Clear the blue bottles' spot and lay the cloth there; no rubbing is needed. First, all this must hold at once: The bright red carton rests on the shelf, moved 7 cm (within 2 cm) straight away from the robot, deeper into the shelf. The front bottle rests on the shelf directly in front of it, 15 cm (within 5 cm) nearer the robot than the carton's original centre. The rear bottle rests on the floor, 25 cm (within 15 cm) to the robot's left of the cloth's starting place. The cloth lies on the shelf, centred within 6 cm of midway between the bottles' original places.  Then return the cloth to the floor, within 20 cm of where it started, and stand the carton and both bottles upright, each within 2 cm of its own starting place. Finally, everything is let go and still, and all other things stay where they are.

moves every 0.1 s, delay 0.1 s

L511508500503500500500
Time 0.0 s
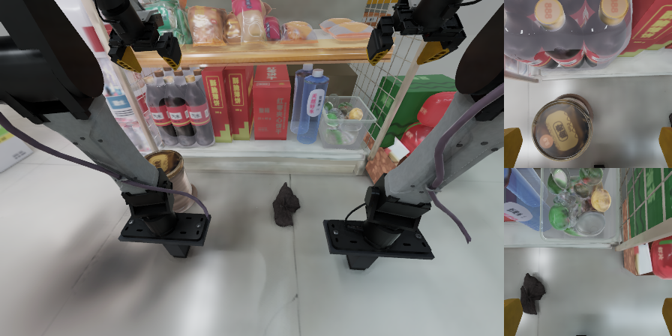C542 R583533371506589546599499489094 L439533385506589545599498490094

L523517500506500500500
L532522497508499500492
L533520494510496499492
L531520495510494499500
L529522495510493499495
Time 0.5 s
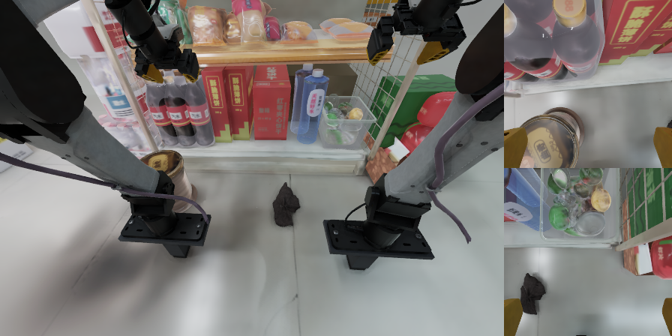C542 R583533371506589546599499489094 L453543386509583555599500484087

L528523497509493499495
L527522497510492499500
L515513498507492499500
L514513499507492499495
L519514502510493499495
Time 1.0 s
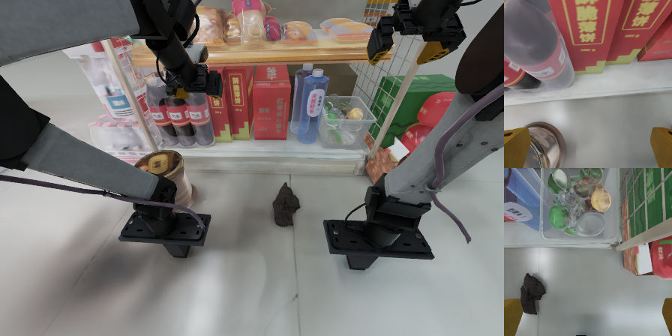C542 R583533371506589546599499489094 L465553386509577563599500486080

L527520501511494499500
L515514499508493500500
L513513501508492500495
L519514505511493499495
L526521504511495499500
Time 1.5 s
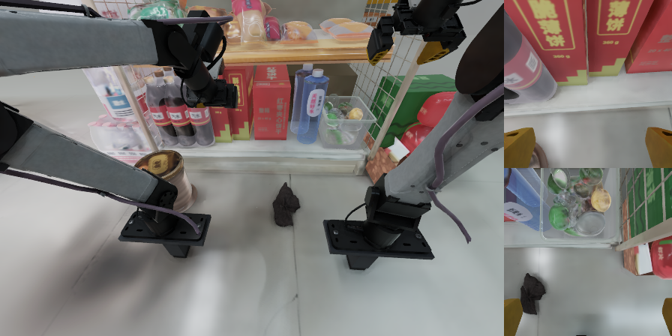C542 R583533371506589546599499489094 L478560387510568573599500486073

L514519502506494501500
L513518503507494501500
L520516506511494500500
L527523505511495500500
L514520503507495502500
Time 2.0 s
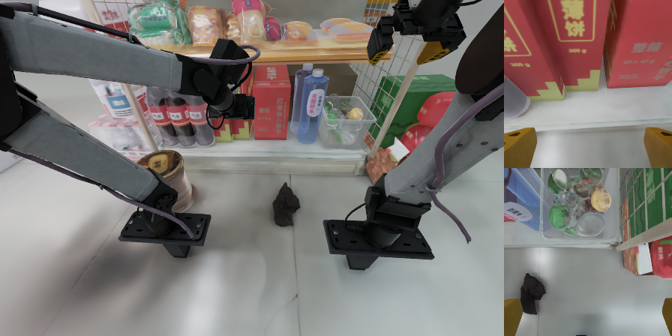C542 R583533371506589546599499489094 L490569388511559580599500487073

L513518504507495501492
L519516507510495500492
L527523506511496500500
L514520502507496502500
L512518502507496503500
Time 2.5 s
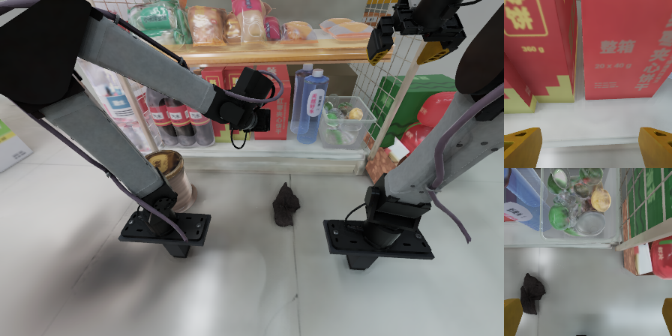C542 R583533371506589546599499489094 L500579390510550586599501488066

L515513505508496500500
L518516504508497501500
L514515502506497502500
L509510501506497502500
L508506502505497502494
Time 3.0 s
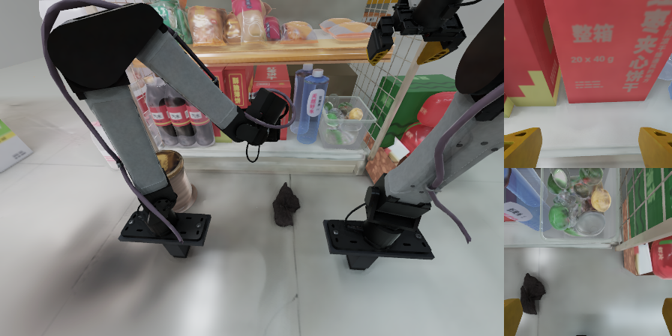C542 R583533371506589546599499489094 L508585392509542590599501489066

L507504502505497501494
L508502502505498501500
L509500502505499500500
L509499502504499500500
L509499502504499501500
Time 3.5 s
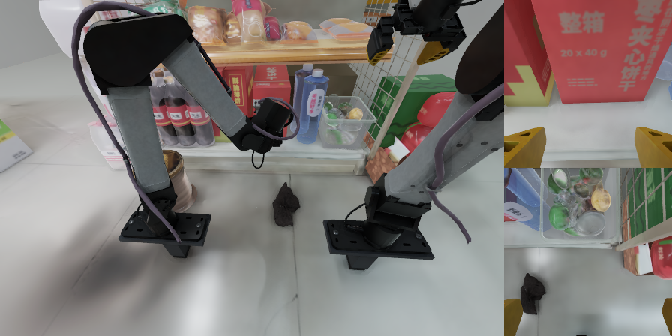C542 R583533371506589546599499489094 L510588393508539592600502490060

L511499503505499500500
L510496503504499500500
L507494502503499500500
L506491502503499499500
L506492502503499499500
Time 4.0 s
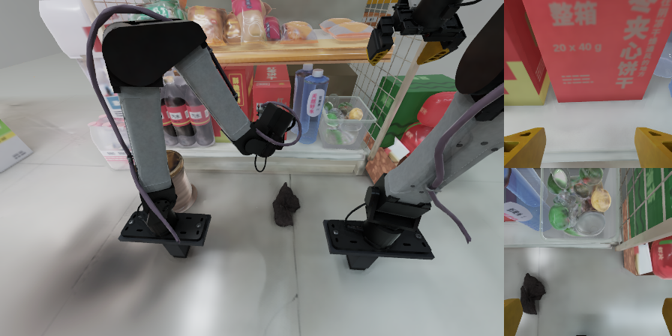C542 R583533371506589546599499489094 L511590393508538592599503490060

L506492502503499499500
L506492502503499499500
L505493501
L502496501
hold
hold
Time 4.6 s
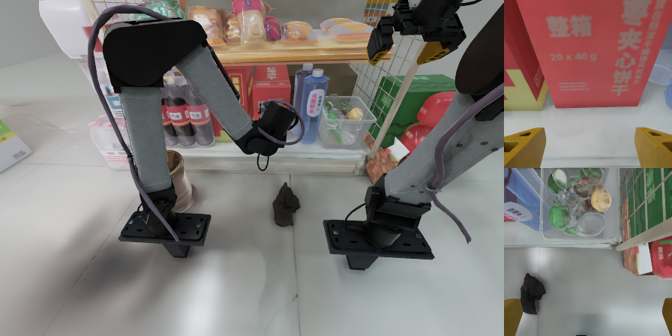C542 R583533371506589546599499489094 L512588394507535593600502491060

hold
hold
R495511503507498500500 L503500513
R490521506513496500500 L505499526
R483527503518494501500 L506500536
R478525501521493502500 L505501541
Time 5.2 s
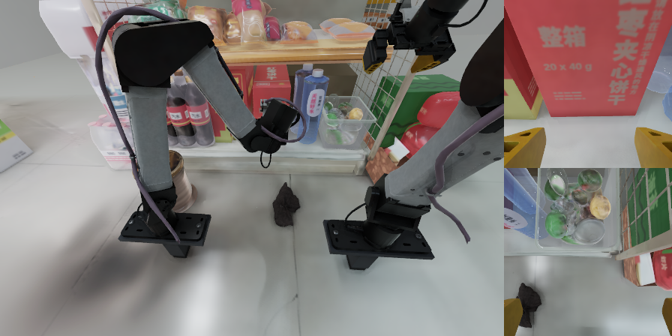C542 R584541374508583556599498489094 L514587400506534594600502493060

R474525502522491502500 L507502539498503501500
R474527503521490503500 L508502537498504501500
R474529504520491504500 L511500533499503499500
R474530504519491504500 L515497530499502497500
R473528505520490504500 L514499524499500497500
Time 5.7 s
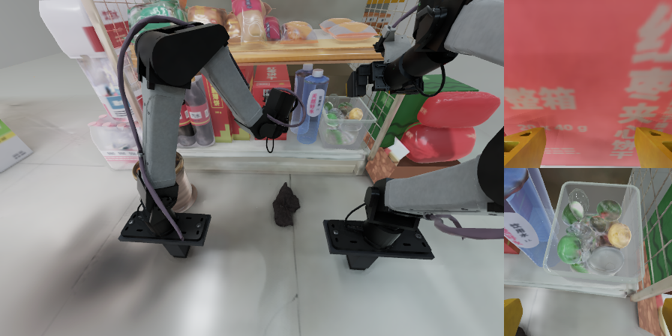C542 R577555378502560580600498499094 L518587414506534594600502493060

R474526505520491504500 L511499523499498497500
R473526507519491504500 L508499522499496497500
R472527508518491504500 L507498522499496497500
R471525511515492505500 L505498521499496496500
R472523512511493505500 L503498519500496495500
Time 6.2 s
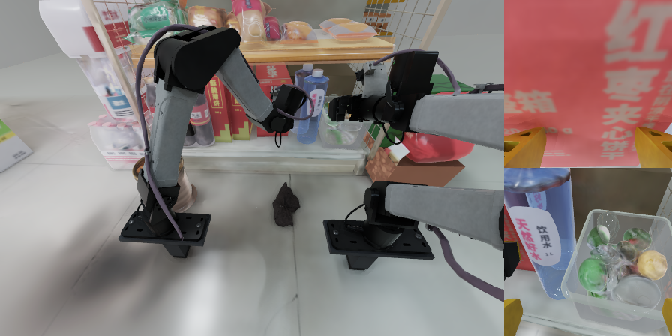C542 R567564383492530595600497509094 L523587420501535594600504497060

R477519512507495505500 L501497517500496495500
R484519510504498504500 L499498516500496496500
R491512506503500503500 L498497514500497496500
R493507506503500503500 L497498513500497496500
R493505506504500502500 L496499513499496497500
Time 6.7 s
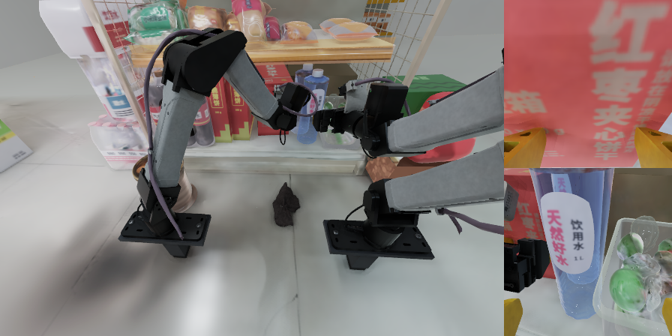C542 R560571388485520597599499515094 L525587423499535594600503500060

R492505506503500502500 L496499514500496497500
R493506505502500502500 L495499514500496497500
R494504505503500502500 L494500513500496497500
R494504505503500502500 L494500513500496497500
R494505505502500502500 L494501513500496497500
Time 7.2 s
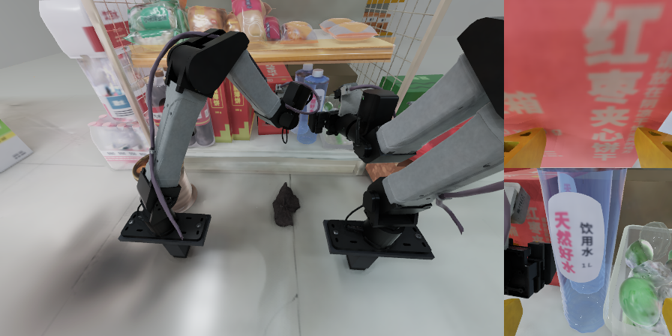C542 R557573390483515598599499517094 L526587424496535594600504503060

R496503503 L493501512499496497500
R498501501 L492500511499497497500
R499498500 L492501510500497497500
R498497501 L492501510500498497500
R498497501 L492501510500498497500
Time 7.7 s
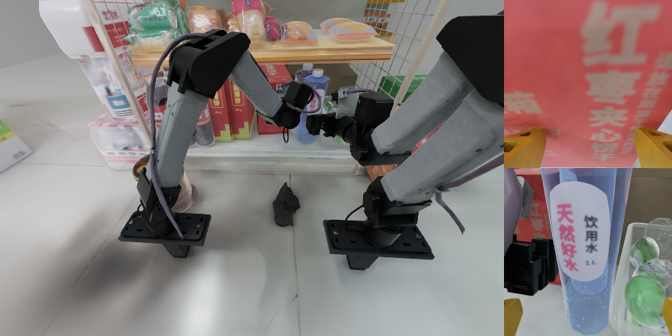C542 R556574391483514598599500517094 L526587425495535594600503504060

R499498500 L492501509500498498500
L493501507
L494500504
L495500502
L496500501
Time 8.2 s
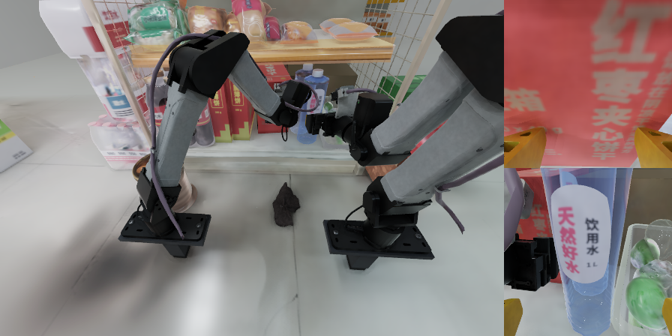C542 R556574391484514598599501516094 L525587427496535593600501504060

L496500501
L496500501
L496500500
L497500500
L498500499
L498500499
L498500499
hold
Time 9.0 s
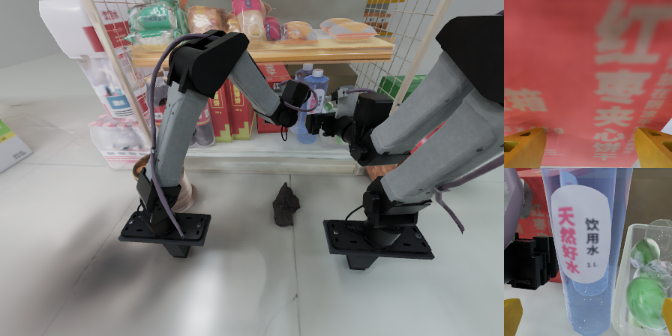C542 R556574391484514598599501516094 L524587428495535594600501505060

hold
hold
L496500485500502500500
L493499470499505501500
L494498471499505501500
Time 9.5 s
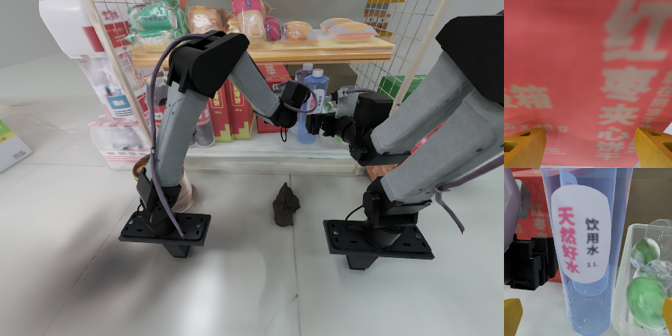C542 R556574391484514598599501516094 L521590425493535593600503507060

L501487465500510499500
L507479459501513496500
L508481449500516498500
L515485457499516498500
L508485461498514498505
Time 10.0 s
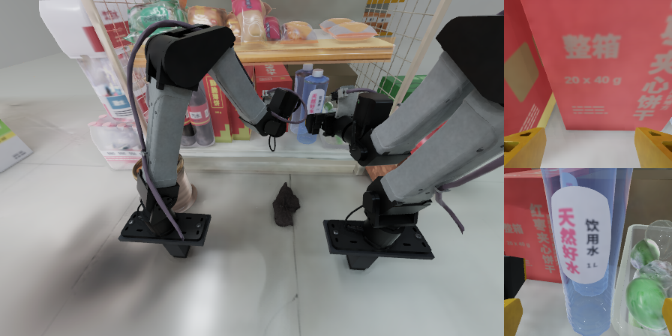C542 R556573391484514598599501516094 L514588414495534594600504503060

L499484462496513498505
L494481458496513498500
L503483466497513497500
L501485469496512496506
L494488468494512497506
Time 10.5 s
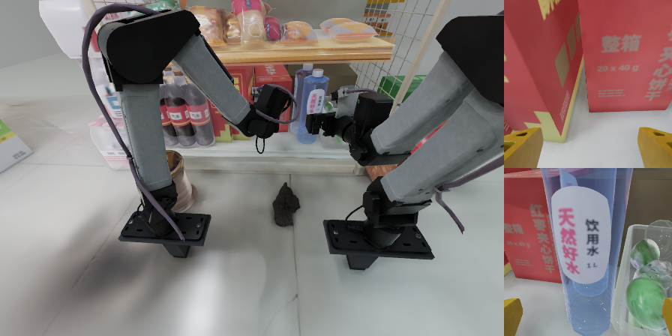C542 R556573391484514598599501516094 L505582405497536593600506501067

L487485466493511497500
L495485474495510495500
R498500507 L494486475495510494507
R497500513 L488490473494510496507
R496502519 L481488471493509496500
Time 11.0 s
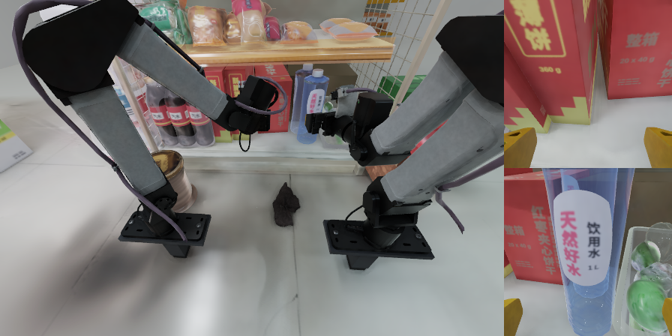C542 R555574391483514598599501517094 L494576396498541591600507499076

R498498519 L492489477495509494500
R498493522 L491489479495509494505
R498495524 L486492479493510496505
R497496528 L479489478493510496500
R498497523 L491490482495510495500
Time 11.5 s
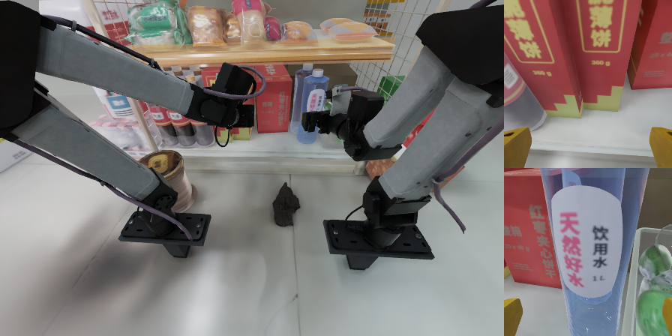C542 R554574398483513598598500518094 L480568391497545589600505501081

R498499522 L493492483494512497500
R497501524 L488495484493512498500
R496502527 L483487485494512497500
R497503521 L494488487496513496500
R497505519 L497487488495514497505
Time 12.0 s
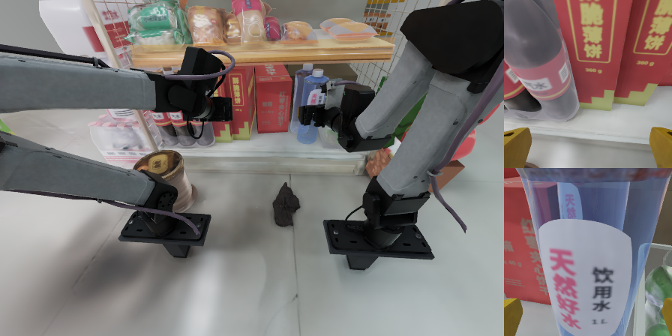C542 R552572405483512598598499517094 L465564387495550586600505503081

R497505520 L494484489495514497505
R496506523 L488476490496514496500
R498505518 L500476492499515494500
R500505513 L501477492499516495500
R501506509 L497479490497516496500
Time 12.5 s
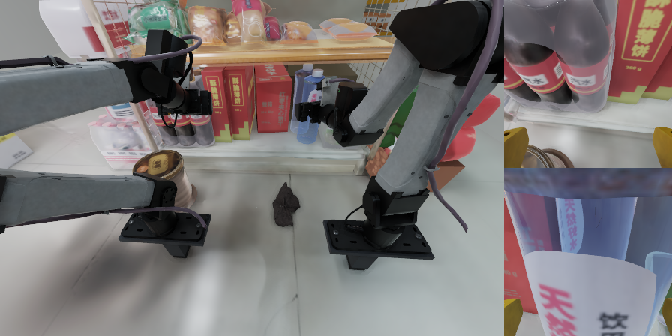C542 R551572409483512598598499518094 L453559385494556582600505504085

R501506508 L490474490498515496500
R501506508 L502475493501517495500
R501506508498501501460 L504476494501518495505
R501505506498501501460 L500477492499519496505
R499506502498500501460 L494472493500518496500
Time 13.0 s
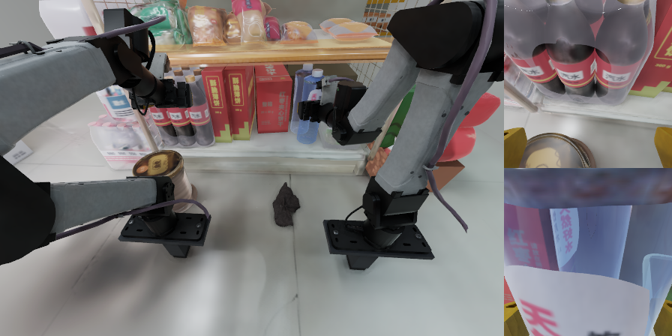C542 R552572411484511598599500516076 L437553381491562578600504508090

R499505502498499500460 L505474497502519496500
R499505501498499500460 L507477499502520496500
R499505501 L503478497501519496500
R499504501 L499474498503517497500
R499504501 L505474501505518497500
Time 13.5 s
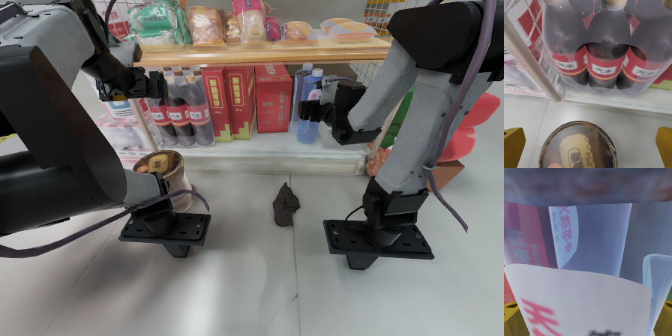C542 R552572412484511598599500516075 L425546378493567574600503507090

R499502501 L510477502505519498500
R499500500 L512479503505518498500
R499499500 L513480504506516498500
R500498499 L514482504506515498500
R500497498 L515484504506514497500
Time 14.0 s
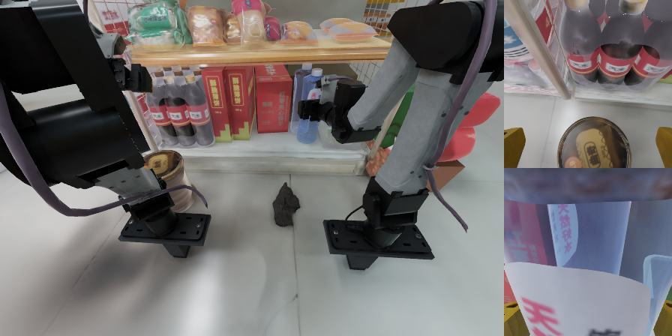C542 R552572412484512598599500516075 L419544377497570572600502503090

R500497498 L517483505507513497500
R500494498 L520485505507513497500
R500491497 L522486505507512497500
R500488497 L522487505507511497500
R500488497 L522487505507511497500
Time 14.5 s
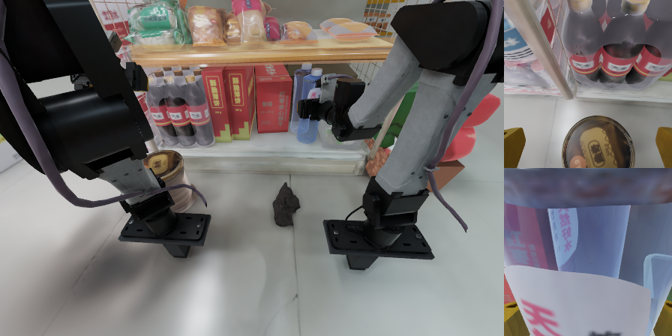C542 R552572412484515598599500516075 L418542377498570572600503501090

R500488498 L522487505507511497500
R499489498 L522487505507511497500
R499489498 L519489504506509497500
R500488498 L517491503505508497500
R500489498 L513494502503506497500
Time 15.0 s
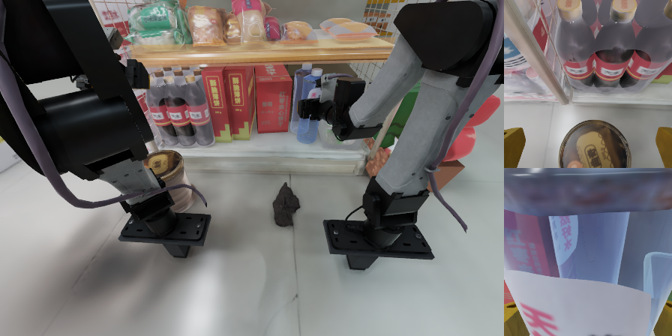C542 R552572412484516597599500516075 L421540378503567575600501495090

R499489499503500501490 L508496502502504498500
R499489499503500501490 L504498501
R500490499503500501490
R499490499503500501490
R500490499503500501490
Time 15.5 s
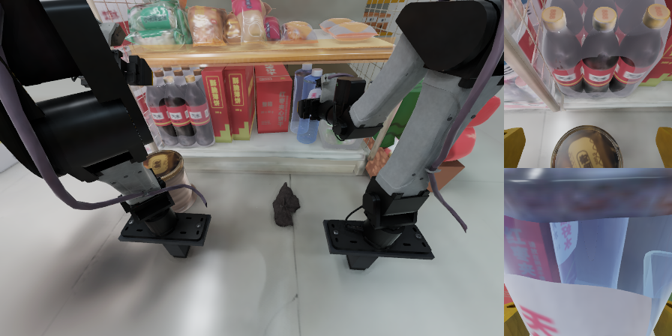C542 R552572412484517597599500516075 L423539378507565576600499491090

R500490499503500501490
R499491500503500501490
R499491500503500500490
R499491500503500500490
R500491501503500500490
R499492501503500500490
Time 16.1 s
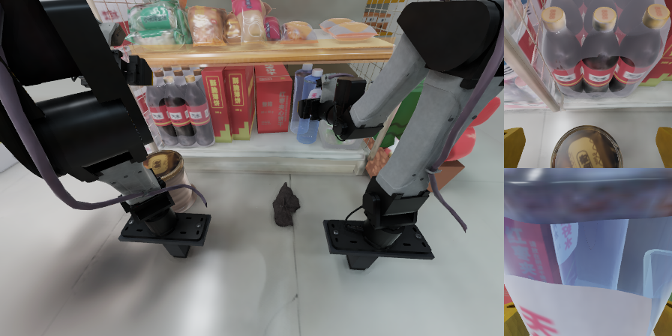C542 R552572411484517597599501516075 L423539378507565576600499491090

R500492501503500500490
R499492501
R499493501
R500493501
R500493501
R500493502
R500493502
R500493502
R500494502
R500494502
R500495501
R500496501
R500496501
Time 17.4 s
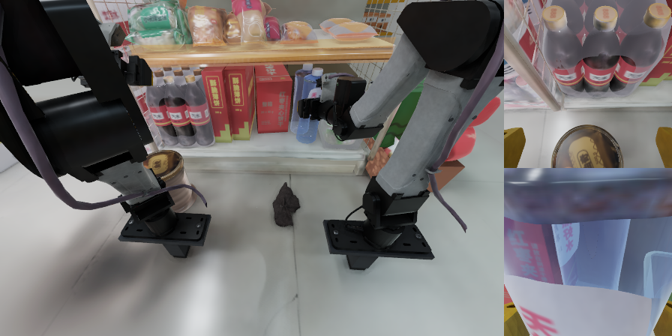C542 R551571411484516597599501516075 L423539378507565576600500492090

R500496501
R500496501
R500497501
R500498501
R500498501
R500498501
R500498501
R500498501
R500498501
R500498501
R500498501
R486498498
R471498494
R474498494
R472500497
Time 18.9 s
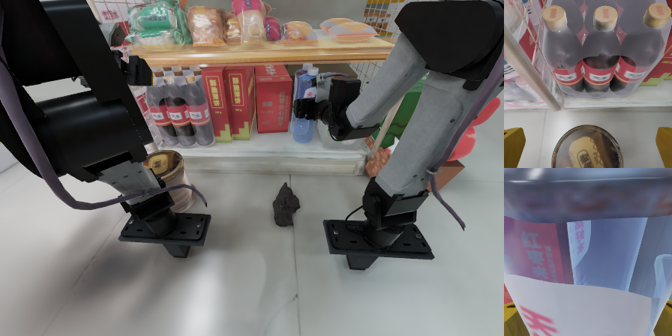C542 R543570410481515597598500519075 L423539378507565576600500492090

R473502501500504500490
R477503505499507500490
R472504510499507501490
R470508514498508501490
R475515514496508500490
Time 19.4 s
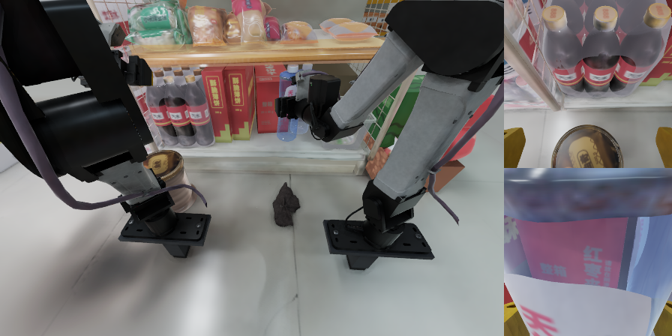C542 R528566409479510597598499521075 L423539378507565576600500492090

R478519512495508499490
R482519512495508499490
R485518512495508499490
R489517510495507499490
R493521509496507499490
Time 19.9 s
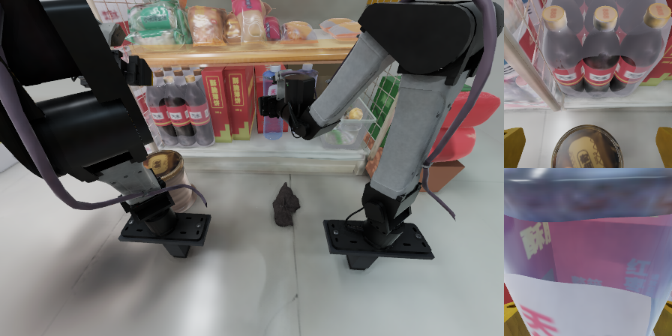C542 R517567411481511598598499519075 L423539378507565576600500492090

R496524508496507499490
R498527508495506499490
R500525507495505498490
R502523507496505499490
R502521506497504499490
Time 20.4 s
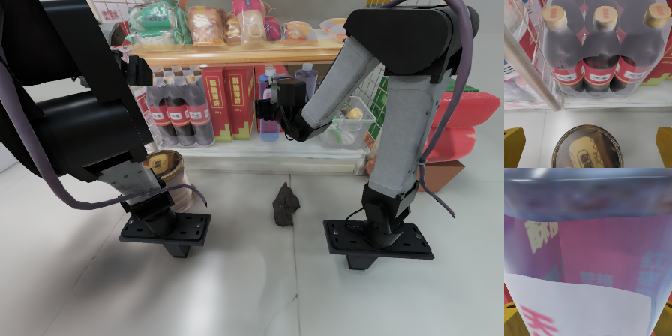C542 R515570412484512598599499517075 L423539378507565576600500492090

R502523506497504499490
R502525505496504499490
R502525505496503498490
R502523504495503498490
R503520504496503498490
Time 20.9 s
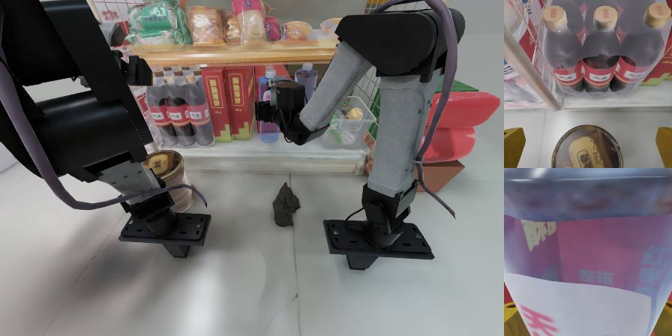C542 R515571413484511598599499516075 L423539378507565576600500492090

R503519504496503499490
R503520503496503498490
R503520503496503498490
R503518503496503498490
R502517501496502498490
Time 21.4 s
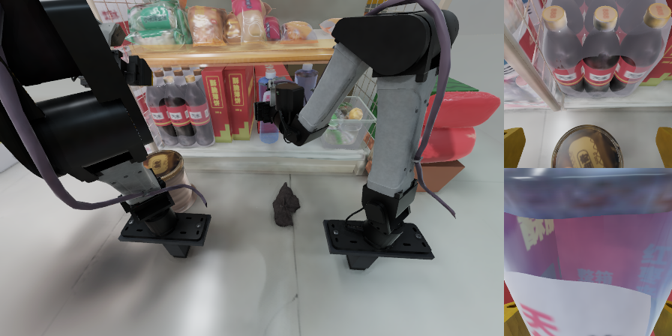C542 R515572414486510598599500514075 L423539378507565576600500492090

R502516500496501498490
R502516498496501498490
R501515498496500498490
R501515497496500498490
R501514497496500498490
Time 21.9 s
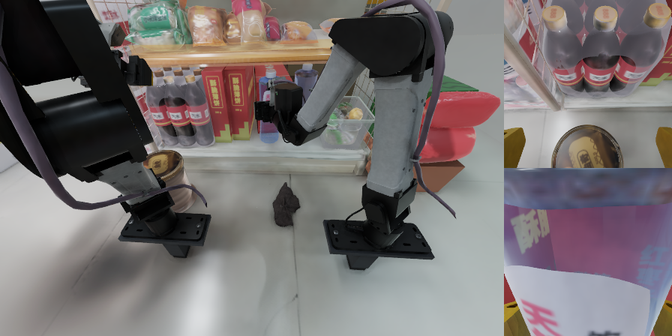C542 R515572415487510599599500513075 L423539378507565576600500492090

R501514497496500498490
R501514497496499498490
R501513497496499498490
R501513497496499498490
R501513497496499498490
R501512497496499498490
R501512497497499498490
R501512497497500498490
R502512497497500498490
R502511497497500498490
R501511497497500498490
R502511498497500498490
R501510498497500498490
R501509498
R501509498
R501508498
R501508498
R501508498
R501508498
R501508498
R501508498
R501508498
R501508498
R501508498498500499520
R501508498498500499520
R501507498498500499517
R497479504506500503500
R496468506509499505500
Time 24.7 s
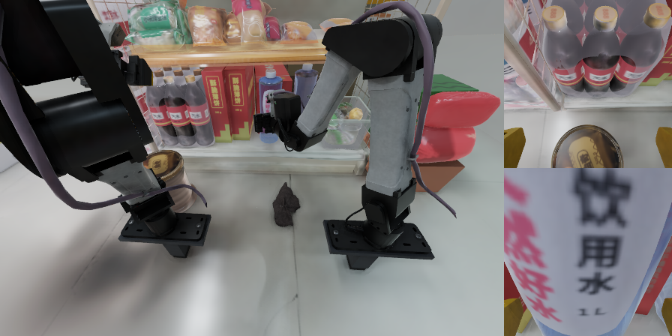C542 R516583412488521597599496513093 L423539378507565576600500492090

R496469506508499504500
R499471491507500503500
R502473476506500502500
R506483462504500501500
R514498457
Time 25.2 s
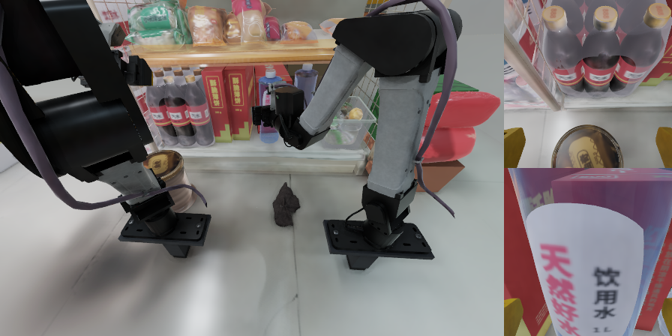C542 R515573406484512598599501516093 L423539378507565576600500492090

R519504458498503498500
R531503470499500498500
R541501482499498499500
R545503490499494499500
R542504494499491498500
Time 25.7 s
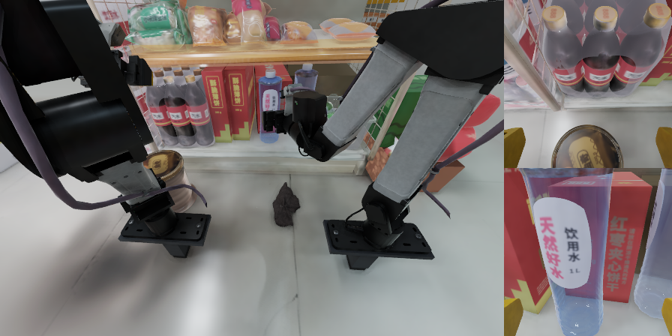C542 R528571396486511598599501514093 L423539378507565576600500492090

R537506495498487497500
R534507495498485497500
R517507494498486497500
R513509498498485497500
R518510504497484498500
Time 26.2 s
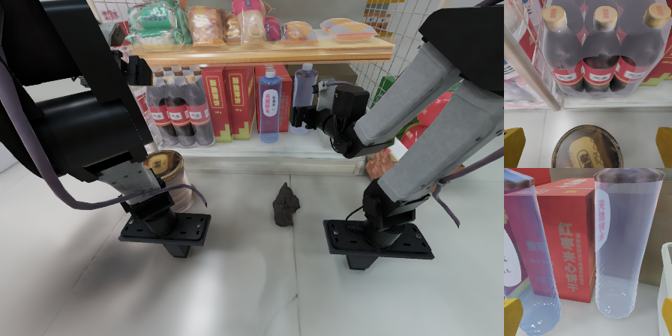C542 R544569397477511597597501523093 L423539378507565576600500492090

R528510510497485498500
R518510520498484498500
R506505526499484498500
R500504526500486498500
R501502522500489499500
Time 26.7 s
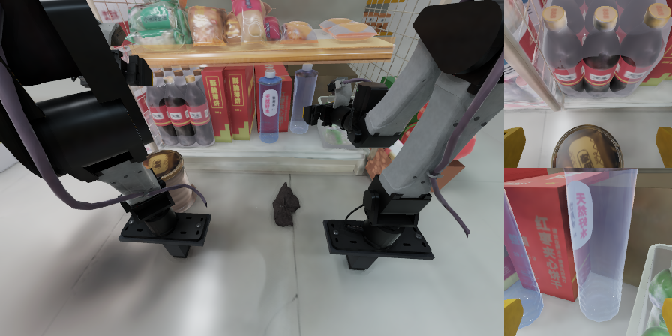C542 R554571405466512593594502534093 L423539378507565576600500492090

R502505516500492499500
R502506514499494499500
R502507512499495499500
R503505513499496499500
R504506511499497499500
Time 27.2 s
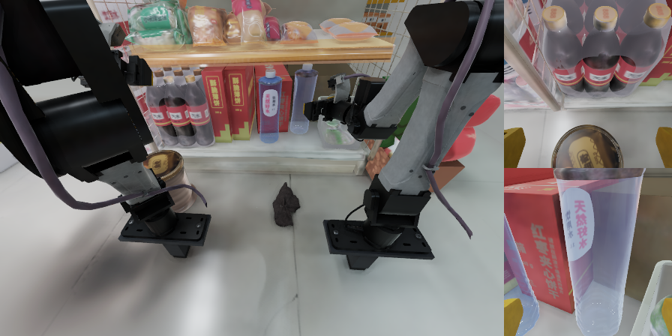C542 R555571411459512591591502541093 L423539378507565576600500492090

R505507511
R505507511
R505507511499498499500
R504507509
R504508506
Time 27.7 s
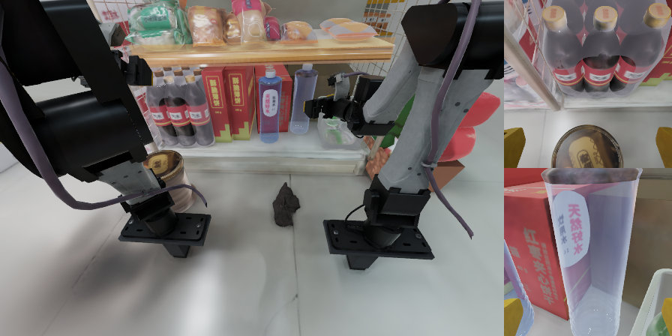C542 R555571414458511590591502542093 L423539378507565576600500492090

R503508504
R504507503
R504507503
R503506502
R501503501
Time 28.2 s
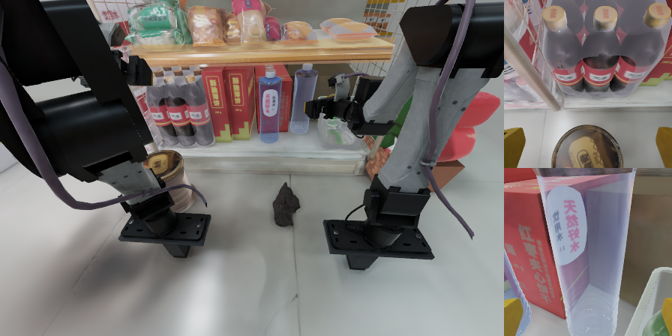C542 R556573415457512589590502543093 L423539378507565576600500492090

hold
hold
hold
R494501510
R487501518
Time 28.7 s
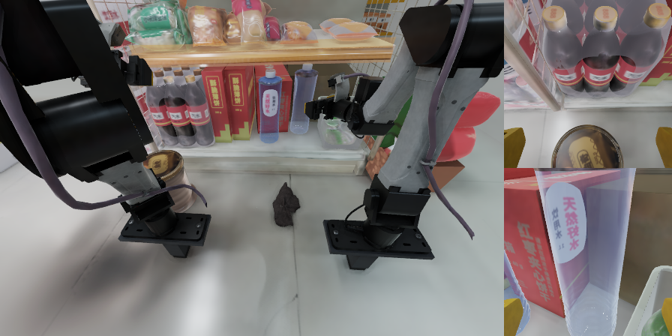C542 R556573416457512589590501543093 L423539378507565576600500492090

R483501527
R480500530
R484500530
R486500529499503500500
R490501518
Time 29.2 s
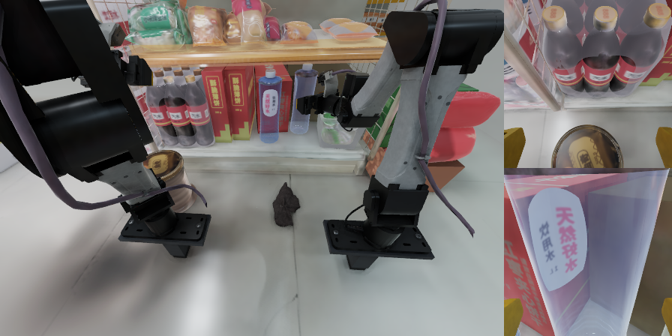C542 R550573427455513588589501545094 L423539378507565576600500492090

R494500509
R496501503500502501460
R496501502500502501460
R497502501499502501460
R497502501499502501460
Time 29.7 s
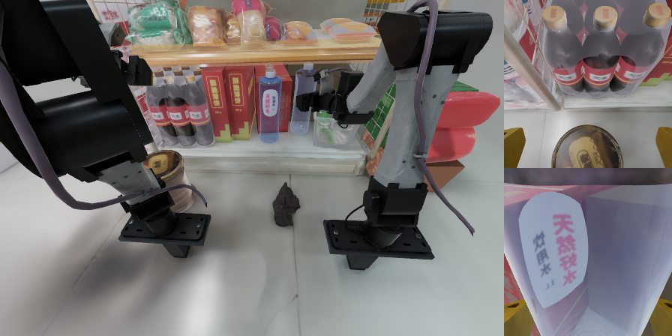C542 R549573429456513589590500544074 L423539378507565576600500492090

R498502501499502501460
R498501500
hold
R499496499
R499491498
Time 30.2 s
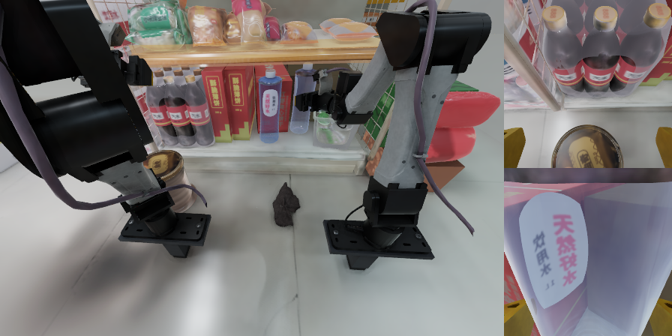C542 R549573430458513590590500543074 L423539378507565576600500492090

R498489491
R498488484
R499489474
R499489467
R497489472501497501490
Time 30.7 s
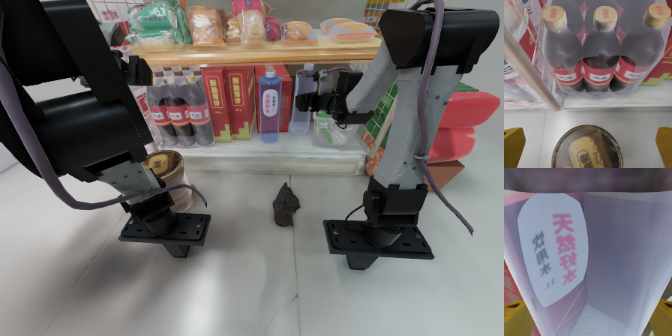C542 R549573426460515590591501540074 L423539378507565576600500492090

R497489474502497501490
R497489475502497501490
R498489473502497501490
R498488479502497502490
R499488481502498502490
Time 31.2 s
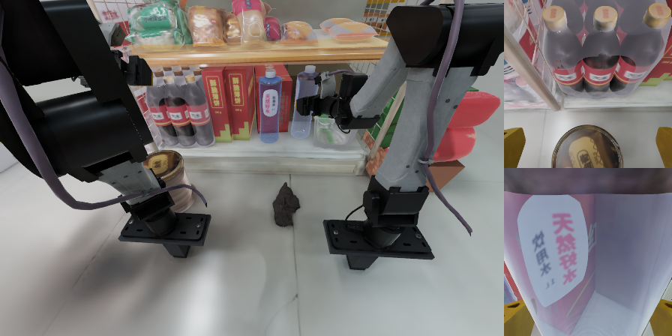C542 R548573420460516590591500541074 L423539378507565576600500492090

R499488481502498502490
R499488480502498502490
R499488481502498502490
R499488481502498501490
R499488482502498501490
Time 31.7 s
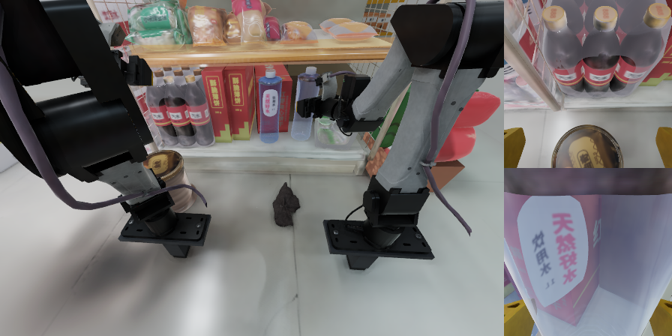C542 R548573416459516590591501541074 L423539378507565576600500492090

R499488485503498501490
R500488488503498502490
R500488490503498502490
R500488490503498502490
R500488490503498502490
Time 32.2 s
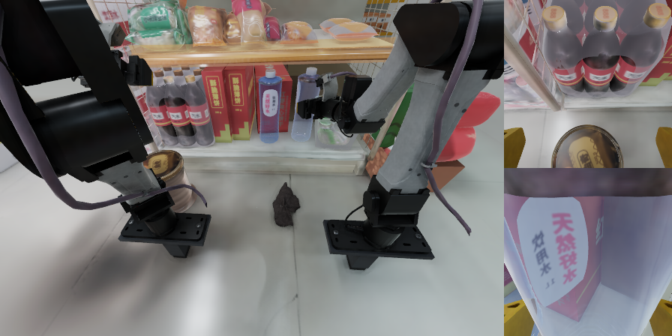C542 R548573415459516590591501541074 L423539378507565576600500492090

R500488490503498502490
R500488493502498501490
R498488496503498501490
R498488498503498501490
R498489500503498501490
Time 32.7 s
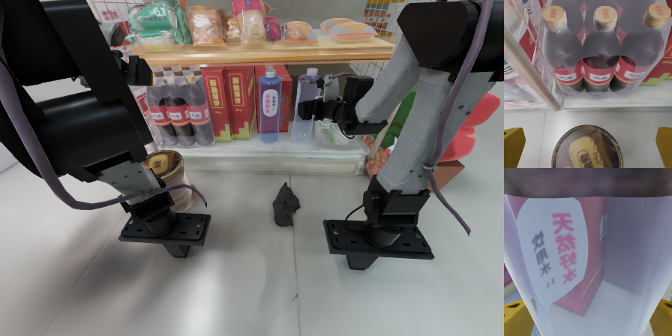C542 R548573412459517590591502542074 L423539378507565576600500492090

R498489500503498500490
R498490501503498500490
R499490501504499500490
R500490502504499499490
R500491502504500499490
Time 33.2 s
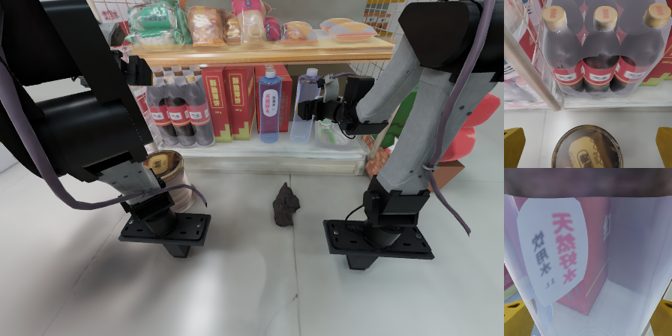C542 R547573411457517588590504544074 L423539378507565576600500492090

R501491503504501499490
R502491503504501499490
R502491503504501499490
R502492503503501499490
R502493503503501499490
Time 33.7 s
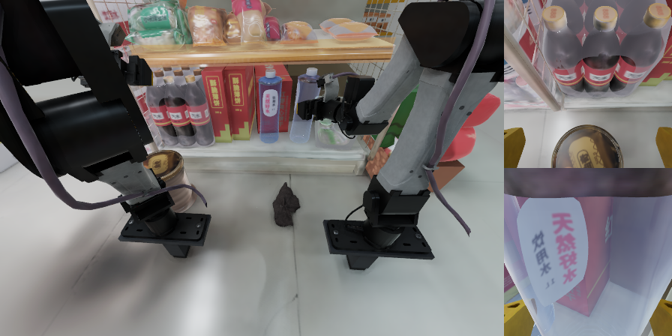C542 R547572411456516588590503544074 L423539378507565576600500492090

R502494503
R502494503
R502495503
R501496502
R501496502
R501496502
R501496502
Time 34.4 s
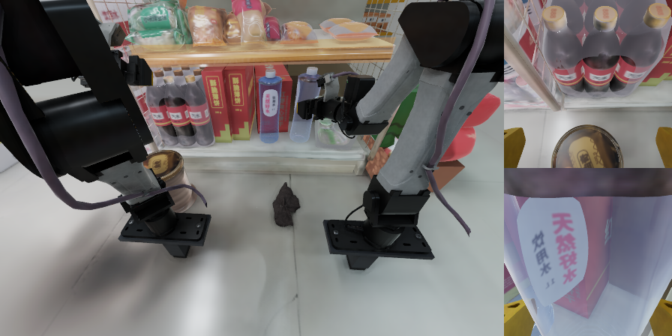C542 R547572411456515589590503544074 L423539378507565576600500492090

R501496502
R500496502
R500496502
R500496502
R500496501
R500496501
R500497501
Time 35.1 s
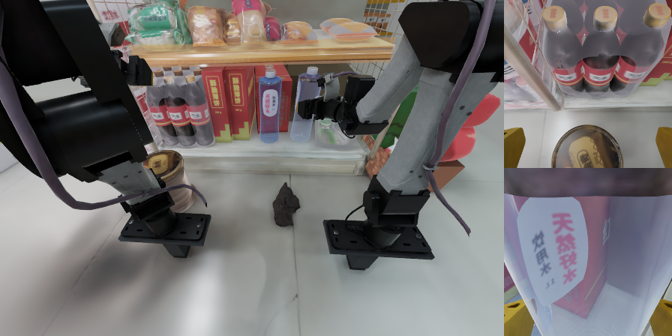C542 R547571412457515589590502543074 L423539378507565576600500492090

R500498502
R500499502
hold
hold
hold
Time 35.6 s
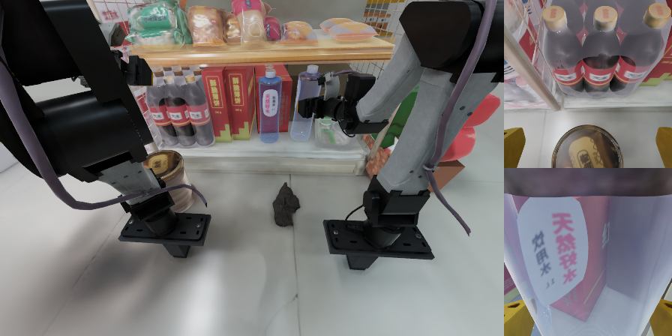C542 R547570412457514589590502543074 L423539378507565576600500492090

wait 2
R493500487499501500490
R486499474499503500490
R482498462499505500490
R477506453497504500490
R483512462496503500490
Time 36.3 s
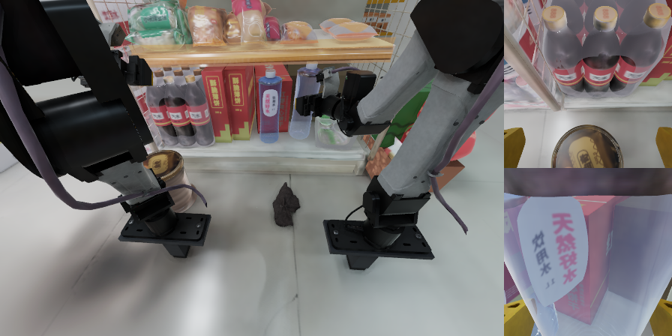C542 R542567404460512591592500540074 L423539378507565576600500492090

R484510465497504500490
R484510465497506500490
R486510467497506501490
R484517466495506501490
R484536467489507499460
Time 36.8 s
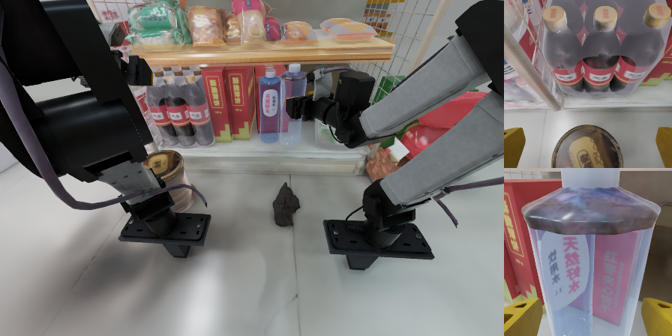C542 R532550392459494591591496541036 L423539378507565576600500492090

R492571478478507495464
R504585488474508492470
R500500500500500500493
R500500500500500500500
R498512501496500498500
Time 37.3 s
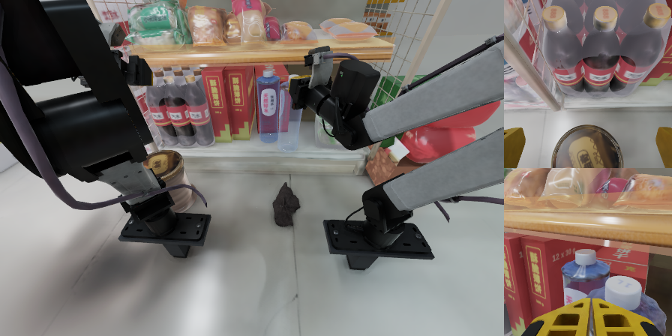C542 R528533387462474589592499539000 L423539378507565576600500492090

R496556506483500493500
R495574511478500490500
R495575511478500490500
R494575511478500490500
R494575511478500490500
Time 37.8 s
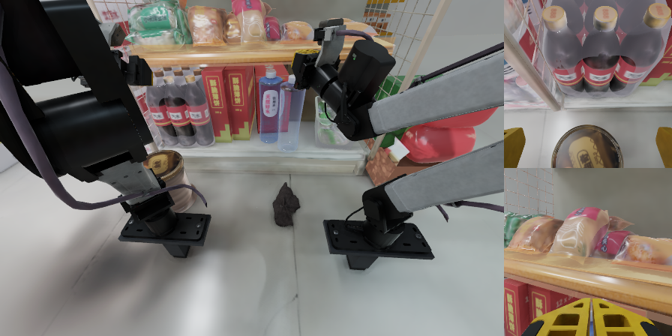C542 R528529386462470588592499539000 L423539378507565576600500492090

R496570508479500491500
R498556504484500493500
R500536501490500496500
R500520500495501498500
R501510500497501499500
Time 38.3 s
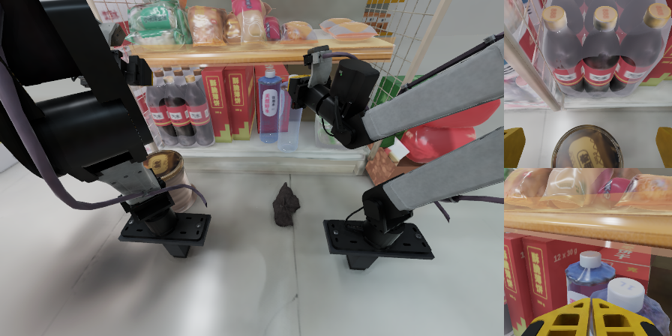C542 R527545388461488591592499540000 L423539378507565576600500492090

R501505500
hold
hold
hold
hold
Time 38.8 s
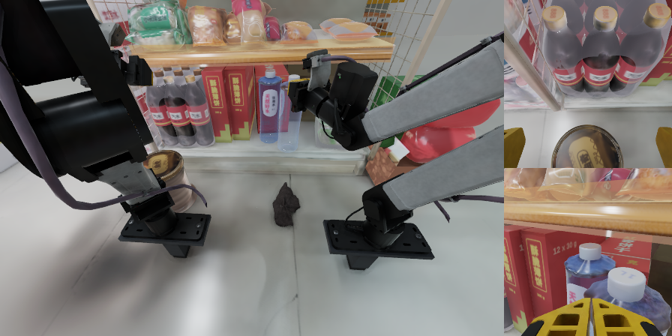C542 R527547388461490591592499539000 L423539378507565576600500492090

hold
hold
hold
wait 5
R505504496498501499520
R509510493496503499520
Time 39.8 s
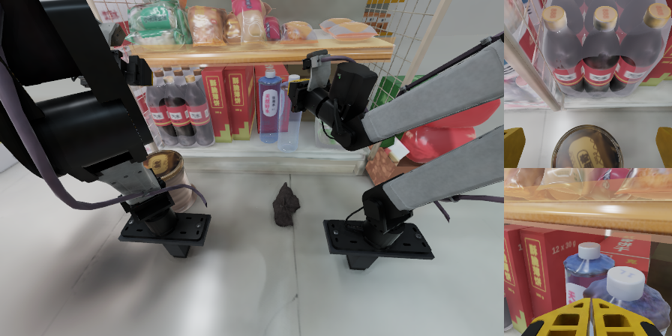C542 R527548388461492592592499539007 L423539378507565576600500492090

R513511491496505499533
R514510492496506500521
R513518494494507499530
R512525495493507499521
R510530498493507499530
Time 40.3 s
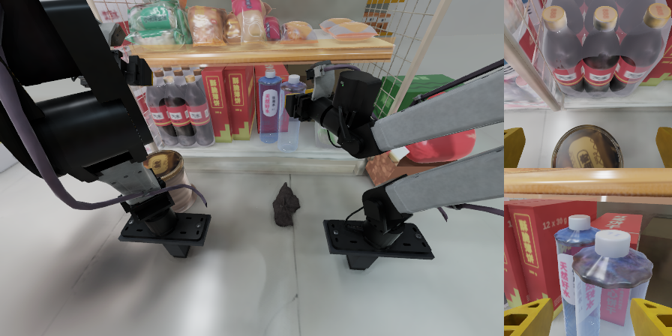C542 R532556384467501594594499533060 L423539378507565576600500492090

R508529499494506499521
R505525501495505500509
R504521502495504500500
R503513502497503501500
R503510502498503501514
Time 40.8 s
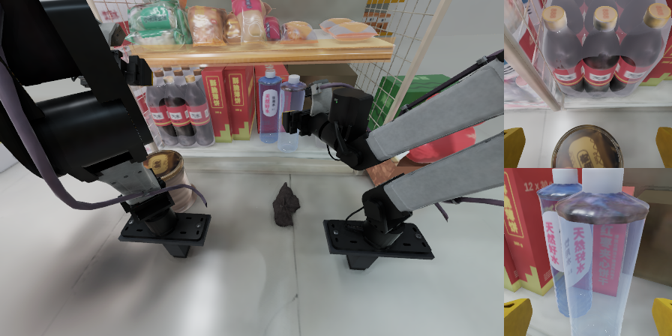C542 R534567383473509596596498528080 L423539378507565576600500492090

R502509501498502501514
R502511501498502500507
R501509501498502501500
R501509501498502501500
R501509501498502501500
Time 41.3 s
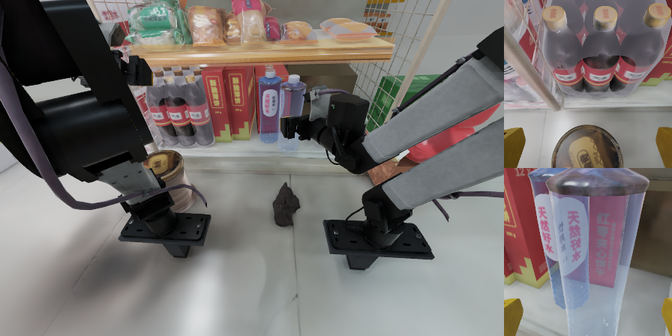C542 R534570383475512596597498526093 L423539378507565576600500492090

R501508501
R501505501
R501502501
hold
hold
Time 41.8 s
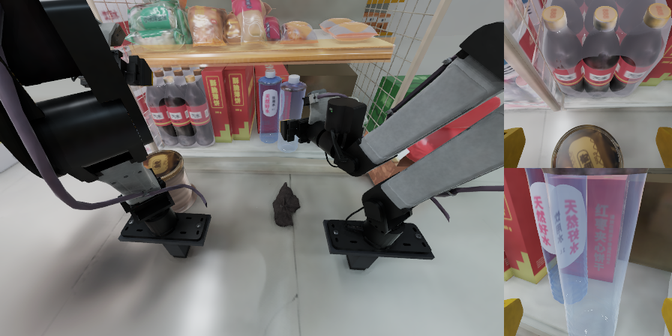C542 R535572383476513596597498525093 L423539378507565576600500492090

R497500512
R494500523
R491499533
R488487541503500502500
R488485540503499502500
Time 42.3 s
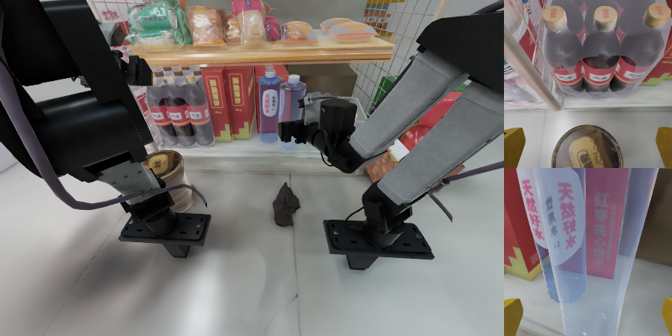C542 R533576390478516596597498523093 L423539378507565576600500492090

R488486537503498502500
R491487526503498502500
R493490516503498502500
R495490509503498502500
R496489508503498502500
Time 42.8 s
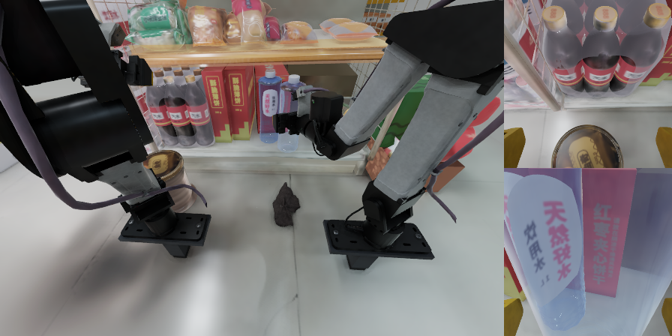C542 R531576398478516596597499523093 L423539378507565576600500492090

R496488508503498502460
R496488508503498502460
R496490507503498501460
R496491506503498501460
R496491504502499501460
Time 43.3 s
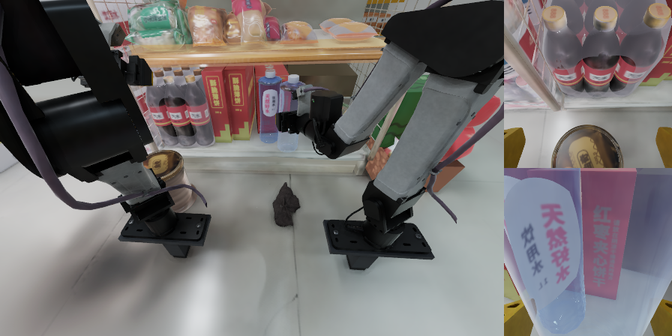C542 R531575399477515596597499523074 L423539378507565576600500492090

R497491503
R498491502
R499491501503500501490
R499489501
R499486501
R499483498
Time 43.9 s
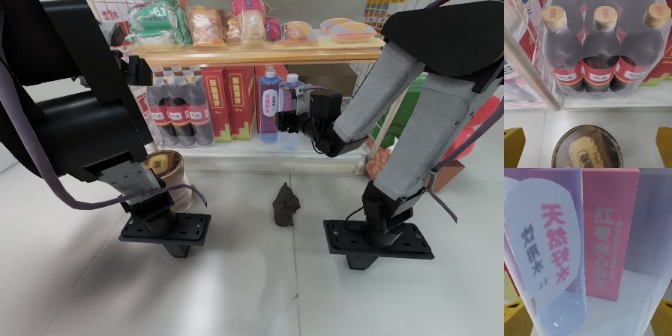C542 R530575400477516596597499524074 L423539378507565576600500492090

R499480494503500501490
R499480485504500502490
R498480478505501502490
R498481473506501502490
R501480474506502503490
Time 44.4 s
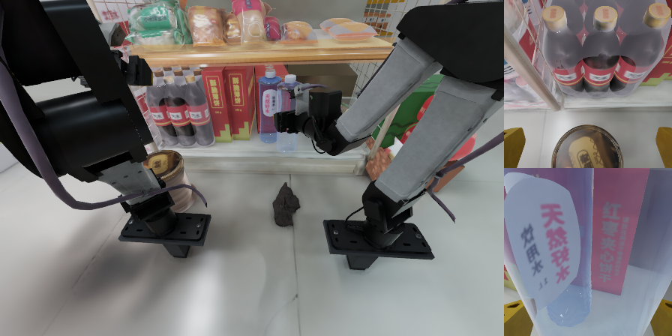C542 R528575395474520594596498527074 L423539378507565576600500492090

R505480479506504503490
R507480486506505504490
R508480489507506504490
R508480490507506504490
R508480489507505504490
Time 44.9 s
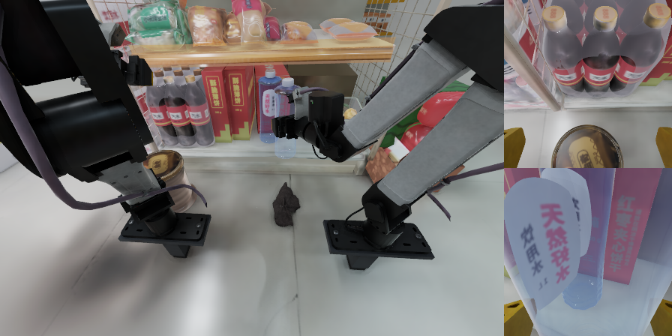C542 R526575389473521594596497528074 L423539378507565576600500492090

R508480488507505504490
R508479489507505504490
R507477490508505505490
R508474495509506506490
R508474497509506506490
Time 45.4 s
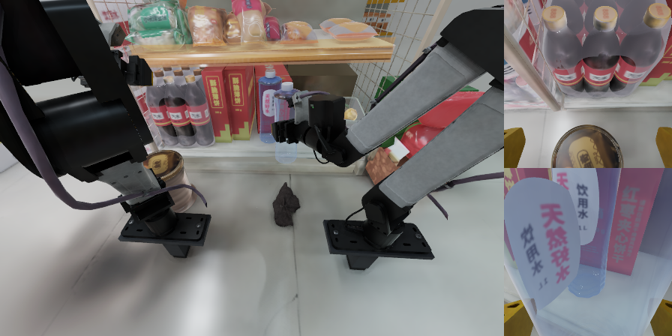C542 R526576385472523593596496529074 L423539378507565576600500492090

R509475499509506505490
R509475499509505505490
R509475499508505505490
R508475499508505505490
R507477500508505505490
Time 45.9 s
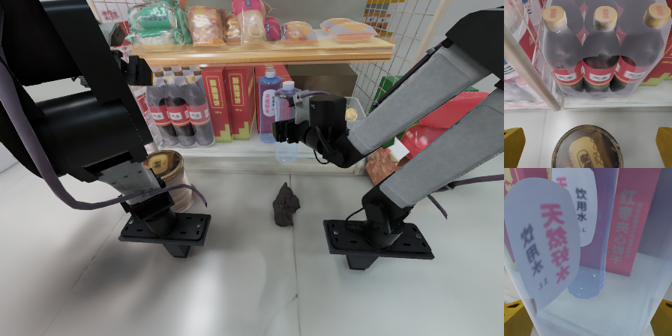C542 R527573385474519595596497527074 L423539378507565576600500492090

R505486500505503503490
R503496499
R501503499
R499503499
R499502500
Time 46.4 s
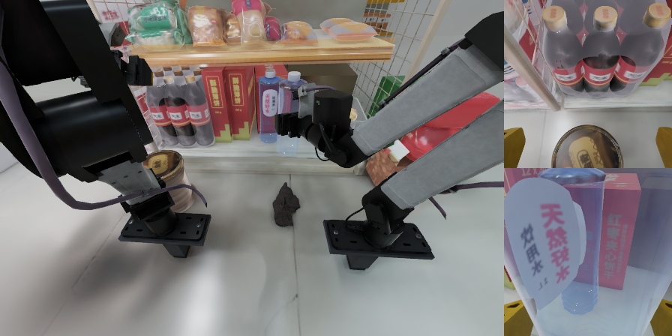C542 R528569385477514596597498524074 L423539378507565576600500492090

hold
hold
R486501492
R473502485500498500490
R477502487
R476505489
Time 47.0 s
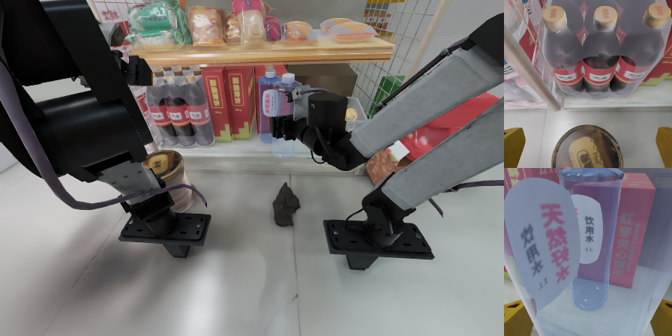C542 R520569380471513595595499530074 L423539378507565576600500492090

R475508491499502500490
R475509492499503499490
R469509495499503500490
R465506500501505501490
R463504503502506502490
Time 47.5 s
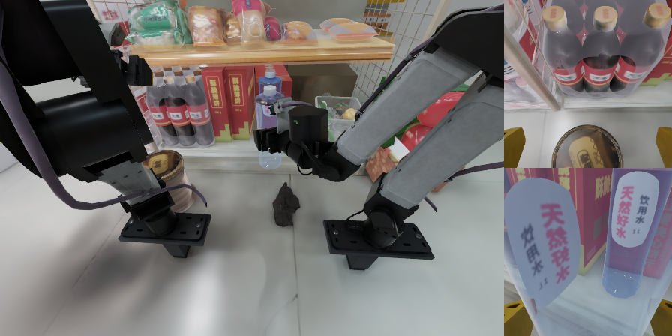C542 R509575374469516594595497532074 L423539378507565576600500492090

R462505504502505502490
R463509504501506502490
R464513504501506501490
R463515503501505500490
R463516503501505500490
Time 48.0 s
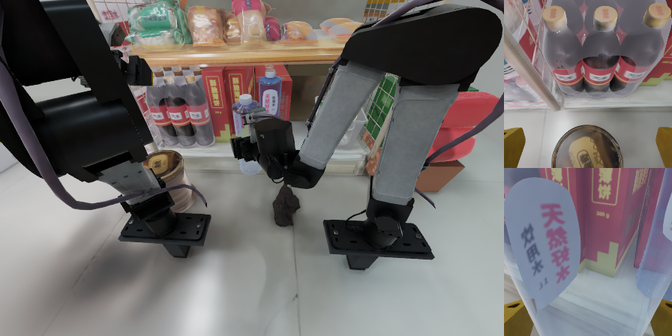C542 R492580373469514594595497532075 L423539378507565576600500492090

R463516502501505500490
R463517502500505501490
R463518501500505501490
R465519501500505501490
R467523501500505499490
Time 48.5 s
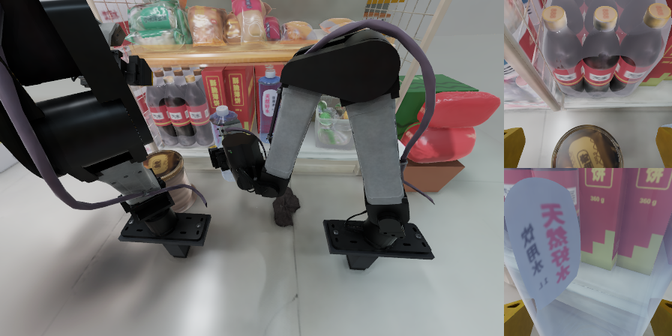C542 R476586372469513594595499531075 L423539378507565576600500492090

R468528501500504499490
R473528502500504498490
R478528502500504498490
R483523503501505499490
R486520503501505500490
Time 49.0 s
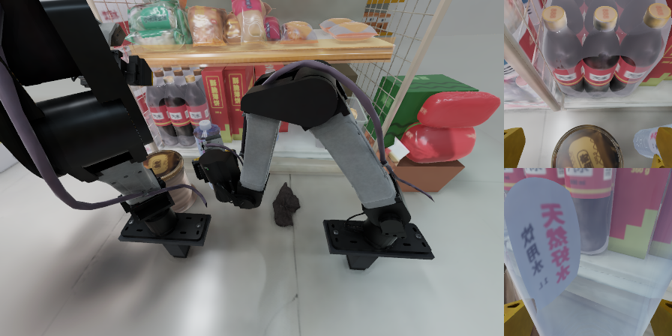C542 R464597372469514594595498531075 L423539378507565576600500492090

R491514503501505500490
R496513503501504499490
R498513503501504500490
R499514503500504499490
R499513503500504498490
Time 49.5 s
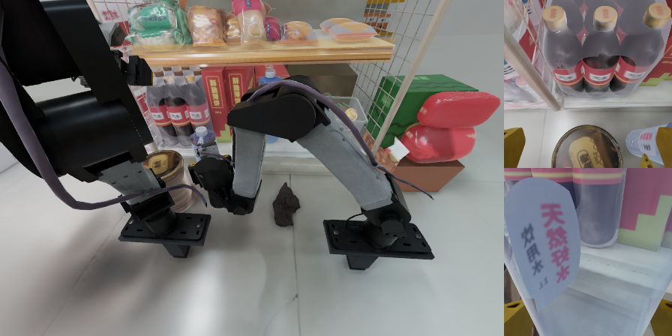C542 R461601372470513595595499530075 L423539378507565576600500492090

R500512502500503498490
R500512502500503499490
R500514502500503499490
R500515502500503499490
R500512502501503499490
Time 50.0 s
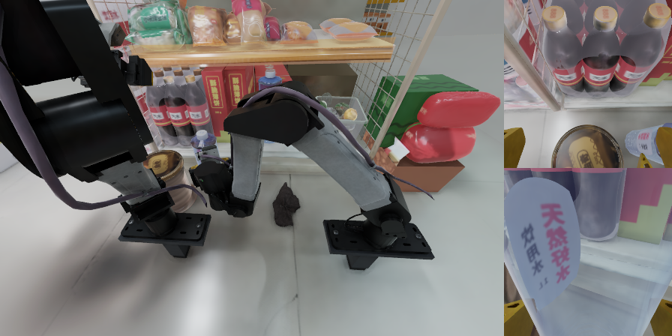C542 R461604372470513595595498530075 L423539378507565576600500492090

R500508502501503499490
R500506502501503499490
R500505502500503498490
R500505502500503498490
R501505502500503498490
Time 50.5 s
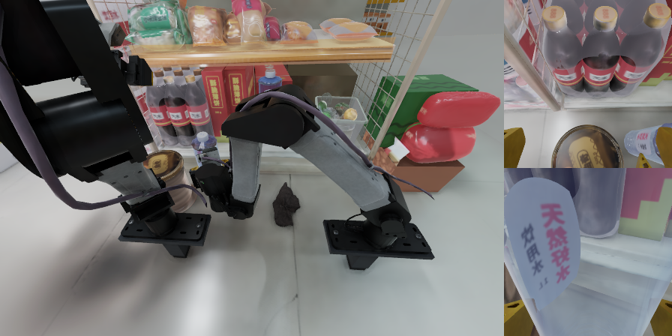C542 R461605372471513595595499530075 L423539378507565576600500492090

R501505502500503498490
R502505501
R502504500
hold
hold
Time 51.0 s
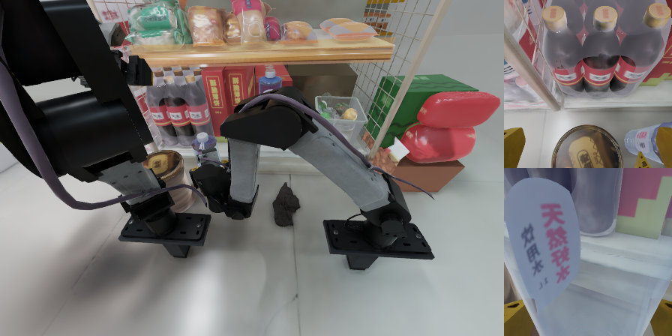C542 R461606373473513595596498527075 L423539378507565576600500492090

hold
hold
R500501500500500500520
R500501500500500500520
R500502500500499499517
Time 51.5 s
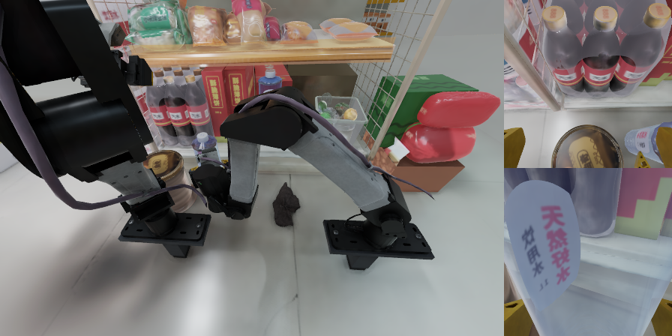C542 R460602374475509596597503525093 L423539378507565576600500492090

R505515497498497493500
R505515496498497493500
R505515496498497494500
R509508483498497495500
R511499471499498496500
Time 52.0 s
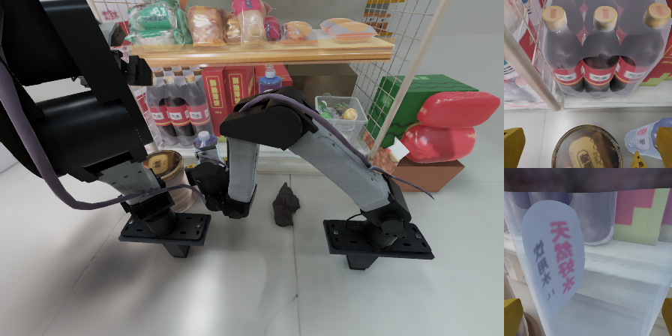C542 R462605372475511596597499525093 L423539378507565576600500492090

R507494475
R507472476
R513458477500503502500
R518443475500503503500
R519436476501503506500
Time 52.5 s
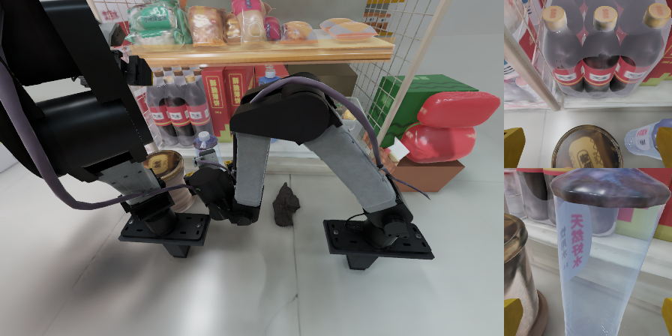C542 R464594360470514594595494531093 L423539378507565576600500492090

R530456492501507505488
R540478506500511503488
R546495515500513500494
R548500518500513500489
R549498522500513501489
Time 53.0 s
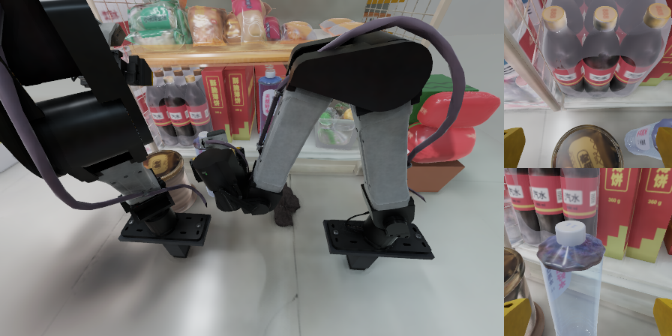C542 R476582358477513596597496524076 L423539378507565576600500492090

R548498522501512502494
R533497516501509503500
R533500515500509501489
R537500516500509500489
R545500520500511501495
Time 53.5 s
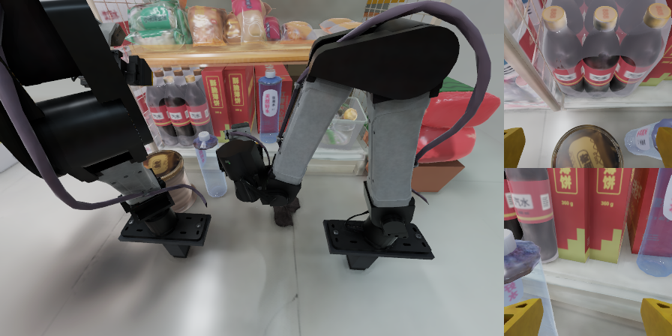C542 R491581365488512598599497513060 L423539378507565576600500492090

R532500515500508501500
R531501515500508501487
R534502517501509501487
R542504521500511501494
R529504514500507499500
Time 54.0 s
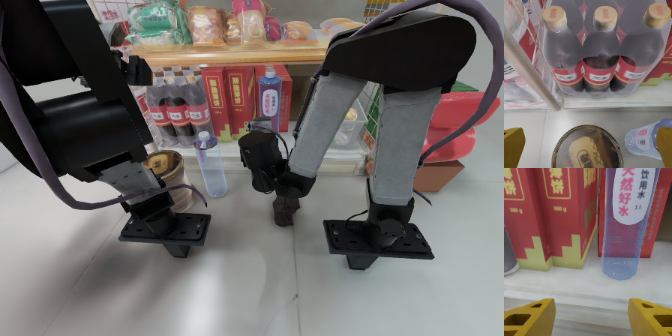C542 R505581372501512599600499500048 L423539378507565576600500492090

R528504514500508499484
R531505517500509499484
R540508521499513499492
R528508514499509498500
R527509514499509498484
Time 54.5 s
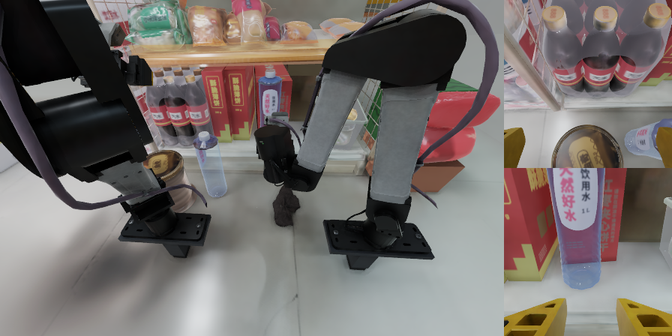C542 R518582378514511598599500486032 L423539378507565576600500492090

R532511517499510498484
R541515521498513498493
R529516514497508496500
R527516514497508496490
R530517517498509497490
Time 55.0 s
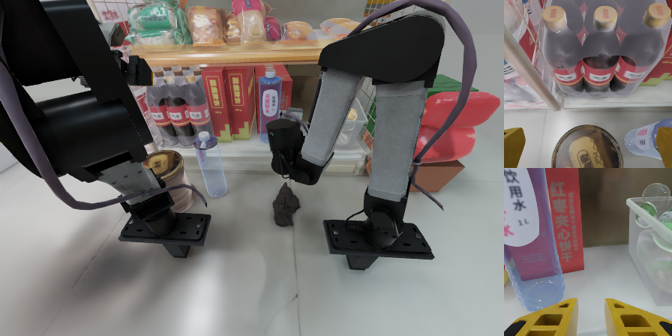C542 R529583385528510596596502472009 L423539378507565576600500492090

R534518520497511496500
R531519522497514496496
R526516525498516497500
R516511520499512499500
R517510518500513499500
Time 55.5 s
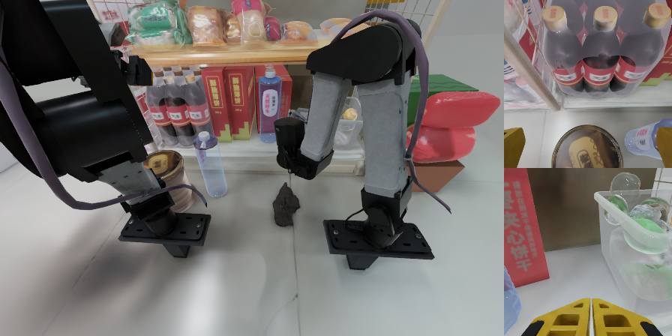C542 R541588393544511589590499456000 L423539378507565576600500492090

R517510517500514499500
R518512518500515499500
R515510513500513500500
R514509511501511500500
R513508510501510500500
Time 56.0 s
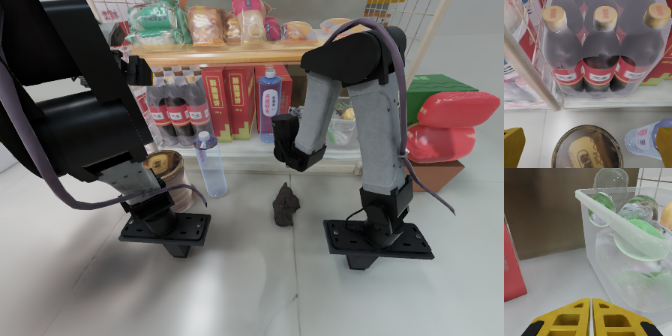C542 R546589399555511583583498445000 L423539378507565576600500492090

R512509510501510499500
R511508509501510499500
R511509508500509499500
R511508508500509499500
R511509507500509500500
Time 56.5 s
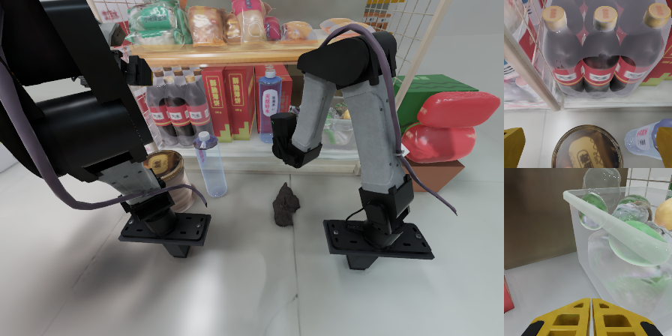C542 R548590402562510578579499438000 L423539378507565576600500492090

R509509505500507500500
R507508503500505500500
R506507502500504500500
R505507502500504499500
R505507502500504499500
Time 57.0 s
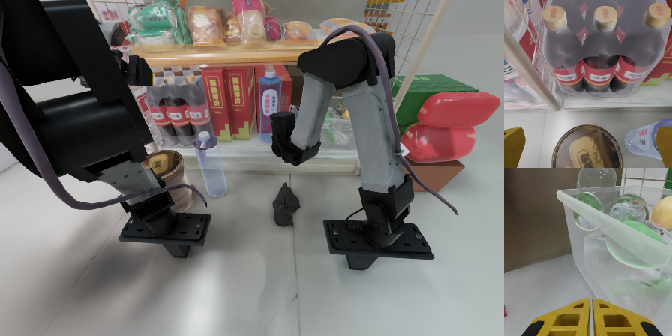C542 R549591403564510576577499436000 L423539378507565576600500492090

R505507502500504499500
R504505501500503500500
R503502501
hold
hold
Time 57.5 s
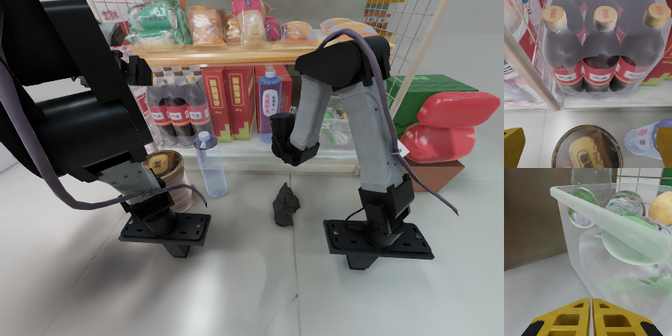C542 R551592403566510574575499433000 L423539378507565576600500492090

hold
hold
hold
R505501503499501500500
R510502506499503499500
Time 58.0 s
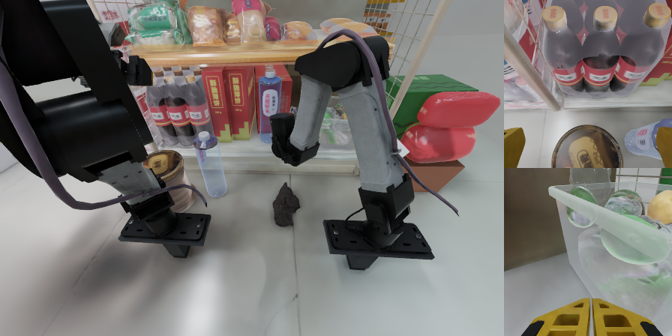C542 R551592403567510574574499433000 L423539378507565576600500492090

R515501508500504500500
R516501508500504500500
R517499505500503499500
R518499502499503499500
R516501500498502498500
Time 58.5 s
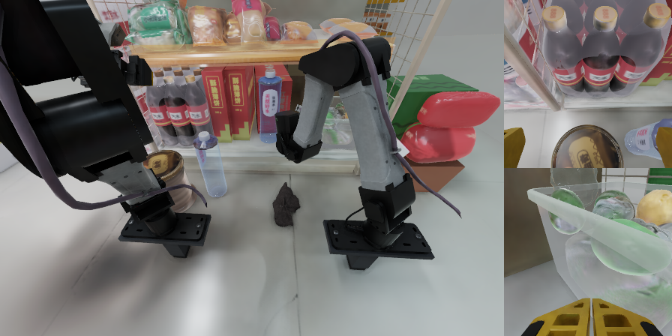C542 R558592406572509568569501427000 L423539378507565576600500492090

R513501498498500498500
R511502497497499498500
R511505495495499497500
R510505495495499497500
R510504495496499498500
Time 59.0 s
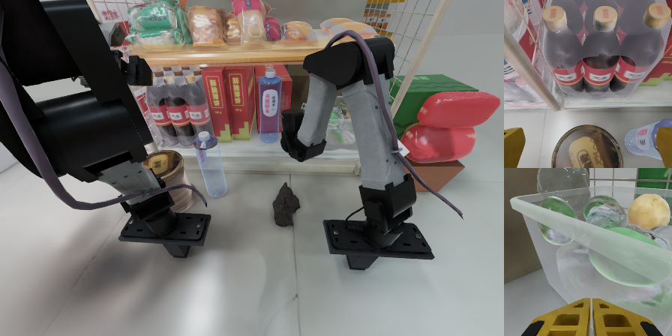C542 R563592406574509566566501425000 L423539378507565576600500492090

R510504495496498498500
R510503495497498498500
R506503496497497498500
R503503496496497498500
R502505496496497498500
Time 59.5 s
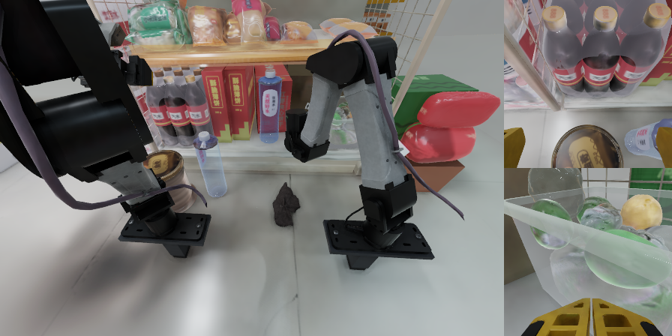C542 R565592406575508566566502425000 L423539378507565576600500492090

R501504496496497498500
R502504496496497498500
R501504496496498498500
R501502498497498499500
hold
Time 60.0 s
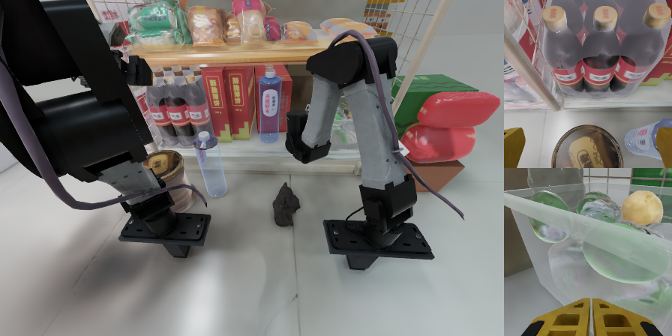C542 R565593405574509567567498426000 L423539378507565576600500492090

hold
R500497500
R500496500
R500496500
R500496500
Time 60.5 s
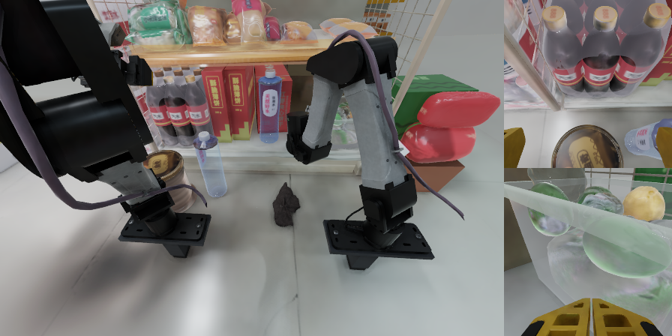C542 R566594405573510567568496427000 L423539378507565576600500492090

R500496500
R500497500
hold
hold
hold
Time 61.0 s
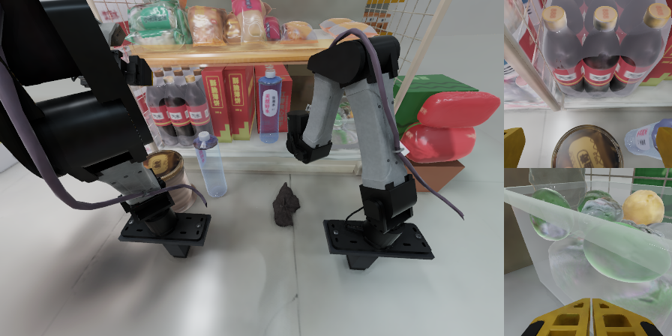C542 R566593405573510568568497427000 L423539378507565576600500492090

hold
R486498494500494501500
R473496487499488502500
R475496490499490502500
R468497489499487504514
R465499484498484505507
R466498484499485505500
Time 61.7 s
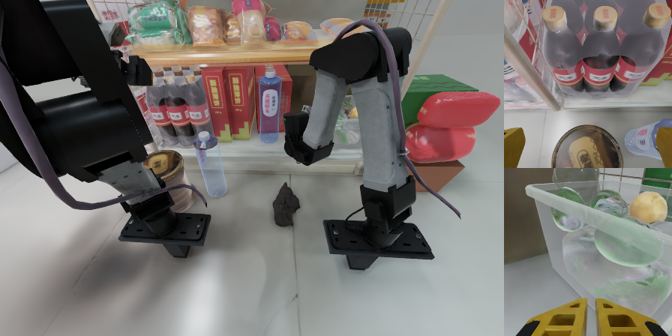C542 R558592398564514576577493436009 L423539378507565576600500492090

R468498480497485508514
R470501473493485508518
R472499474495487511508
R471499474496487513518
R471504471494487513518
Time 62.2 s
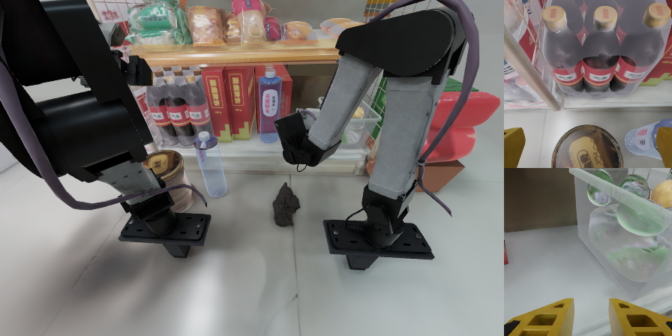C542 R548591387549527583587489452031 L423539378507565576600500492090

R474505474495488513509
R474509474494491514515
R475517471490492512514
R474518471491494512506
R474519474491496514512
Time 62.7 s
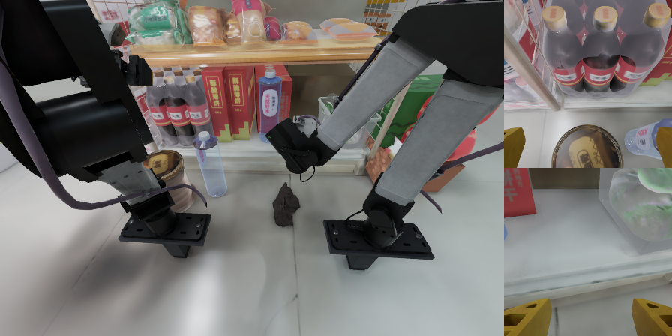C542 R541596373535544583594487467053 L423539378507565576600500492090

R474522476491498515512
R472523477490500515506
R475517485493501513500
R476521484492501512512
R476525480490500510512
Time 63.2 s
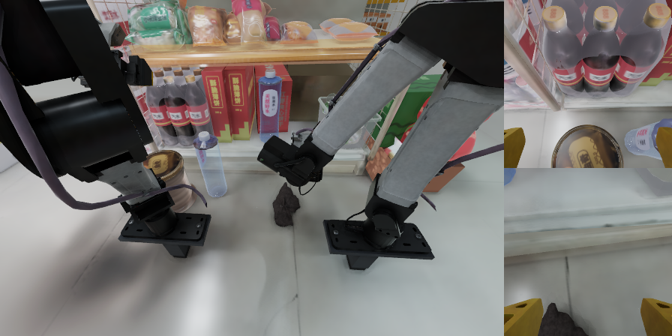C542 R536605363528558576595492471071 L423539378507565576600500492090

R475531474487499509505
R478524481490500508500
R479524481490500508511
R479524480490500507511
R480525479489499506506
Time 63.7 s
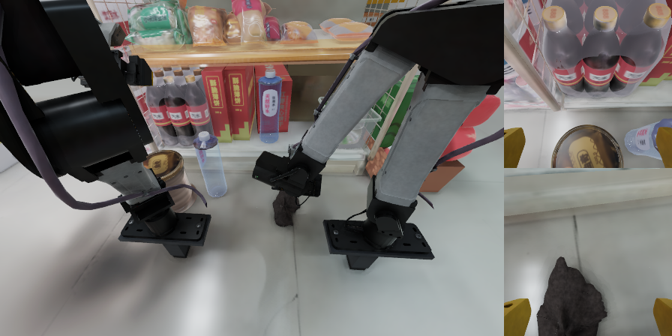C542 R531614354522571567596495474087 L423539378507565576600500492090

R481523481490499505500
R483518486492500504500
R484515488493500504506
R485512490495500503506
R486512491495499503500
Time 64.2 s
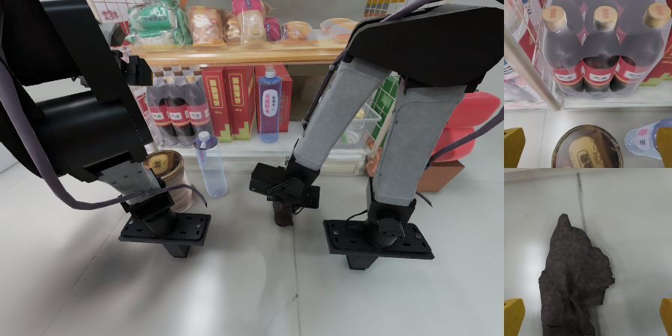C542 R528621347519579559597496474093 L423539378507565576600500492090

R487511492496499502500
R487510493496499502500
R488510493497499502500
R487510494497499502500
R488508495498499502500
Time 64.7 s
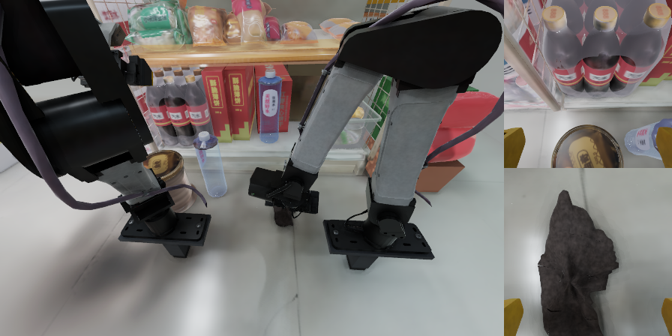C542 R527624345517582555597496475093 L423539378507565576600500492090

R489506497
R490505498
R491504499
R491504499
R492504499
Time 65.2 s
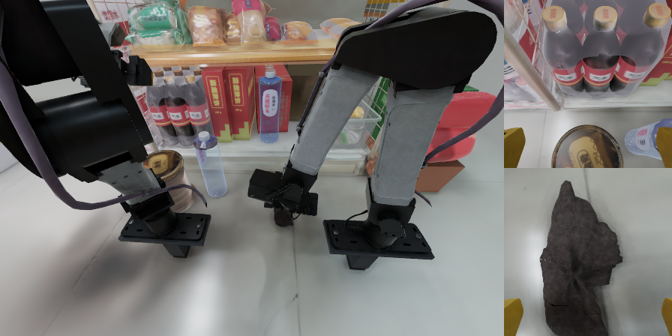C542 R526625344517582554597496476093 L423539378507565576600500492090

R493502500
R495501501
R497500501
hold
hold
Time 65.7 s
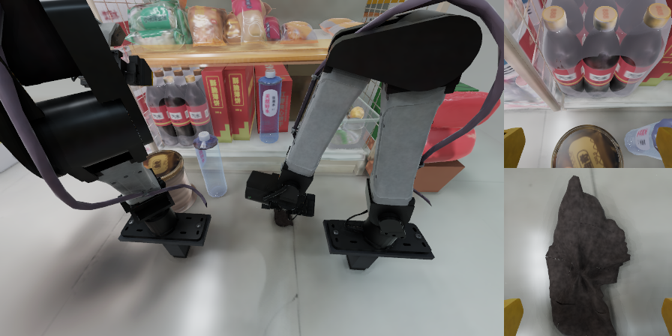C542 R524625344516582554597497476093 L423539378507565576600500492090

hold
R499510506
R497519513
R502525516
R506525517498499496500
R507523516498498495500
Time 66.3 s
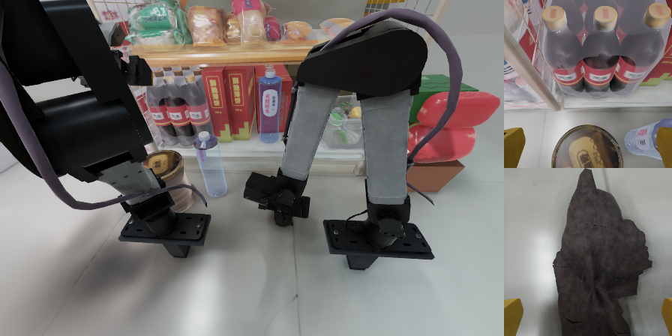C542 R522632348514582555597501474093 L423539378507565576600500492090

R507522516498498496500
R508521515498498496500
R509521514498497496500
R508514508498497496500
R506508503498498496500
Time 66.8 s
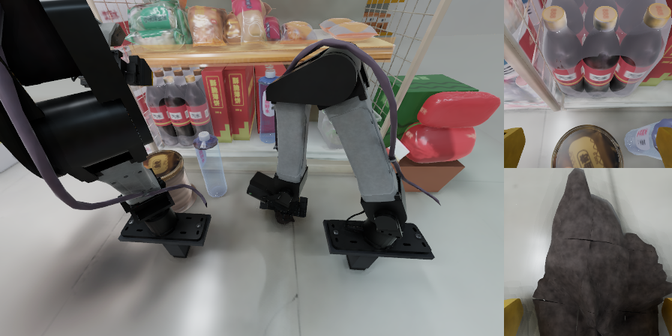C542 R523640355515582556597499475093 L423539378507565576600500492090

R504505500498498498460
R503503500498499499460
R505503499498499498460
R505503498498499498460
R504503498498499499460
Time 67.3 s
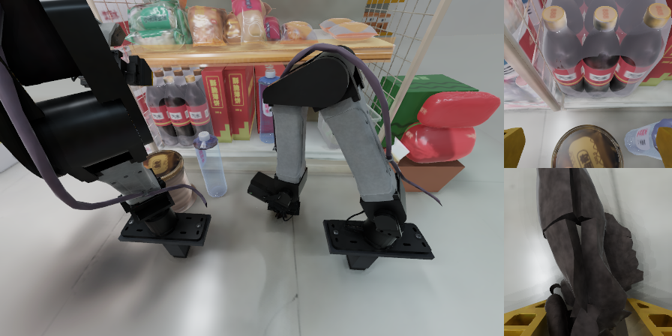C542 R523641355515582556597499476028 L423539378507565576600500492090

R504503497498500499473
R505503497498500499475
R505503497498500499475
R505503497498500499475
R505489497
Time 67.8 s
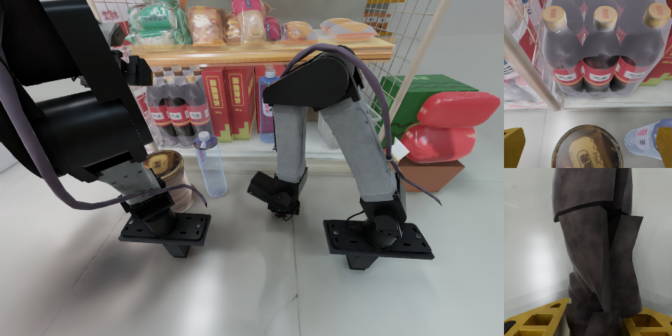C542 R523641355515582556597499476026 L423539378507565576600500492090

R505475497
R504455501
R499438509503500504490
R505434519505498505490
R514437525505496504490
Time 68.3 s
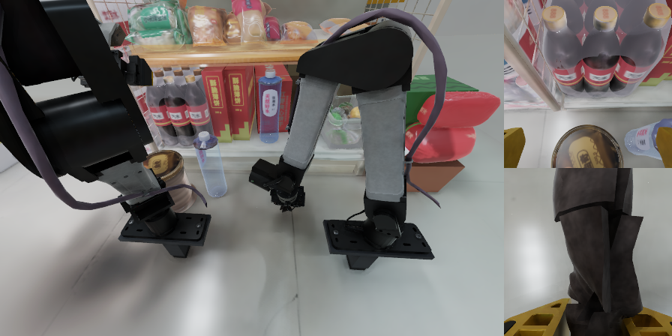C542 R526626355517585551597495476026 L423539378507565576600500492090

R524443527504493501490
R529447527503491499490
R529450526503489498490
R527451526503488498490
R519456523503488499490
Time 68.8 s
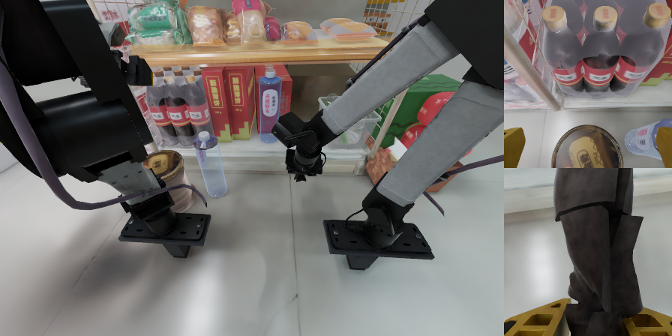C542 R540606365514585551598497479025 L423539378507565576600500492090

R510458524504489500490
R500469518505491501490
R496478513505494501490
R495483508505496501490
R496483508505498501490
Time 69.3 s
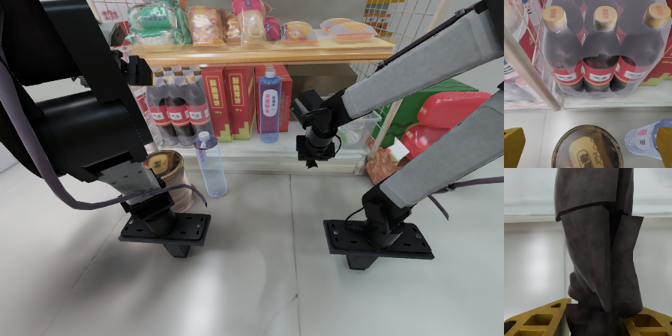C542 R543600369510586551599496488025 L423539378507565576600500492090

R496483508506500502490
R496483509506500502490
R497485508506500502490
R499490505504501501490
R500495503
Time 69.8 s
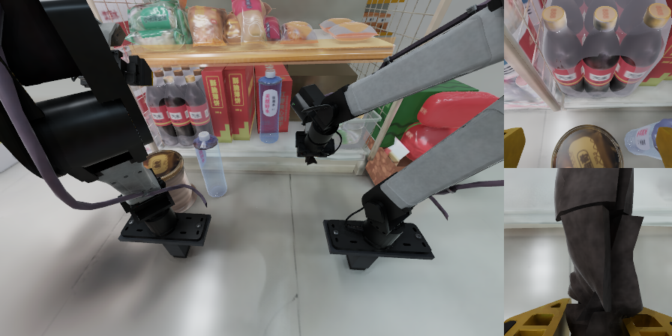C542 R542597371508584554599498489025 L423539378507565576600500492090

R501498502
R501499501
hold
hold
hold
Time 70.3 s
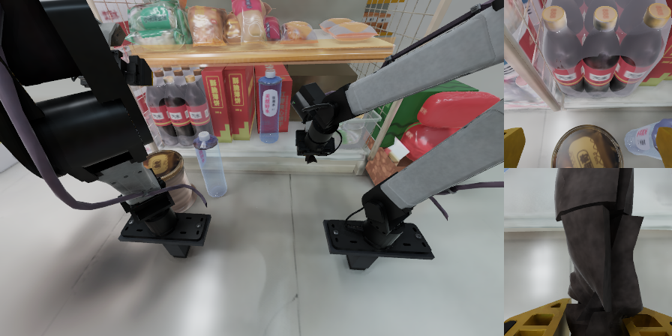C542 R543596371508583555599498489025 L423539378507565576600500492090

hold
hold
hold
R501502513
R502503525
R503506535
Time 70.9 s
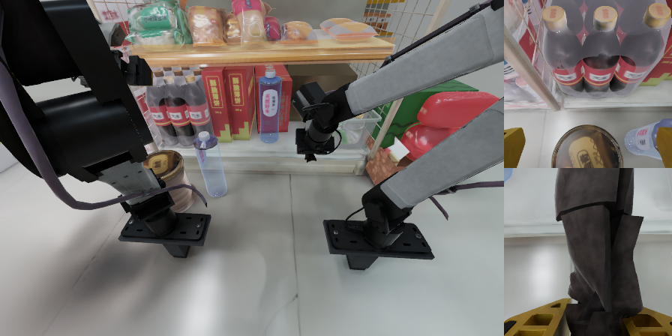C542 R543595376509581557599499485025 L423539378507565576600500491090

R502511536496496498490
R499511533496495499490
R498512534496494499490
R498512536496494500490
R498512535496495500490
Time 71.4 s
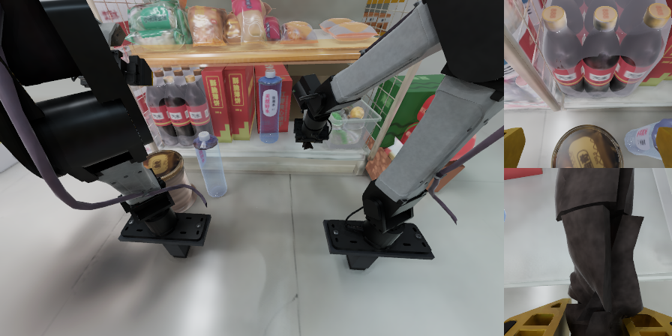C542 R545597393511581557599498484025 L423539378507565576600500491090

R498513535496495500490
R498514537496495501490
R498514532496495501490
R498517527496495501490
R497521524496495501490
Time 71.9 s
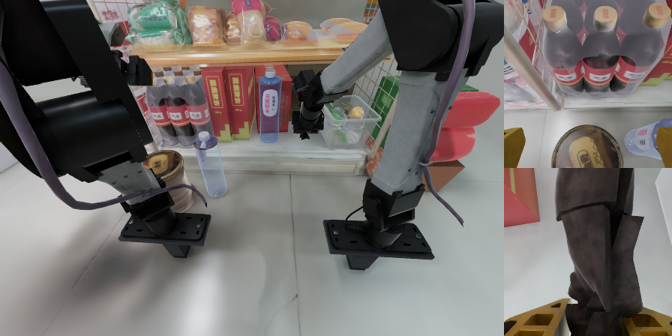C542 R546599408511582557599498484025 L423539378507565576600500491090

R497527523496495501490
R498531520496495500490
R498532516496495500490
R498532515496496501490
R497524508496496501490
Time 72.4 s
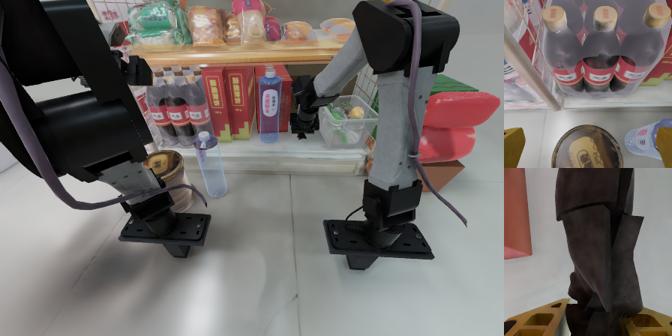C542 R547607418511582557599497485025 L423539378507565576600500491090

R497517502496496501490
R496512499497496501538
R496511499497496501538
R496511498497496501527
R497512497496497501500
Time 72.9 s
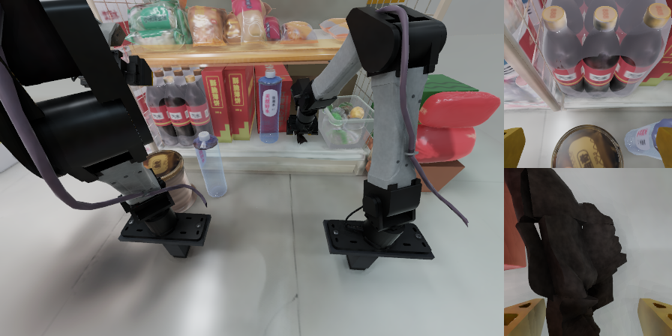C542 R547608419510582557599497486062 L423539378507565576600500491090

R498512497496497501500
R498509497497498501500
R498506497
R498495491
R499486484
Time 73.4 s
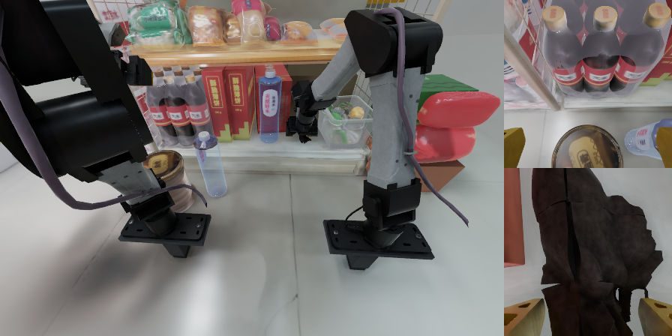C542 R546610419508583556599498488062 L423539378507565576600500491090

R499476477
R499466474
R498461476
R497463477503501500500
R498477481
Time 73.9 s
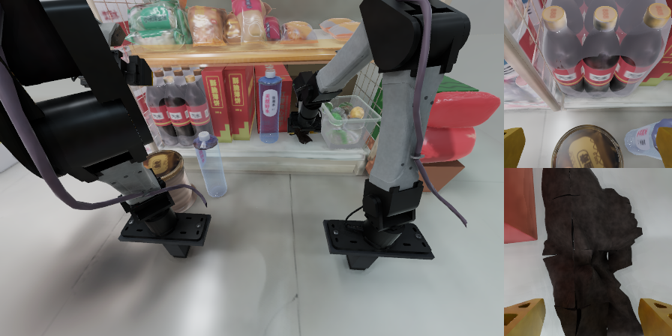C542 R546600412507584554599498490062 L423539378507565576600500491090

R500489486
R502496489
R503497489
R503497489
R503496490
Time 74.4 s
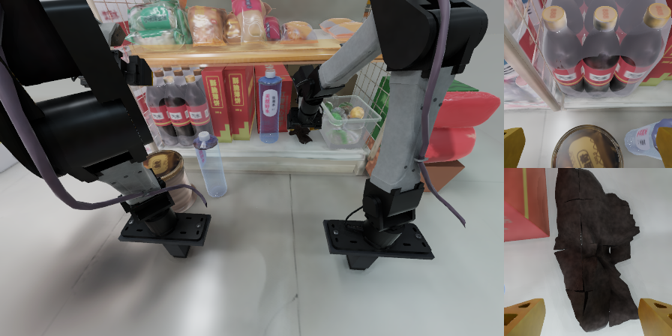C542 R545598411507584554599498490062 L423539378507565576600500491090

R502495493
R502495497
R502497498
hold
hold
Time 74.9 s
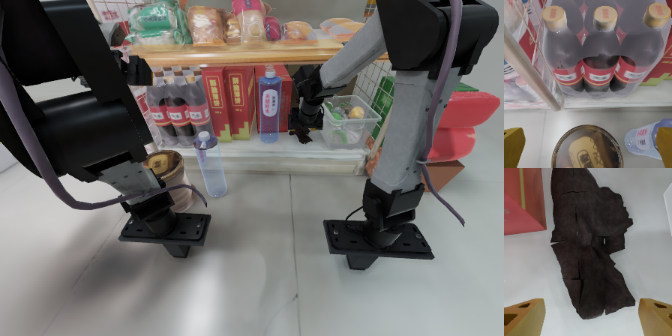C542 R546597409509583554599498488062 L423539378507565576600500491090

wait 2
R500507506
R500514512
R500522518
R501531520
R501532523
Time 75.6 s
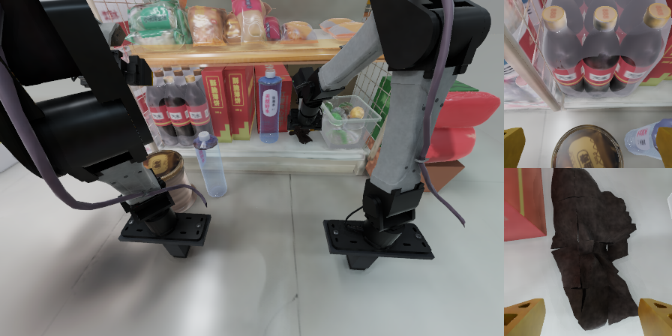C542 R546602411509583554599497487062 L423539378507565576600500491090

R500525527
R501521530
R500521529
R500517522
R499516513
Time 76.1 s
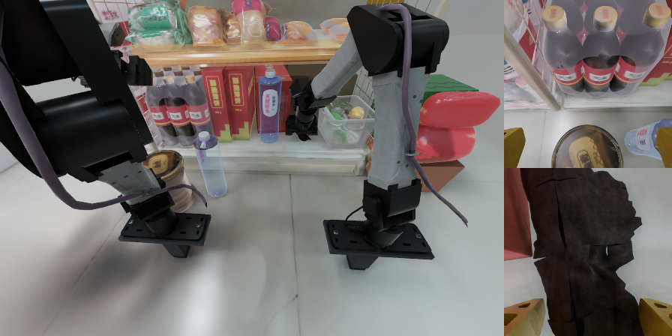C542 R546608419510582556599497486062 L423539378507565576600500491090

R499514508498498501460
R499513507499498502460
R499513507498498502460
R499513506498498501476
R499512503498498501480
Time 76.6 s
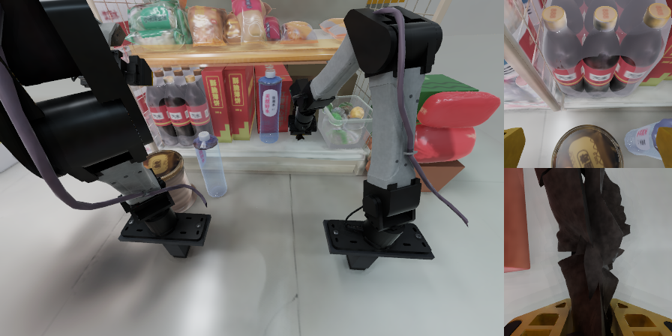C542 R546609421510582557599497487020 L423539378507565576600500491090

R500511500497498501481
R500511497497499501481
R499503491497499500490
R499495485497499500490
R499487480497499500490
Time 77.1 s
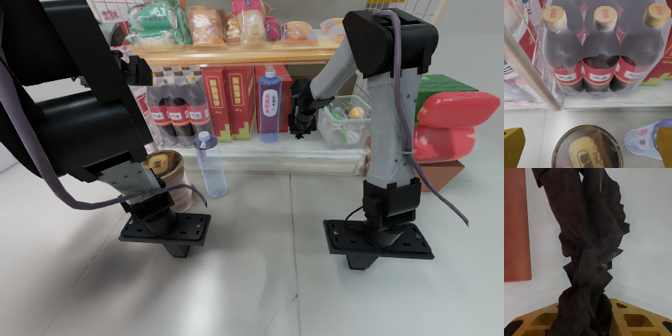C542 R546609422509582557599498487019 L423539378507565576600500491090

R498478476
R499473476
R498467481
R496468490505500501490
R495470498507501501490
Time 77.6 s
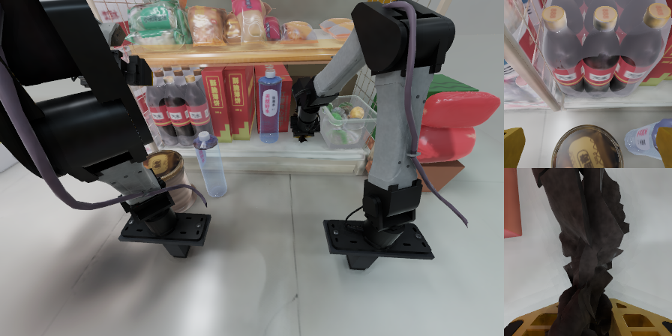C542 R547607413509586550599496489019 L423539378507565576600500491090

R496474500506501501490
R497477499506501501490
R497477500506501501490
R497476501506501501490
R497478502506501501490
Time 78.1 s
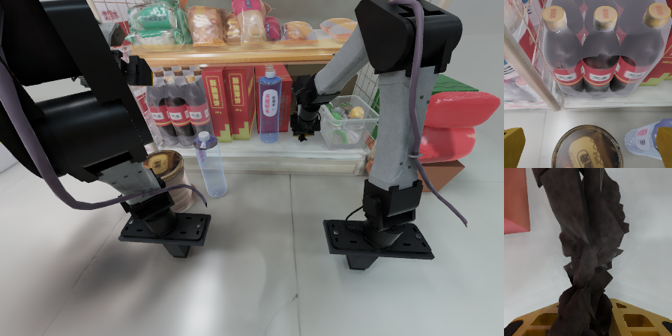C542 R546605413508586551599497489019 L423539378507565576600500491090

R499484502505501500490
R501493500
R503499500
R502500501
R502499501
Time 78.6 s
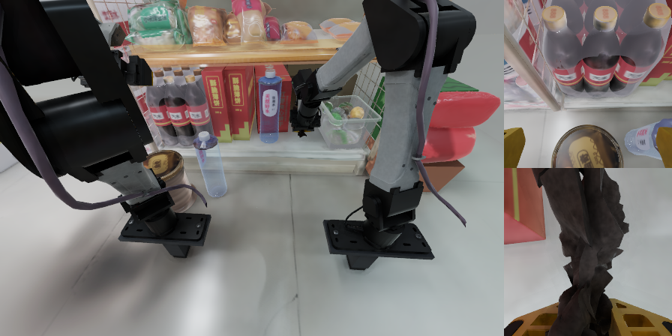C542 R545601413508584554599498489019 L423539378507565576600500491090

hold
hold
hold
hold
hold
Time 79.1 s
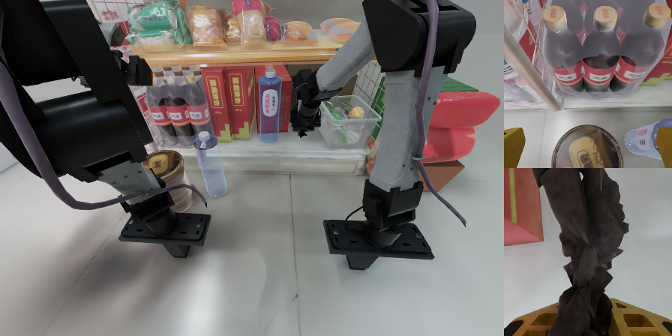C542 R546601413509583555599498488019 L423539378507565576600500491090

hold
R499499486
R498500471
R496499460
R495499459
R496500459
R498501472
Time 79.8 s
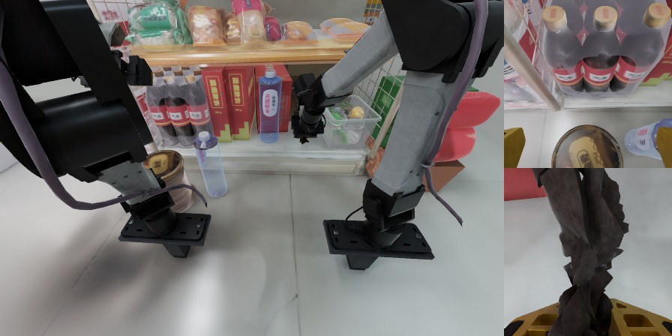C542 R544600397508583555599497490019 L423539378507565576600500491090

R498501472
R499502468
R498502460
R499502470
R500504469498503500490
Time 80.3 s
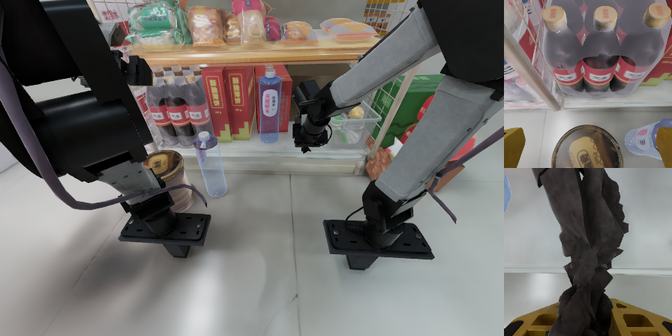C542 R542599384507582556600498491019 L423539378507565576600500491090

R500506465498503500490
R499507457498502499490
R500505469
R499512472
R498519471499501499490
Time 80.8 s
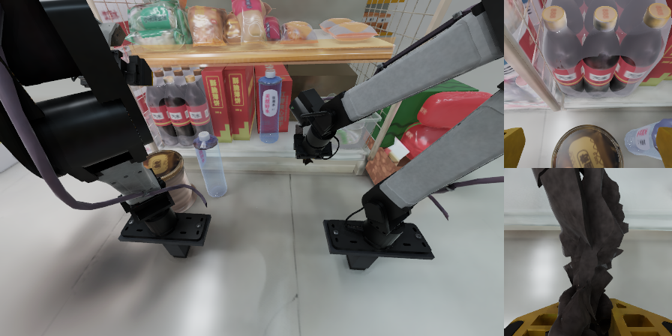C542 R541600370506582556600499491019 L423539378507565576600500491090

R498526464498500499490
R500518476
R498523484500499499490
R495530488500497499490
R496542482498494497490
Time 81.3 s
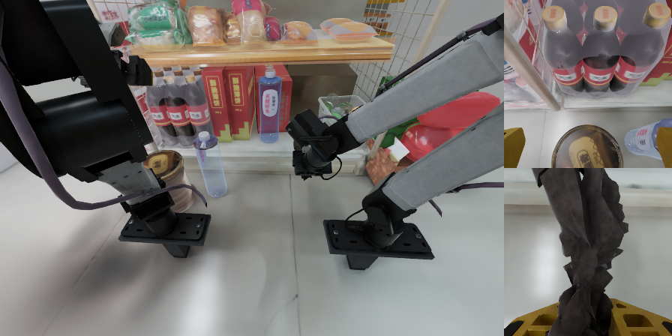C542 R537608361501581559600502496018 L423539378507565576600500491090

R502538483495496495490
R503538484495495494490
R499540488497494496490
R500544486496493495490
R505543484494495493490
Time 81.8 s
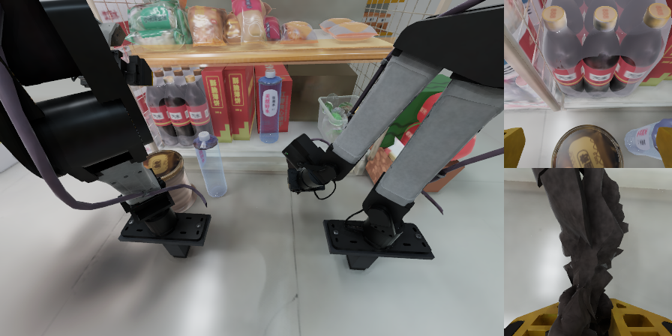C542 R534622358496580560600503503018 L423539378507565576600500491090

R505537486494496493490
R505531489495497494490
R506524490495498495490
R507521491496498495490
R505519493496498496490
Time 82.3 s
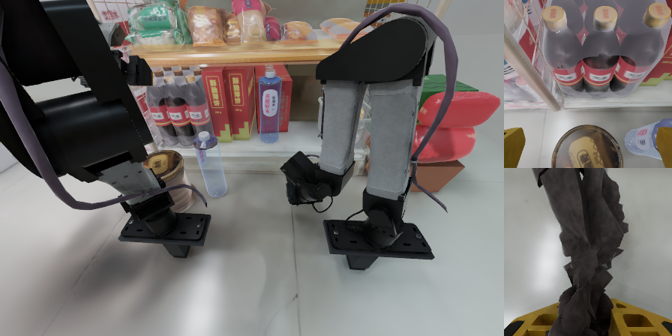C542 R533631356496581559600501506018 L423539378507565576600500491090

R506520493496498495490
R506519493496499495490
R505518494496499496490
R504517495497499496490
R503516496497499497490
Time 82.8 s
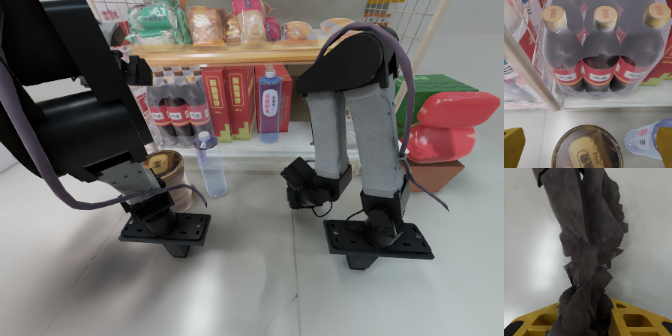C542 R534635355497582557600500506018 L423539378507565576600500491090

R503513496497499497490
R502510497498499497490
R501509498498499498490
R501509497498499497490
R502509497497499497490
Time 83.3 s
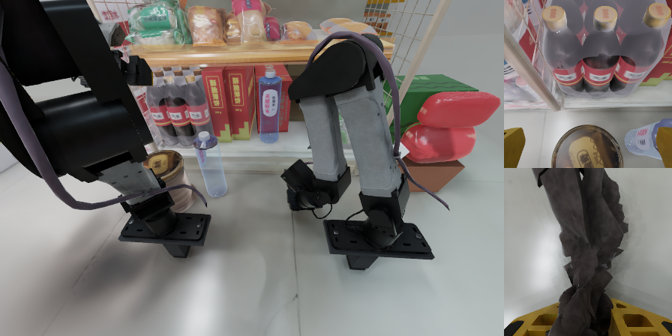C542 R534636355497582557600500506018 L423539378507565576600500491090

R502508498498499497490
R501506499498499498490
R500504500
hold
hold
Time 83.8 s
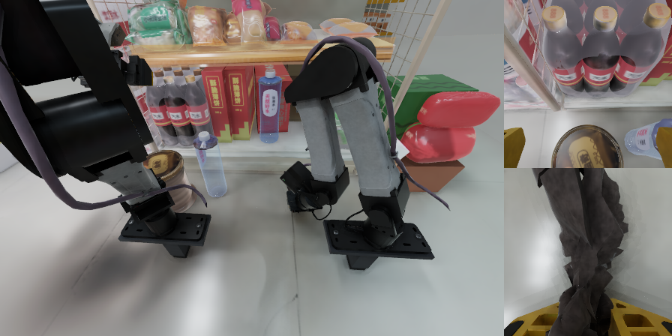C542 R535638354498583556600498507018 L423539378507565576600500491090

R501501499
hold
hold
R500500499500500500540
R500500499500500500540
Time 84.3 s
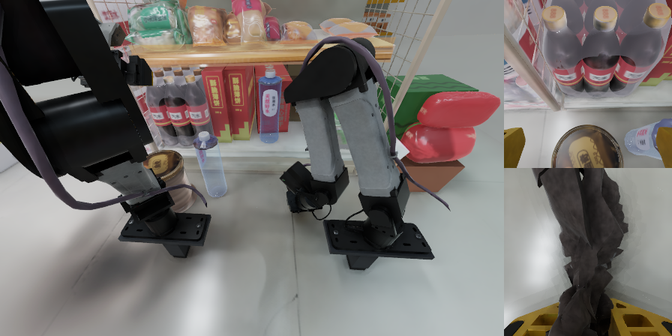C542 R535638354498583556600497508030 L423539378507565576600500491090

R500500500500500500540
R501500500500500500538
R500500500500500500530
R500500499500500500511
hold
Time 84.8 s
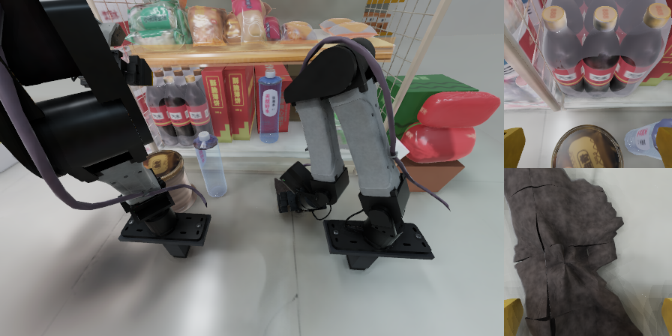C542 R535638354498583556600497508093 L423539378507565576600500491090

hold
hold
R500485497
R500471493
R492447500504500504500
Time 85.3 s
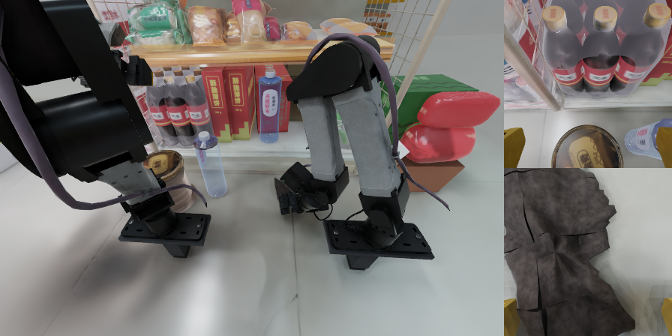C542 R537636351502586552599493509093 L423539378507565576600500491090

R489435504507501506500
R486436516516501507500
R480440528524500509500
R482444535526500506500
R486446537527500503500
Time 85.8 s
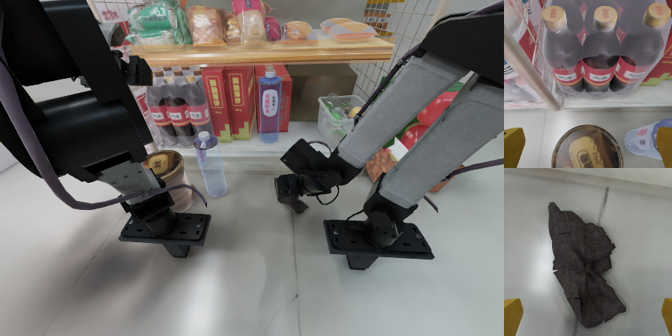C542 R532614356495576565600499509093 L423539378507565576600500491090

R484442540528499503500
R486442540528499501500
R488442539528499500500
R490443539527499499500
R491447538526500498500
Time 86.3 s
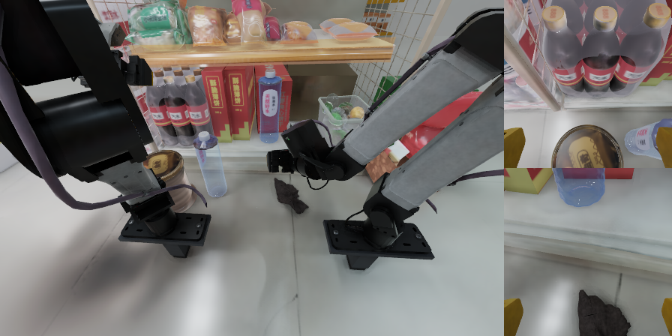C542 R524593371486546588599505513093 L423539378507565576600500491090

R490452536524500496500
R489459540520500495500
R487463545518500495500
R488474537512499496500
R489485524507498496500
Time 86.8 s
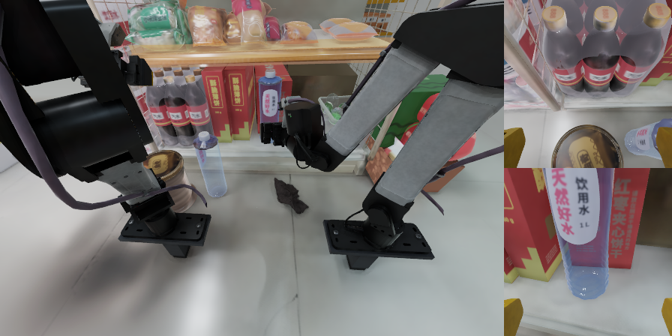C542 R520577389489519598599502511093 L423539378507565576600500491090

R491490514505497498500
R492489512504497499500
R493490511504498500500
R493489511504498501500
R493491511503498501500
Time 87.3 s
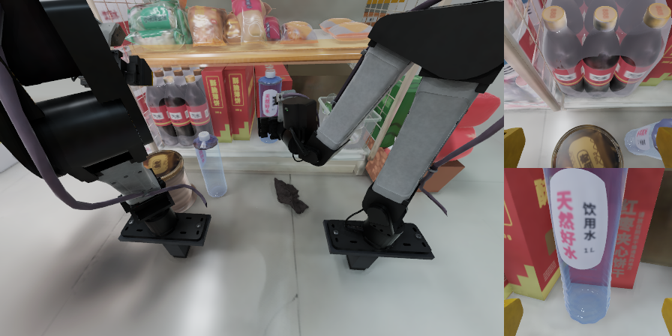C542 R519575393488516598599499512093 L423539378507565576600500491090

R493491510503498501500
R494490508503498501500
R495492505503498501500
R495492504502499501500
R495493504
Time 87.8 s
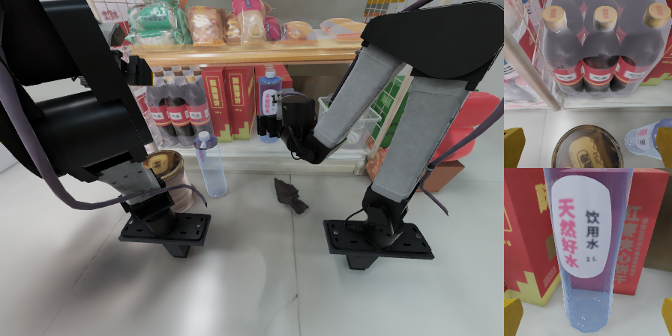C542 R518575395488514598599498513093 L423539378507565576600500491090

R496493504
R497496502
R498498501
hold
hold
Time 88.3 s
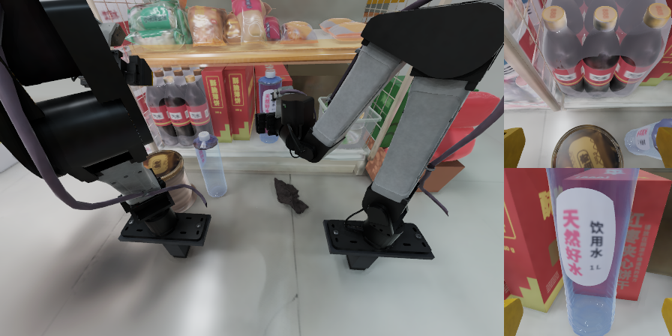C542 R517573395487513598599499513093 L423539378507565576600500491090

hold
hold
R498500510
R497500520
R495501528
R494502530
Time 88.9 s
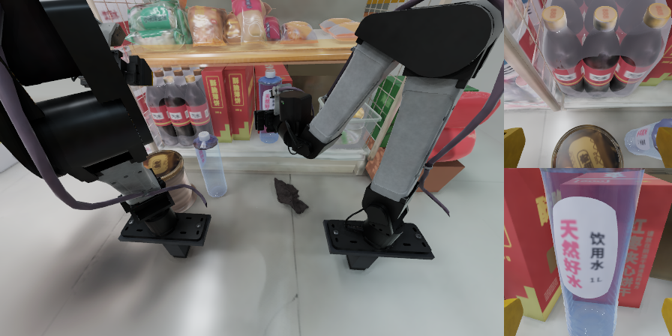C542 R517573401488513598599499512093 L423539378507565576600500491090

R493502530
R493502528
R494502519
R495502515
R496502514
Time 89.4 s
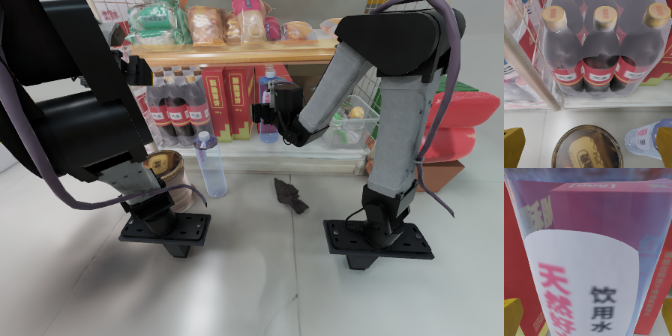C542 R515573412487513598599499513093 L423539378507565576600500491090

R497503514
R497503511
R498503506
R499503502
R500503501500499500460
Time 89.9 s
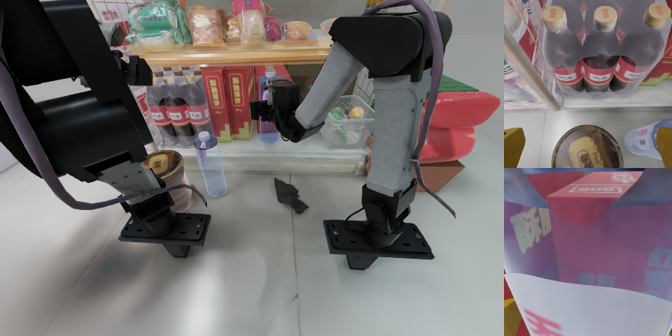C542 R514573416487513598599499513093 L423539378507565576600500491090

R500503500500500500460
R499504500500499500460
R498504499499499500460
R498504499499499500460
R498503499
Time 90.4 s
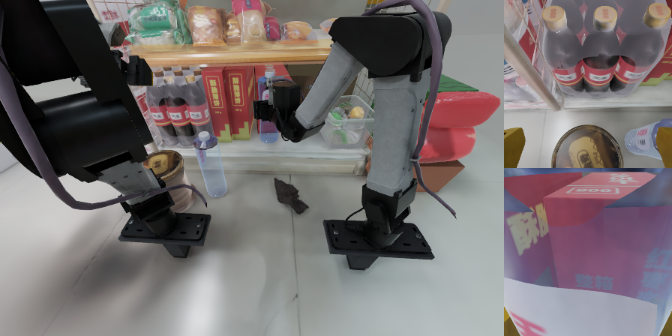C542 R514572416487512598599499513076 L423539378507565576600500491090

R499502499
R499499500
R499496500
R498492499
R499488499
R500489498
R500489497
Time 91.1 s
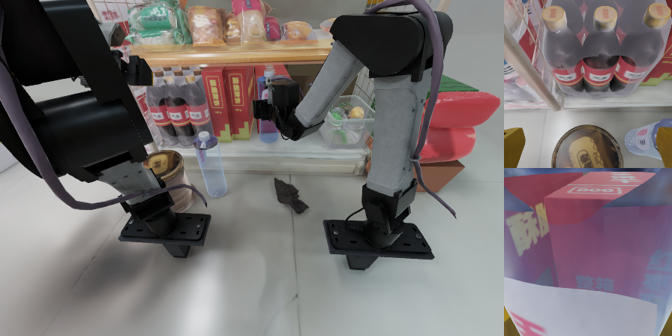C542 R514572417487514598599499513076 L423539378507565576600500491090

R501489497
R501489497
R501489497
R501489497
R501489498
R501490498
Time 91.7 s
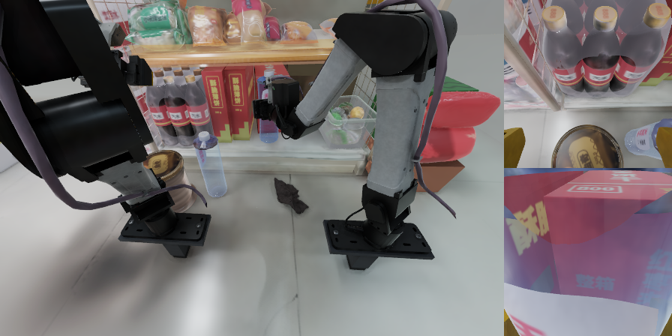C542 R514572417487516598599499514076 L423539378507565576600500491090

R501490498
R502490499503501501490
R502491499503501501490
R502491499
R502491500
R501491500
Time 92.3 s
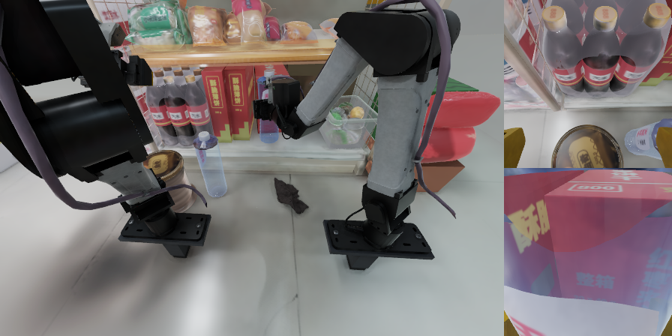C542 R514572416486516598599498514076 L423539378507565576600500491090

R501492501
R500492501
R500492501
R500492501
R500493501
R500493501
R500493501
R500493501
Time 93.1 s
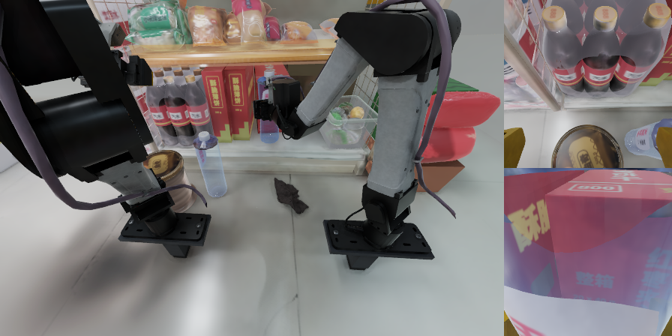C542 R514572416486516598599498514076 L423539378507565576600500491090

R500493501
R500493501
R500494501
R500494501
R499494501
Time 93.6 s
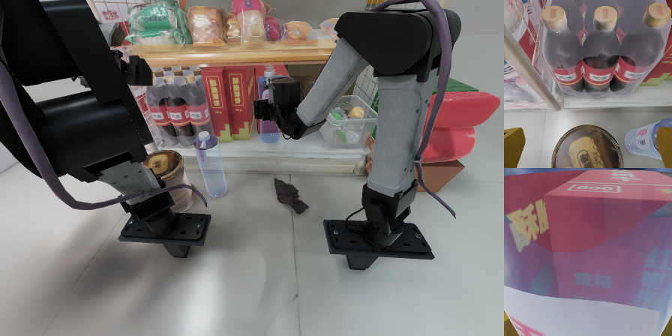C542 R514572416487516598599497514076 L423539378507565576600500491090

R499494501
R499494501
R499494501
R499495501
R499495501
R499496501
R499497501
R499498501
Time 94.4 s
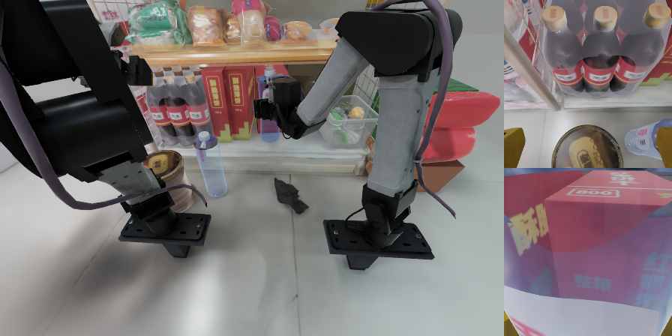C542 R514571416487515598599498514076 L423539378507565576600500491090

R499498501
R499498501
R499498501
R499498501
R499498501
R495498488500501500490
R491498475500502500490
R488499463500504500490
R490506455498505499490
R498515461497506498490
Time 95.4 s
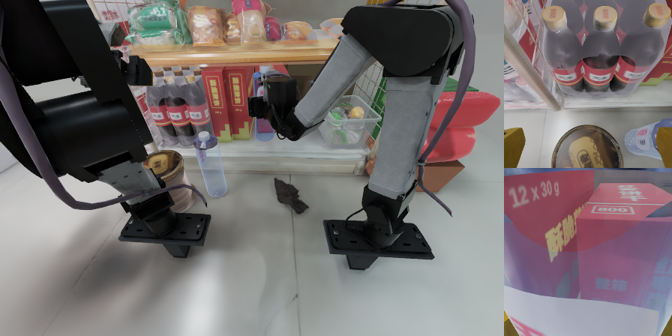C542 R507566407486511598599500514076 L423539378507565576600500491090

R503517462496508497490
R504515462497510497490
R505515465497510497490
R503519463496510496490
R504524461496510495490
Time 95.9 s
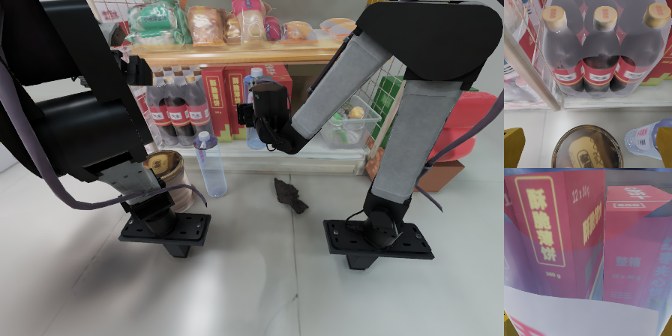C542 R501564392490509599599503510076 L423539378507565576600500491090

R507526464495510494490
R508538471495509493490
R510549477496509493490
R511551484496509492490
R510569490494507487490
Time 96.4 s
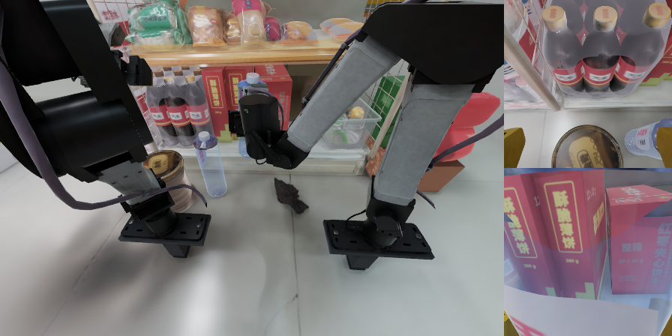C542 R497565380495506600599510504076 L423539378507565576600500491090

R510580494493505485490
R512570495493504485490
R513563494492502484490
R512562494494502486490
R510566494494502488490
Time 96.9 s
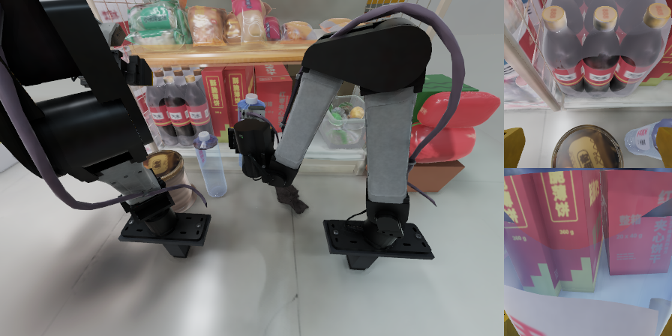C542 R497577380498506600599511501076 L423539378507565576600500491090

R510572494493501484490
R510567494493501484490
R510556495494501487490
R509548495495501487490
R509544496495501488490
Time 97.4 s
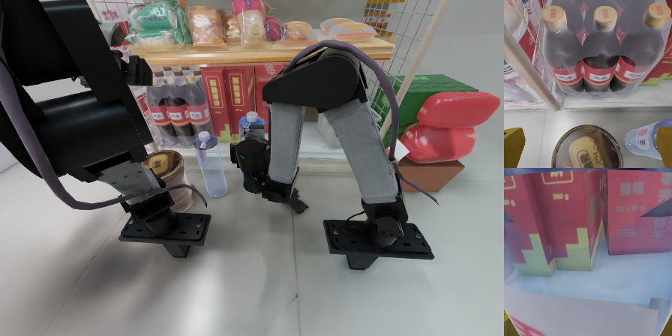C542 R497591379498508600600507501076 L423539378507565576600500491090

R509542496495501489490
R511541496495502488490
R511539495495502488490
R512538495495502488490
R513538495495502488490
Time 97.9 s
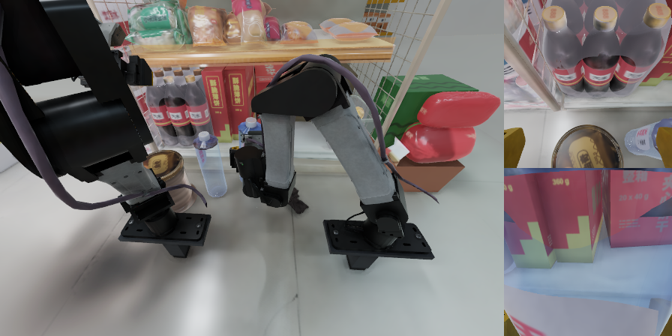C542 R496595379498508600600507501076 L423539378507565576600500491090

R513539496495502489490
R514539495495502489490
R514535495496502490490
R514531495496502491490
R514528495497502491490
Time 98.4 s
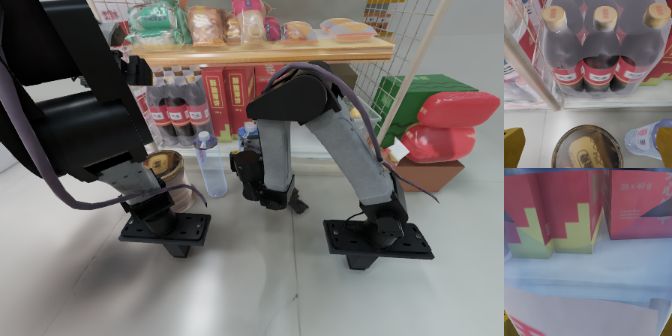C542 R496599379498510600600504501076 L423539378507565576600500491090

R514526496497502492490
R514526495497502492490
R514526495497502492490
R513523496497502492490
R512516496498502494490
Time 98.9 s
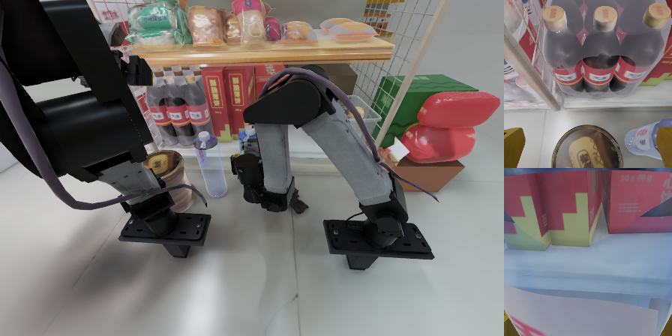C542 R497603379499511599600500501076 L423539378507565576600500491090

R509508497499501497490
R508508497499501497490
R508508497499500497490
R507507498499500496490
R506507498499500497490
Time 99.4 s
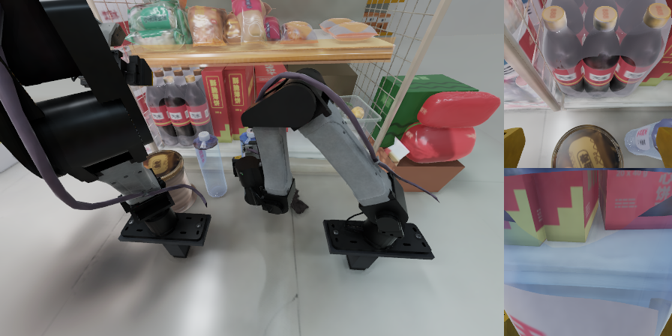C542 R498603379500511599600502500076 L423539378507565576600500491090

R505507498499500496490
R504507499499500496490
R504507499499500496490
R504507499498500496490
R503506499498500496490
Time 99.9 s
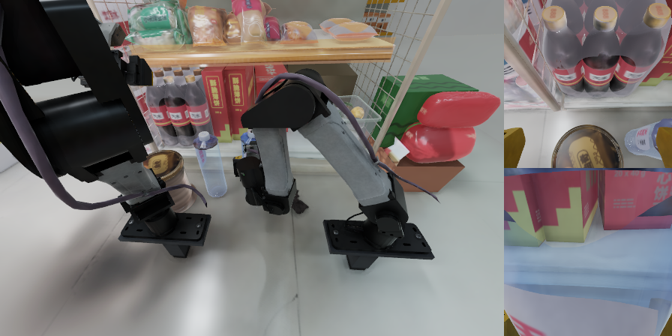C542 R498603378500510599600502500076 L423539378507565576600500491090

R503506499498500496490
R502506500498500496490
R502506500498500496490
R502506500498500496490
R502506499498500496490
R501506499498500496490
R501506499499500496490
R501504500499500497490
R502505500499500497490
R501504500
R501504499
R500504499
R500504499
R501504500
R501504500
R501504500
R500504499
R500504499499500497519
R501504499499500497519
R501503500499500498516
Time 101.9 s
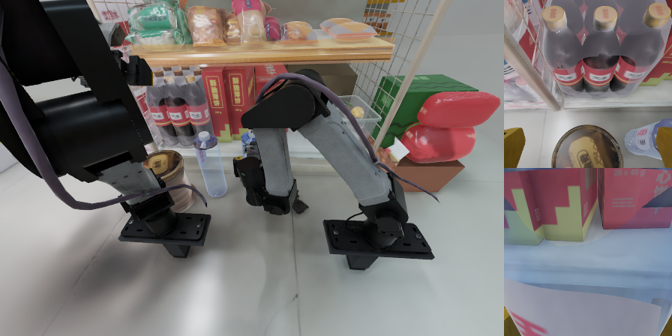C542 R500606378501513599600495499093 L423539378507565576600500491090

R496494502502499504500
R495494502502499505500
R494495501501499504500
R495490487501499504500
R496485473501499504500
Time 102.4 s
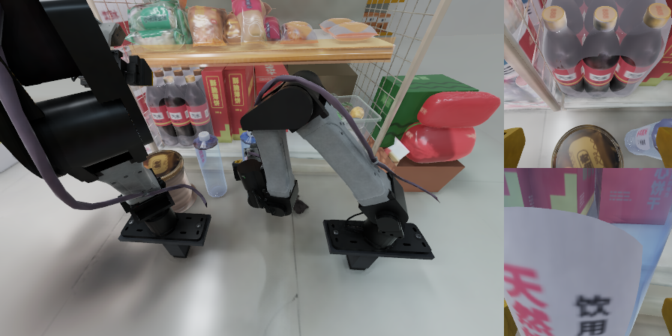C542 R500606377501513599600495500094 L423539378507565576600500491090

R498485476501500504500
R497470480502501507500
R498461481502501507500
R497453477502500509500
R498450479502500510500
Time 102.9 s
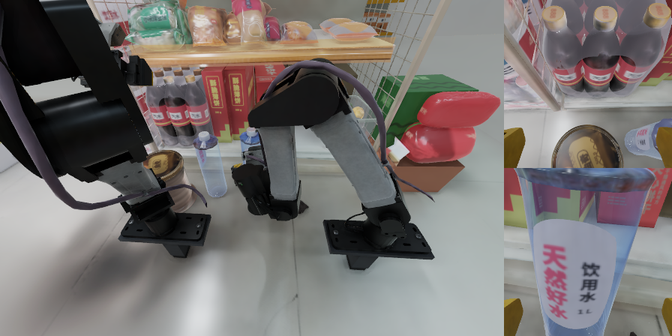C542 R500599367500513599599490501094 L423539378507565576600500491090

R503450481502501510500
R505450482502501510500
R516458490501498510493
R527466498501496510493
R535475503500494507500
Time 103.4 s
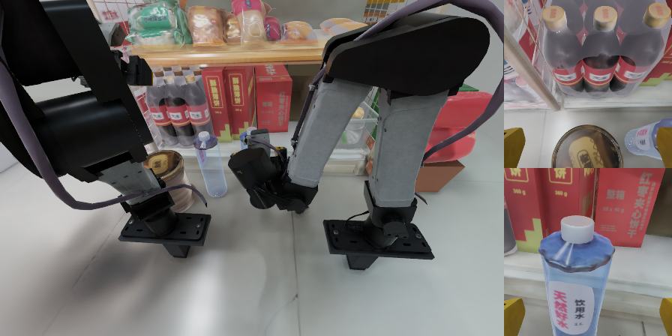C542 R505582361500511599600496501087 L423539378507565576600500491090

R534481506500491503492 L507501503502501504500
R531483508499488501492 L515502505504503507500
R529486508499487500500 L520505504505504509500
R514490505499488500500 L512506500502500506500
R512491504500487500493 L511508501501499507488
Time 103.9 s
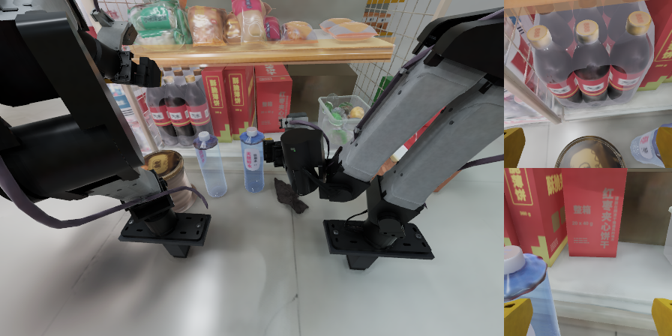C542 R524575364496511599600499504080 L429538380507560580598510484090

R517491506500486499493 L514509504503500509488
R526487507500485501500 L518510504504501510494
R510488504501486503500 L509508501502498507500
R503487508502483504489 L507508502502497508491
R506491516501483501489 L510508505503498510491
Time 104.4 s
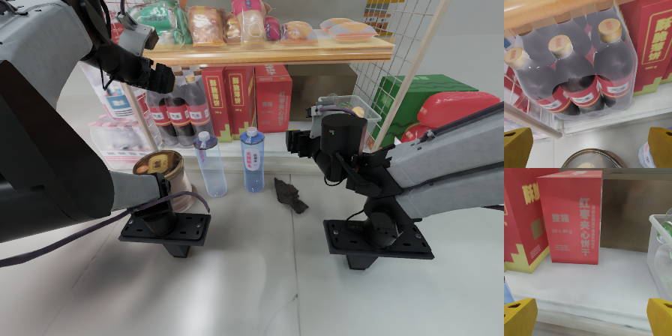C542 R536573368491514599600497510067 L437540382505555583595523479074

R513487521502483502495 L515509505504499511495
R500490526502482502484 L514509505505499512491
R488493531501482501484 L512509505505498512491
R483495536501483500493 L511509505505498513495
R483488526503486501500 L503507503503496510500
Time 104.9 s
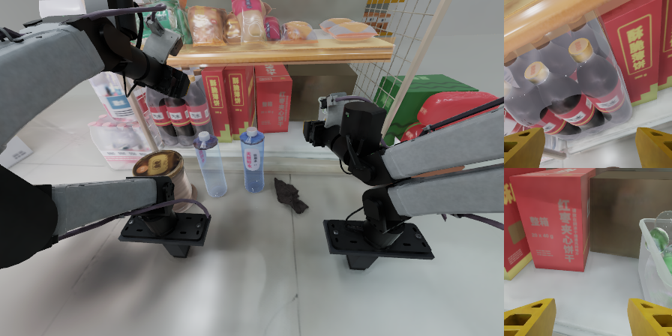C542 R547575381487516598599499513047 L449542385507547588588539472061

R483483528505488502486 L503507503503496510491
R484481535505491502486 L507506505505498512491
R487483545505493502493 L513506506506500514500
R489484531505494502500 L505507503504498511500
R490485531505494502486 L505507504504497512491
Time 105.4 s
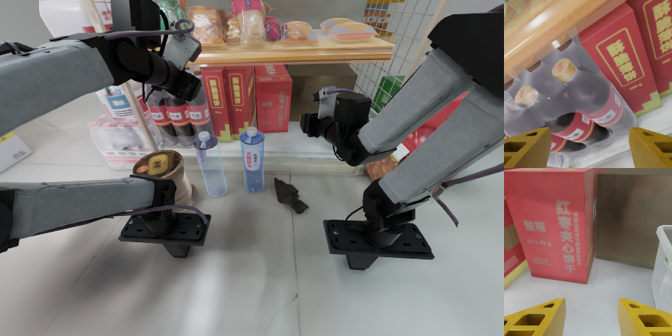C542 R545574394483516597598499517034 L455543387505541591581551472053

R490484536505495502486 L508507506505498513491
R491484546506495502493 L514507506506500515500
R492484533506495502500 L505509504503498512500
R492485533505495501489 L506511505502499513491
R492484537505495501489 L510509508504500514491
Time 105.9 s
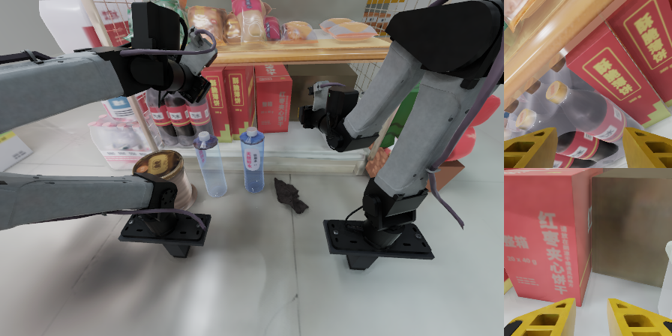C542 R545575407483515597598500518013 L462543389504533594573563475040

R492484543505496501495 L516510508505502515500
R493487541504496501492 L520515510506502519492
R493489538504496501493 L523516512507502522492
R493488526504496501500 L525518515506499525490
R493489514503495501500 L525520517504496527493
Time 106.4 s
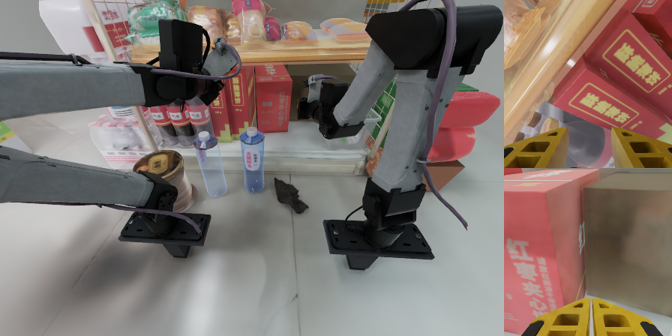C542 R545574422484513598599500517000 L475545395508522597558578478025

R493488507503495501500 L513518511502495522500
R494487506504495501500 L512514512503494521494
R494487506504496501500 L517510516506493521494
R494488506503496501500 L514513513503494519500
R494489505503496501500 L515511514503494520494
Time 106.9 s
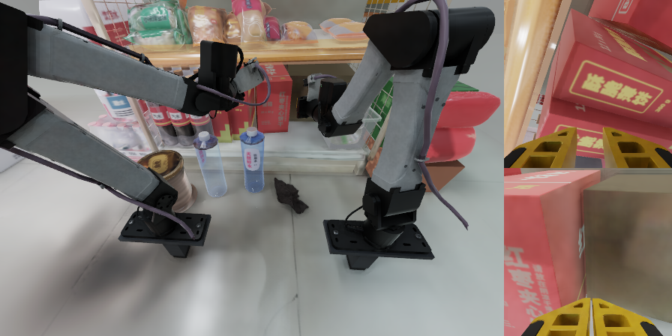C542 R544573423482511598598500518000 L485553401501519598535592482016

R496493503502497501500 L518502518507494519494
R498497501 L517501516505495516500
L515505514503495518500
L514500514505496515500
L517500514505496514500
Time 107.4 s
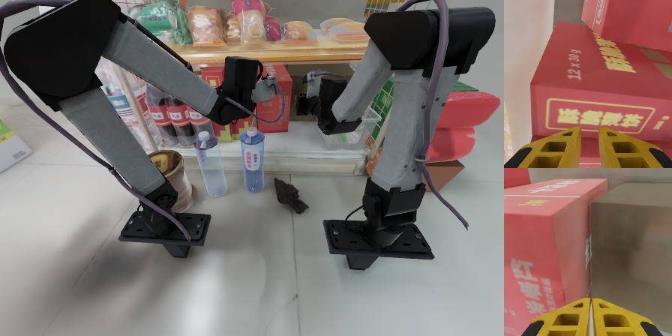C542 R543571424479510597598500521000 L493555407496510599518598491011

L513503511503496513500
L511502509502497511489
L509499508503497509489
L509498507503497507500
L508499506502497506500
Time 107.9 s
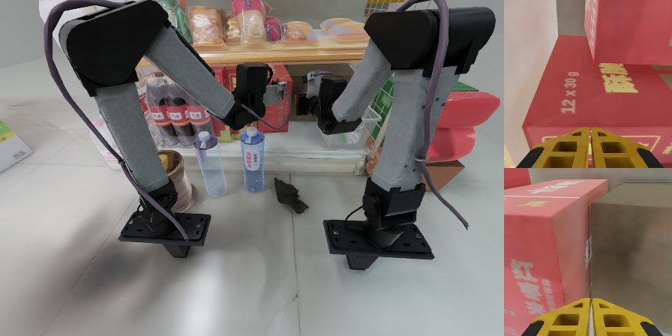C542 R543571424479510597598500521000 L497558411494505600505600495000

L508500505502497505500
L508499505502497505500
L508500505502497505500
L505499504501498503500
L503499503
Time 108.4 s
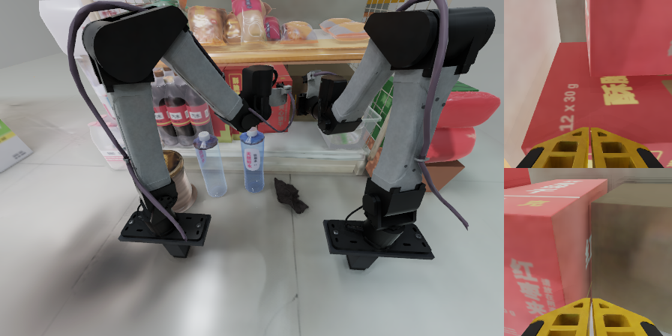C542 R543571424479510597598500521000 L500558413493503600498600497000

L502497502
L502497502
L501498501
L501498501
hold
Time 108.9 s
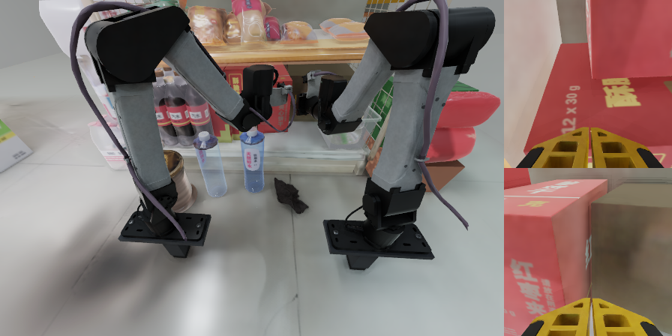C542 R543571424479510597598500521000 L500558413492503600498600497000

hold
hold
hold
hold
hold
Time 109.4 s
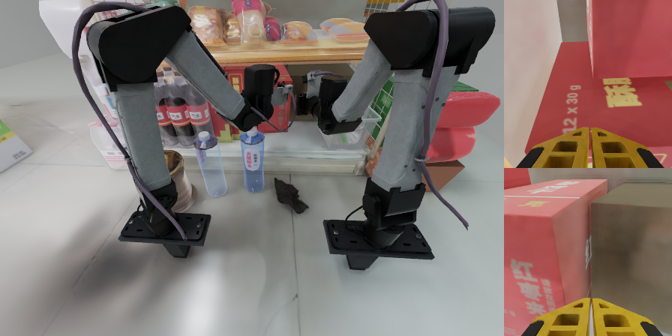C542 R543571424479510597598500521000 L500558413491502600498600497000

L500507510
L500513520
L499517527
L497516530
L497511529
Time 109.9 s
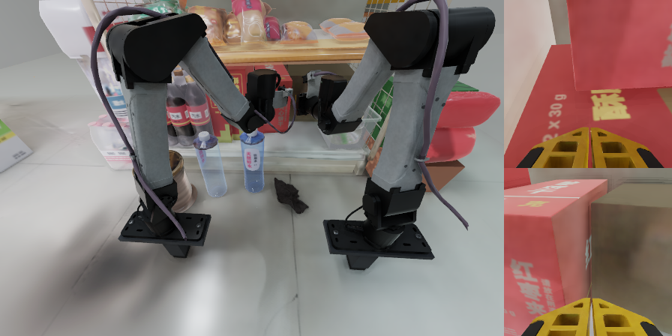C542 R543571424479510597598500521000 L501563420489503599497600496000

L498507528501503500500
L498504527501503500500
L498503527501503500500
L501502518501504500500
L504501510501504500500
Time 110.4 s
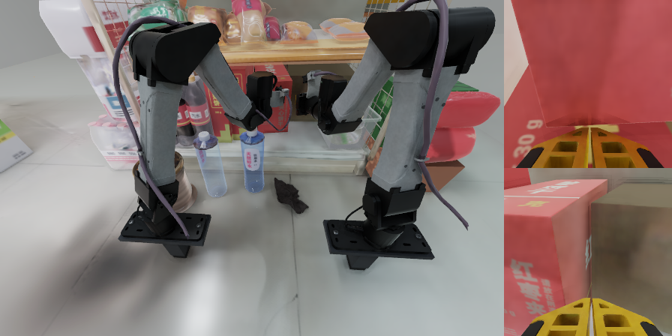C542 R543571424479510597598500521000 L500566430489503599498600497000

L510499505501506500500
L514498504500508499500
R499500511 L513498505500508499500
R498500522 L512498506501508499500
R497501529 L512498506501508499500
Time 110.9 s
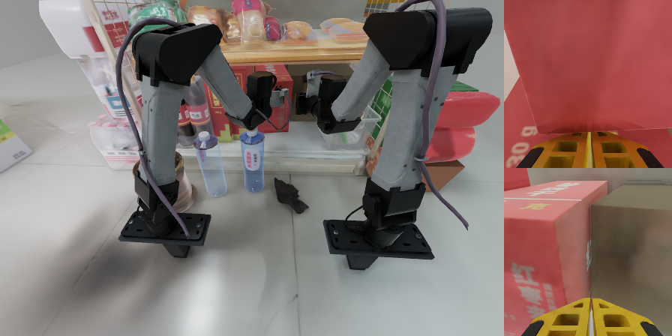C542 R542570427479508597598500521000 L500566430490503599497600497000

R497503529 L511498506501508499500
R498504519 L511498506501507499500
R498503517 L511498506501507499500
R497503516 L511498506501507499500
R497504517 L511498506500507499500
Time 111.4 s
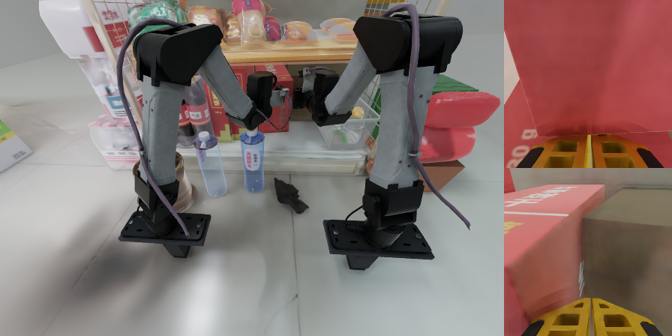C542 R542570437480508598598500520000 L501566431490503599498600497000

R497504512 L511498505500508499500
R497504510 L511498504500508499500
R497504509 L511498503501507499500
R497504509 L511498502501507499500
R497504508 L510498501500506500500
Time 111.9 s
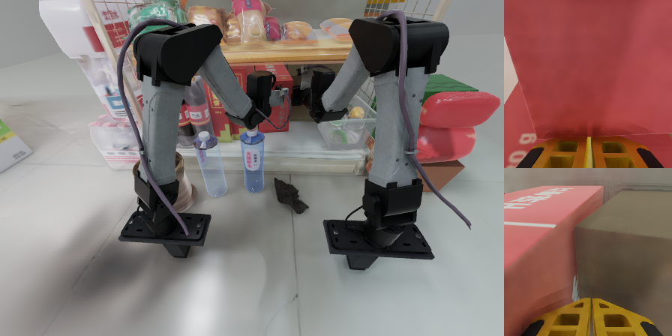C542 R542570443480508598598500520000 L501566432492503600498600497000

R496504508 L510498500500505500500
R496504508 L509499500500505500500
R496504506 L509499500500505500500
R495505503 L509499499500504500500
R495505500 L509499499500504500500
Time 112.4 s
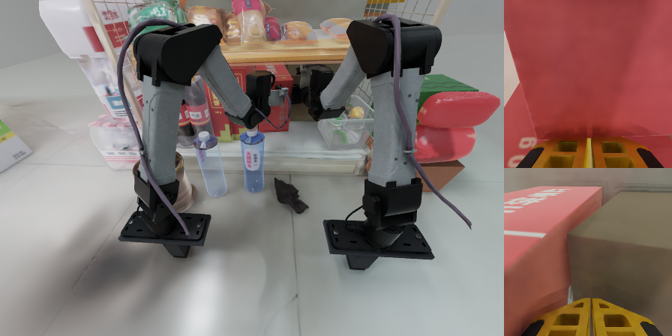C542 R542570446481508598598500519000 L501566432493503600498600497000

R495505500 L509499499500504500500
R496504499 L509499499500504500500
R496504499 L508499499500504500500
R496504499 L508499499500504500500
R496503499 L508499499500504500500
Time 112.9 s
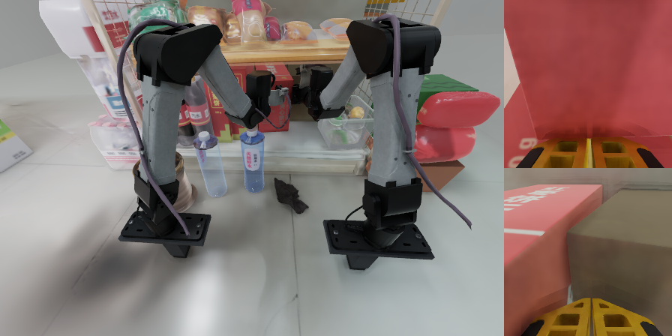C542 R542571446481509598598500519000 L501566432493503600498600497000

R497502499 L508499499500504500500
R499502500 L508499499500504500500
L508499499500504500500
L508499499500504500500
L508499499500504500500
L508499499500504500500
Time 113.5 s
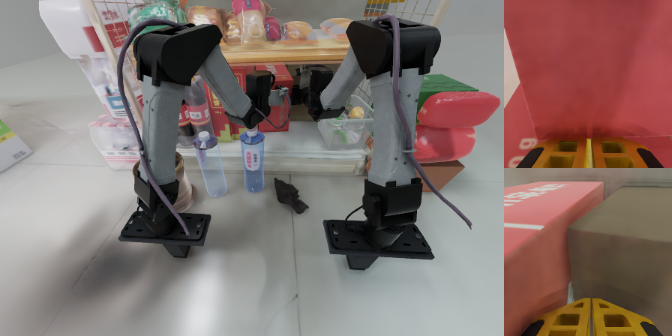C542 R542572446480510597598500520000 L501566432493503600498600497000

L508499499500504500500
R489499504500497500500 L511499499500506500500
R478499508500494500500 L513499500500508500500
R471498503501491500500 L520499497500511500500
R464497495501489501500 L527498494501514500500
R459497487501486501500 L533497490501515500500
R453496482501484501500 L538498487501517500500
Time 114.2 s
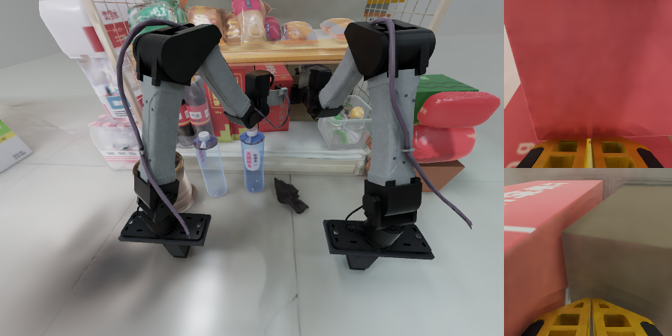C542 R541572448480510597598501520000 L501566433495503600498600497000

R453497479501484501500 L536498486500517500500
R454497476501484501500 L535498484500517500500
R454497472501484501500 L535498481500517500500
R454497468500484500500 L534498478500518500500
R454497465500484500500 L534498474500520500500
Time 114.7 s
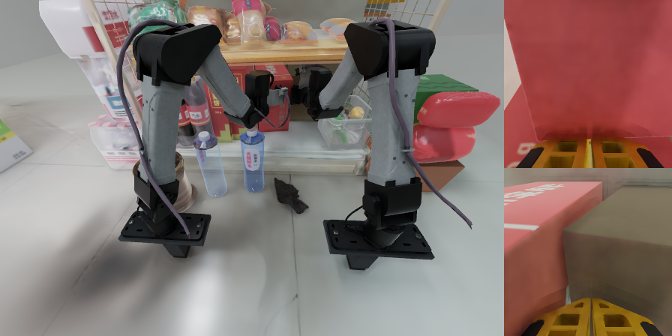C542 R542572447480509598598501520000 L501566433496503600498600497000

R454496464500484500500 L534498471500522500500
R454494465501484500500 L533497469500524500500
R453493465501483500500 L532497468500524500500
R452493465501483500500 L530496469500521501500
R451492465501483500500 L528496469500518500500
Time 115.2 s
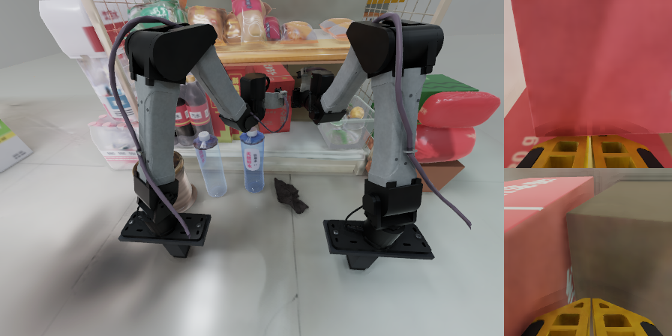C542 R543573442482511598598501518000 L503567429507503600499600497000

R450491464501482500500 L527495469501516500500
R450491464502482501500 L526495469501514500500
R450490468502481501500 L526495472500513500500
R450490472502481501500 L525494476500513500500
R455489481502483500500 L519494482501510500500
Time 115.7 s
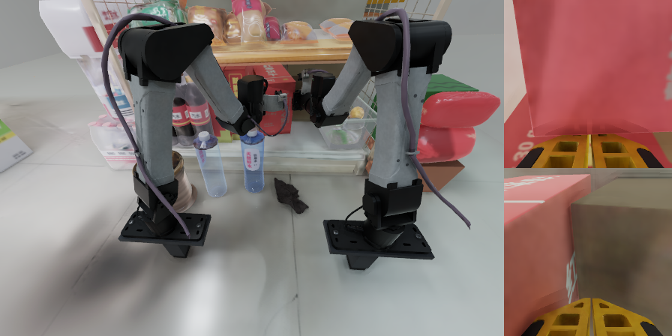C542 R543574438483511598599501517000 L503567425510503599498600497000

R461490487502486500500 L514494486501507500500
R467490491502488500500 L509495489500505501500
R471490494502490500500 L506495490500503501500
R474490497502491500500 L503495492501502501500
R475490497502491500500 L503495492
R477489498502492500500 L500495493500501501500
R480489499502493500500 L498496494500500501500
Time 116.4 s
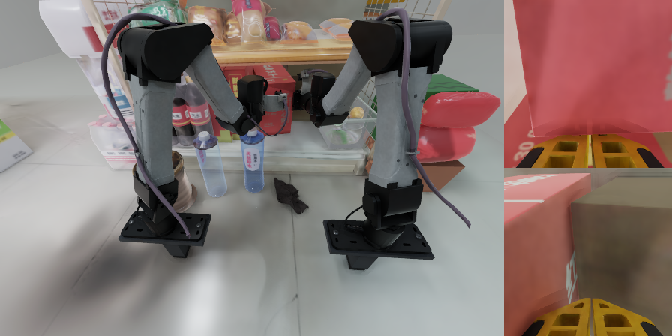C542 R543574438483512598599501517000 L503567425510503599498600497000

R483489500502494500500 L496495495500499501500
R485489500503495500500 L494495496500497501500
R487490501503496500500 L491496496500496501500
R488490501503496500500 L491496497500496501500
R488490501503496500500 L491495497500496501500
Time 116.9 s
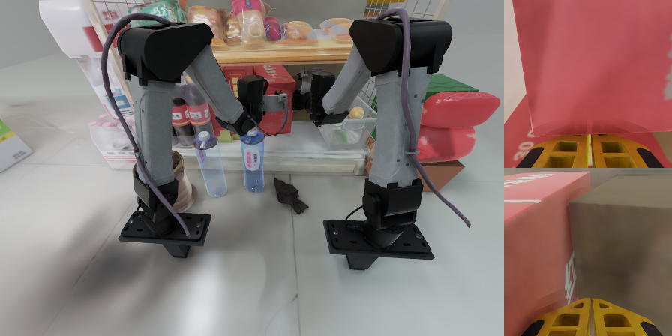C542 R543574439483512598599501517000 L503567425510503599498600497000

R488490500503496500500 L491495497500496501500
R488490500503496500500 L491495497501496501500
R488490499503496500500 L491495496501496500500
R488490499503497500500 L491495496501496501500
R489491499503497500500 L491496496500496500500
R489491499502497500500 L492496497501497500500
R490492499502497500500 L493496497
R492493499502497500500 L495497497
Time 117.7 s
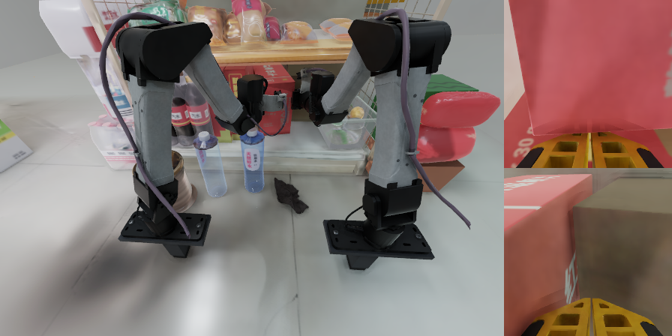C542 R542573439483512598598500518000 L502567425508504600497600497000

R494494499 L498497498
R496495499 L499498499
R497496499
R498496499
R499496499
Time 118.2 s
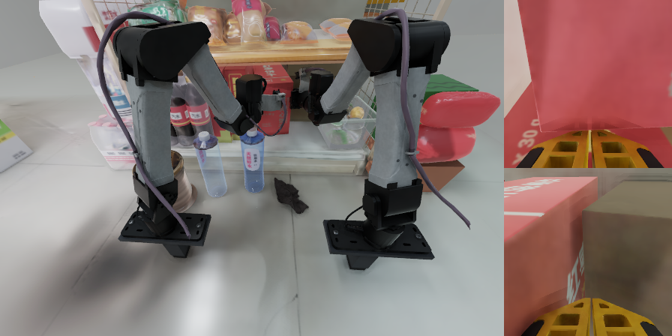C542 R541573439481511598598500519000 L501566425506503600498600497000

R499497499
R499497499
R500497499
R500497499
R500497499
R500498499
R500497499
R500498499
R500498499
R500498499
R500498499
R500498500
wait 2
R492498506500497501500 L505499505500497500500
R483498512500494501500 L509499509500493500500
R476497509501492501500 L515498507500496500500
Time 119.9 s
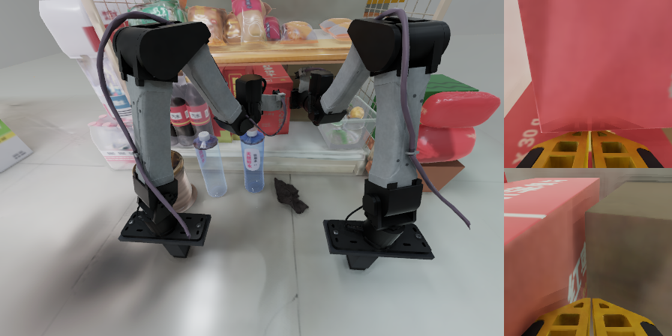C542 R540572440480511597598500520000 L500566425504503600498600497000

R470499504501489501500 L523500503500502499500
R465505496499487501500 L529506497499507500500
R460506491499485501500 L535506494499511500500
R461506488499485501500 L535506493499511500500
R463506485499486501500 L534506491499511500500
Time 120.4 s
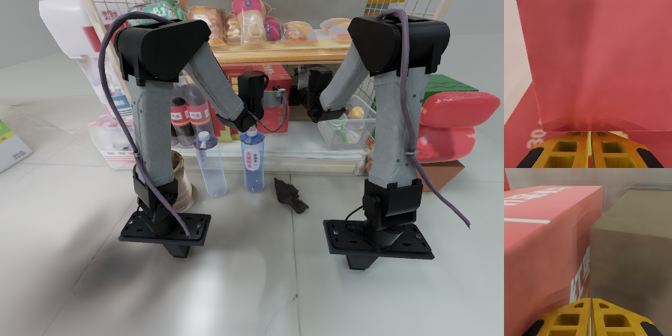C542 R539570441479509597598500521000 L499564426500502600498600498000

R464507481499486501500 L535506488499513500500
R465507477499486500500 L535506485499515500500
R465507474498486500500 L535506482499520500500
R466504473499487500500 L536503480500524500500
R466500474500487501500 L537498480500523499500
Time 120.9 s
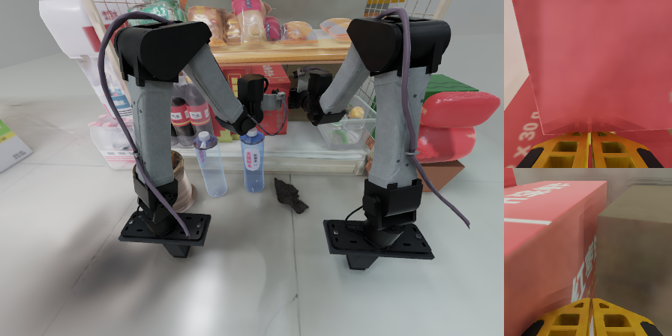C542 R538572437478510597598500522000 L499566424502503600497600497000

R467500475499487501500 L537498481500522499500
R468500475499487501500 L537498481500520499500
R469500475500487501500 L537498480500518499500
R470501475500488501500 L537497479501518499500
R470502475499488501500 L538497478501517499500
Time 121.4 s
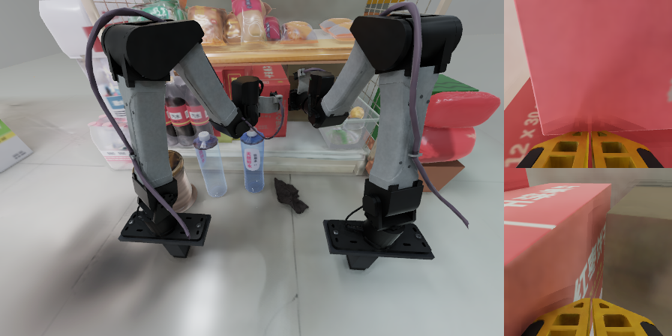C542 R537571432477509597597500523000 L498566420506503600497600497000

R471503475499488501500 L538497478501517499500
R471503475499488501500 L538497478500516499500
R471503479499488501500 L537497481500516499500
R471504483498488501500 L537496485500516499500
R476504492498490500500 L532497491500514499500
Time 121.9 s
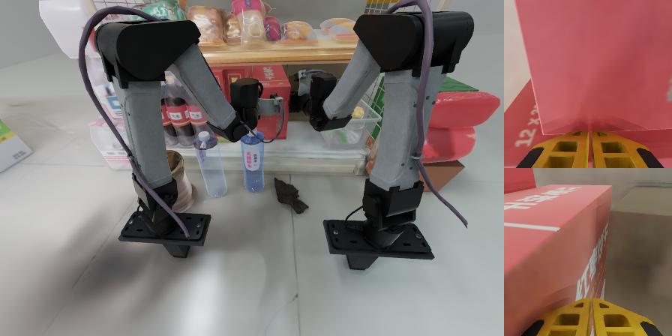C542 R537570428478509597597500522000 L498566416506503600497600497000

R483504499499493500500 L528497495501511499500
R482504498499493500500 L528497495501511499500
R487504502499495500500 L524498498500509499500
R492504505499496500500 L520498500500507499500
R495504507498498500500 L517498501500506499500
R495504508 L517498501501506499500
R498504509499499500500 L515498502501505499500
R501504509499500500500 L513499503500504499500
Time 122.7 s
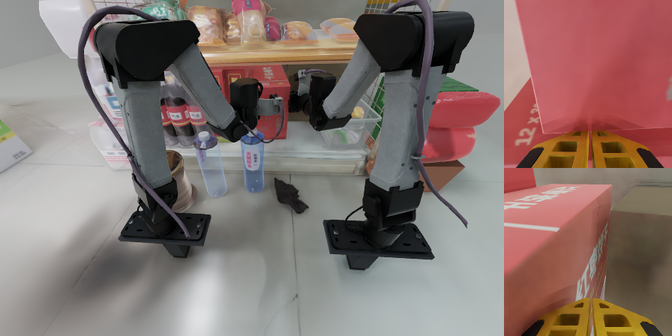C542 R537570429478509597597500522000 L497566416506503600497600497000

R503505510499501500500 L511499503500503499500
R506505512499502500500 L509499504500502499500
R508505513499503500500 L507499505500501499500
R508506512499503500500 L506499505
R507508511498503500500 L507499505
R507511509497503500500 L507499505
R507512509497503500500 L507499505
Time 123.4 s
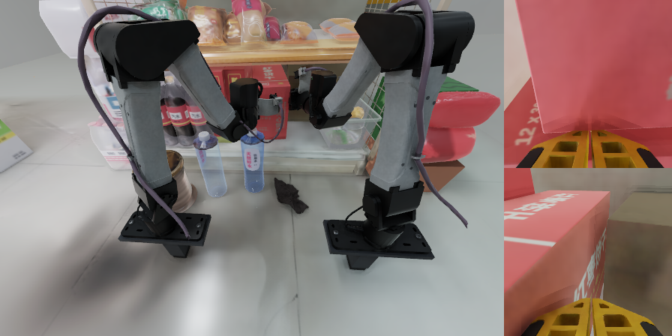C542 R537568430478507597598500522000 L497566417506503600497600497000

R507513508497503500500 L507499505
R507513508497503500500 L507499505
R507514507497503500500 L506499504
R506514505497502499500 L506500503
R504513502496502499500 L504501502
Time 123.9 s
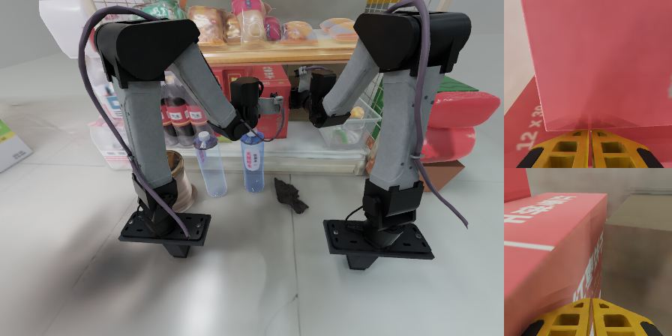C542 R538568432479507598598500521000 L498566417506503600497600497000

R504513500496502499500 L503501502
R503512499497501499500 L503501501
R503512499497501499500 L502501500
R503512498497501499500 L502501500
R502511498497501499500 L502501500
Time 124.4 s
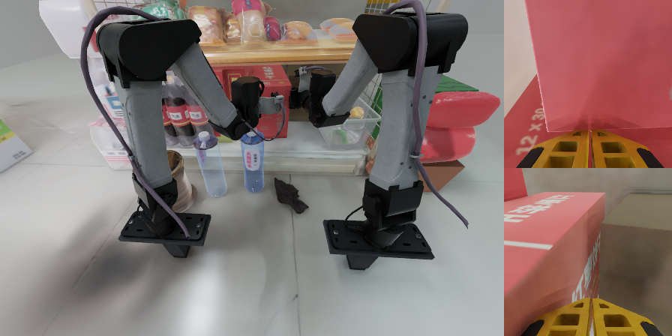C542 R538569432480507598598500520000 L499566418506503600498600497000

R502510498
R502508498
R502507498
R501505498
R501505498
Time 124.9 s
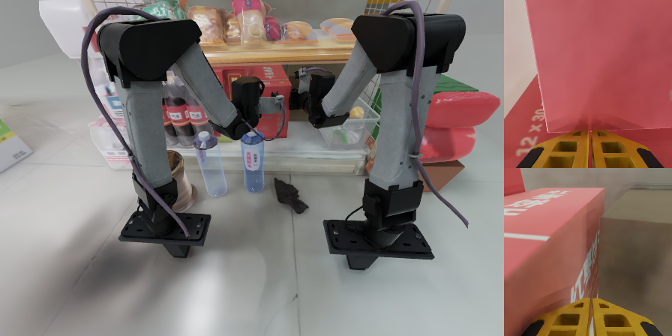C542 R538570432480508598598500520000 L499566418507503600498600497000

R502504498
R502503498
R501503498
hold
hold
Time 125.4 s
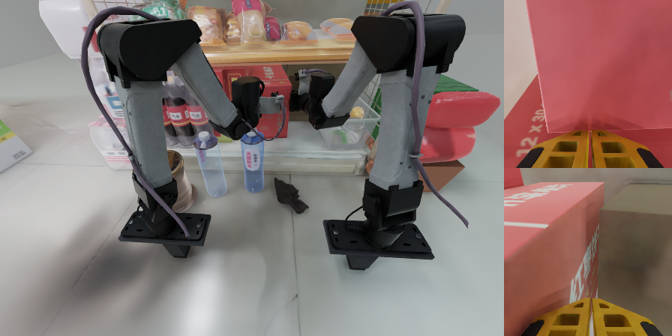C542 R538572432480510598598500520000 L499566418507503600498600497000

hold
R501498500
R500498500
R500498500
R500498500
R500498500
R500498500
R500498500
R499498505 L497501506
R498498509 L495501512
R490497508501497501500 L502501510500502500500
R482495505501493501500 L509500506500506500500
R475494501501490501500 L516500501500508500500
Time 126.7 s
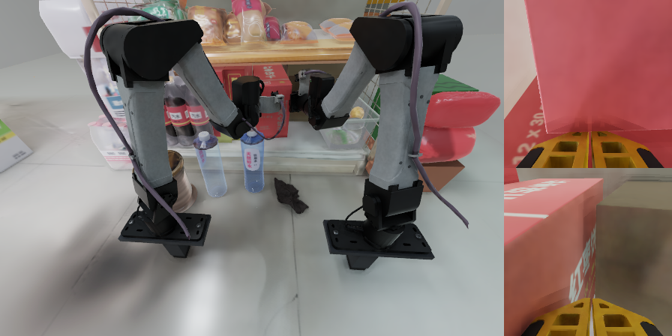C542 R539573432482511598598500519000 L499566420507503600498600497000

R468493498502487501500 L521500498500511500500
R463492493502485501500 L525499495500513500500
R457492488502483502500 L529499492500515500500
R458492485502483502500 L529499490500515500500
R459493482501483502500 L528499489500515500500
R459493478501483502500 L527499486500514500500
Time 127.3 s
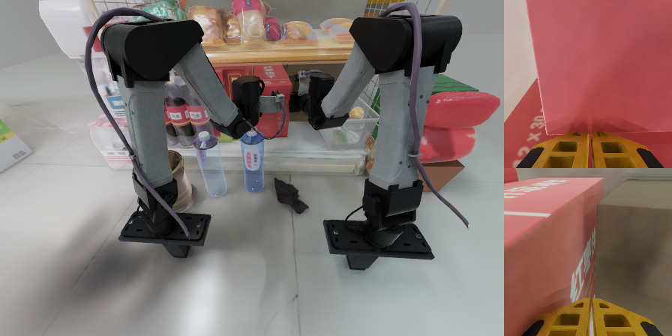C542 R539573432482510598598500518000 L499566420508503600499600498000

R459493474501483501500 L527499483500514500500
R459491473501482502500 L527499479500514500500
R459490473502482502500 L527500476500514500500
R459488474503482502500 L526500474500514500500
R459487474503482502500 L526499473500514501500
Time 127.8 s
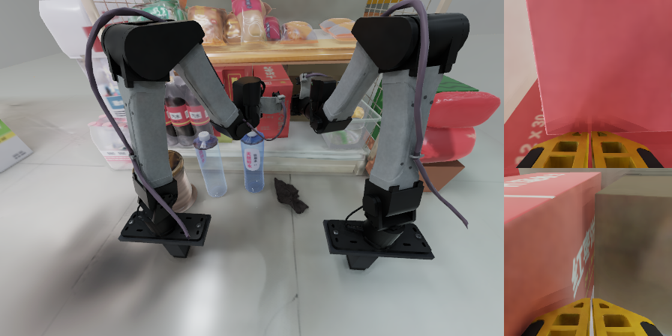C542 R540574428483512598599500517000 L500566418508502600499600498000

R458486478503482502500 L524498476500514501500
R457485482503481502500 L523498480500514501500
R462485491503484502500 L518498487500511501500
R467485497503486502500 L513498491500508501500
R467485497503486502500 L513498491500508501500
R472485501503488502500 L509499493500506501500
R476485504503490502500 L505499495500505501500
R479485506503491502500 L503499496500503501500
R480485507503491502500 L502499497500503501500
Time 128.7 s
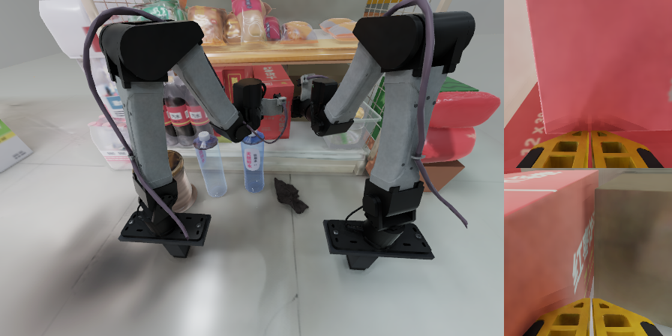C542 R540575426483513598599500517000 L501566416509502600499600498000

R482485508503492501500 L500499497499502501500
R485485508504493501500 L498500498499501501500
R487484509504494502500 L495499499500500501500
R490485510504496502500 L493499500500499501500
R492485511504497501500 L491500501499498501500
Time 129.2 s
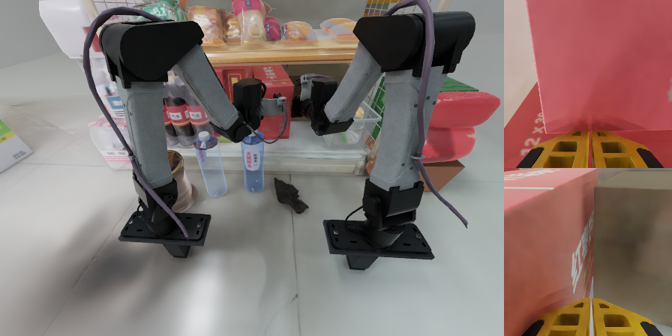C542 R540575426484513598599500517000 L501566416509502600499600498000

R492485511504497501500 L491500501
R492484510504496501500 L491500501
R492484510504496502500 L491500500
R492484509504496502500 L491499500
R492484509504496502500 L492500500
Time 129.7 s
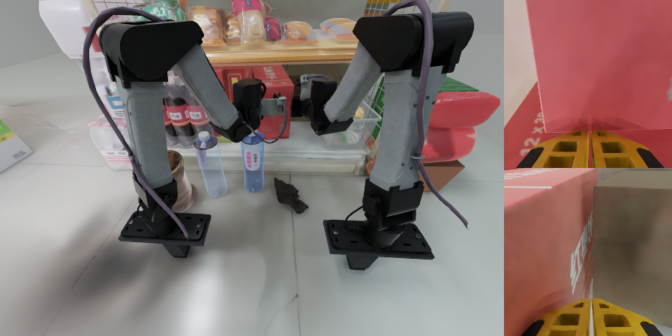C542 R540575427484514598599500517000 L501566416509503600498600497000

R492484509504496502500 L492500500
R492484507505497502500 L493499500
R493486505504497501500 L494499499
R495487503504498501500 L495499498
R495488502503498501500 L496499498
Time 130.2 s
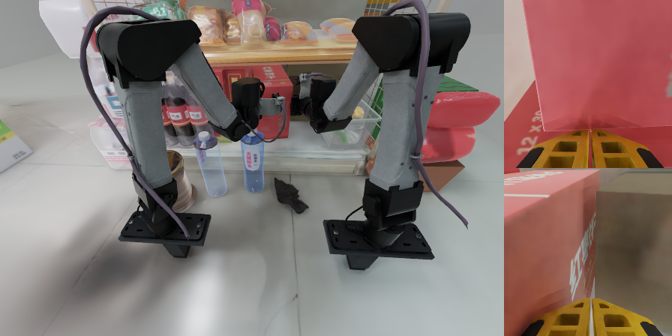C542 R539574429482513597598500519000 L499566417508503600498600497000

R496491501503499501500 L498499498
R497492500
R498494500
R498496499
R499497499
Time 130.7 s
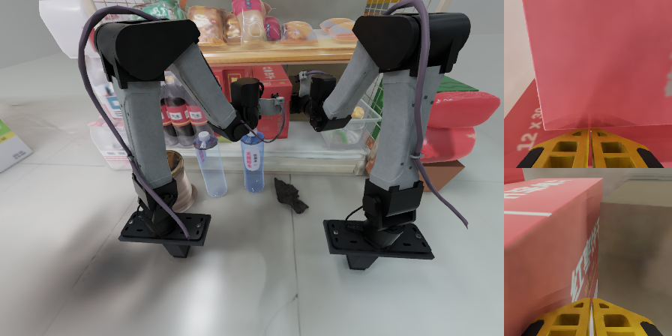C542 R539572429481511598598500520000 L499566416508504600498600497000

R499498499
hold
hold
hold
hold
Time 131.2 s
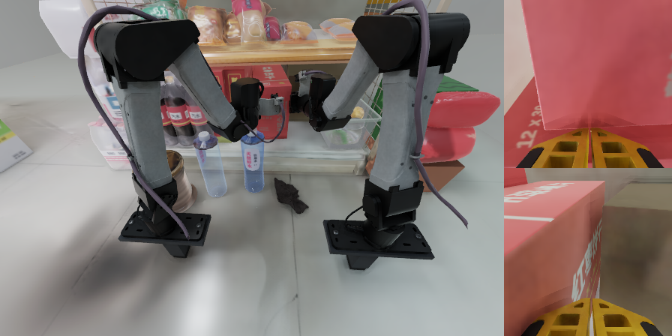C542 R538572429480510598598500520000 L498566416507503600498600497000

R510499488 L497492490
R518498476 L494484480
R525498464 L489481477499499497514
R532505458497502499500 L480484482498496495507
R537514459495505499500 L475492486496494493500
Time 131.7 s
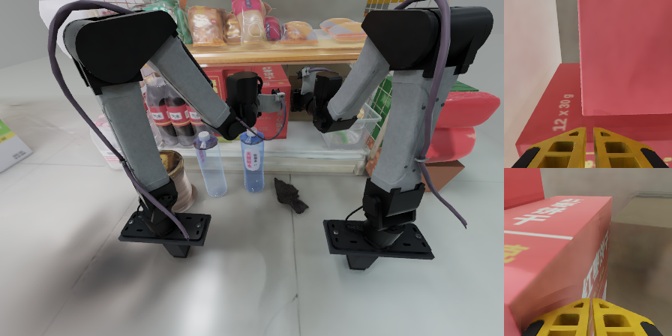C542 R537565421473504596596500527000 L498559409512503599500600497009

R533519458492507498516 L472494488494493490500
R526520456491508498516 L470494489493492487505
R520520455491508497511 L469492490494491484505
R515522457490508497518 L468491491494491483509
R511525458489509497518 L467494492493490483507
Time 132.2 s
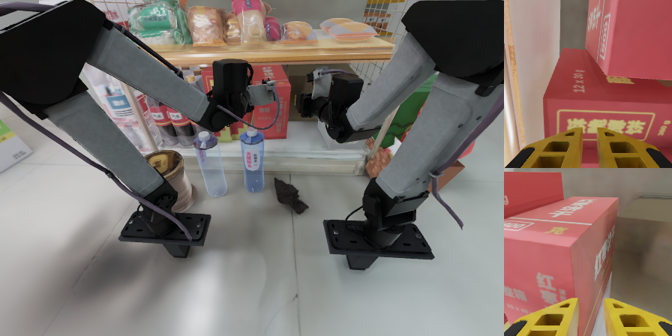C542 R538564403469507595595501531025 L491553402511510599514598489012

R511525459490511497508 L466494492493490483500
R518525473492513497500 L473497497496491487500
R520526474491514496517 L473495498496491487506
R518530470489515496517 L472498497494492488506
R514527462490514496508 L469493495494492485500
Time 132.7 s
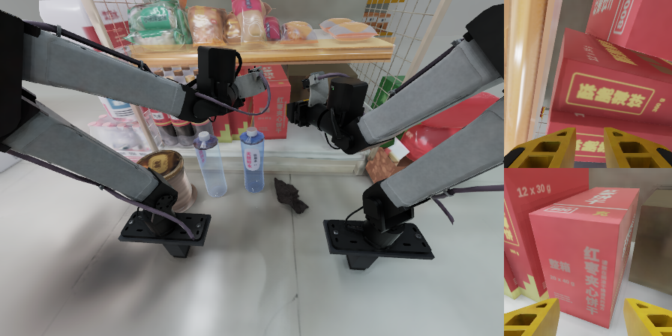C542 R531565388465513593594500535049 L483551397507517598530594481020

R522524477492515497500 L477491499497493487500
R524526479492516496518 L479490499497493487506
R520530474490516495518 L477491498495493487507
R515529466490515495508 L472486497495492484500
R515526469492516496519 L471480497497491481509
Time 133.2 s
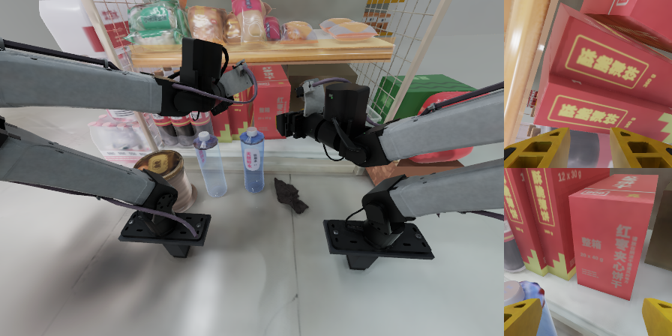C542 R524565372462518591592501538067 L475550392506525597544586475027

R514528472492518495519 L471482498496491481508
R514531475492519494509 L472485497495491483500
R510530481495520494508 L472486498495490483509
R506524488499521496508 L472487498495490483509
R502524492500521496500 L471488498494490483505
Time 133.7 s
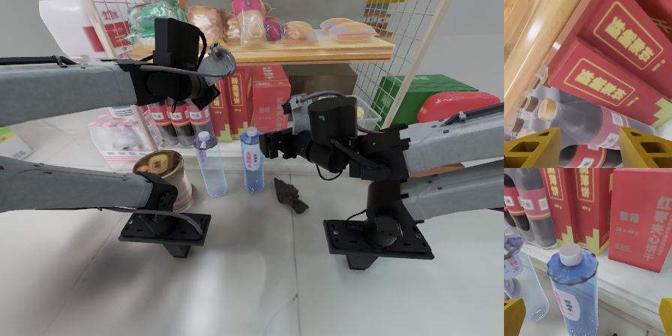C542 R513570356459524588591503541093 L465546389503532595563573473043

R499523500502520496500 L472489498494490484509
R494517506505519499500 L472489498494491484509
R492517509505518498500 L472490498494491484500
R491522510505516495500 L473491498494491484509
R489522512505515495500 L474491497494492485509
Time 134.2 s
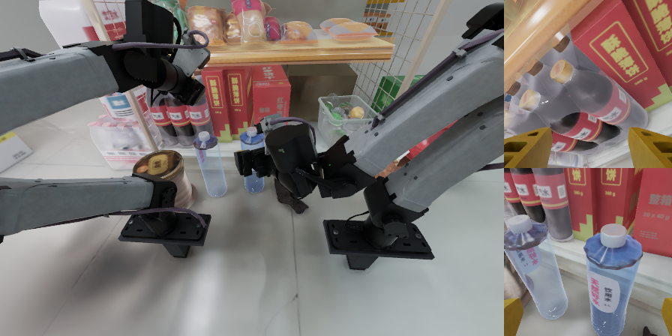C542 R498577352462523590593504538093 L454544386500542591578557474056

R488524513506515494500 L474492497494493485505
R502519513505514493500 L482492499496495489500
R502520513505513493500 L483493499496496489509
R497520514505513494500 L480494498495495489509
R487525513505512492500 L474493497494493487504
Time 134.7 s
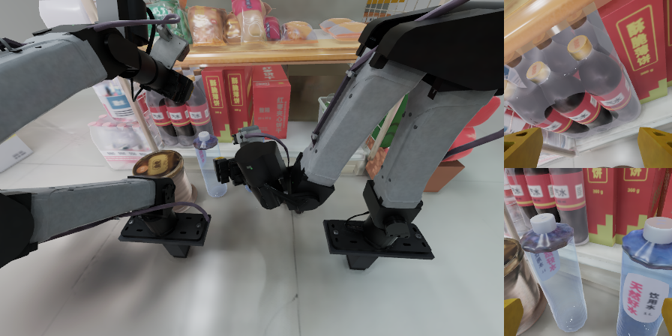C542 R485581352463518591593507536093 L445543384500549587588541477069

R486527513505512491500 L474492496494493486509
R486526513506512492500 L475491496494494486509
R487527514506512491500 L476494497493495486505
R502524515505512490500 L484496501495497490500
R506527517504512490500 L484496501495498490509
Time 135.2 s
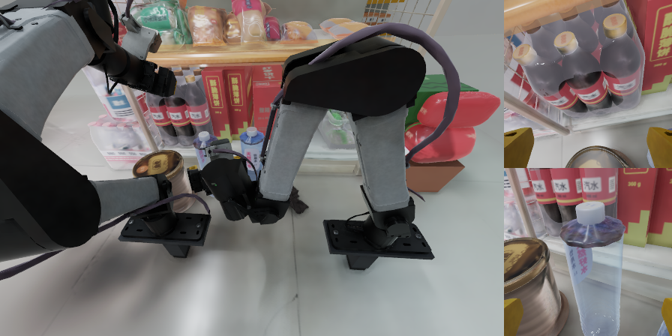C542 R468587351462514591592507537093 L436540380500555584596524484078

R506529518504513491500 L482496499494497491509
R504534518504512491500 L479496499494496491505
R508533518503512490500 L482496500496497493500
R514528517503512490500 L486497501497498495500
R518525518502512491500 L486496500497499496507
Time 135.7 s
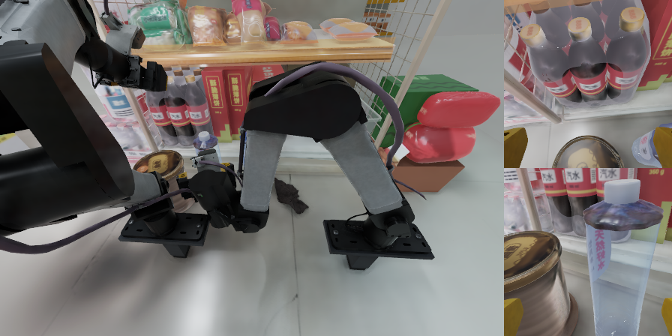C542 R460593352462511592593506537093 L431539379504560580599511487087

R522526519502512491500 L484497499496498496507
R523528519502512491500 L483497500497498496500
R524528520501512491500 L485497501497498497500
R524527521501512490500 L485497500497498497500
R524525521501512491500 L485497500497498498500
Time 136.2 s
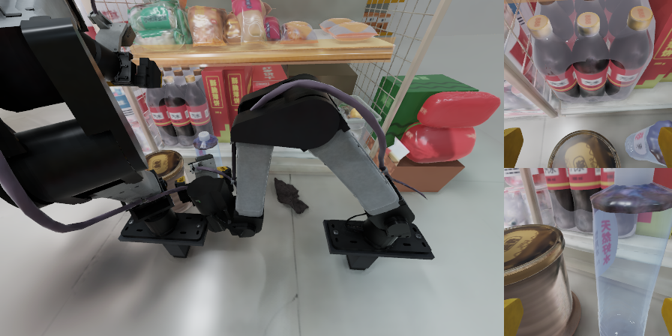C542 R459597353462511592593506537093 L428539378507562578599503489093

R524526520501512491500 L484498500497497498500
R525524520501512492500 L487498500497498498500
R525521519501512492500 L489499500
R526519519501512492500 L490499501
R526518519501512492500 L490500501
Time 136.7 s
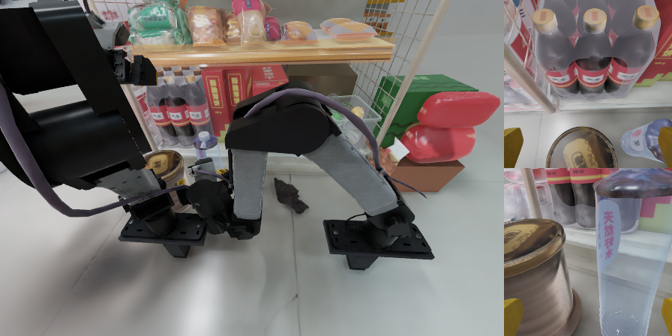C542 R458599353462511592593506537093 L426539378509564576599499490093

R527519519501512491500 L490499501
R527519519501512491500 L490499501
R524515517501511493500 L493500501
R519510511501508494500 L496501500
R514506505501505496500 L497500500
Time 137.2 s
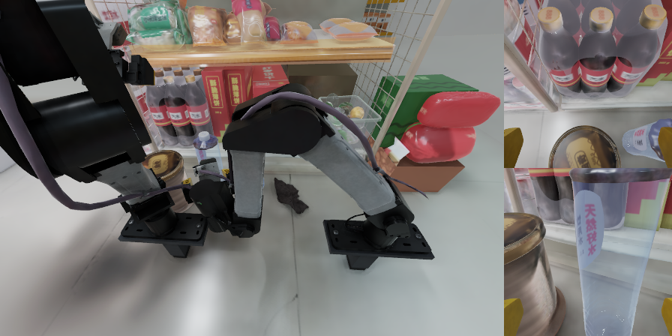C542 R463602357470511595595501530093 L424539378508565575600499491093

R509504502500503497500 L498500500
R506504500
R503503500
hold
hold
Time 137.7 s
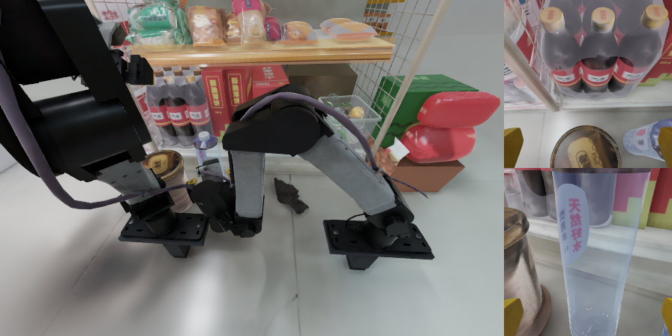C542 R465603357473512596596498527093 L423539378508565575600499491093

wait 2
R498499512498499500500
R496497524496499499500
R491495534497499501500
R482487535498497506500
R473483532500495508500
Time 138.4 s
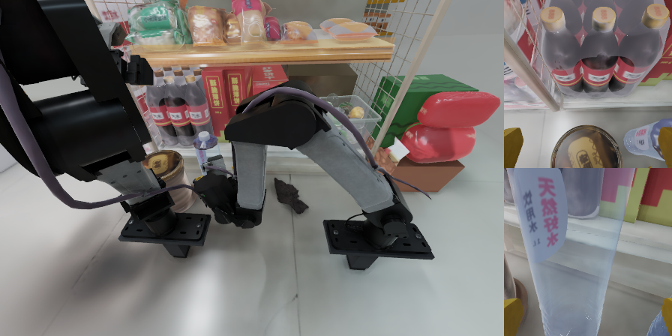C542 R468606368478517596597494523093 L423539378507565575600499491093

R472486530500495505500
R477491519500495503500
R485492511501497502500
R489494504501497501500
R490494503
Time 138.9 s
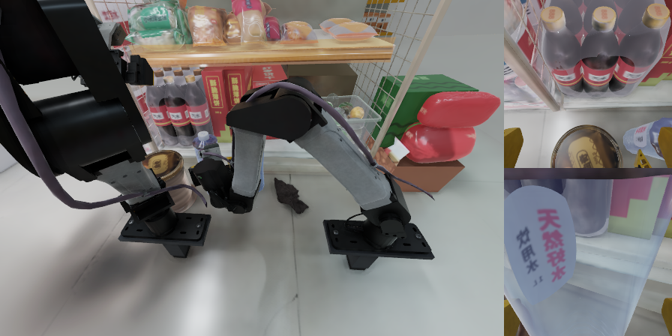C542 R463604374475517595596497526093 L423539378507565575600500491093

R490494503501498502460
R490494503501498502460
R496495503501500501460
R496495503501500501460
R497495502500500502460
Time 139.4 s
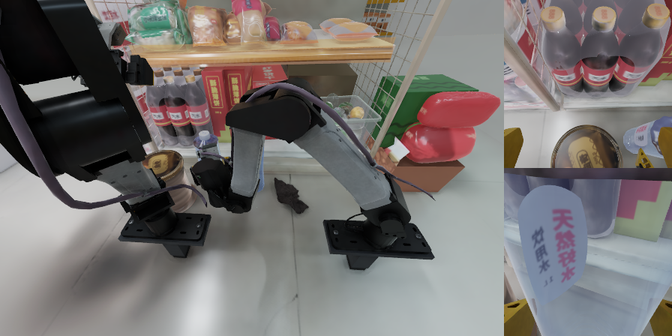C542 R461604374473517595596496528074 L423539378507565575600500491093

R498495502500500502460
R498495502
R498494502
R499492502
R499490501
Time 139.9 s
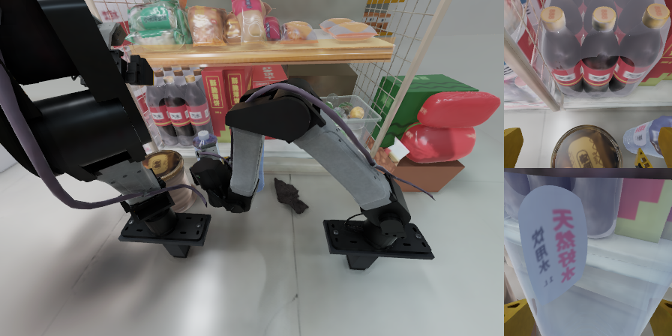C542 R461604375473517595596496528074 L423539378507565575600499491093

R499478501
R499465501
R500453499501500503490
R501441497502501504490
R503428493504502507490
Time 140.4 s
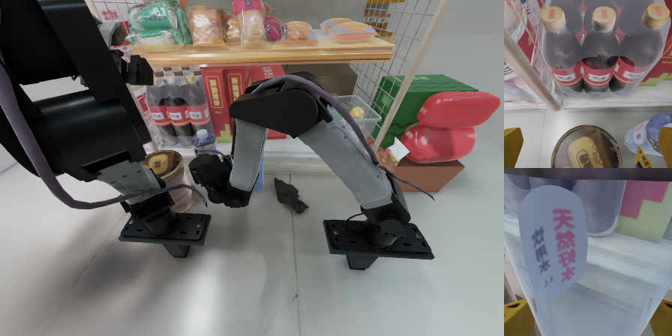C542 R461604375473523593595490530074 L423539378507565575600499491093

R502429494505502511490
R501418494507503514490
R500425495507504515490
R505415488507504514490
R505424489506504514490
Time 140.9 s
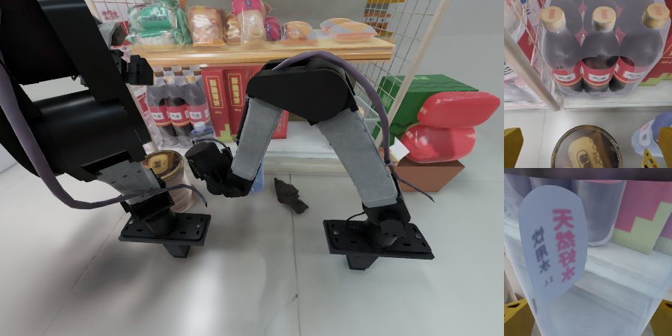C542 R462595374473526593594487531074 L423539378507565575600499491093

R509414483507504514490
R507422487507505515490
R510421485507505515490
R511421485507506515490
R511430488506506514490
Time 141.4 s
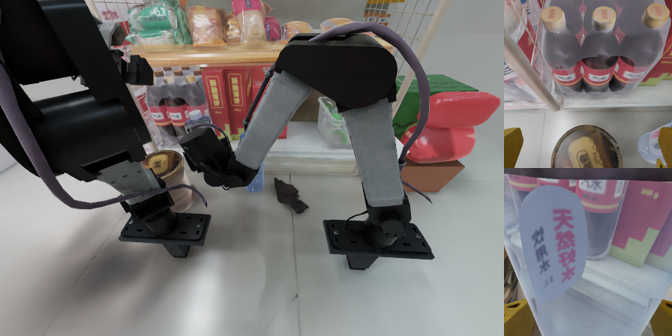C542 R463584370471526592593486533074 L423539378507565575600499491093

R510437492506506515490
R509445495506506515490
R509450496506506514490
R509451496506506513490
R509451496506506513490
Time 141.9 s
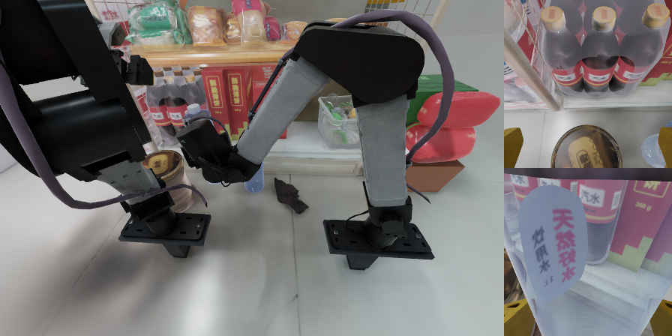C542 R463580368471525592594488533074 L423539378507565575600499491093

R508453497506506513490
R507459498505505511490
R506471500503504508490
R504484501502502504490
R500495500
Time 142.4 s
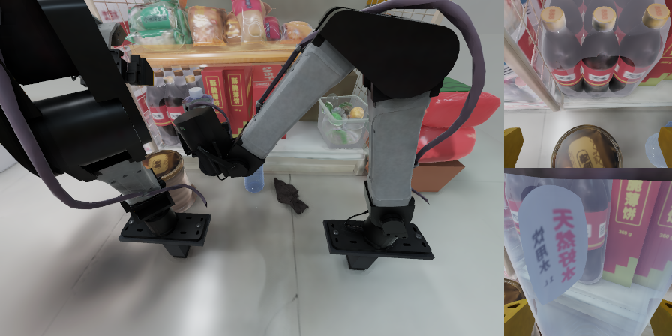C542 R466568368475516595596497526074 L423539378507565575600499491093

R498501499
R497502499
R497502499
R497502499
R497502499
R497502499
R498502499
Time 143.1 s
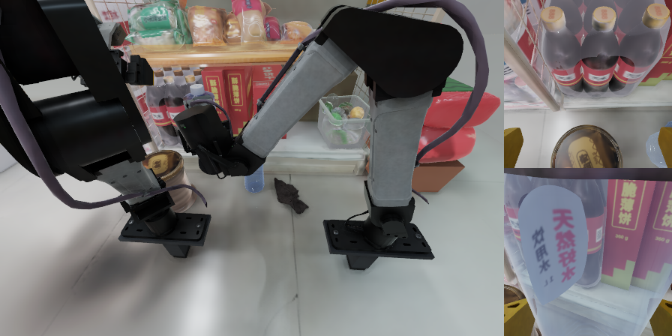C542 R465568368474515595596498526074 L423539378507565575600499491093

R499502500
hold
hold
hold
hold
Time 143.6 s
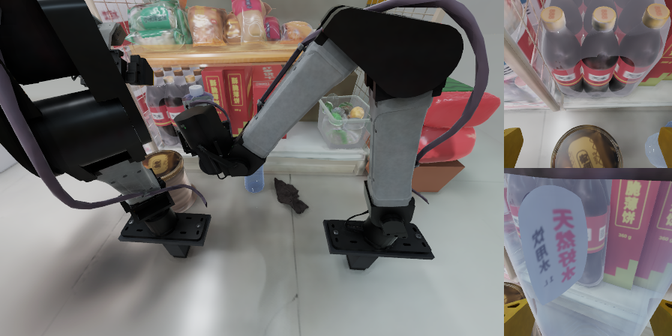C542 R465568368473516595596497528074 L423539378507565575600499491093

R512501492
R523501483
R532499475
R535493474
R532490479500503504490
R536492484500505504490
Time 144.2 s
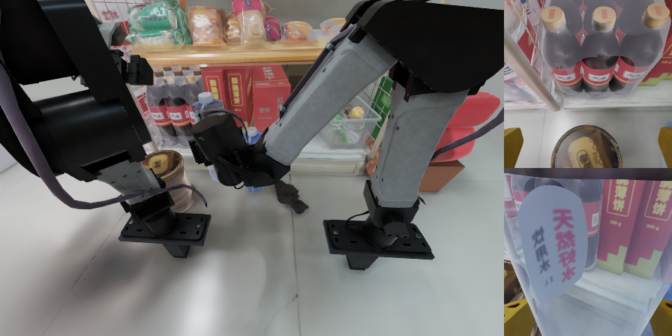C542 R475569358469517594595495532074 L423539378507565575600499491093

R540496485500505502490
R538500487500505501490
R540501492501505501490
R543501495501504501490
R538502497501504500490
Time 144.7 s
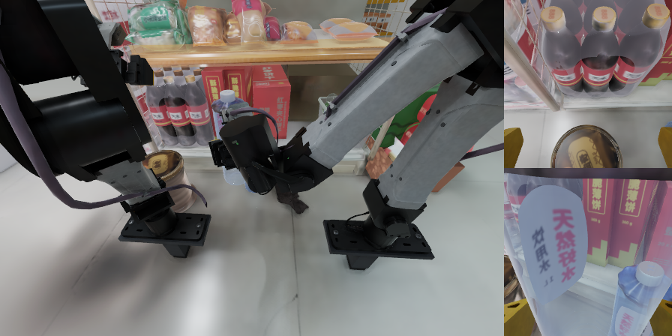C542 R490567352468516593595498532074 L423539378507565575600499491093

R539502501500504499490
R539504503500502498490
R535506504
R535507506
R535508507500500496490
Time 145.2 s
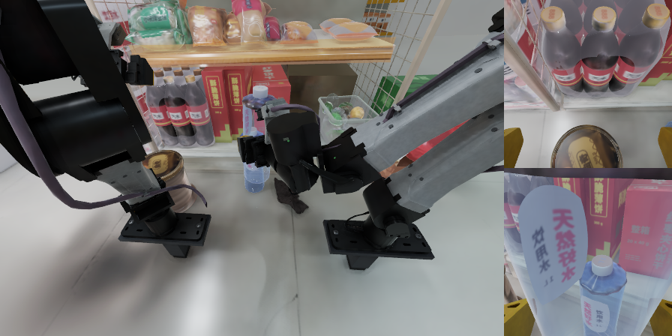C542 R505565352469514594595501531074 L423539378507565575600499491093

R531509506499499495490
R530508510499499495490
R529508514499497496490
R523508513499496496490
R520508516499494495490
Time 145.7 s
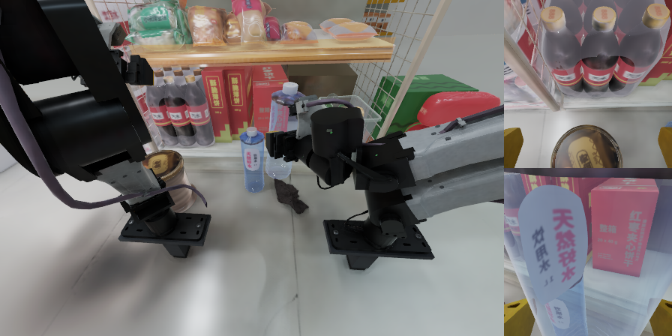C542 R523565357473513595596502527074 L423539378507565575600499491093

R516508519498491495490
R508507514498491496490
R504506517498489496490
R502505522498486497490
R498505518498486498490
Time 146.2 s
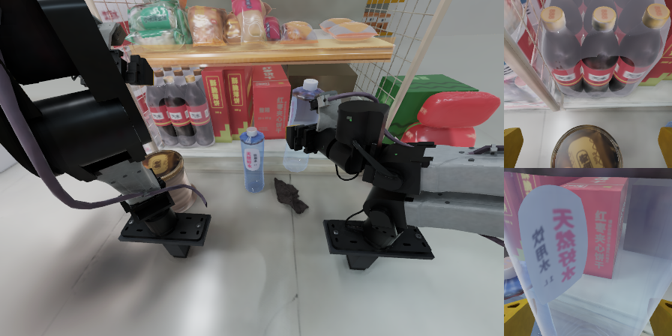C542 R535567366475515596597500526074 L423539378507565575600499491093

R497505520498486498490
R495505524497484498490
R492505519497484499490
R494503519497486499490
R492495520500486501490
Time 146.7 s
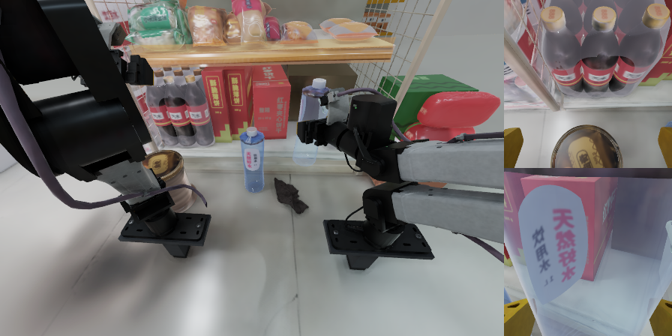C542 R543571375473519594596499528074 L423539378507565575600499491093

R492491521501486501490
R493490519501488501490
R492484519502489501490
R491477519504489502490
R492473520506490502490
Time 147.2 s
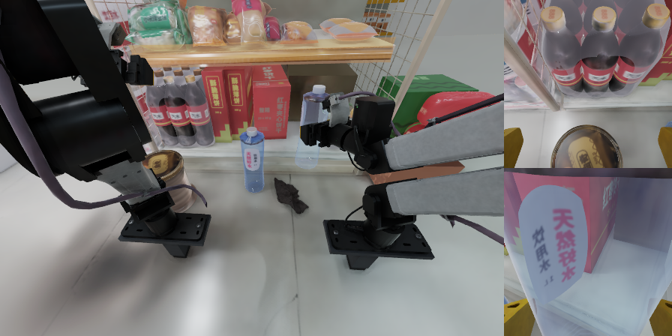C542 R546576379468523592594501533074 L423539378507565575600499491093

R492473520506491502490
R492476519505492502490
R493479518504492502490
R494480518504492502490
R493480516505493502490
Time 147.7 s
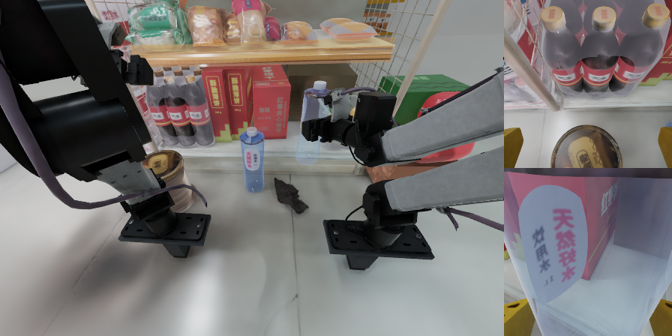C542 R547575383466522591594501535074 L423539378507565575600499491093

R491479514505493502490
R490479512505493502490
R491480512504493502490
R491480512504493502490
R491480512504494502490
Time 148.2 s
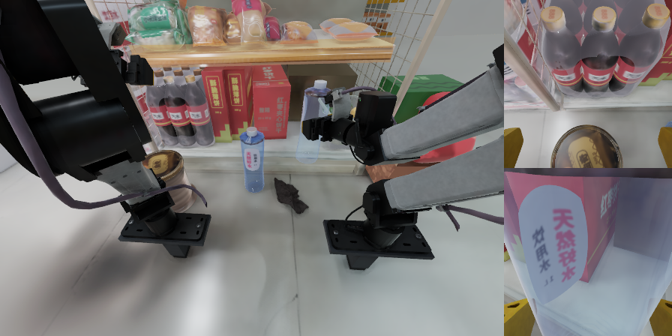C542 R547574384465521591593501536074 L423539378507565575600499491093

R492481510504494501490
R494486506503496501490
R497493503502497501490
hold
R500503500
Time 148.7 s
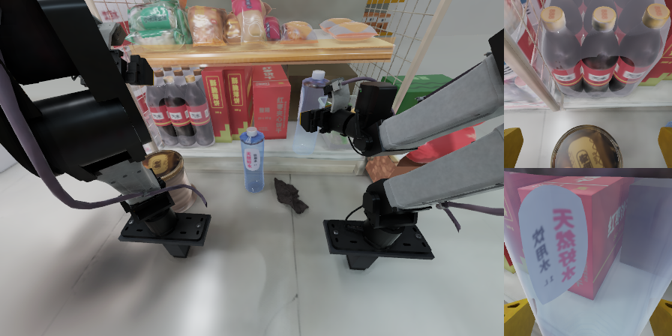C542 R545569387459517590591501541074 L423539378507565575600499491093

R501502500
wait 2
R502502510
R503503520
R504502528
R505499531
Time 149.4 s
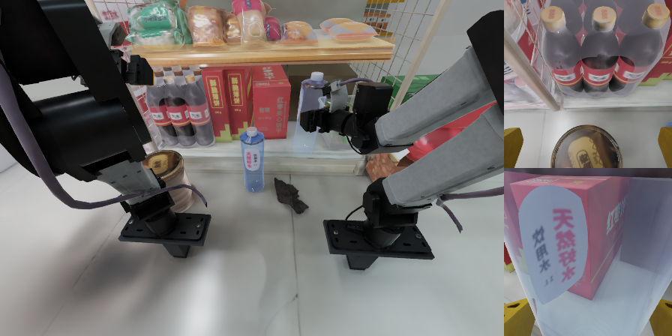C542 R545571392460519590591502540074 L423539378507565575600499491093

R503497533
R502497534
R501498535
R502498535
R502498535
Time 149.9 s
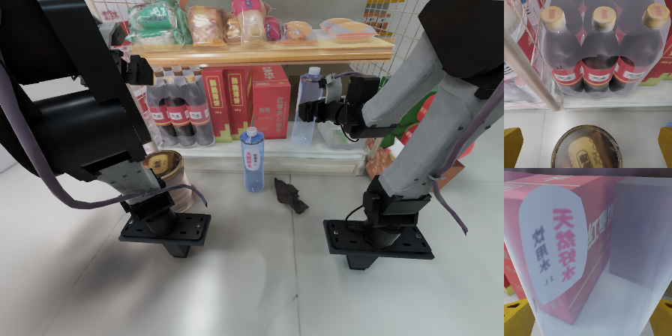C542 R547571408460518590592503540074 L423539378507565575600499491093

R502497534
R501497533
R501497529
R501498522
R501500517
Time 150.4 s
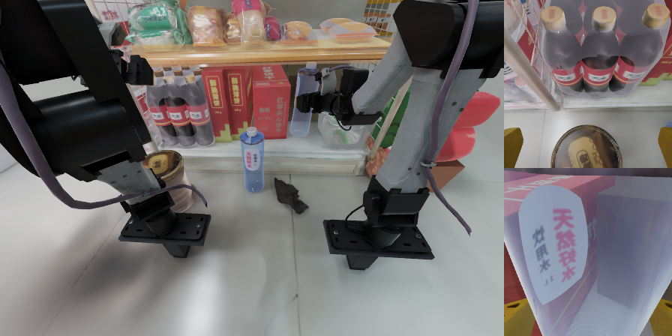C542 R548570422461517590592502540074 L423539378507565575600499491093

R500501514
R500502512
R500501509
R500500506
R499501503
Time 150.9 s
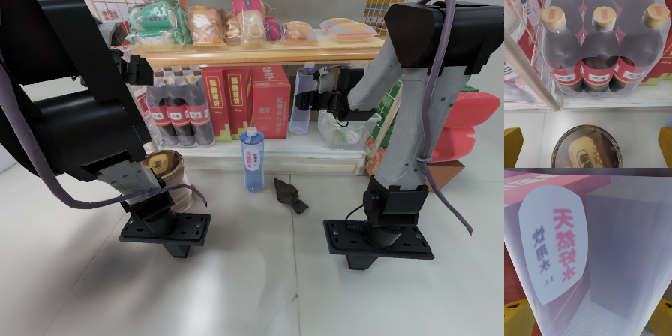C542 R549572427460518590592502540074 L423539378507565575600499491093

R499503501
R499506500
R499506500
R499506499
R499506498
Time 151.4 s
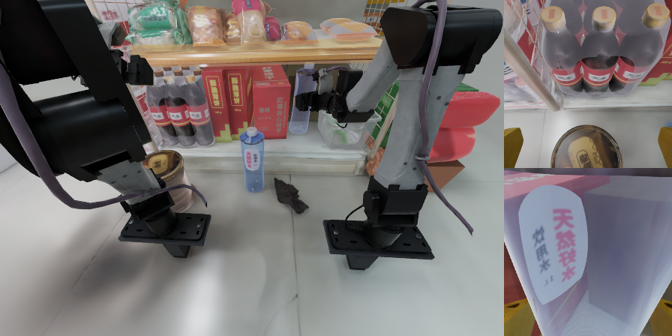C542 R549573428460516590592501540074 L423539378507565575600499491093

R499506497
R499506497
R499506497
R499506498
R499506498
R500505498
R500505498
R500505498
R500505498
R500505498
R500505498
R500505498
R500505498
R500505498
R500505498
R500505498498500500516
R500504498498500500516
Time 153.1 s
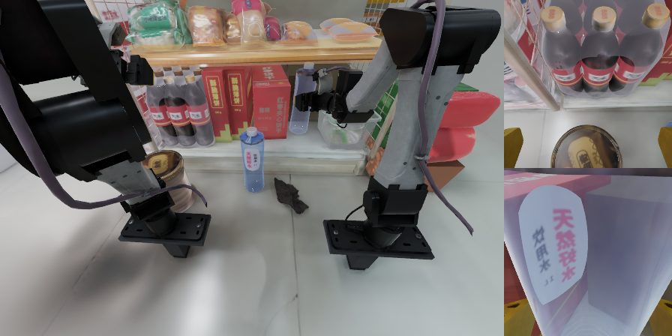C542 R549573428460516590591500541075 L423539378507565575600499491093

R500504498498500500513
R502511498495502500500
R503511498496502500500
R503509499496502500500
R508503487497502499500
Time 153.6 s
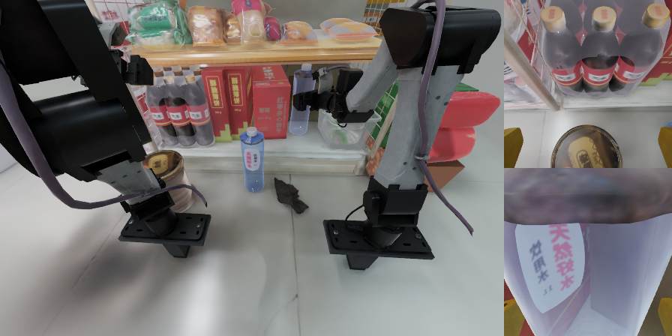C542 R548572428458515590591500542089 L423539378507565575600499491093

R513496475
R516493463
R514498457
R506507468
R500510467498500500500
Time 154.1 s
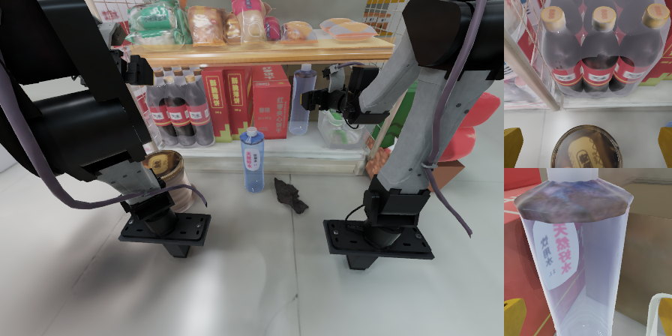C542 R554567417462514591592500538089 L423539378507565575600499491093

R497510461498501500500
R498509456498502500500
R497506457500503500505
R496508457499505500505
R496511456498506500500
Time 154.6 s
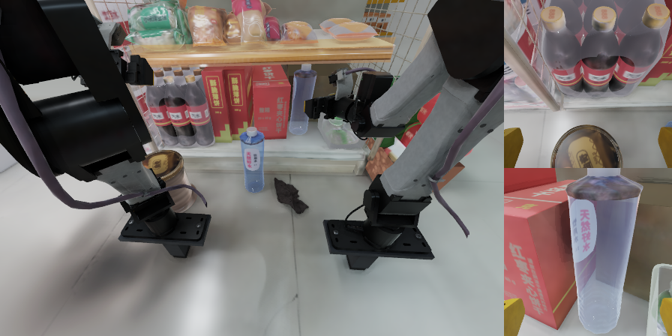C542 R553567401464513592593500537093 L423539378507565575600499491093

R488513459498506500500
R482516462497507500500
R480519464496508500500
R481520468496511500500
R481519473497513500500
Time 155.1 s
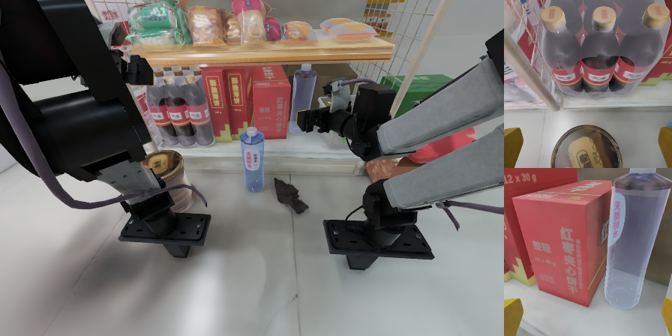C542 R542567384465510593594499535093 L423539378507565575600499491093

R482523475496514500500
R485524476496516499500
R487522477497517499500
R488522478497518498500
R489526477495519497500
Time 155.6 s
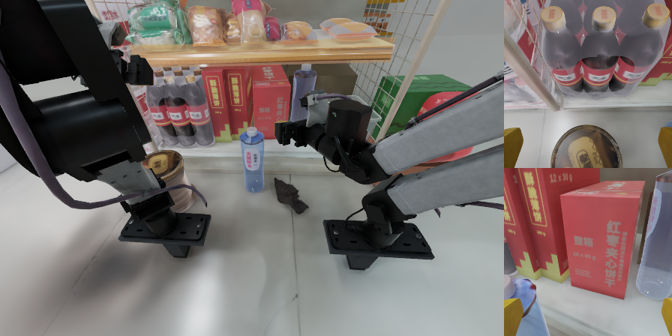C542 R525569373469509595595501531093 L423539378507565575600499491093

R491525477496519496500
R490518478498519497500
R487513481500518499500
R483510482502518501500
R482512481502517501500
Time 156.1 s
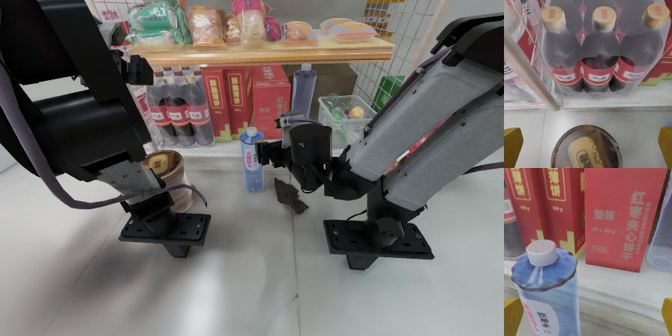C542 R513577362480513597598498520093 L423539378507565575600499491093

R484521486501515500500
R486528492502513501500
R487534496502511500500
R488537499501508499500
R491535502501506499500
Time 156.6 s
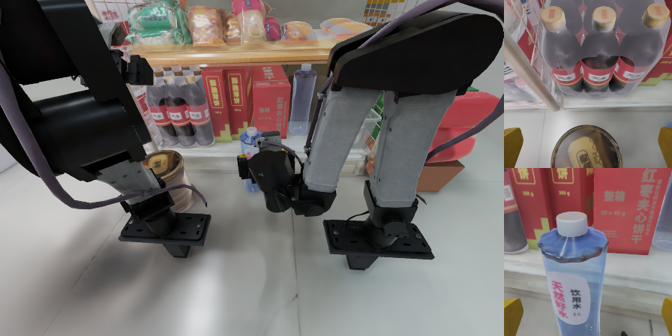C542 R504588359492512599600499508093 L423539378507565575600499491093

R494532502501504499500
R496529502500503497500
R499523501500503496500
R500519502500503497500
R501517502500503497500
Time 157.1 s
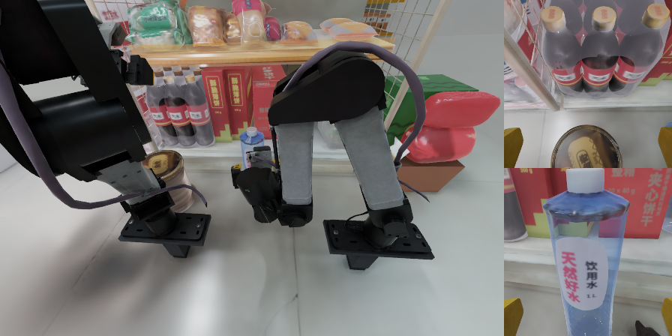C542 R500596360494512599600501506093 L423539378507565575600499491093

R501517501500503497500
R502516501501502497500
R503515501501502498500
R504517501500502495500
R503516501500503494500
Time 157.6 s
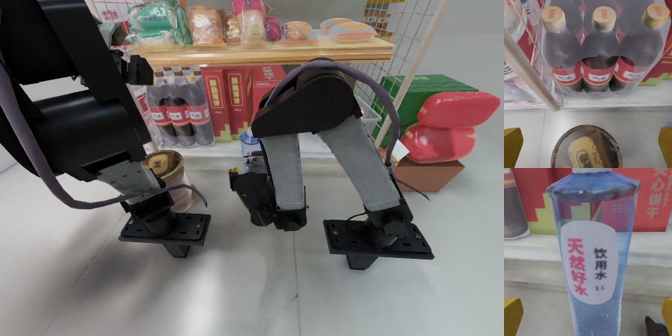C542 R498600360494511599600503506093 L423539378507565575600499491093

R504514501500503495500
R506512501500502495500
R507511500500502495500
R508510500500502495500
R507509500500502495500
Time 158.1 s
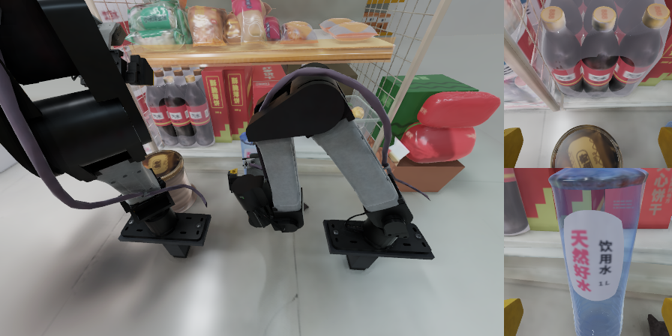C542 R497601360494511599600502506093 L423539378507565575600499491093

R507509500500502495500
R506507500500502496500
R505504500500502497500
R503502500
R502501500
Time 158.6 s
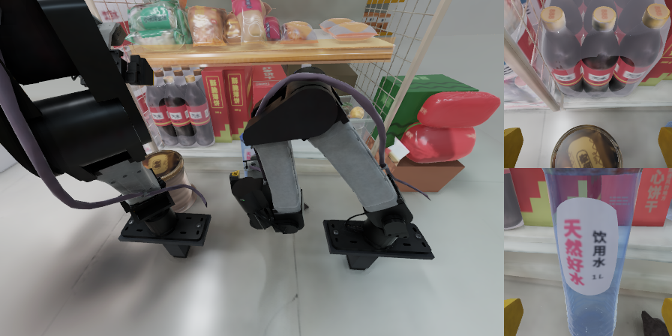C542 R499603360496512599600499504093 L423539378507565575600499491093

hold
hold
hold
hold
hold
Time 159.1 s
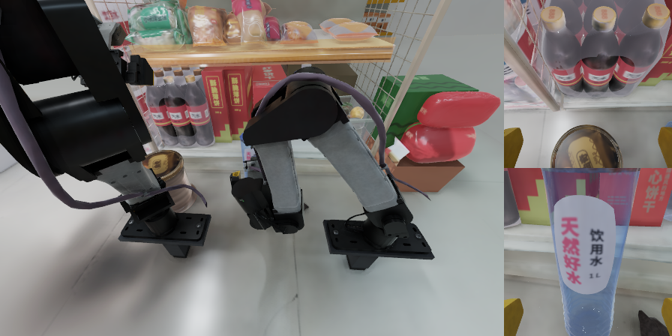C542 R499603360497512599600498504093 L423539378507565575600499491093

R498500512
R497500525
R495500535
R490502537499496498500
R487502534499494498500
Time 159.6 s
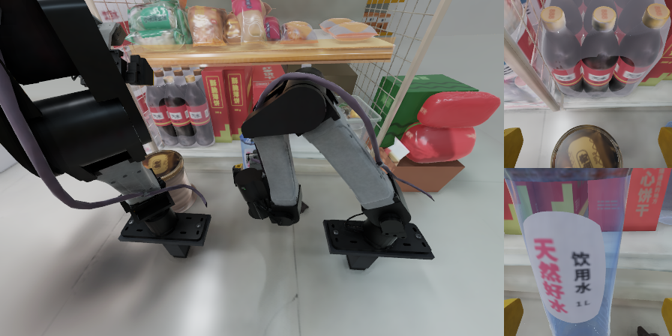C542 R501603371503511599600500497093 L423539378507565575600499491093

R485501532499492498500
R486501519500492498500
R491500510500494498500
R491501502500495498500
R492500500500495500500
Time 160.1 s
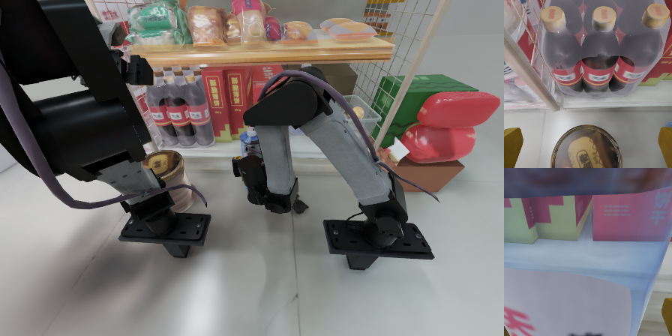C542 R500604379500512599600498500093 L423539378507565575600499491093

R492500500500496500460
R493500500500496500460
R498501500500498499460
R498501500500499500460
R499500500500499500460
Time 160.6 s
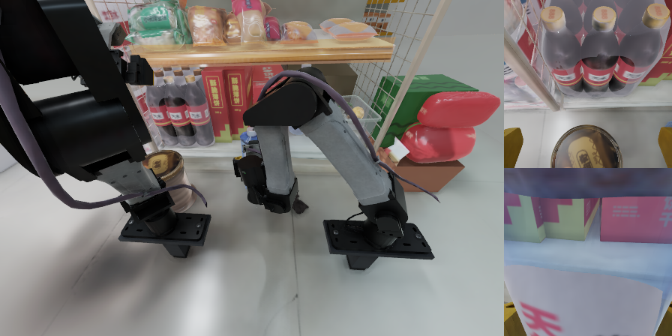C542 R498603379497512599600498503076 L423539378507565575600499491093

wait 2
R500497500
R500494500
R500483499
R500471499
R500455498
R501440497502501504490
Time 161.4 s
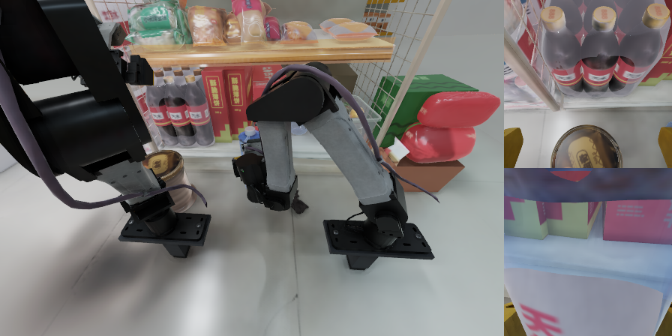C542 R497603379495517598599491507076 L423539378507565575600499491093

R501426498505503508490
R499427502508505514490
R498419503510505517490
R500419501509505515490
R501414501508505514490
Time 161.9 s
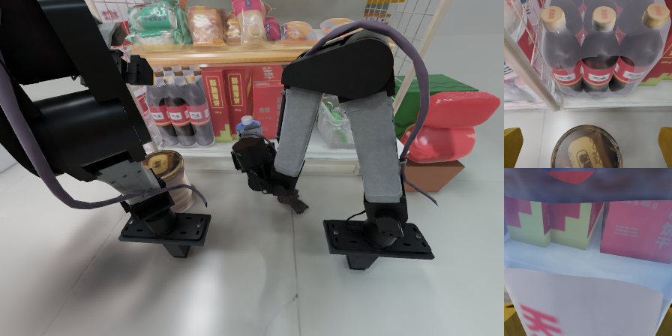C542 R498592378494522597598484509076 L423539378507565575600499491093

R500422501509506516490
R498423502510506518490
R497425502510506517490
R497430503510506517490
R495432504511506520490
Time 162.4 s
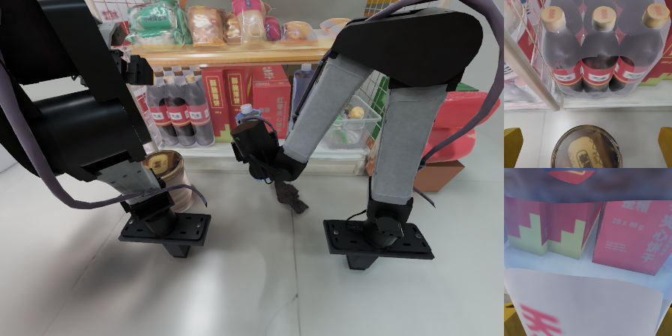C542 R499583377495523597598481510076 L423539378507565575600499491093

R494436504511506520490
R495441503511506518490
R496442503510506518490
R496442503510506518490
R498446503510506517490
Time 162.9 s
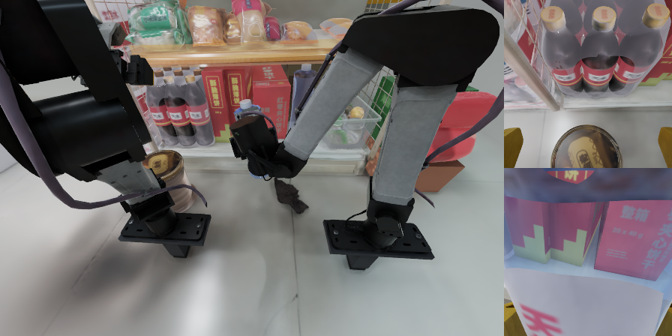C542 R497578377494520598599486509076 L423539378507565575600499491093

R502457503508506513490
R505475502505505507490
R505491500502503502490
hold
R498501500
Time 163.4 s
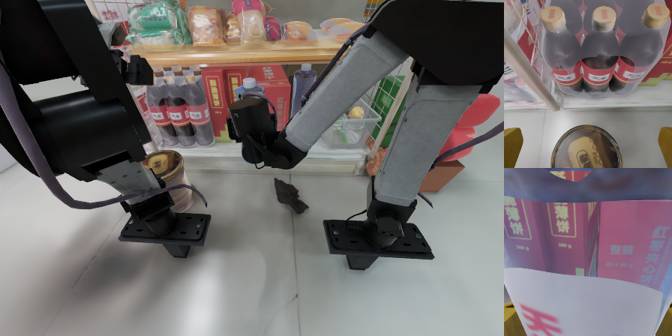C542 R498567378499512599600498501076 L423539378507565575600499491093

R497502500
R497501500
R497502499
R497502500
R497502500
R498502499
R499502500
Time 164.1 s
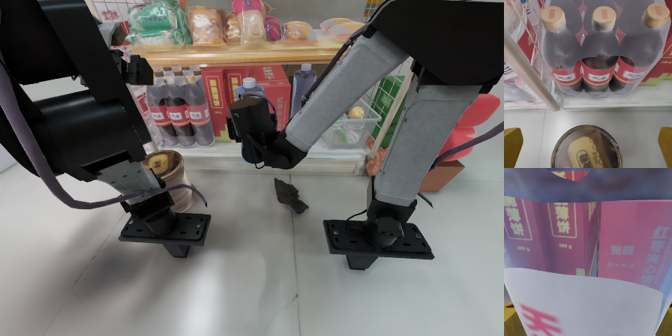C542 R498567378498512599600498503076 L423539378507565575600499491093

hold
hold
hold
hold
R514502501499499499490
R528503503
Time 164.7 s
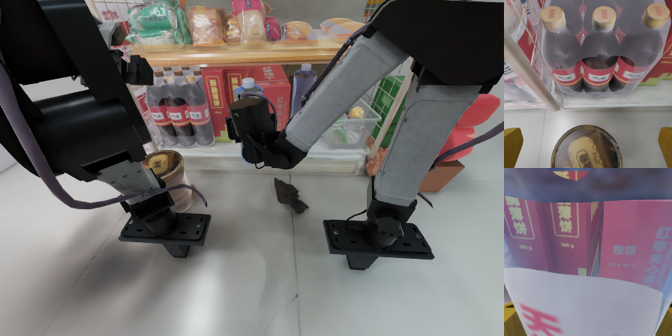C542 R497567378496512599600498504076 L423539378507565575600499491093

R541504503500497499490
R550505506500499499490
R542507504499498497490
R537508502498496497490
R535508502499493498490
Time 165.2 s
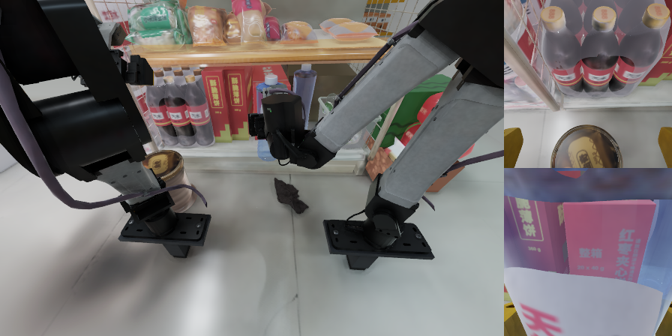C542 R515566380497511599600499504076 L423539378507565575600499491093

R529508501499493498490
R532510502498493498490
R532510503498492498490
R527510502498492499490
R527510504498492498490
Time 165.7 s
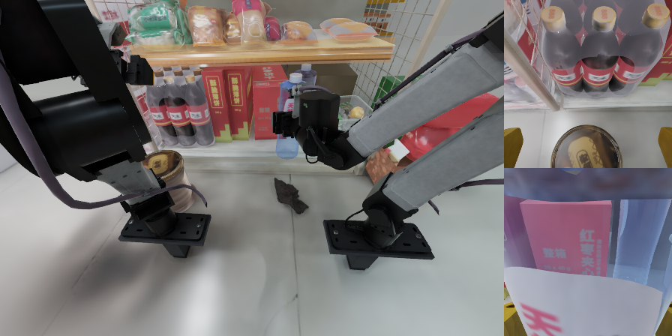C542 R532566382496511599600500505076 L423539378507565575600499491093

R526511506498490498490
R516510504498490499490
R512509507498490499490
R510508511499490499490
R509508518499490500490
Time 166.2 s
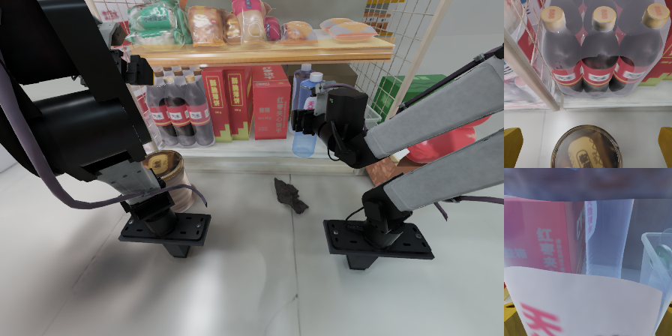C542 R544568387493513599600499507076 L423539378507565575600499491093

R508509524498492500490
R503512528497492499490
R498504533499492500490
R495491537503492501490
R497495536501493501490
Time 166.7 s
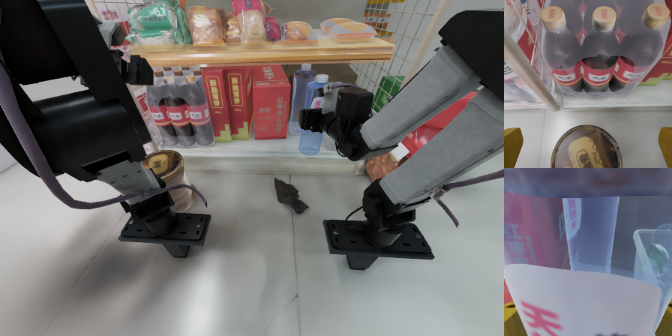C542 R550572396492516598600499508076 L423539378507565575600499491093

R497494534502494501490
R496494532502494501490
R495494526502495501490
R496496522502495501490
R496498519502496501490
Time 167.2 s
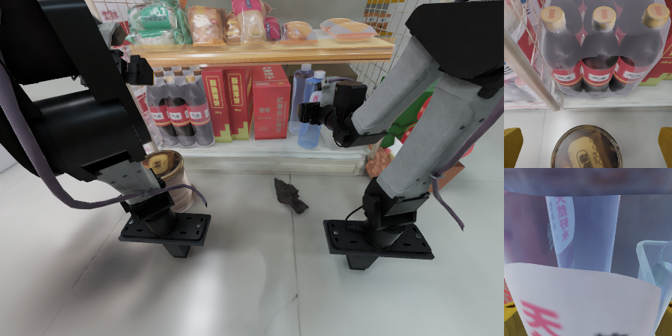C542 R551572406490517598599500510076 L423539378507565575600499491093

R497499518502496501490
R497500516502496501490
R497503512502496501490
R497506509501496501490
R496509507500497500490
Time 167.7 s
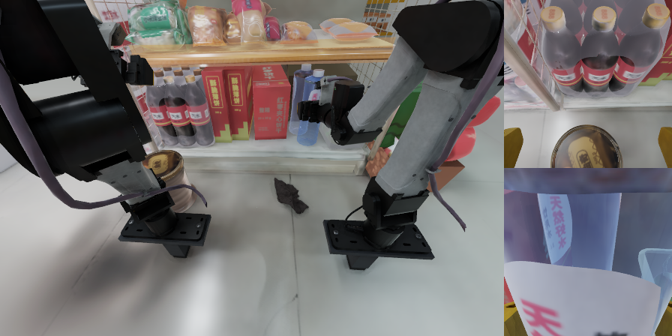C542 R552572410489514598599500511076 L423539378507565575600499491093

R496510506499497500490
R496510506499497501490
R496510505498497501490
R496510505498497502490
R497510504497497502490
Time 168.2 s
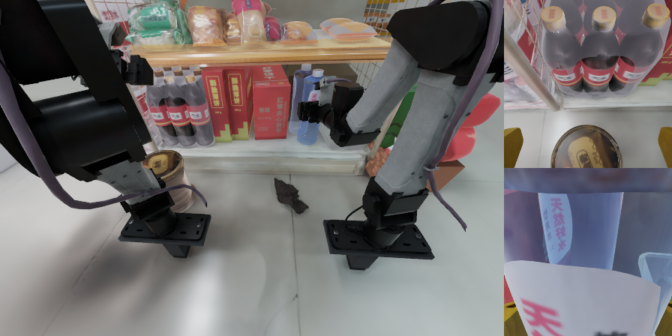C542 R552572410489512599599498511076 L423539378507565575600499491093

R496510504497497502490
R496510504497497502490
R497510503497497502490
R497510501497498502490
R498510499497498502490
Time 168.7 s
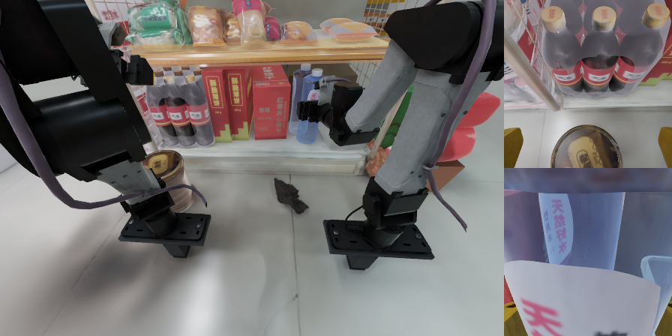C542 R551572411488511599599498513076 L423539378507565575600499491093

R498509499497499501490
R498509499497499501490
R499509499497499501490
R499509499497499501490
R499509498497500501490
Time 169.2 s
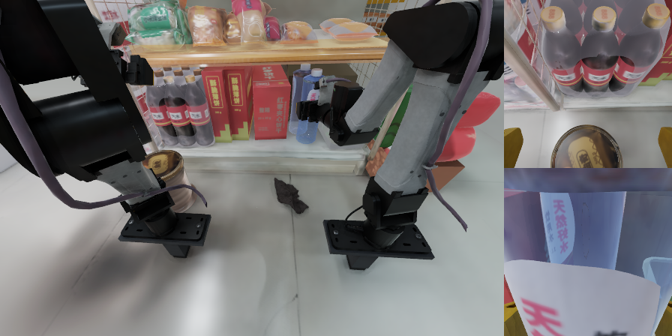C542 R551572412487511599599498514076 L423539378507565575600499491093

R499509498497500501490
R500508498497500501490
R500508498497500501490
R500508498497500501490
R500508498497500501490
R500508498497500501490
R500507498497500501490
R500507498497500501490
R500507498
R500507498
R500507498
R500507498
R500507498
R500507498497500501519
R500507498497500501519
R500508498497500501516
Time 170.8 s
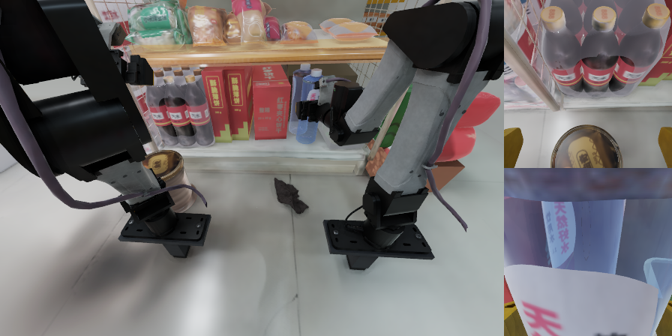C542 R550572412485510598599502514093 L423539378507565575600499491093

R503510496497501497500
R503511496497501496500
R502510496497501496500
R504506483497501496500
R507502469498501497500
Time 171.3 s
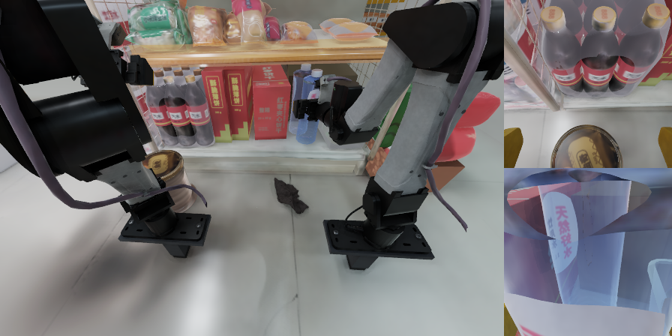C542 R550572412485511598599501515094 L423539378507565575600499491093

R511499457
R512497454
R513495458
R518487462499502499500
R522478466497503499500
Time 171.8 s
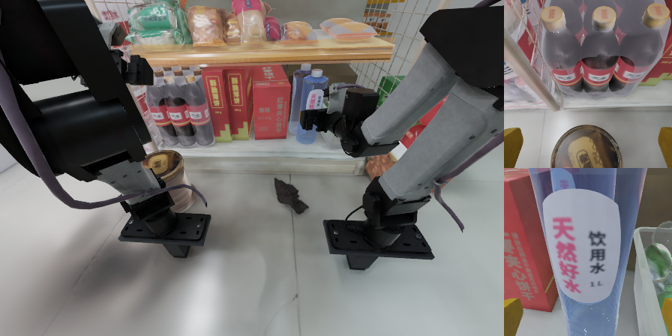C542 R555575394487521597599501513094 L423539378507565575600499491093

R524471469499504499500
R525466473500504498500
R527467475498504498500
R527459480501503497500
R524450485505501496500
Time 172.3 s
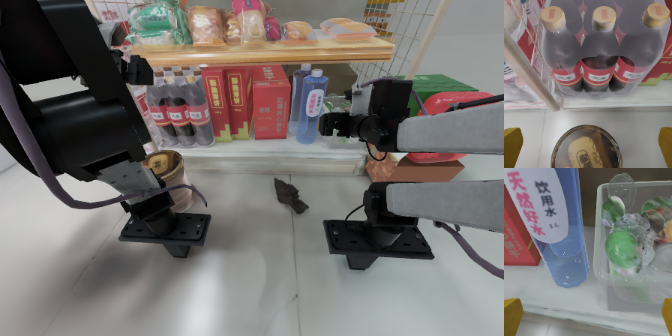C542 R568573379496539592600505502094 L423539378507565575600499491093

R520454486504500495500
R516461488503499495500
R512463491504498494500
R508467495506497494500
R507469496506497494500
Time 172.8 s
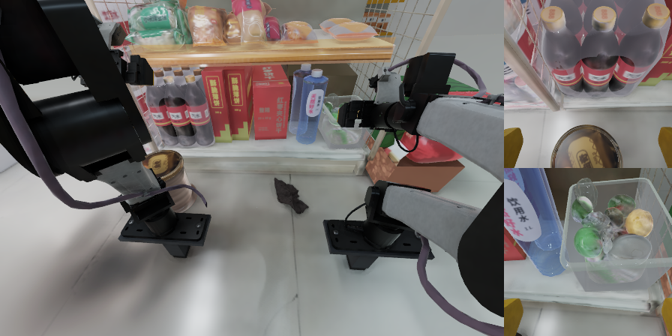C542 R576566373500546589600505497094 L423539378507565575600499491093

R506472496506497494500
R506473496506497494500
R505473497506497494500
R504473497506498494500
R504473498506498493500
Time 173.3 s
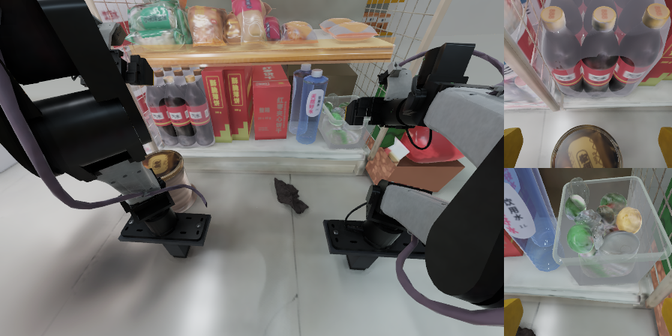C542 R578564370500548587600506496094 L423539378507565575600499491093

R505474498505498493500
R504475499506498494500
R502476501507498494500
R500478501507498494500
R500479501507498494500
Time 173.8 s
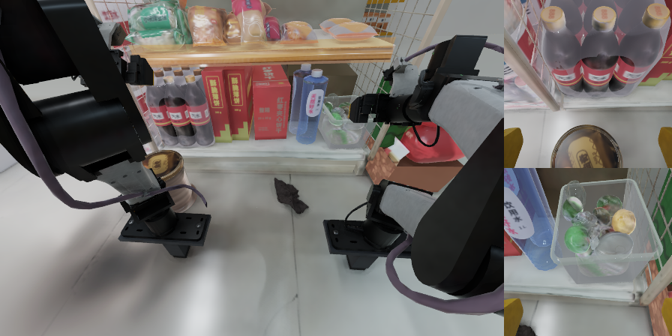C542 R580563369501549587600505496094 L423539378507565575600499491093

R500479502507498494500
R500479502507498494500
R501483502505498495500
R501488501504499496500
R501493501503500498500
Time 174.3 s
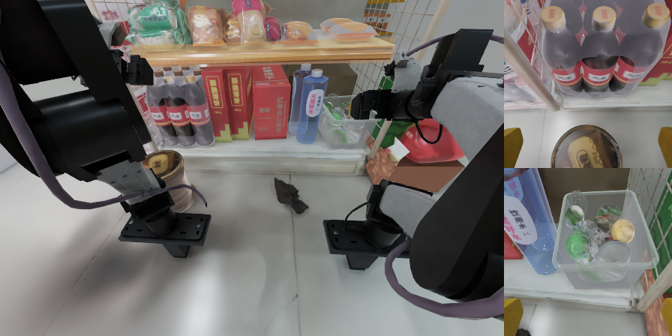C542 R580558370502544590600500498094 L423539378507565575600499491093

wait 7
R500502500
R500502500
R500502500
R500502499
R500502499
R500502499
R500503500
R501503500
R501503499
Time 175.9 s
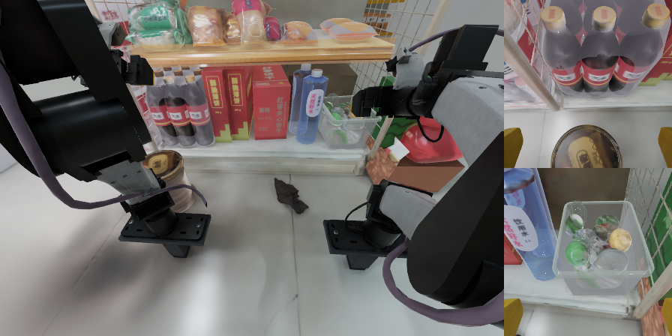C542 R580557370502542591600500498094 L423539378507565575600499491093

R501503500
R500503500
R501503500
R501503500
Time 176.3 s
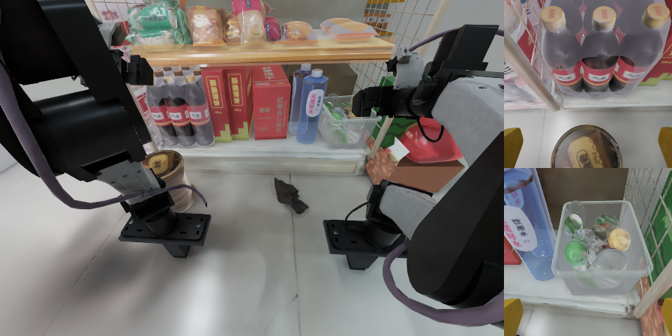C542 R580557370503542590600500497094 L423539378507565575600499491093

done
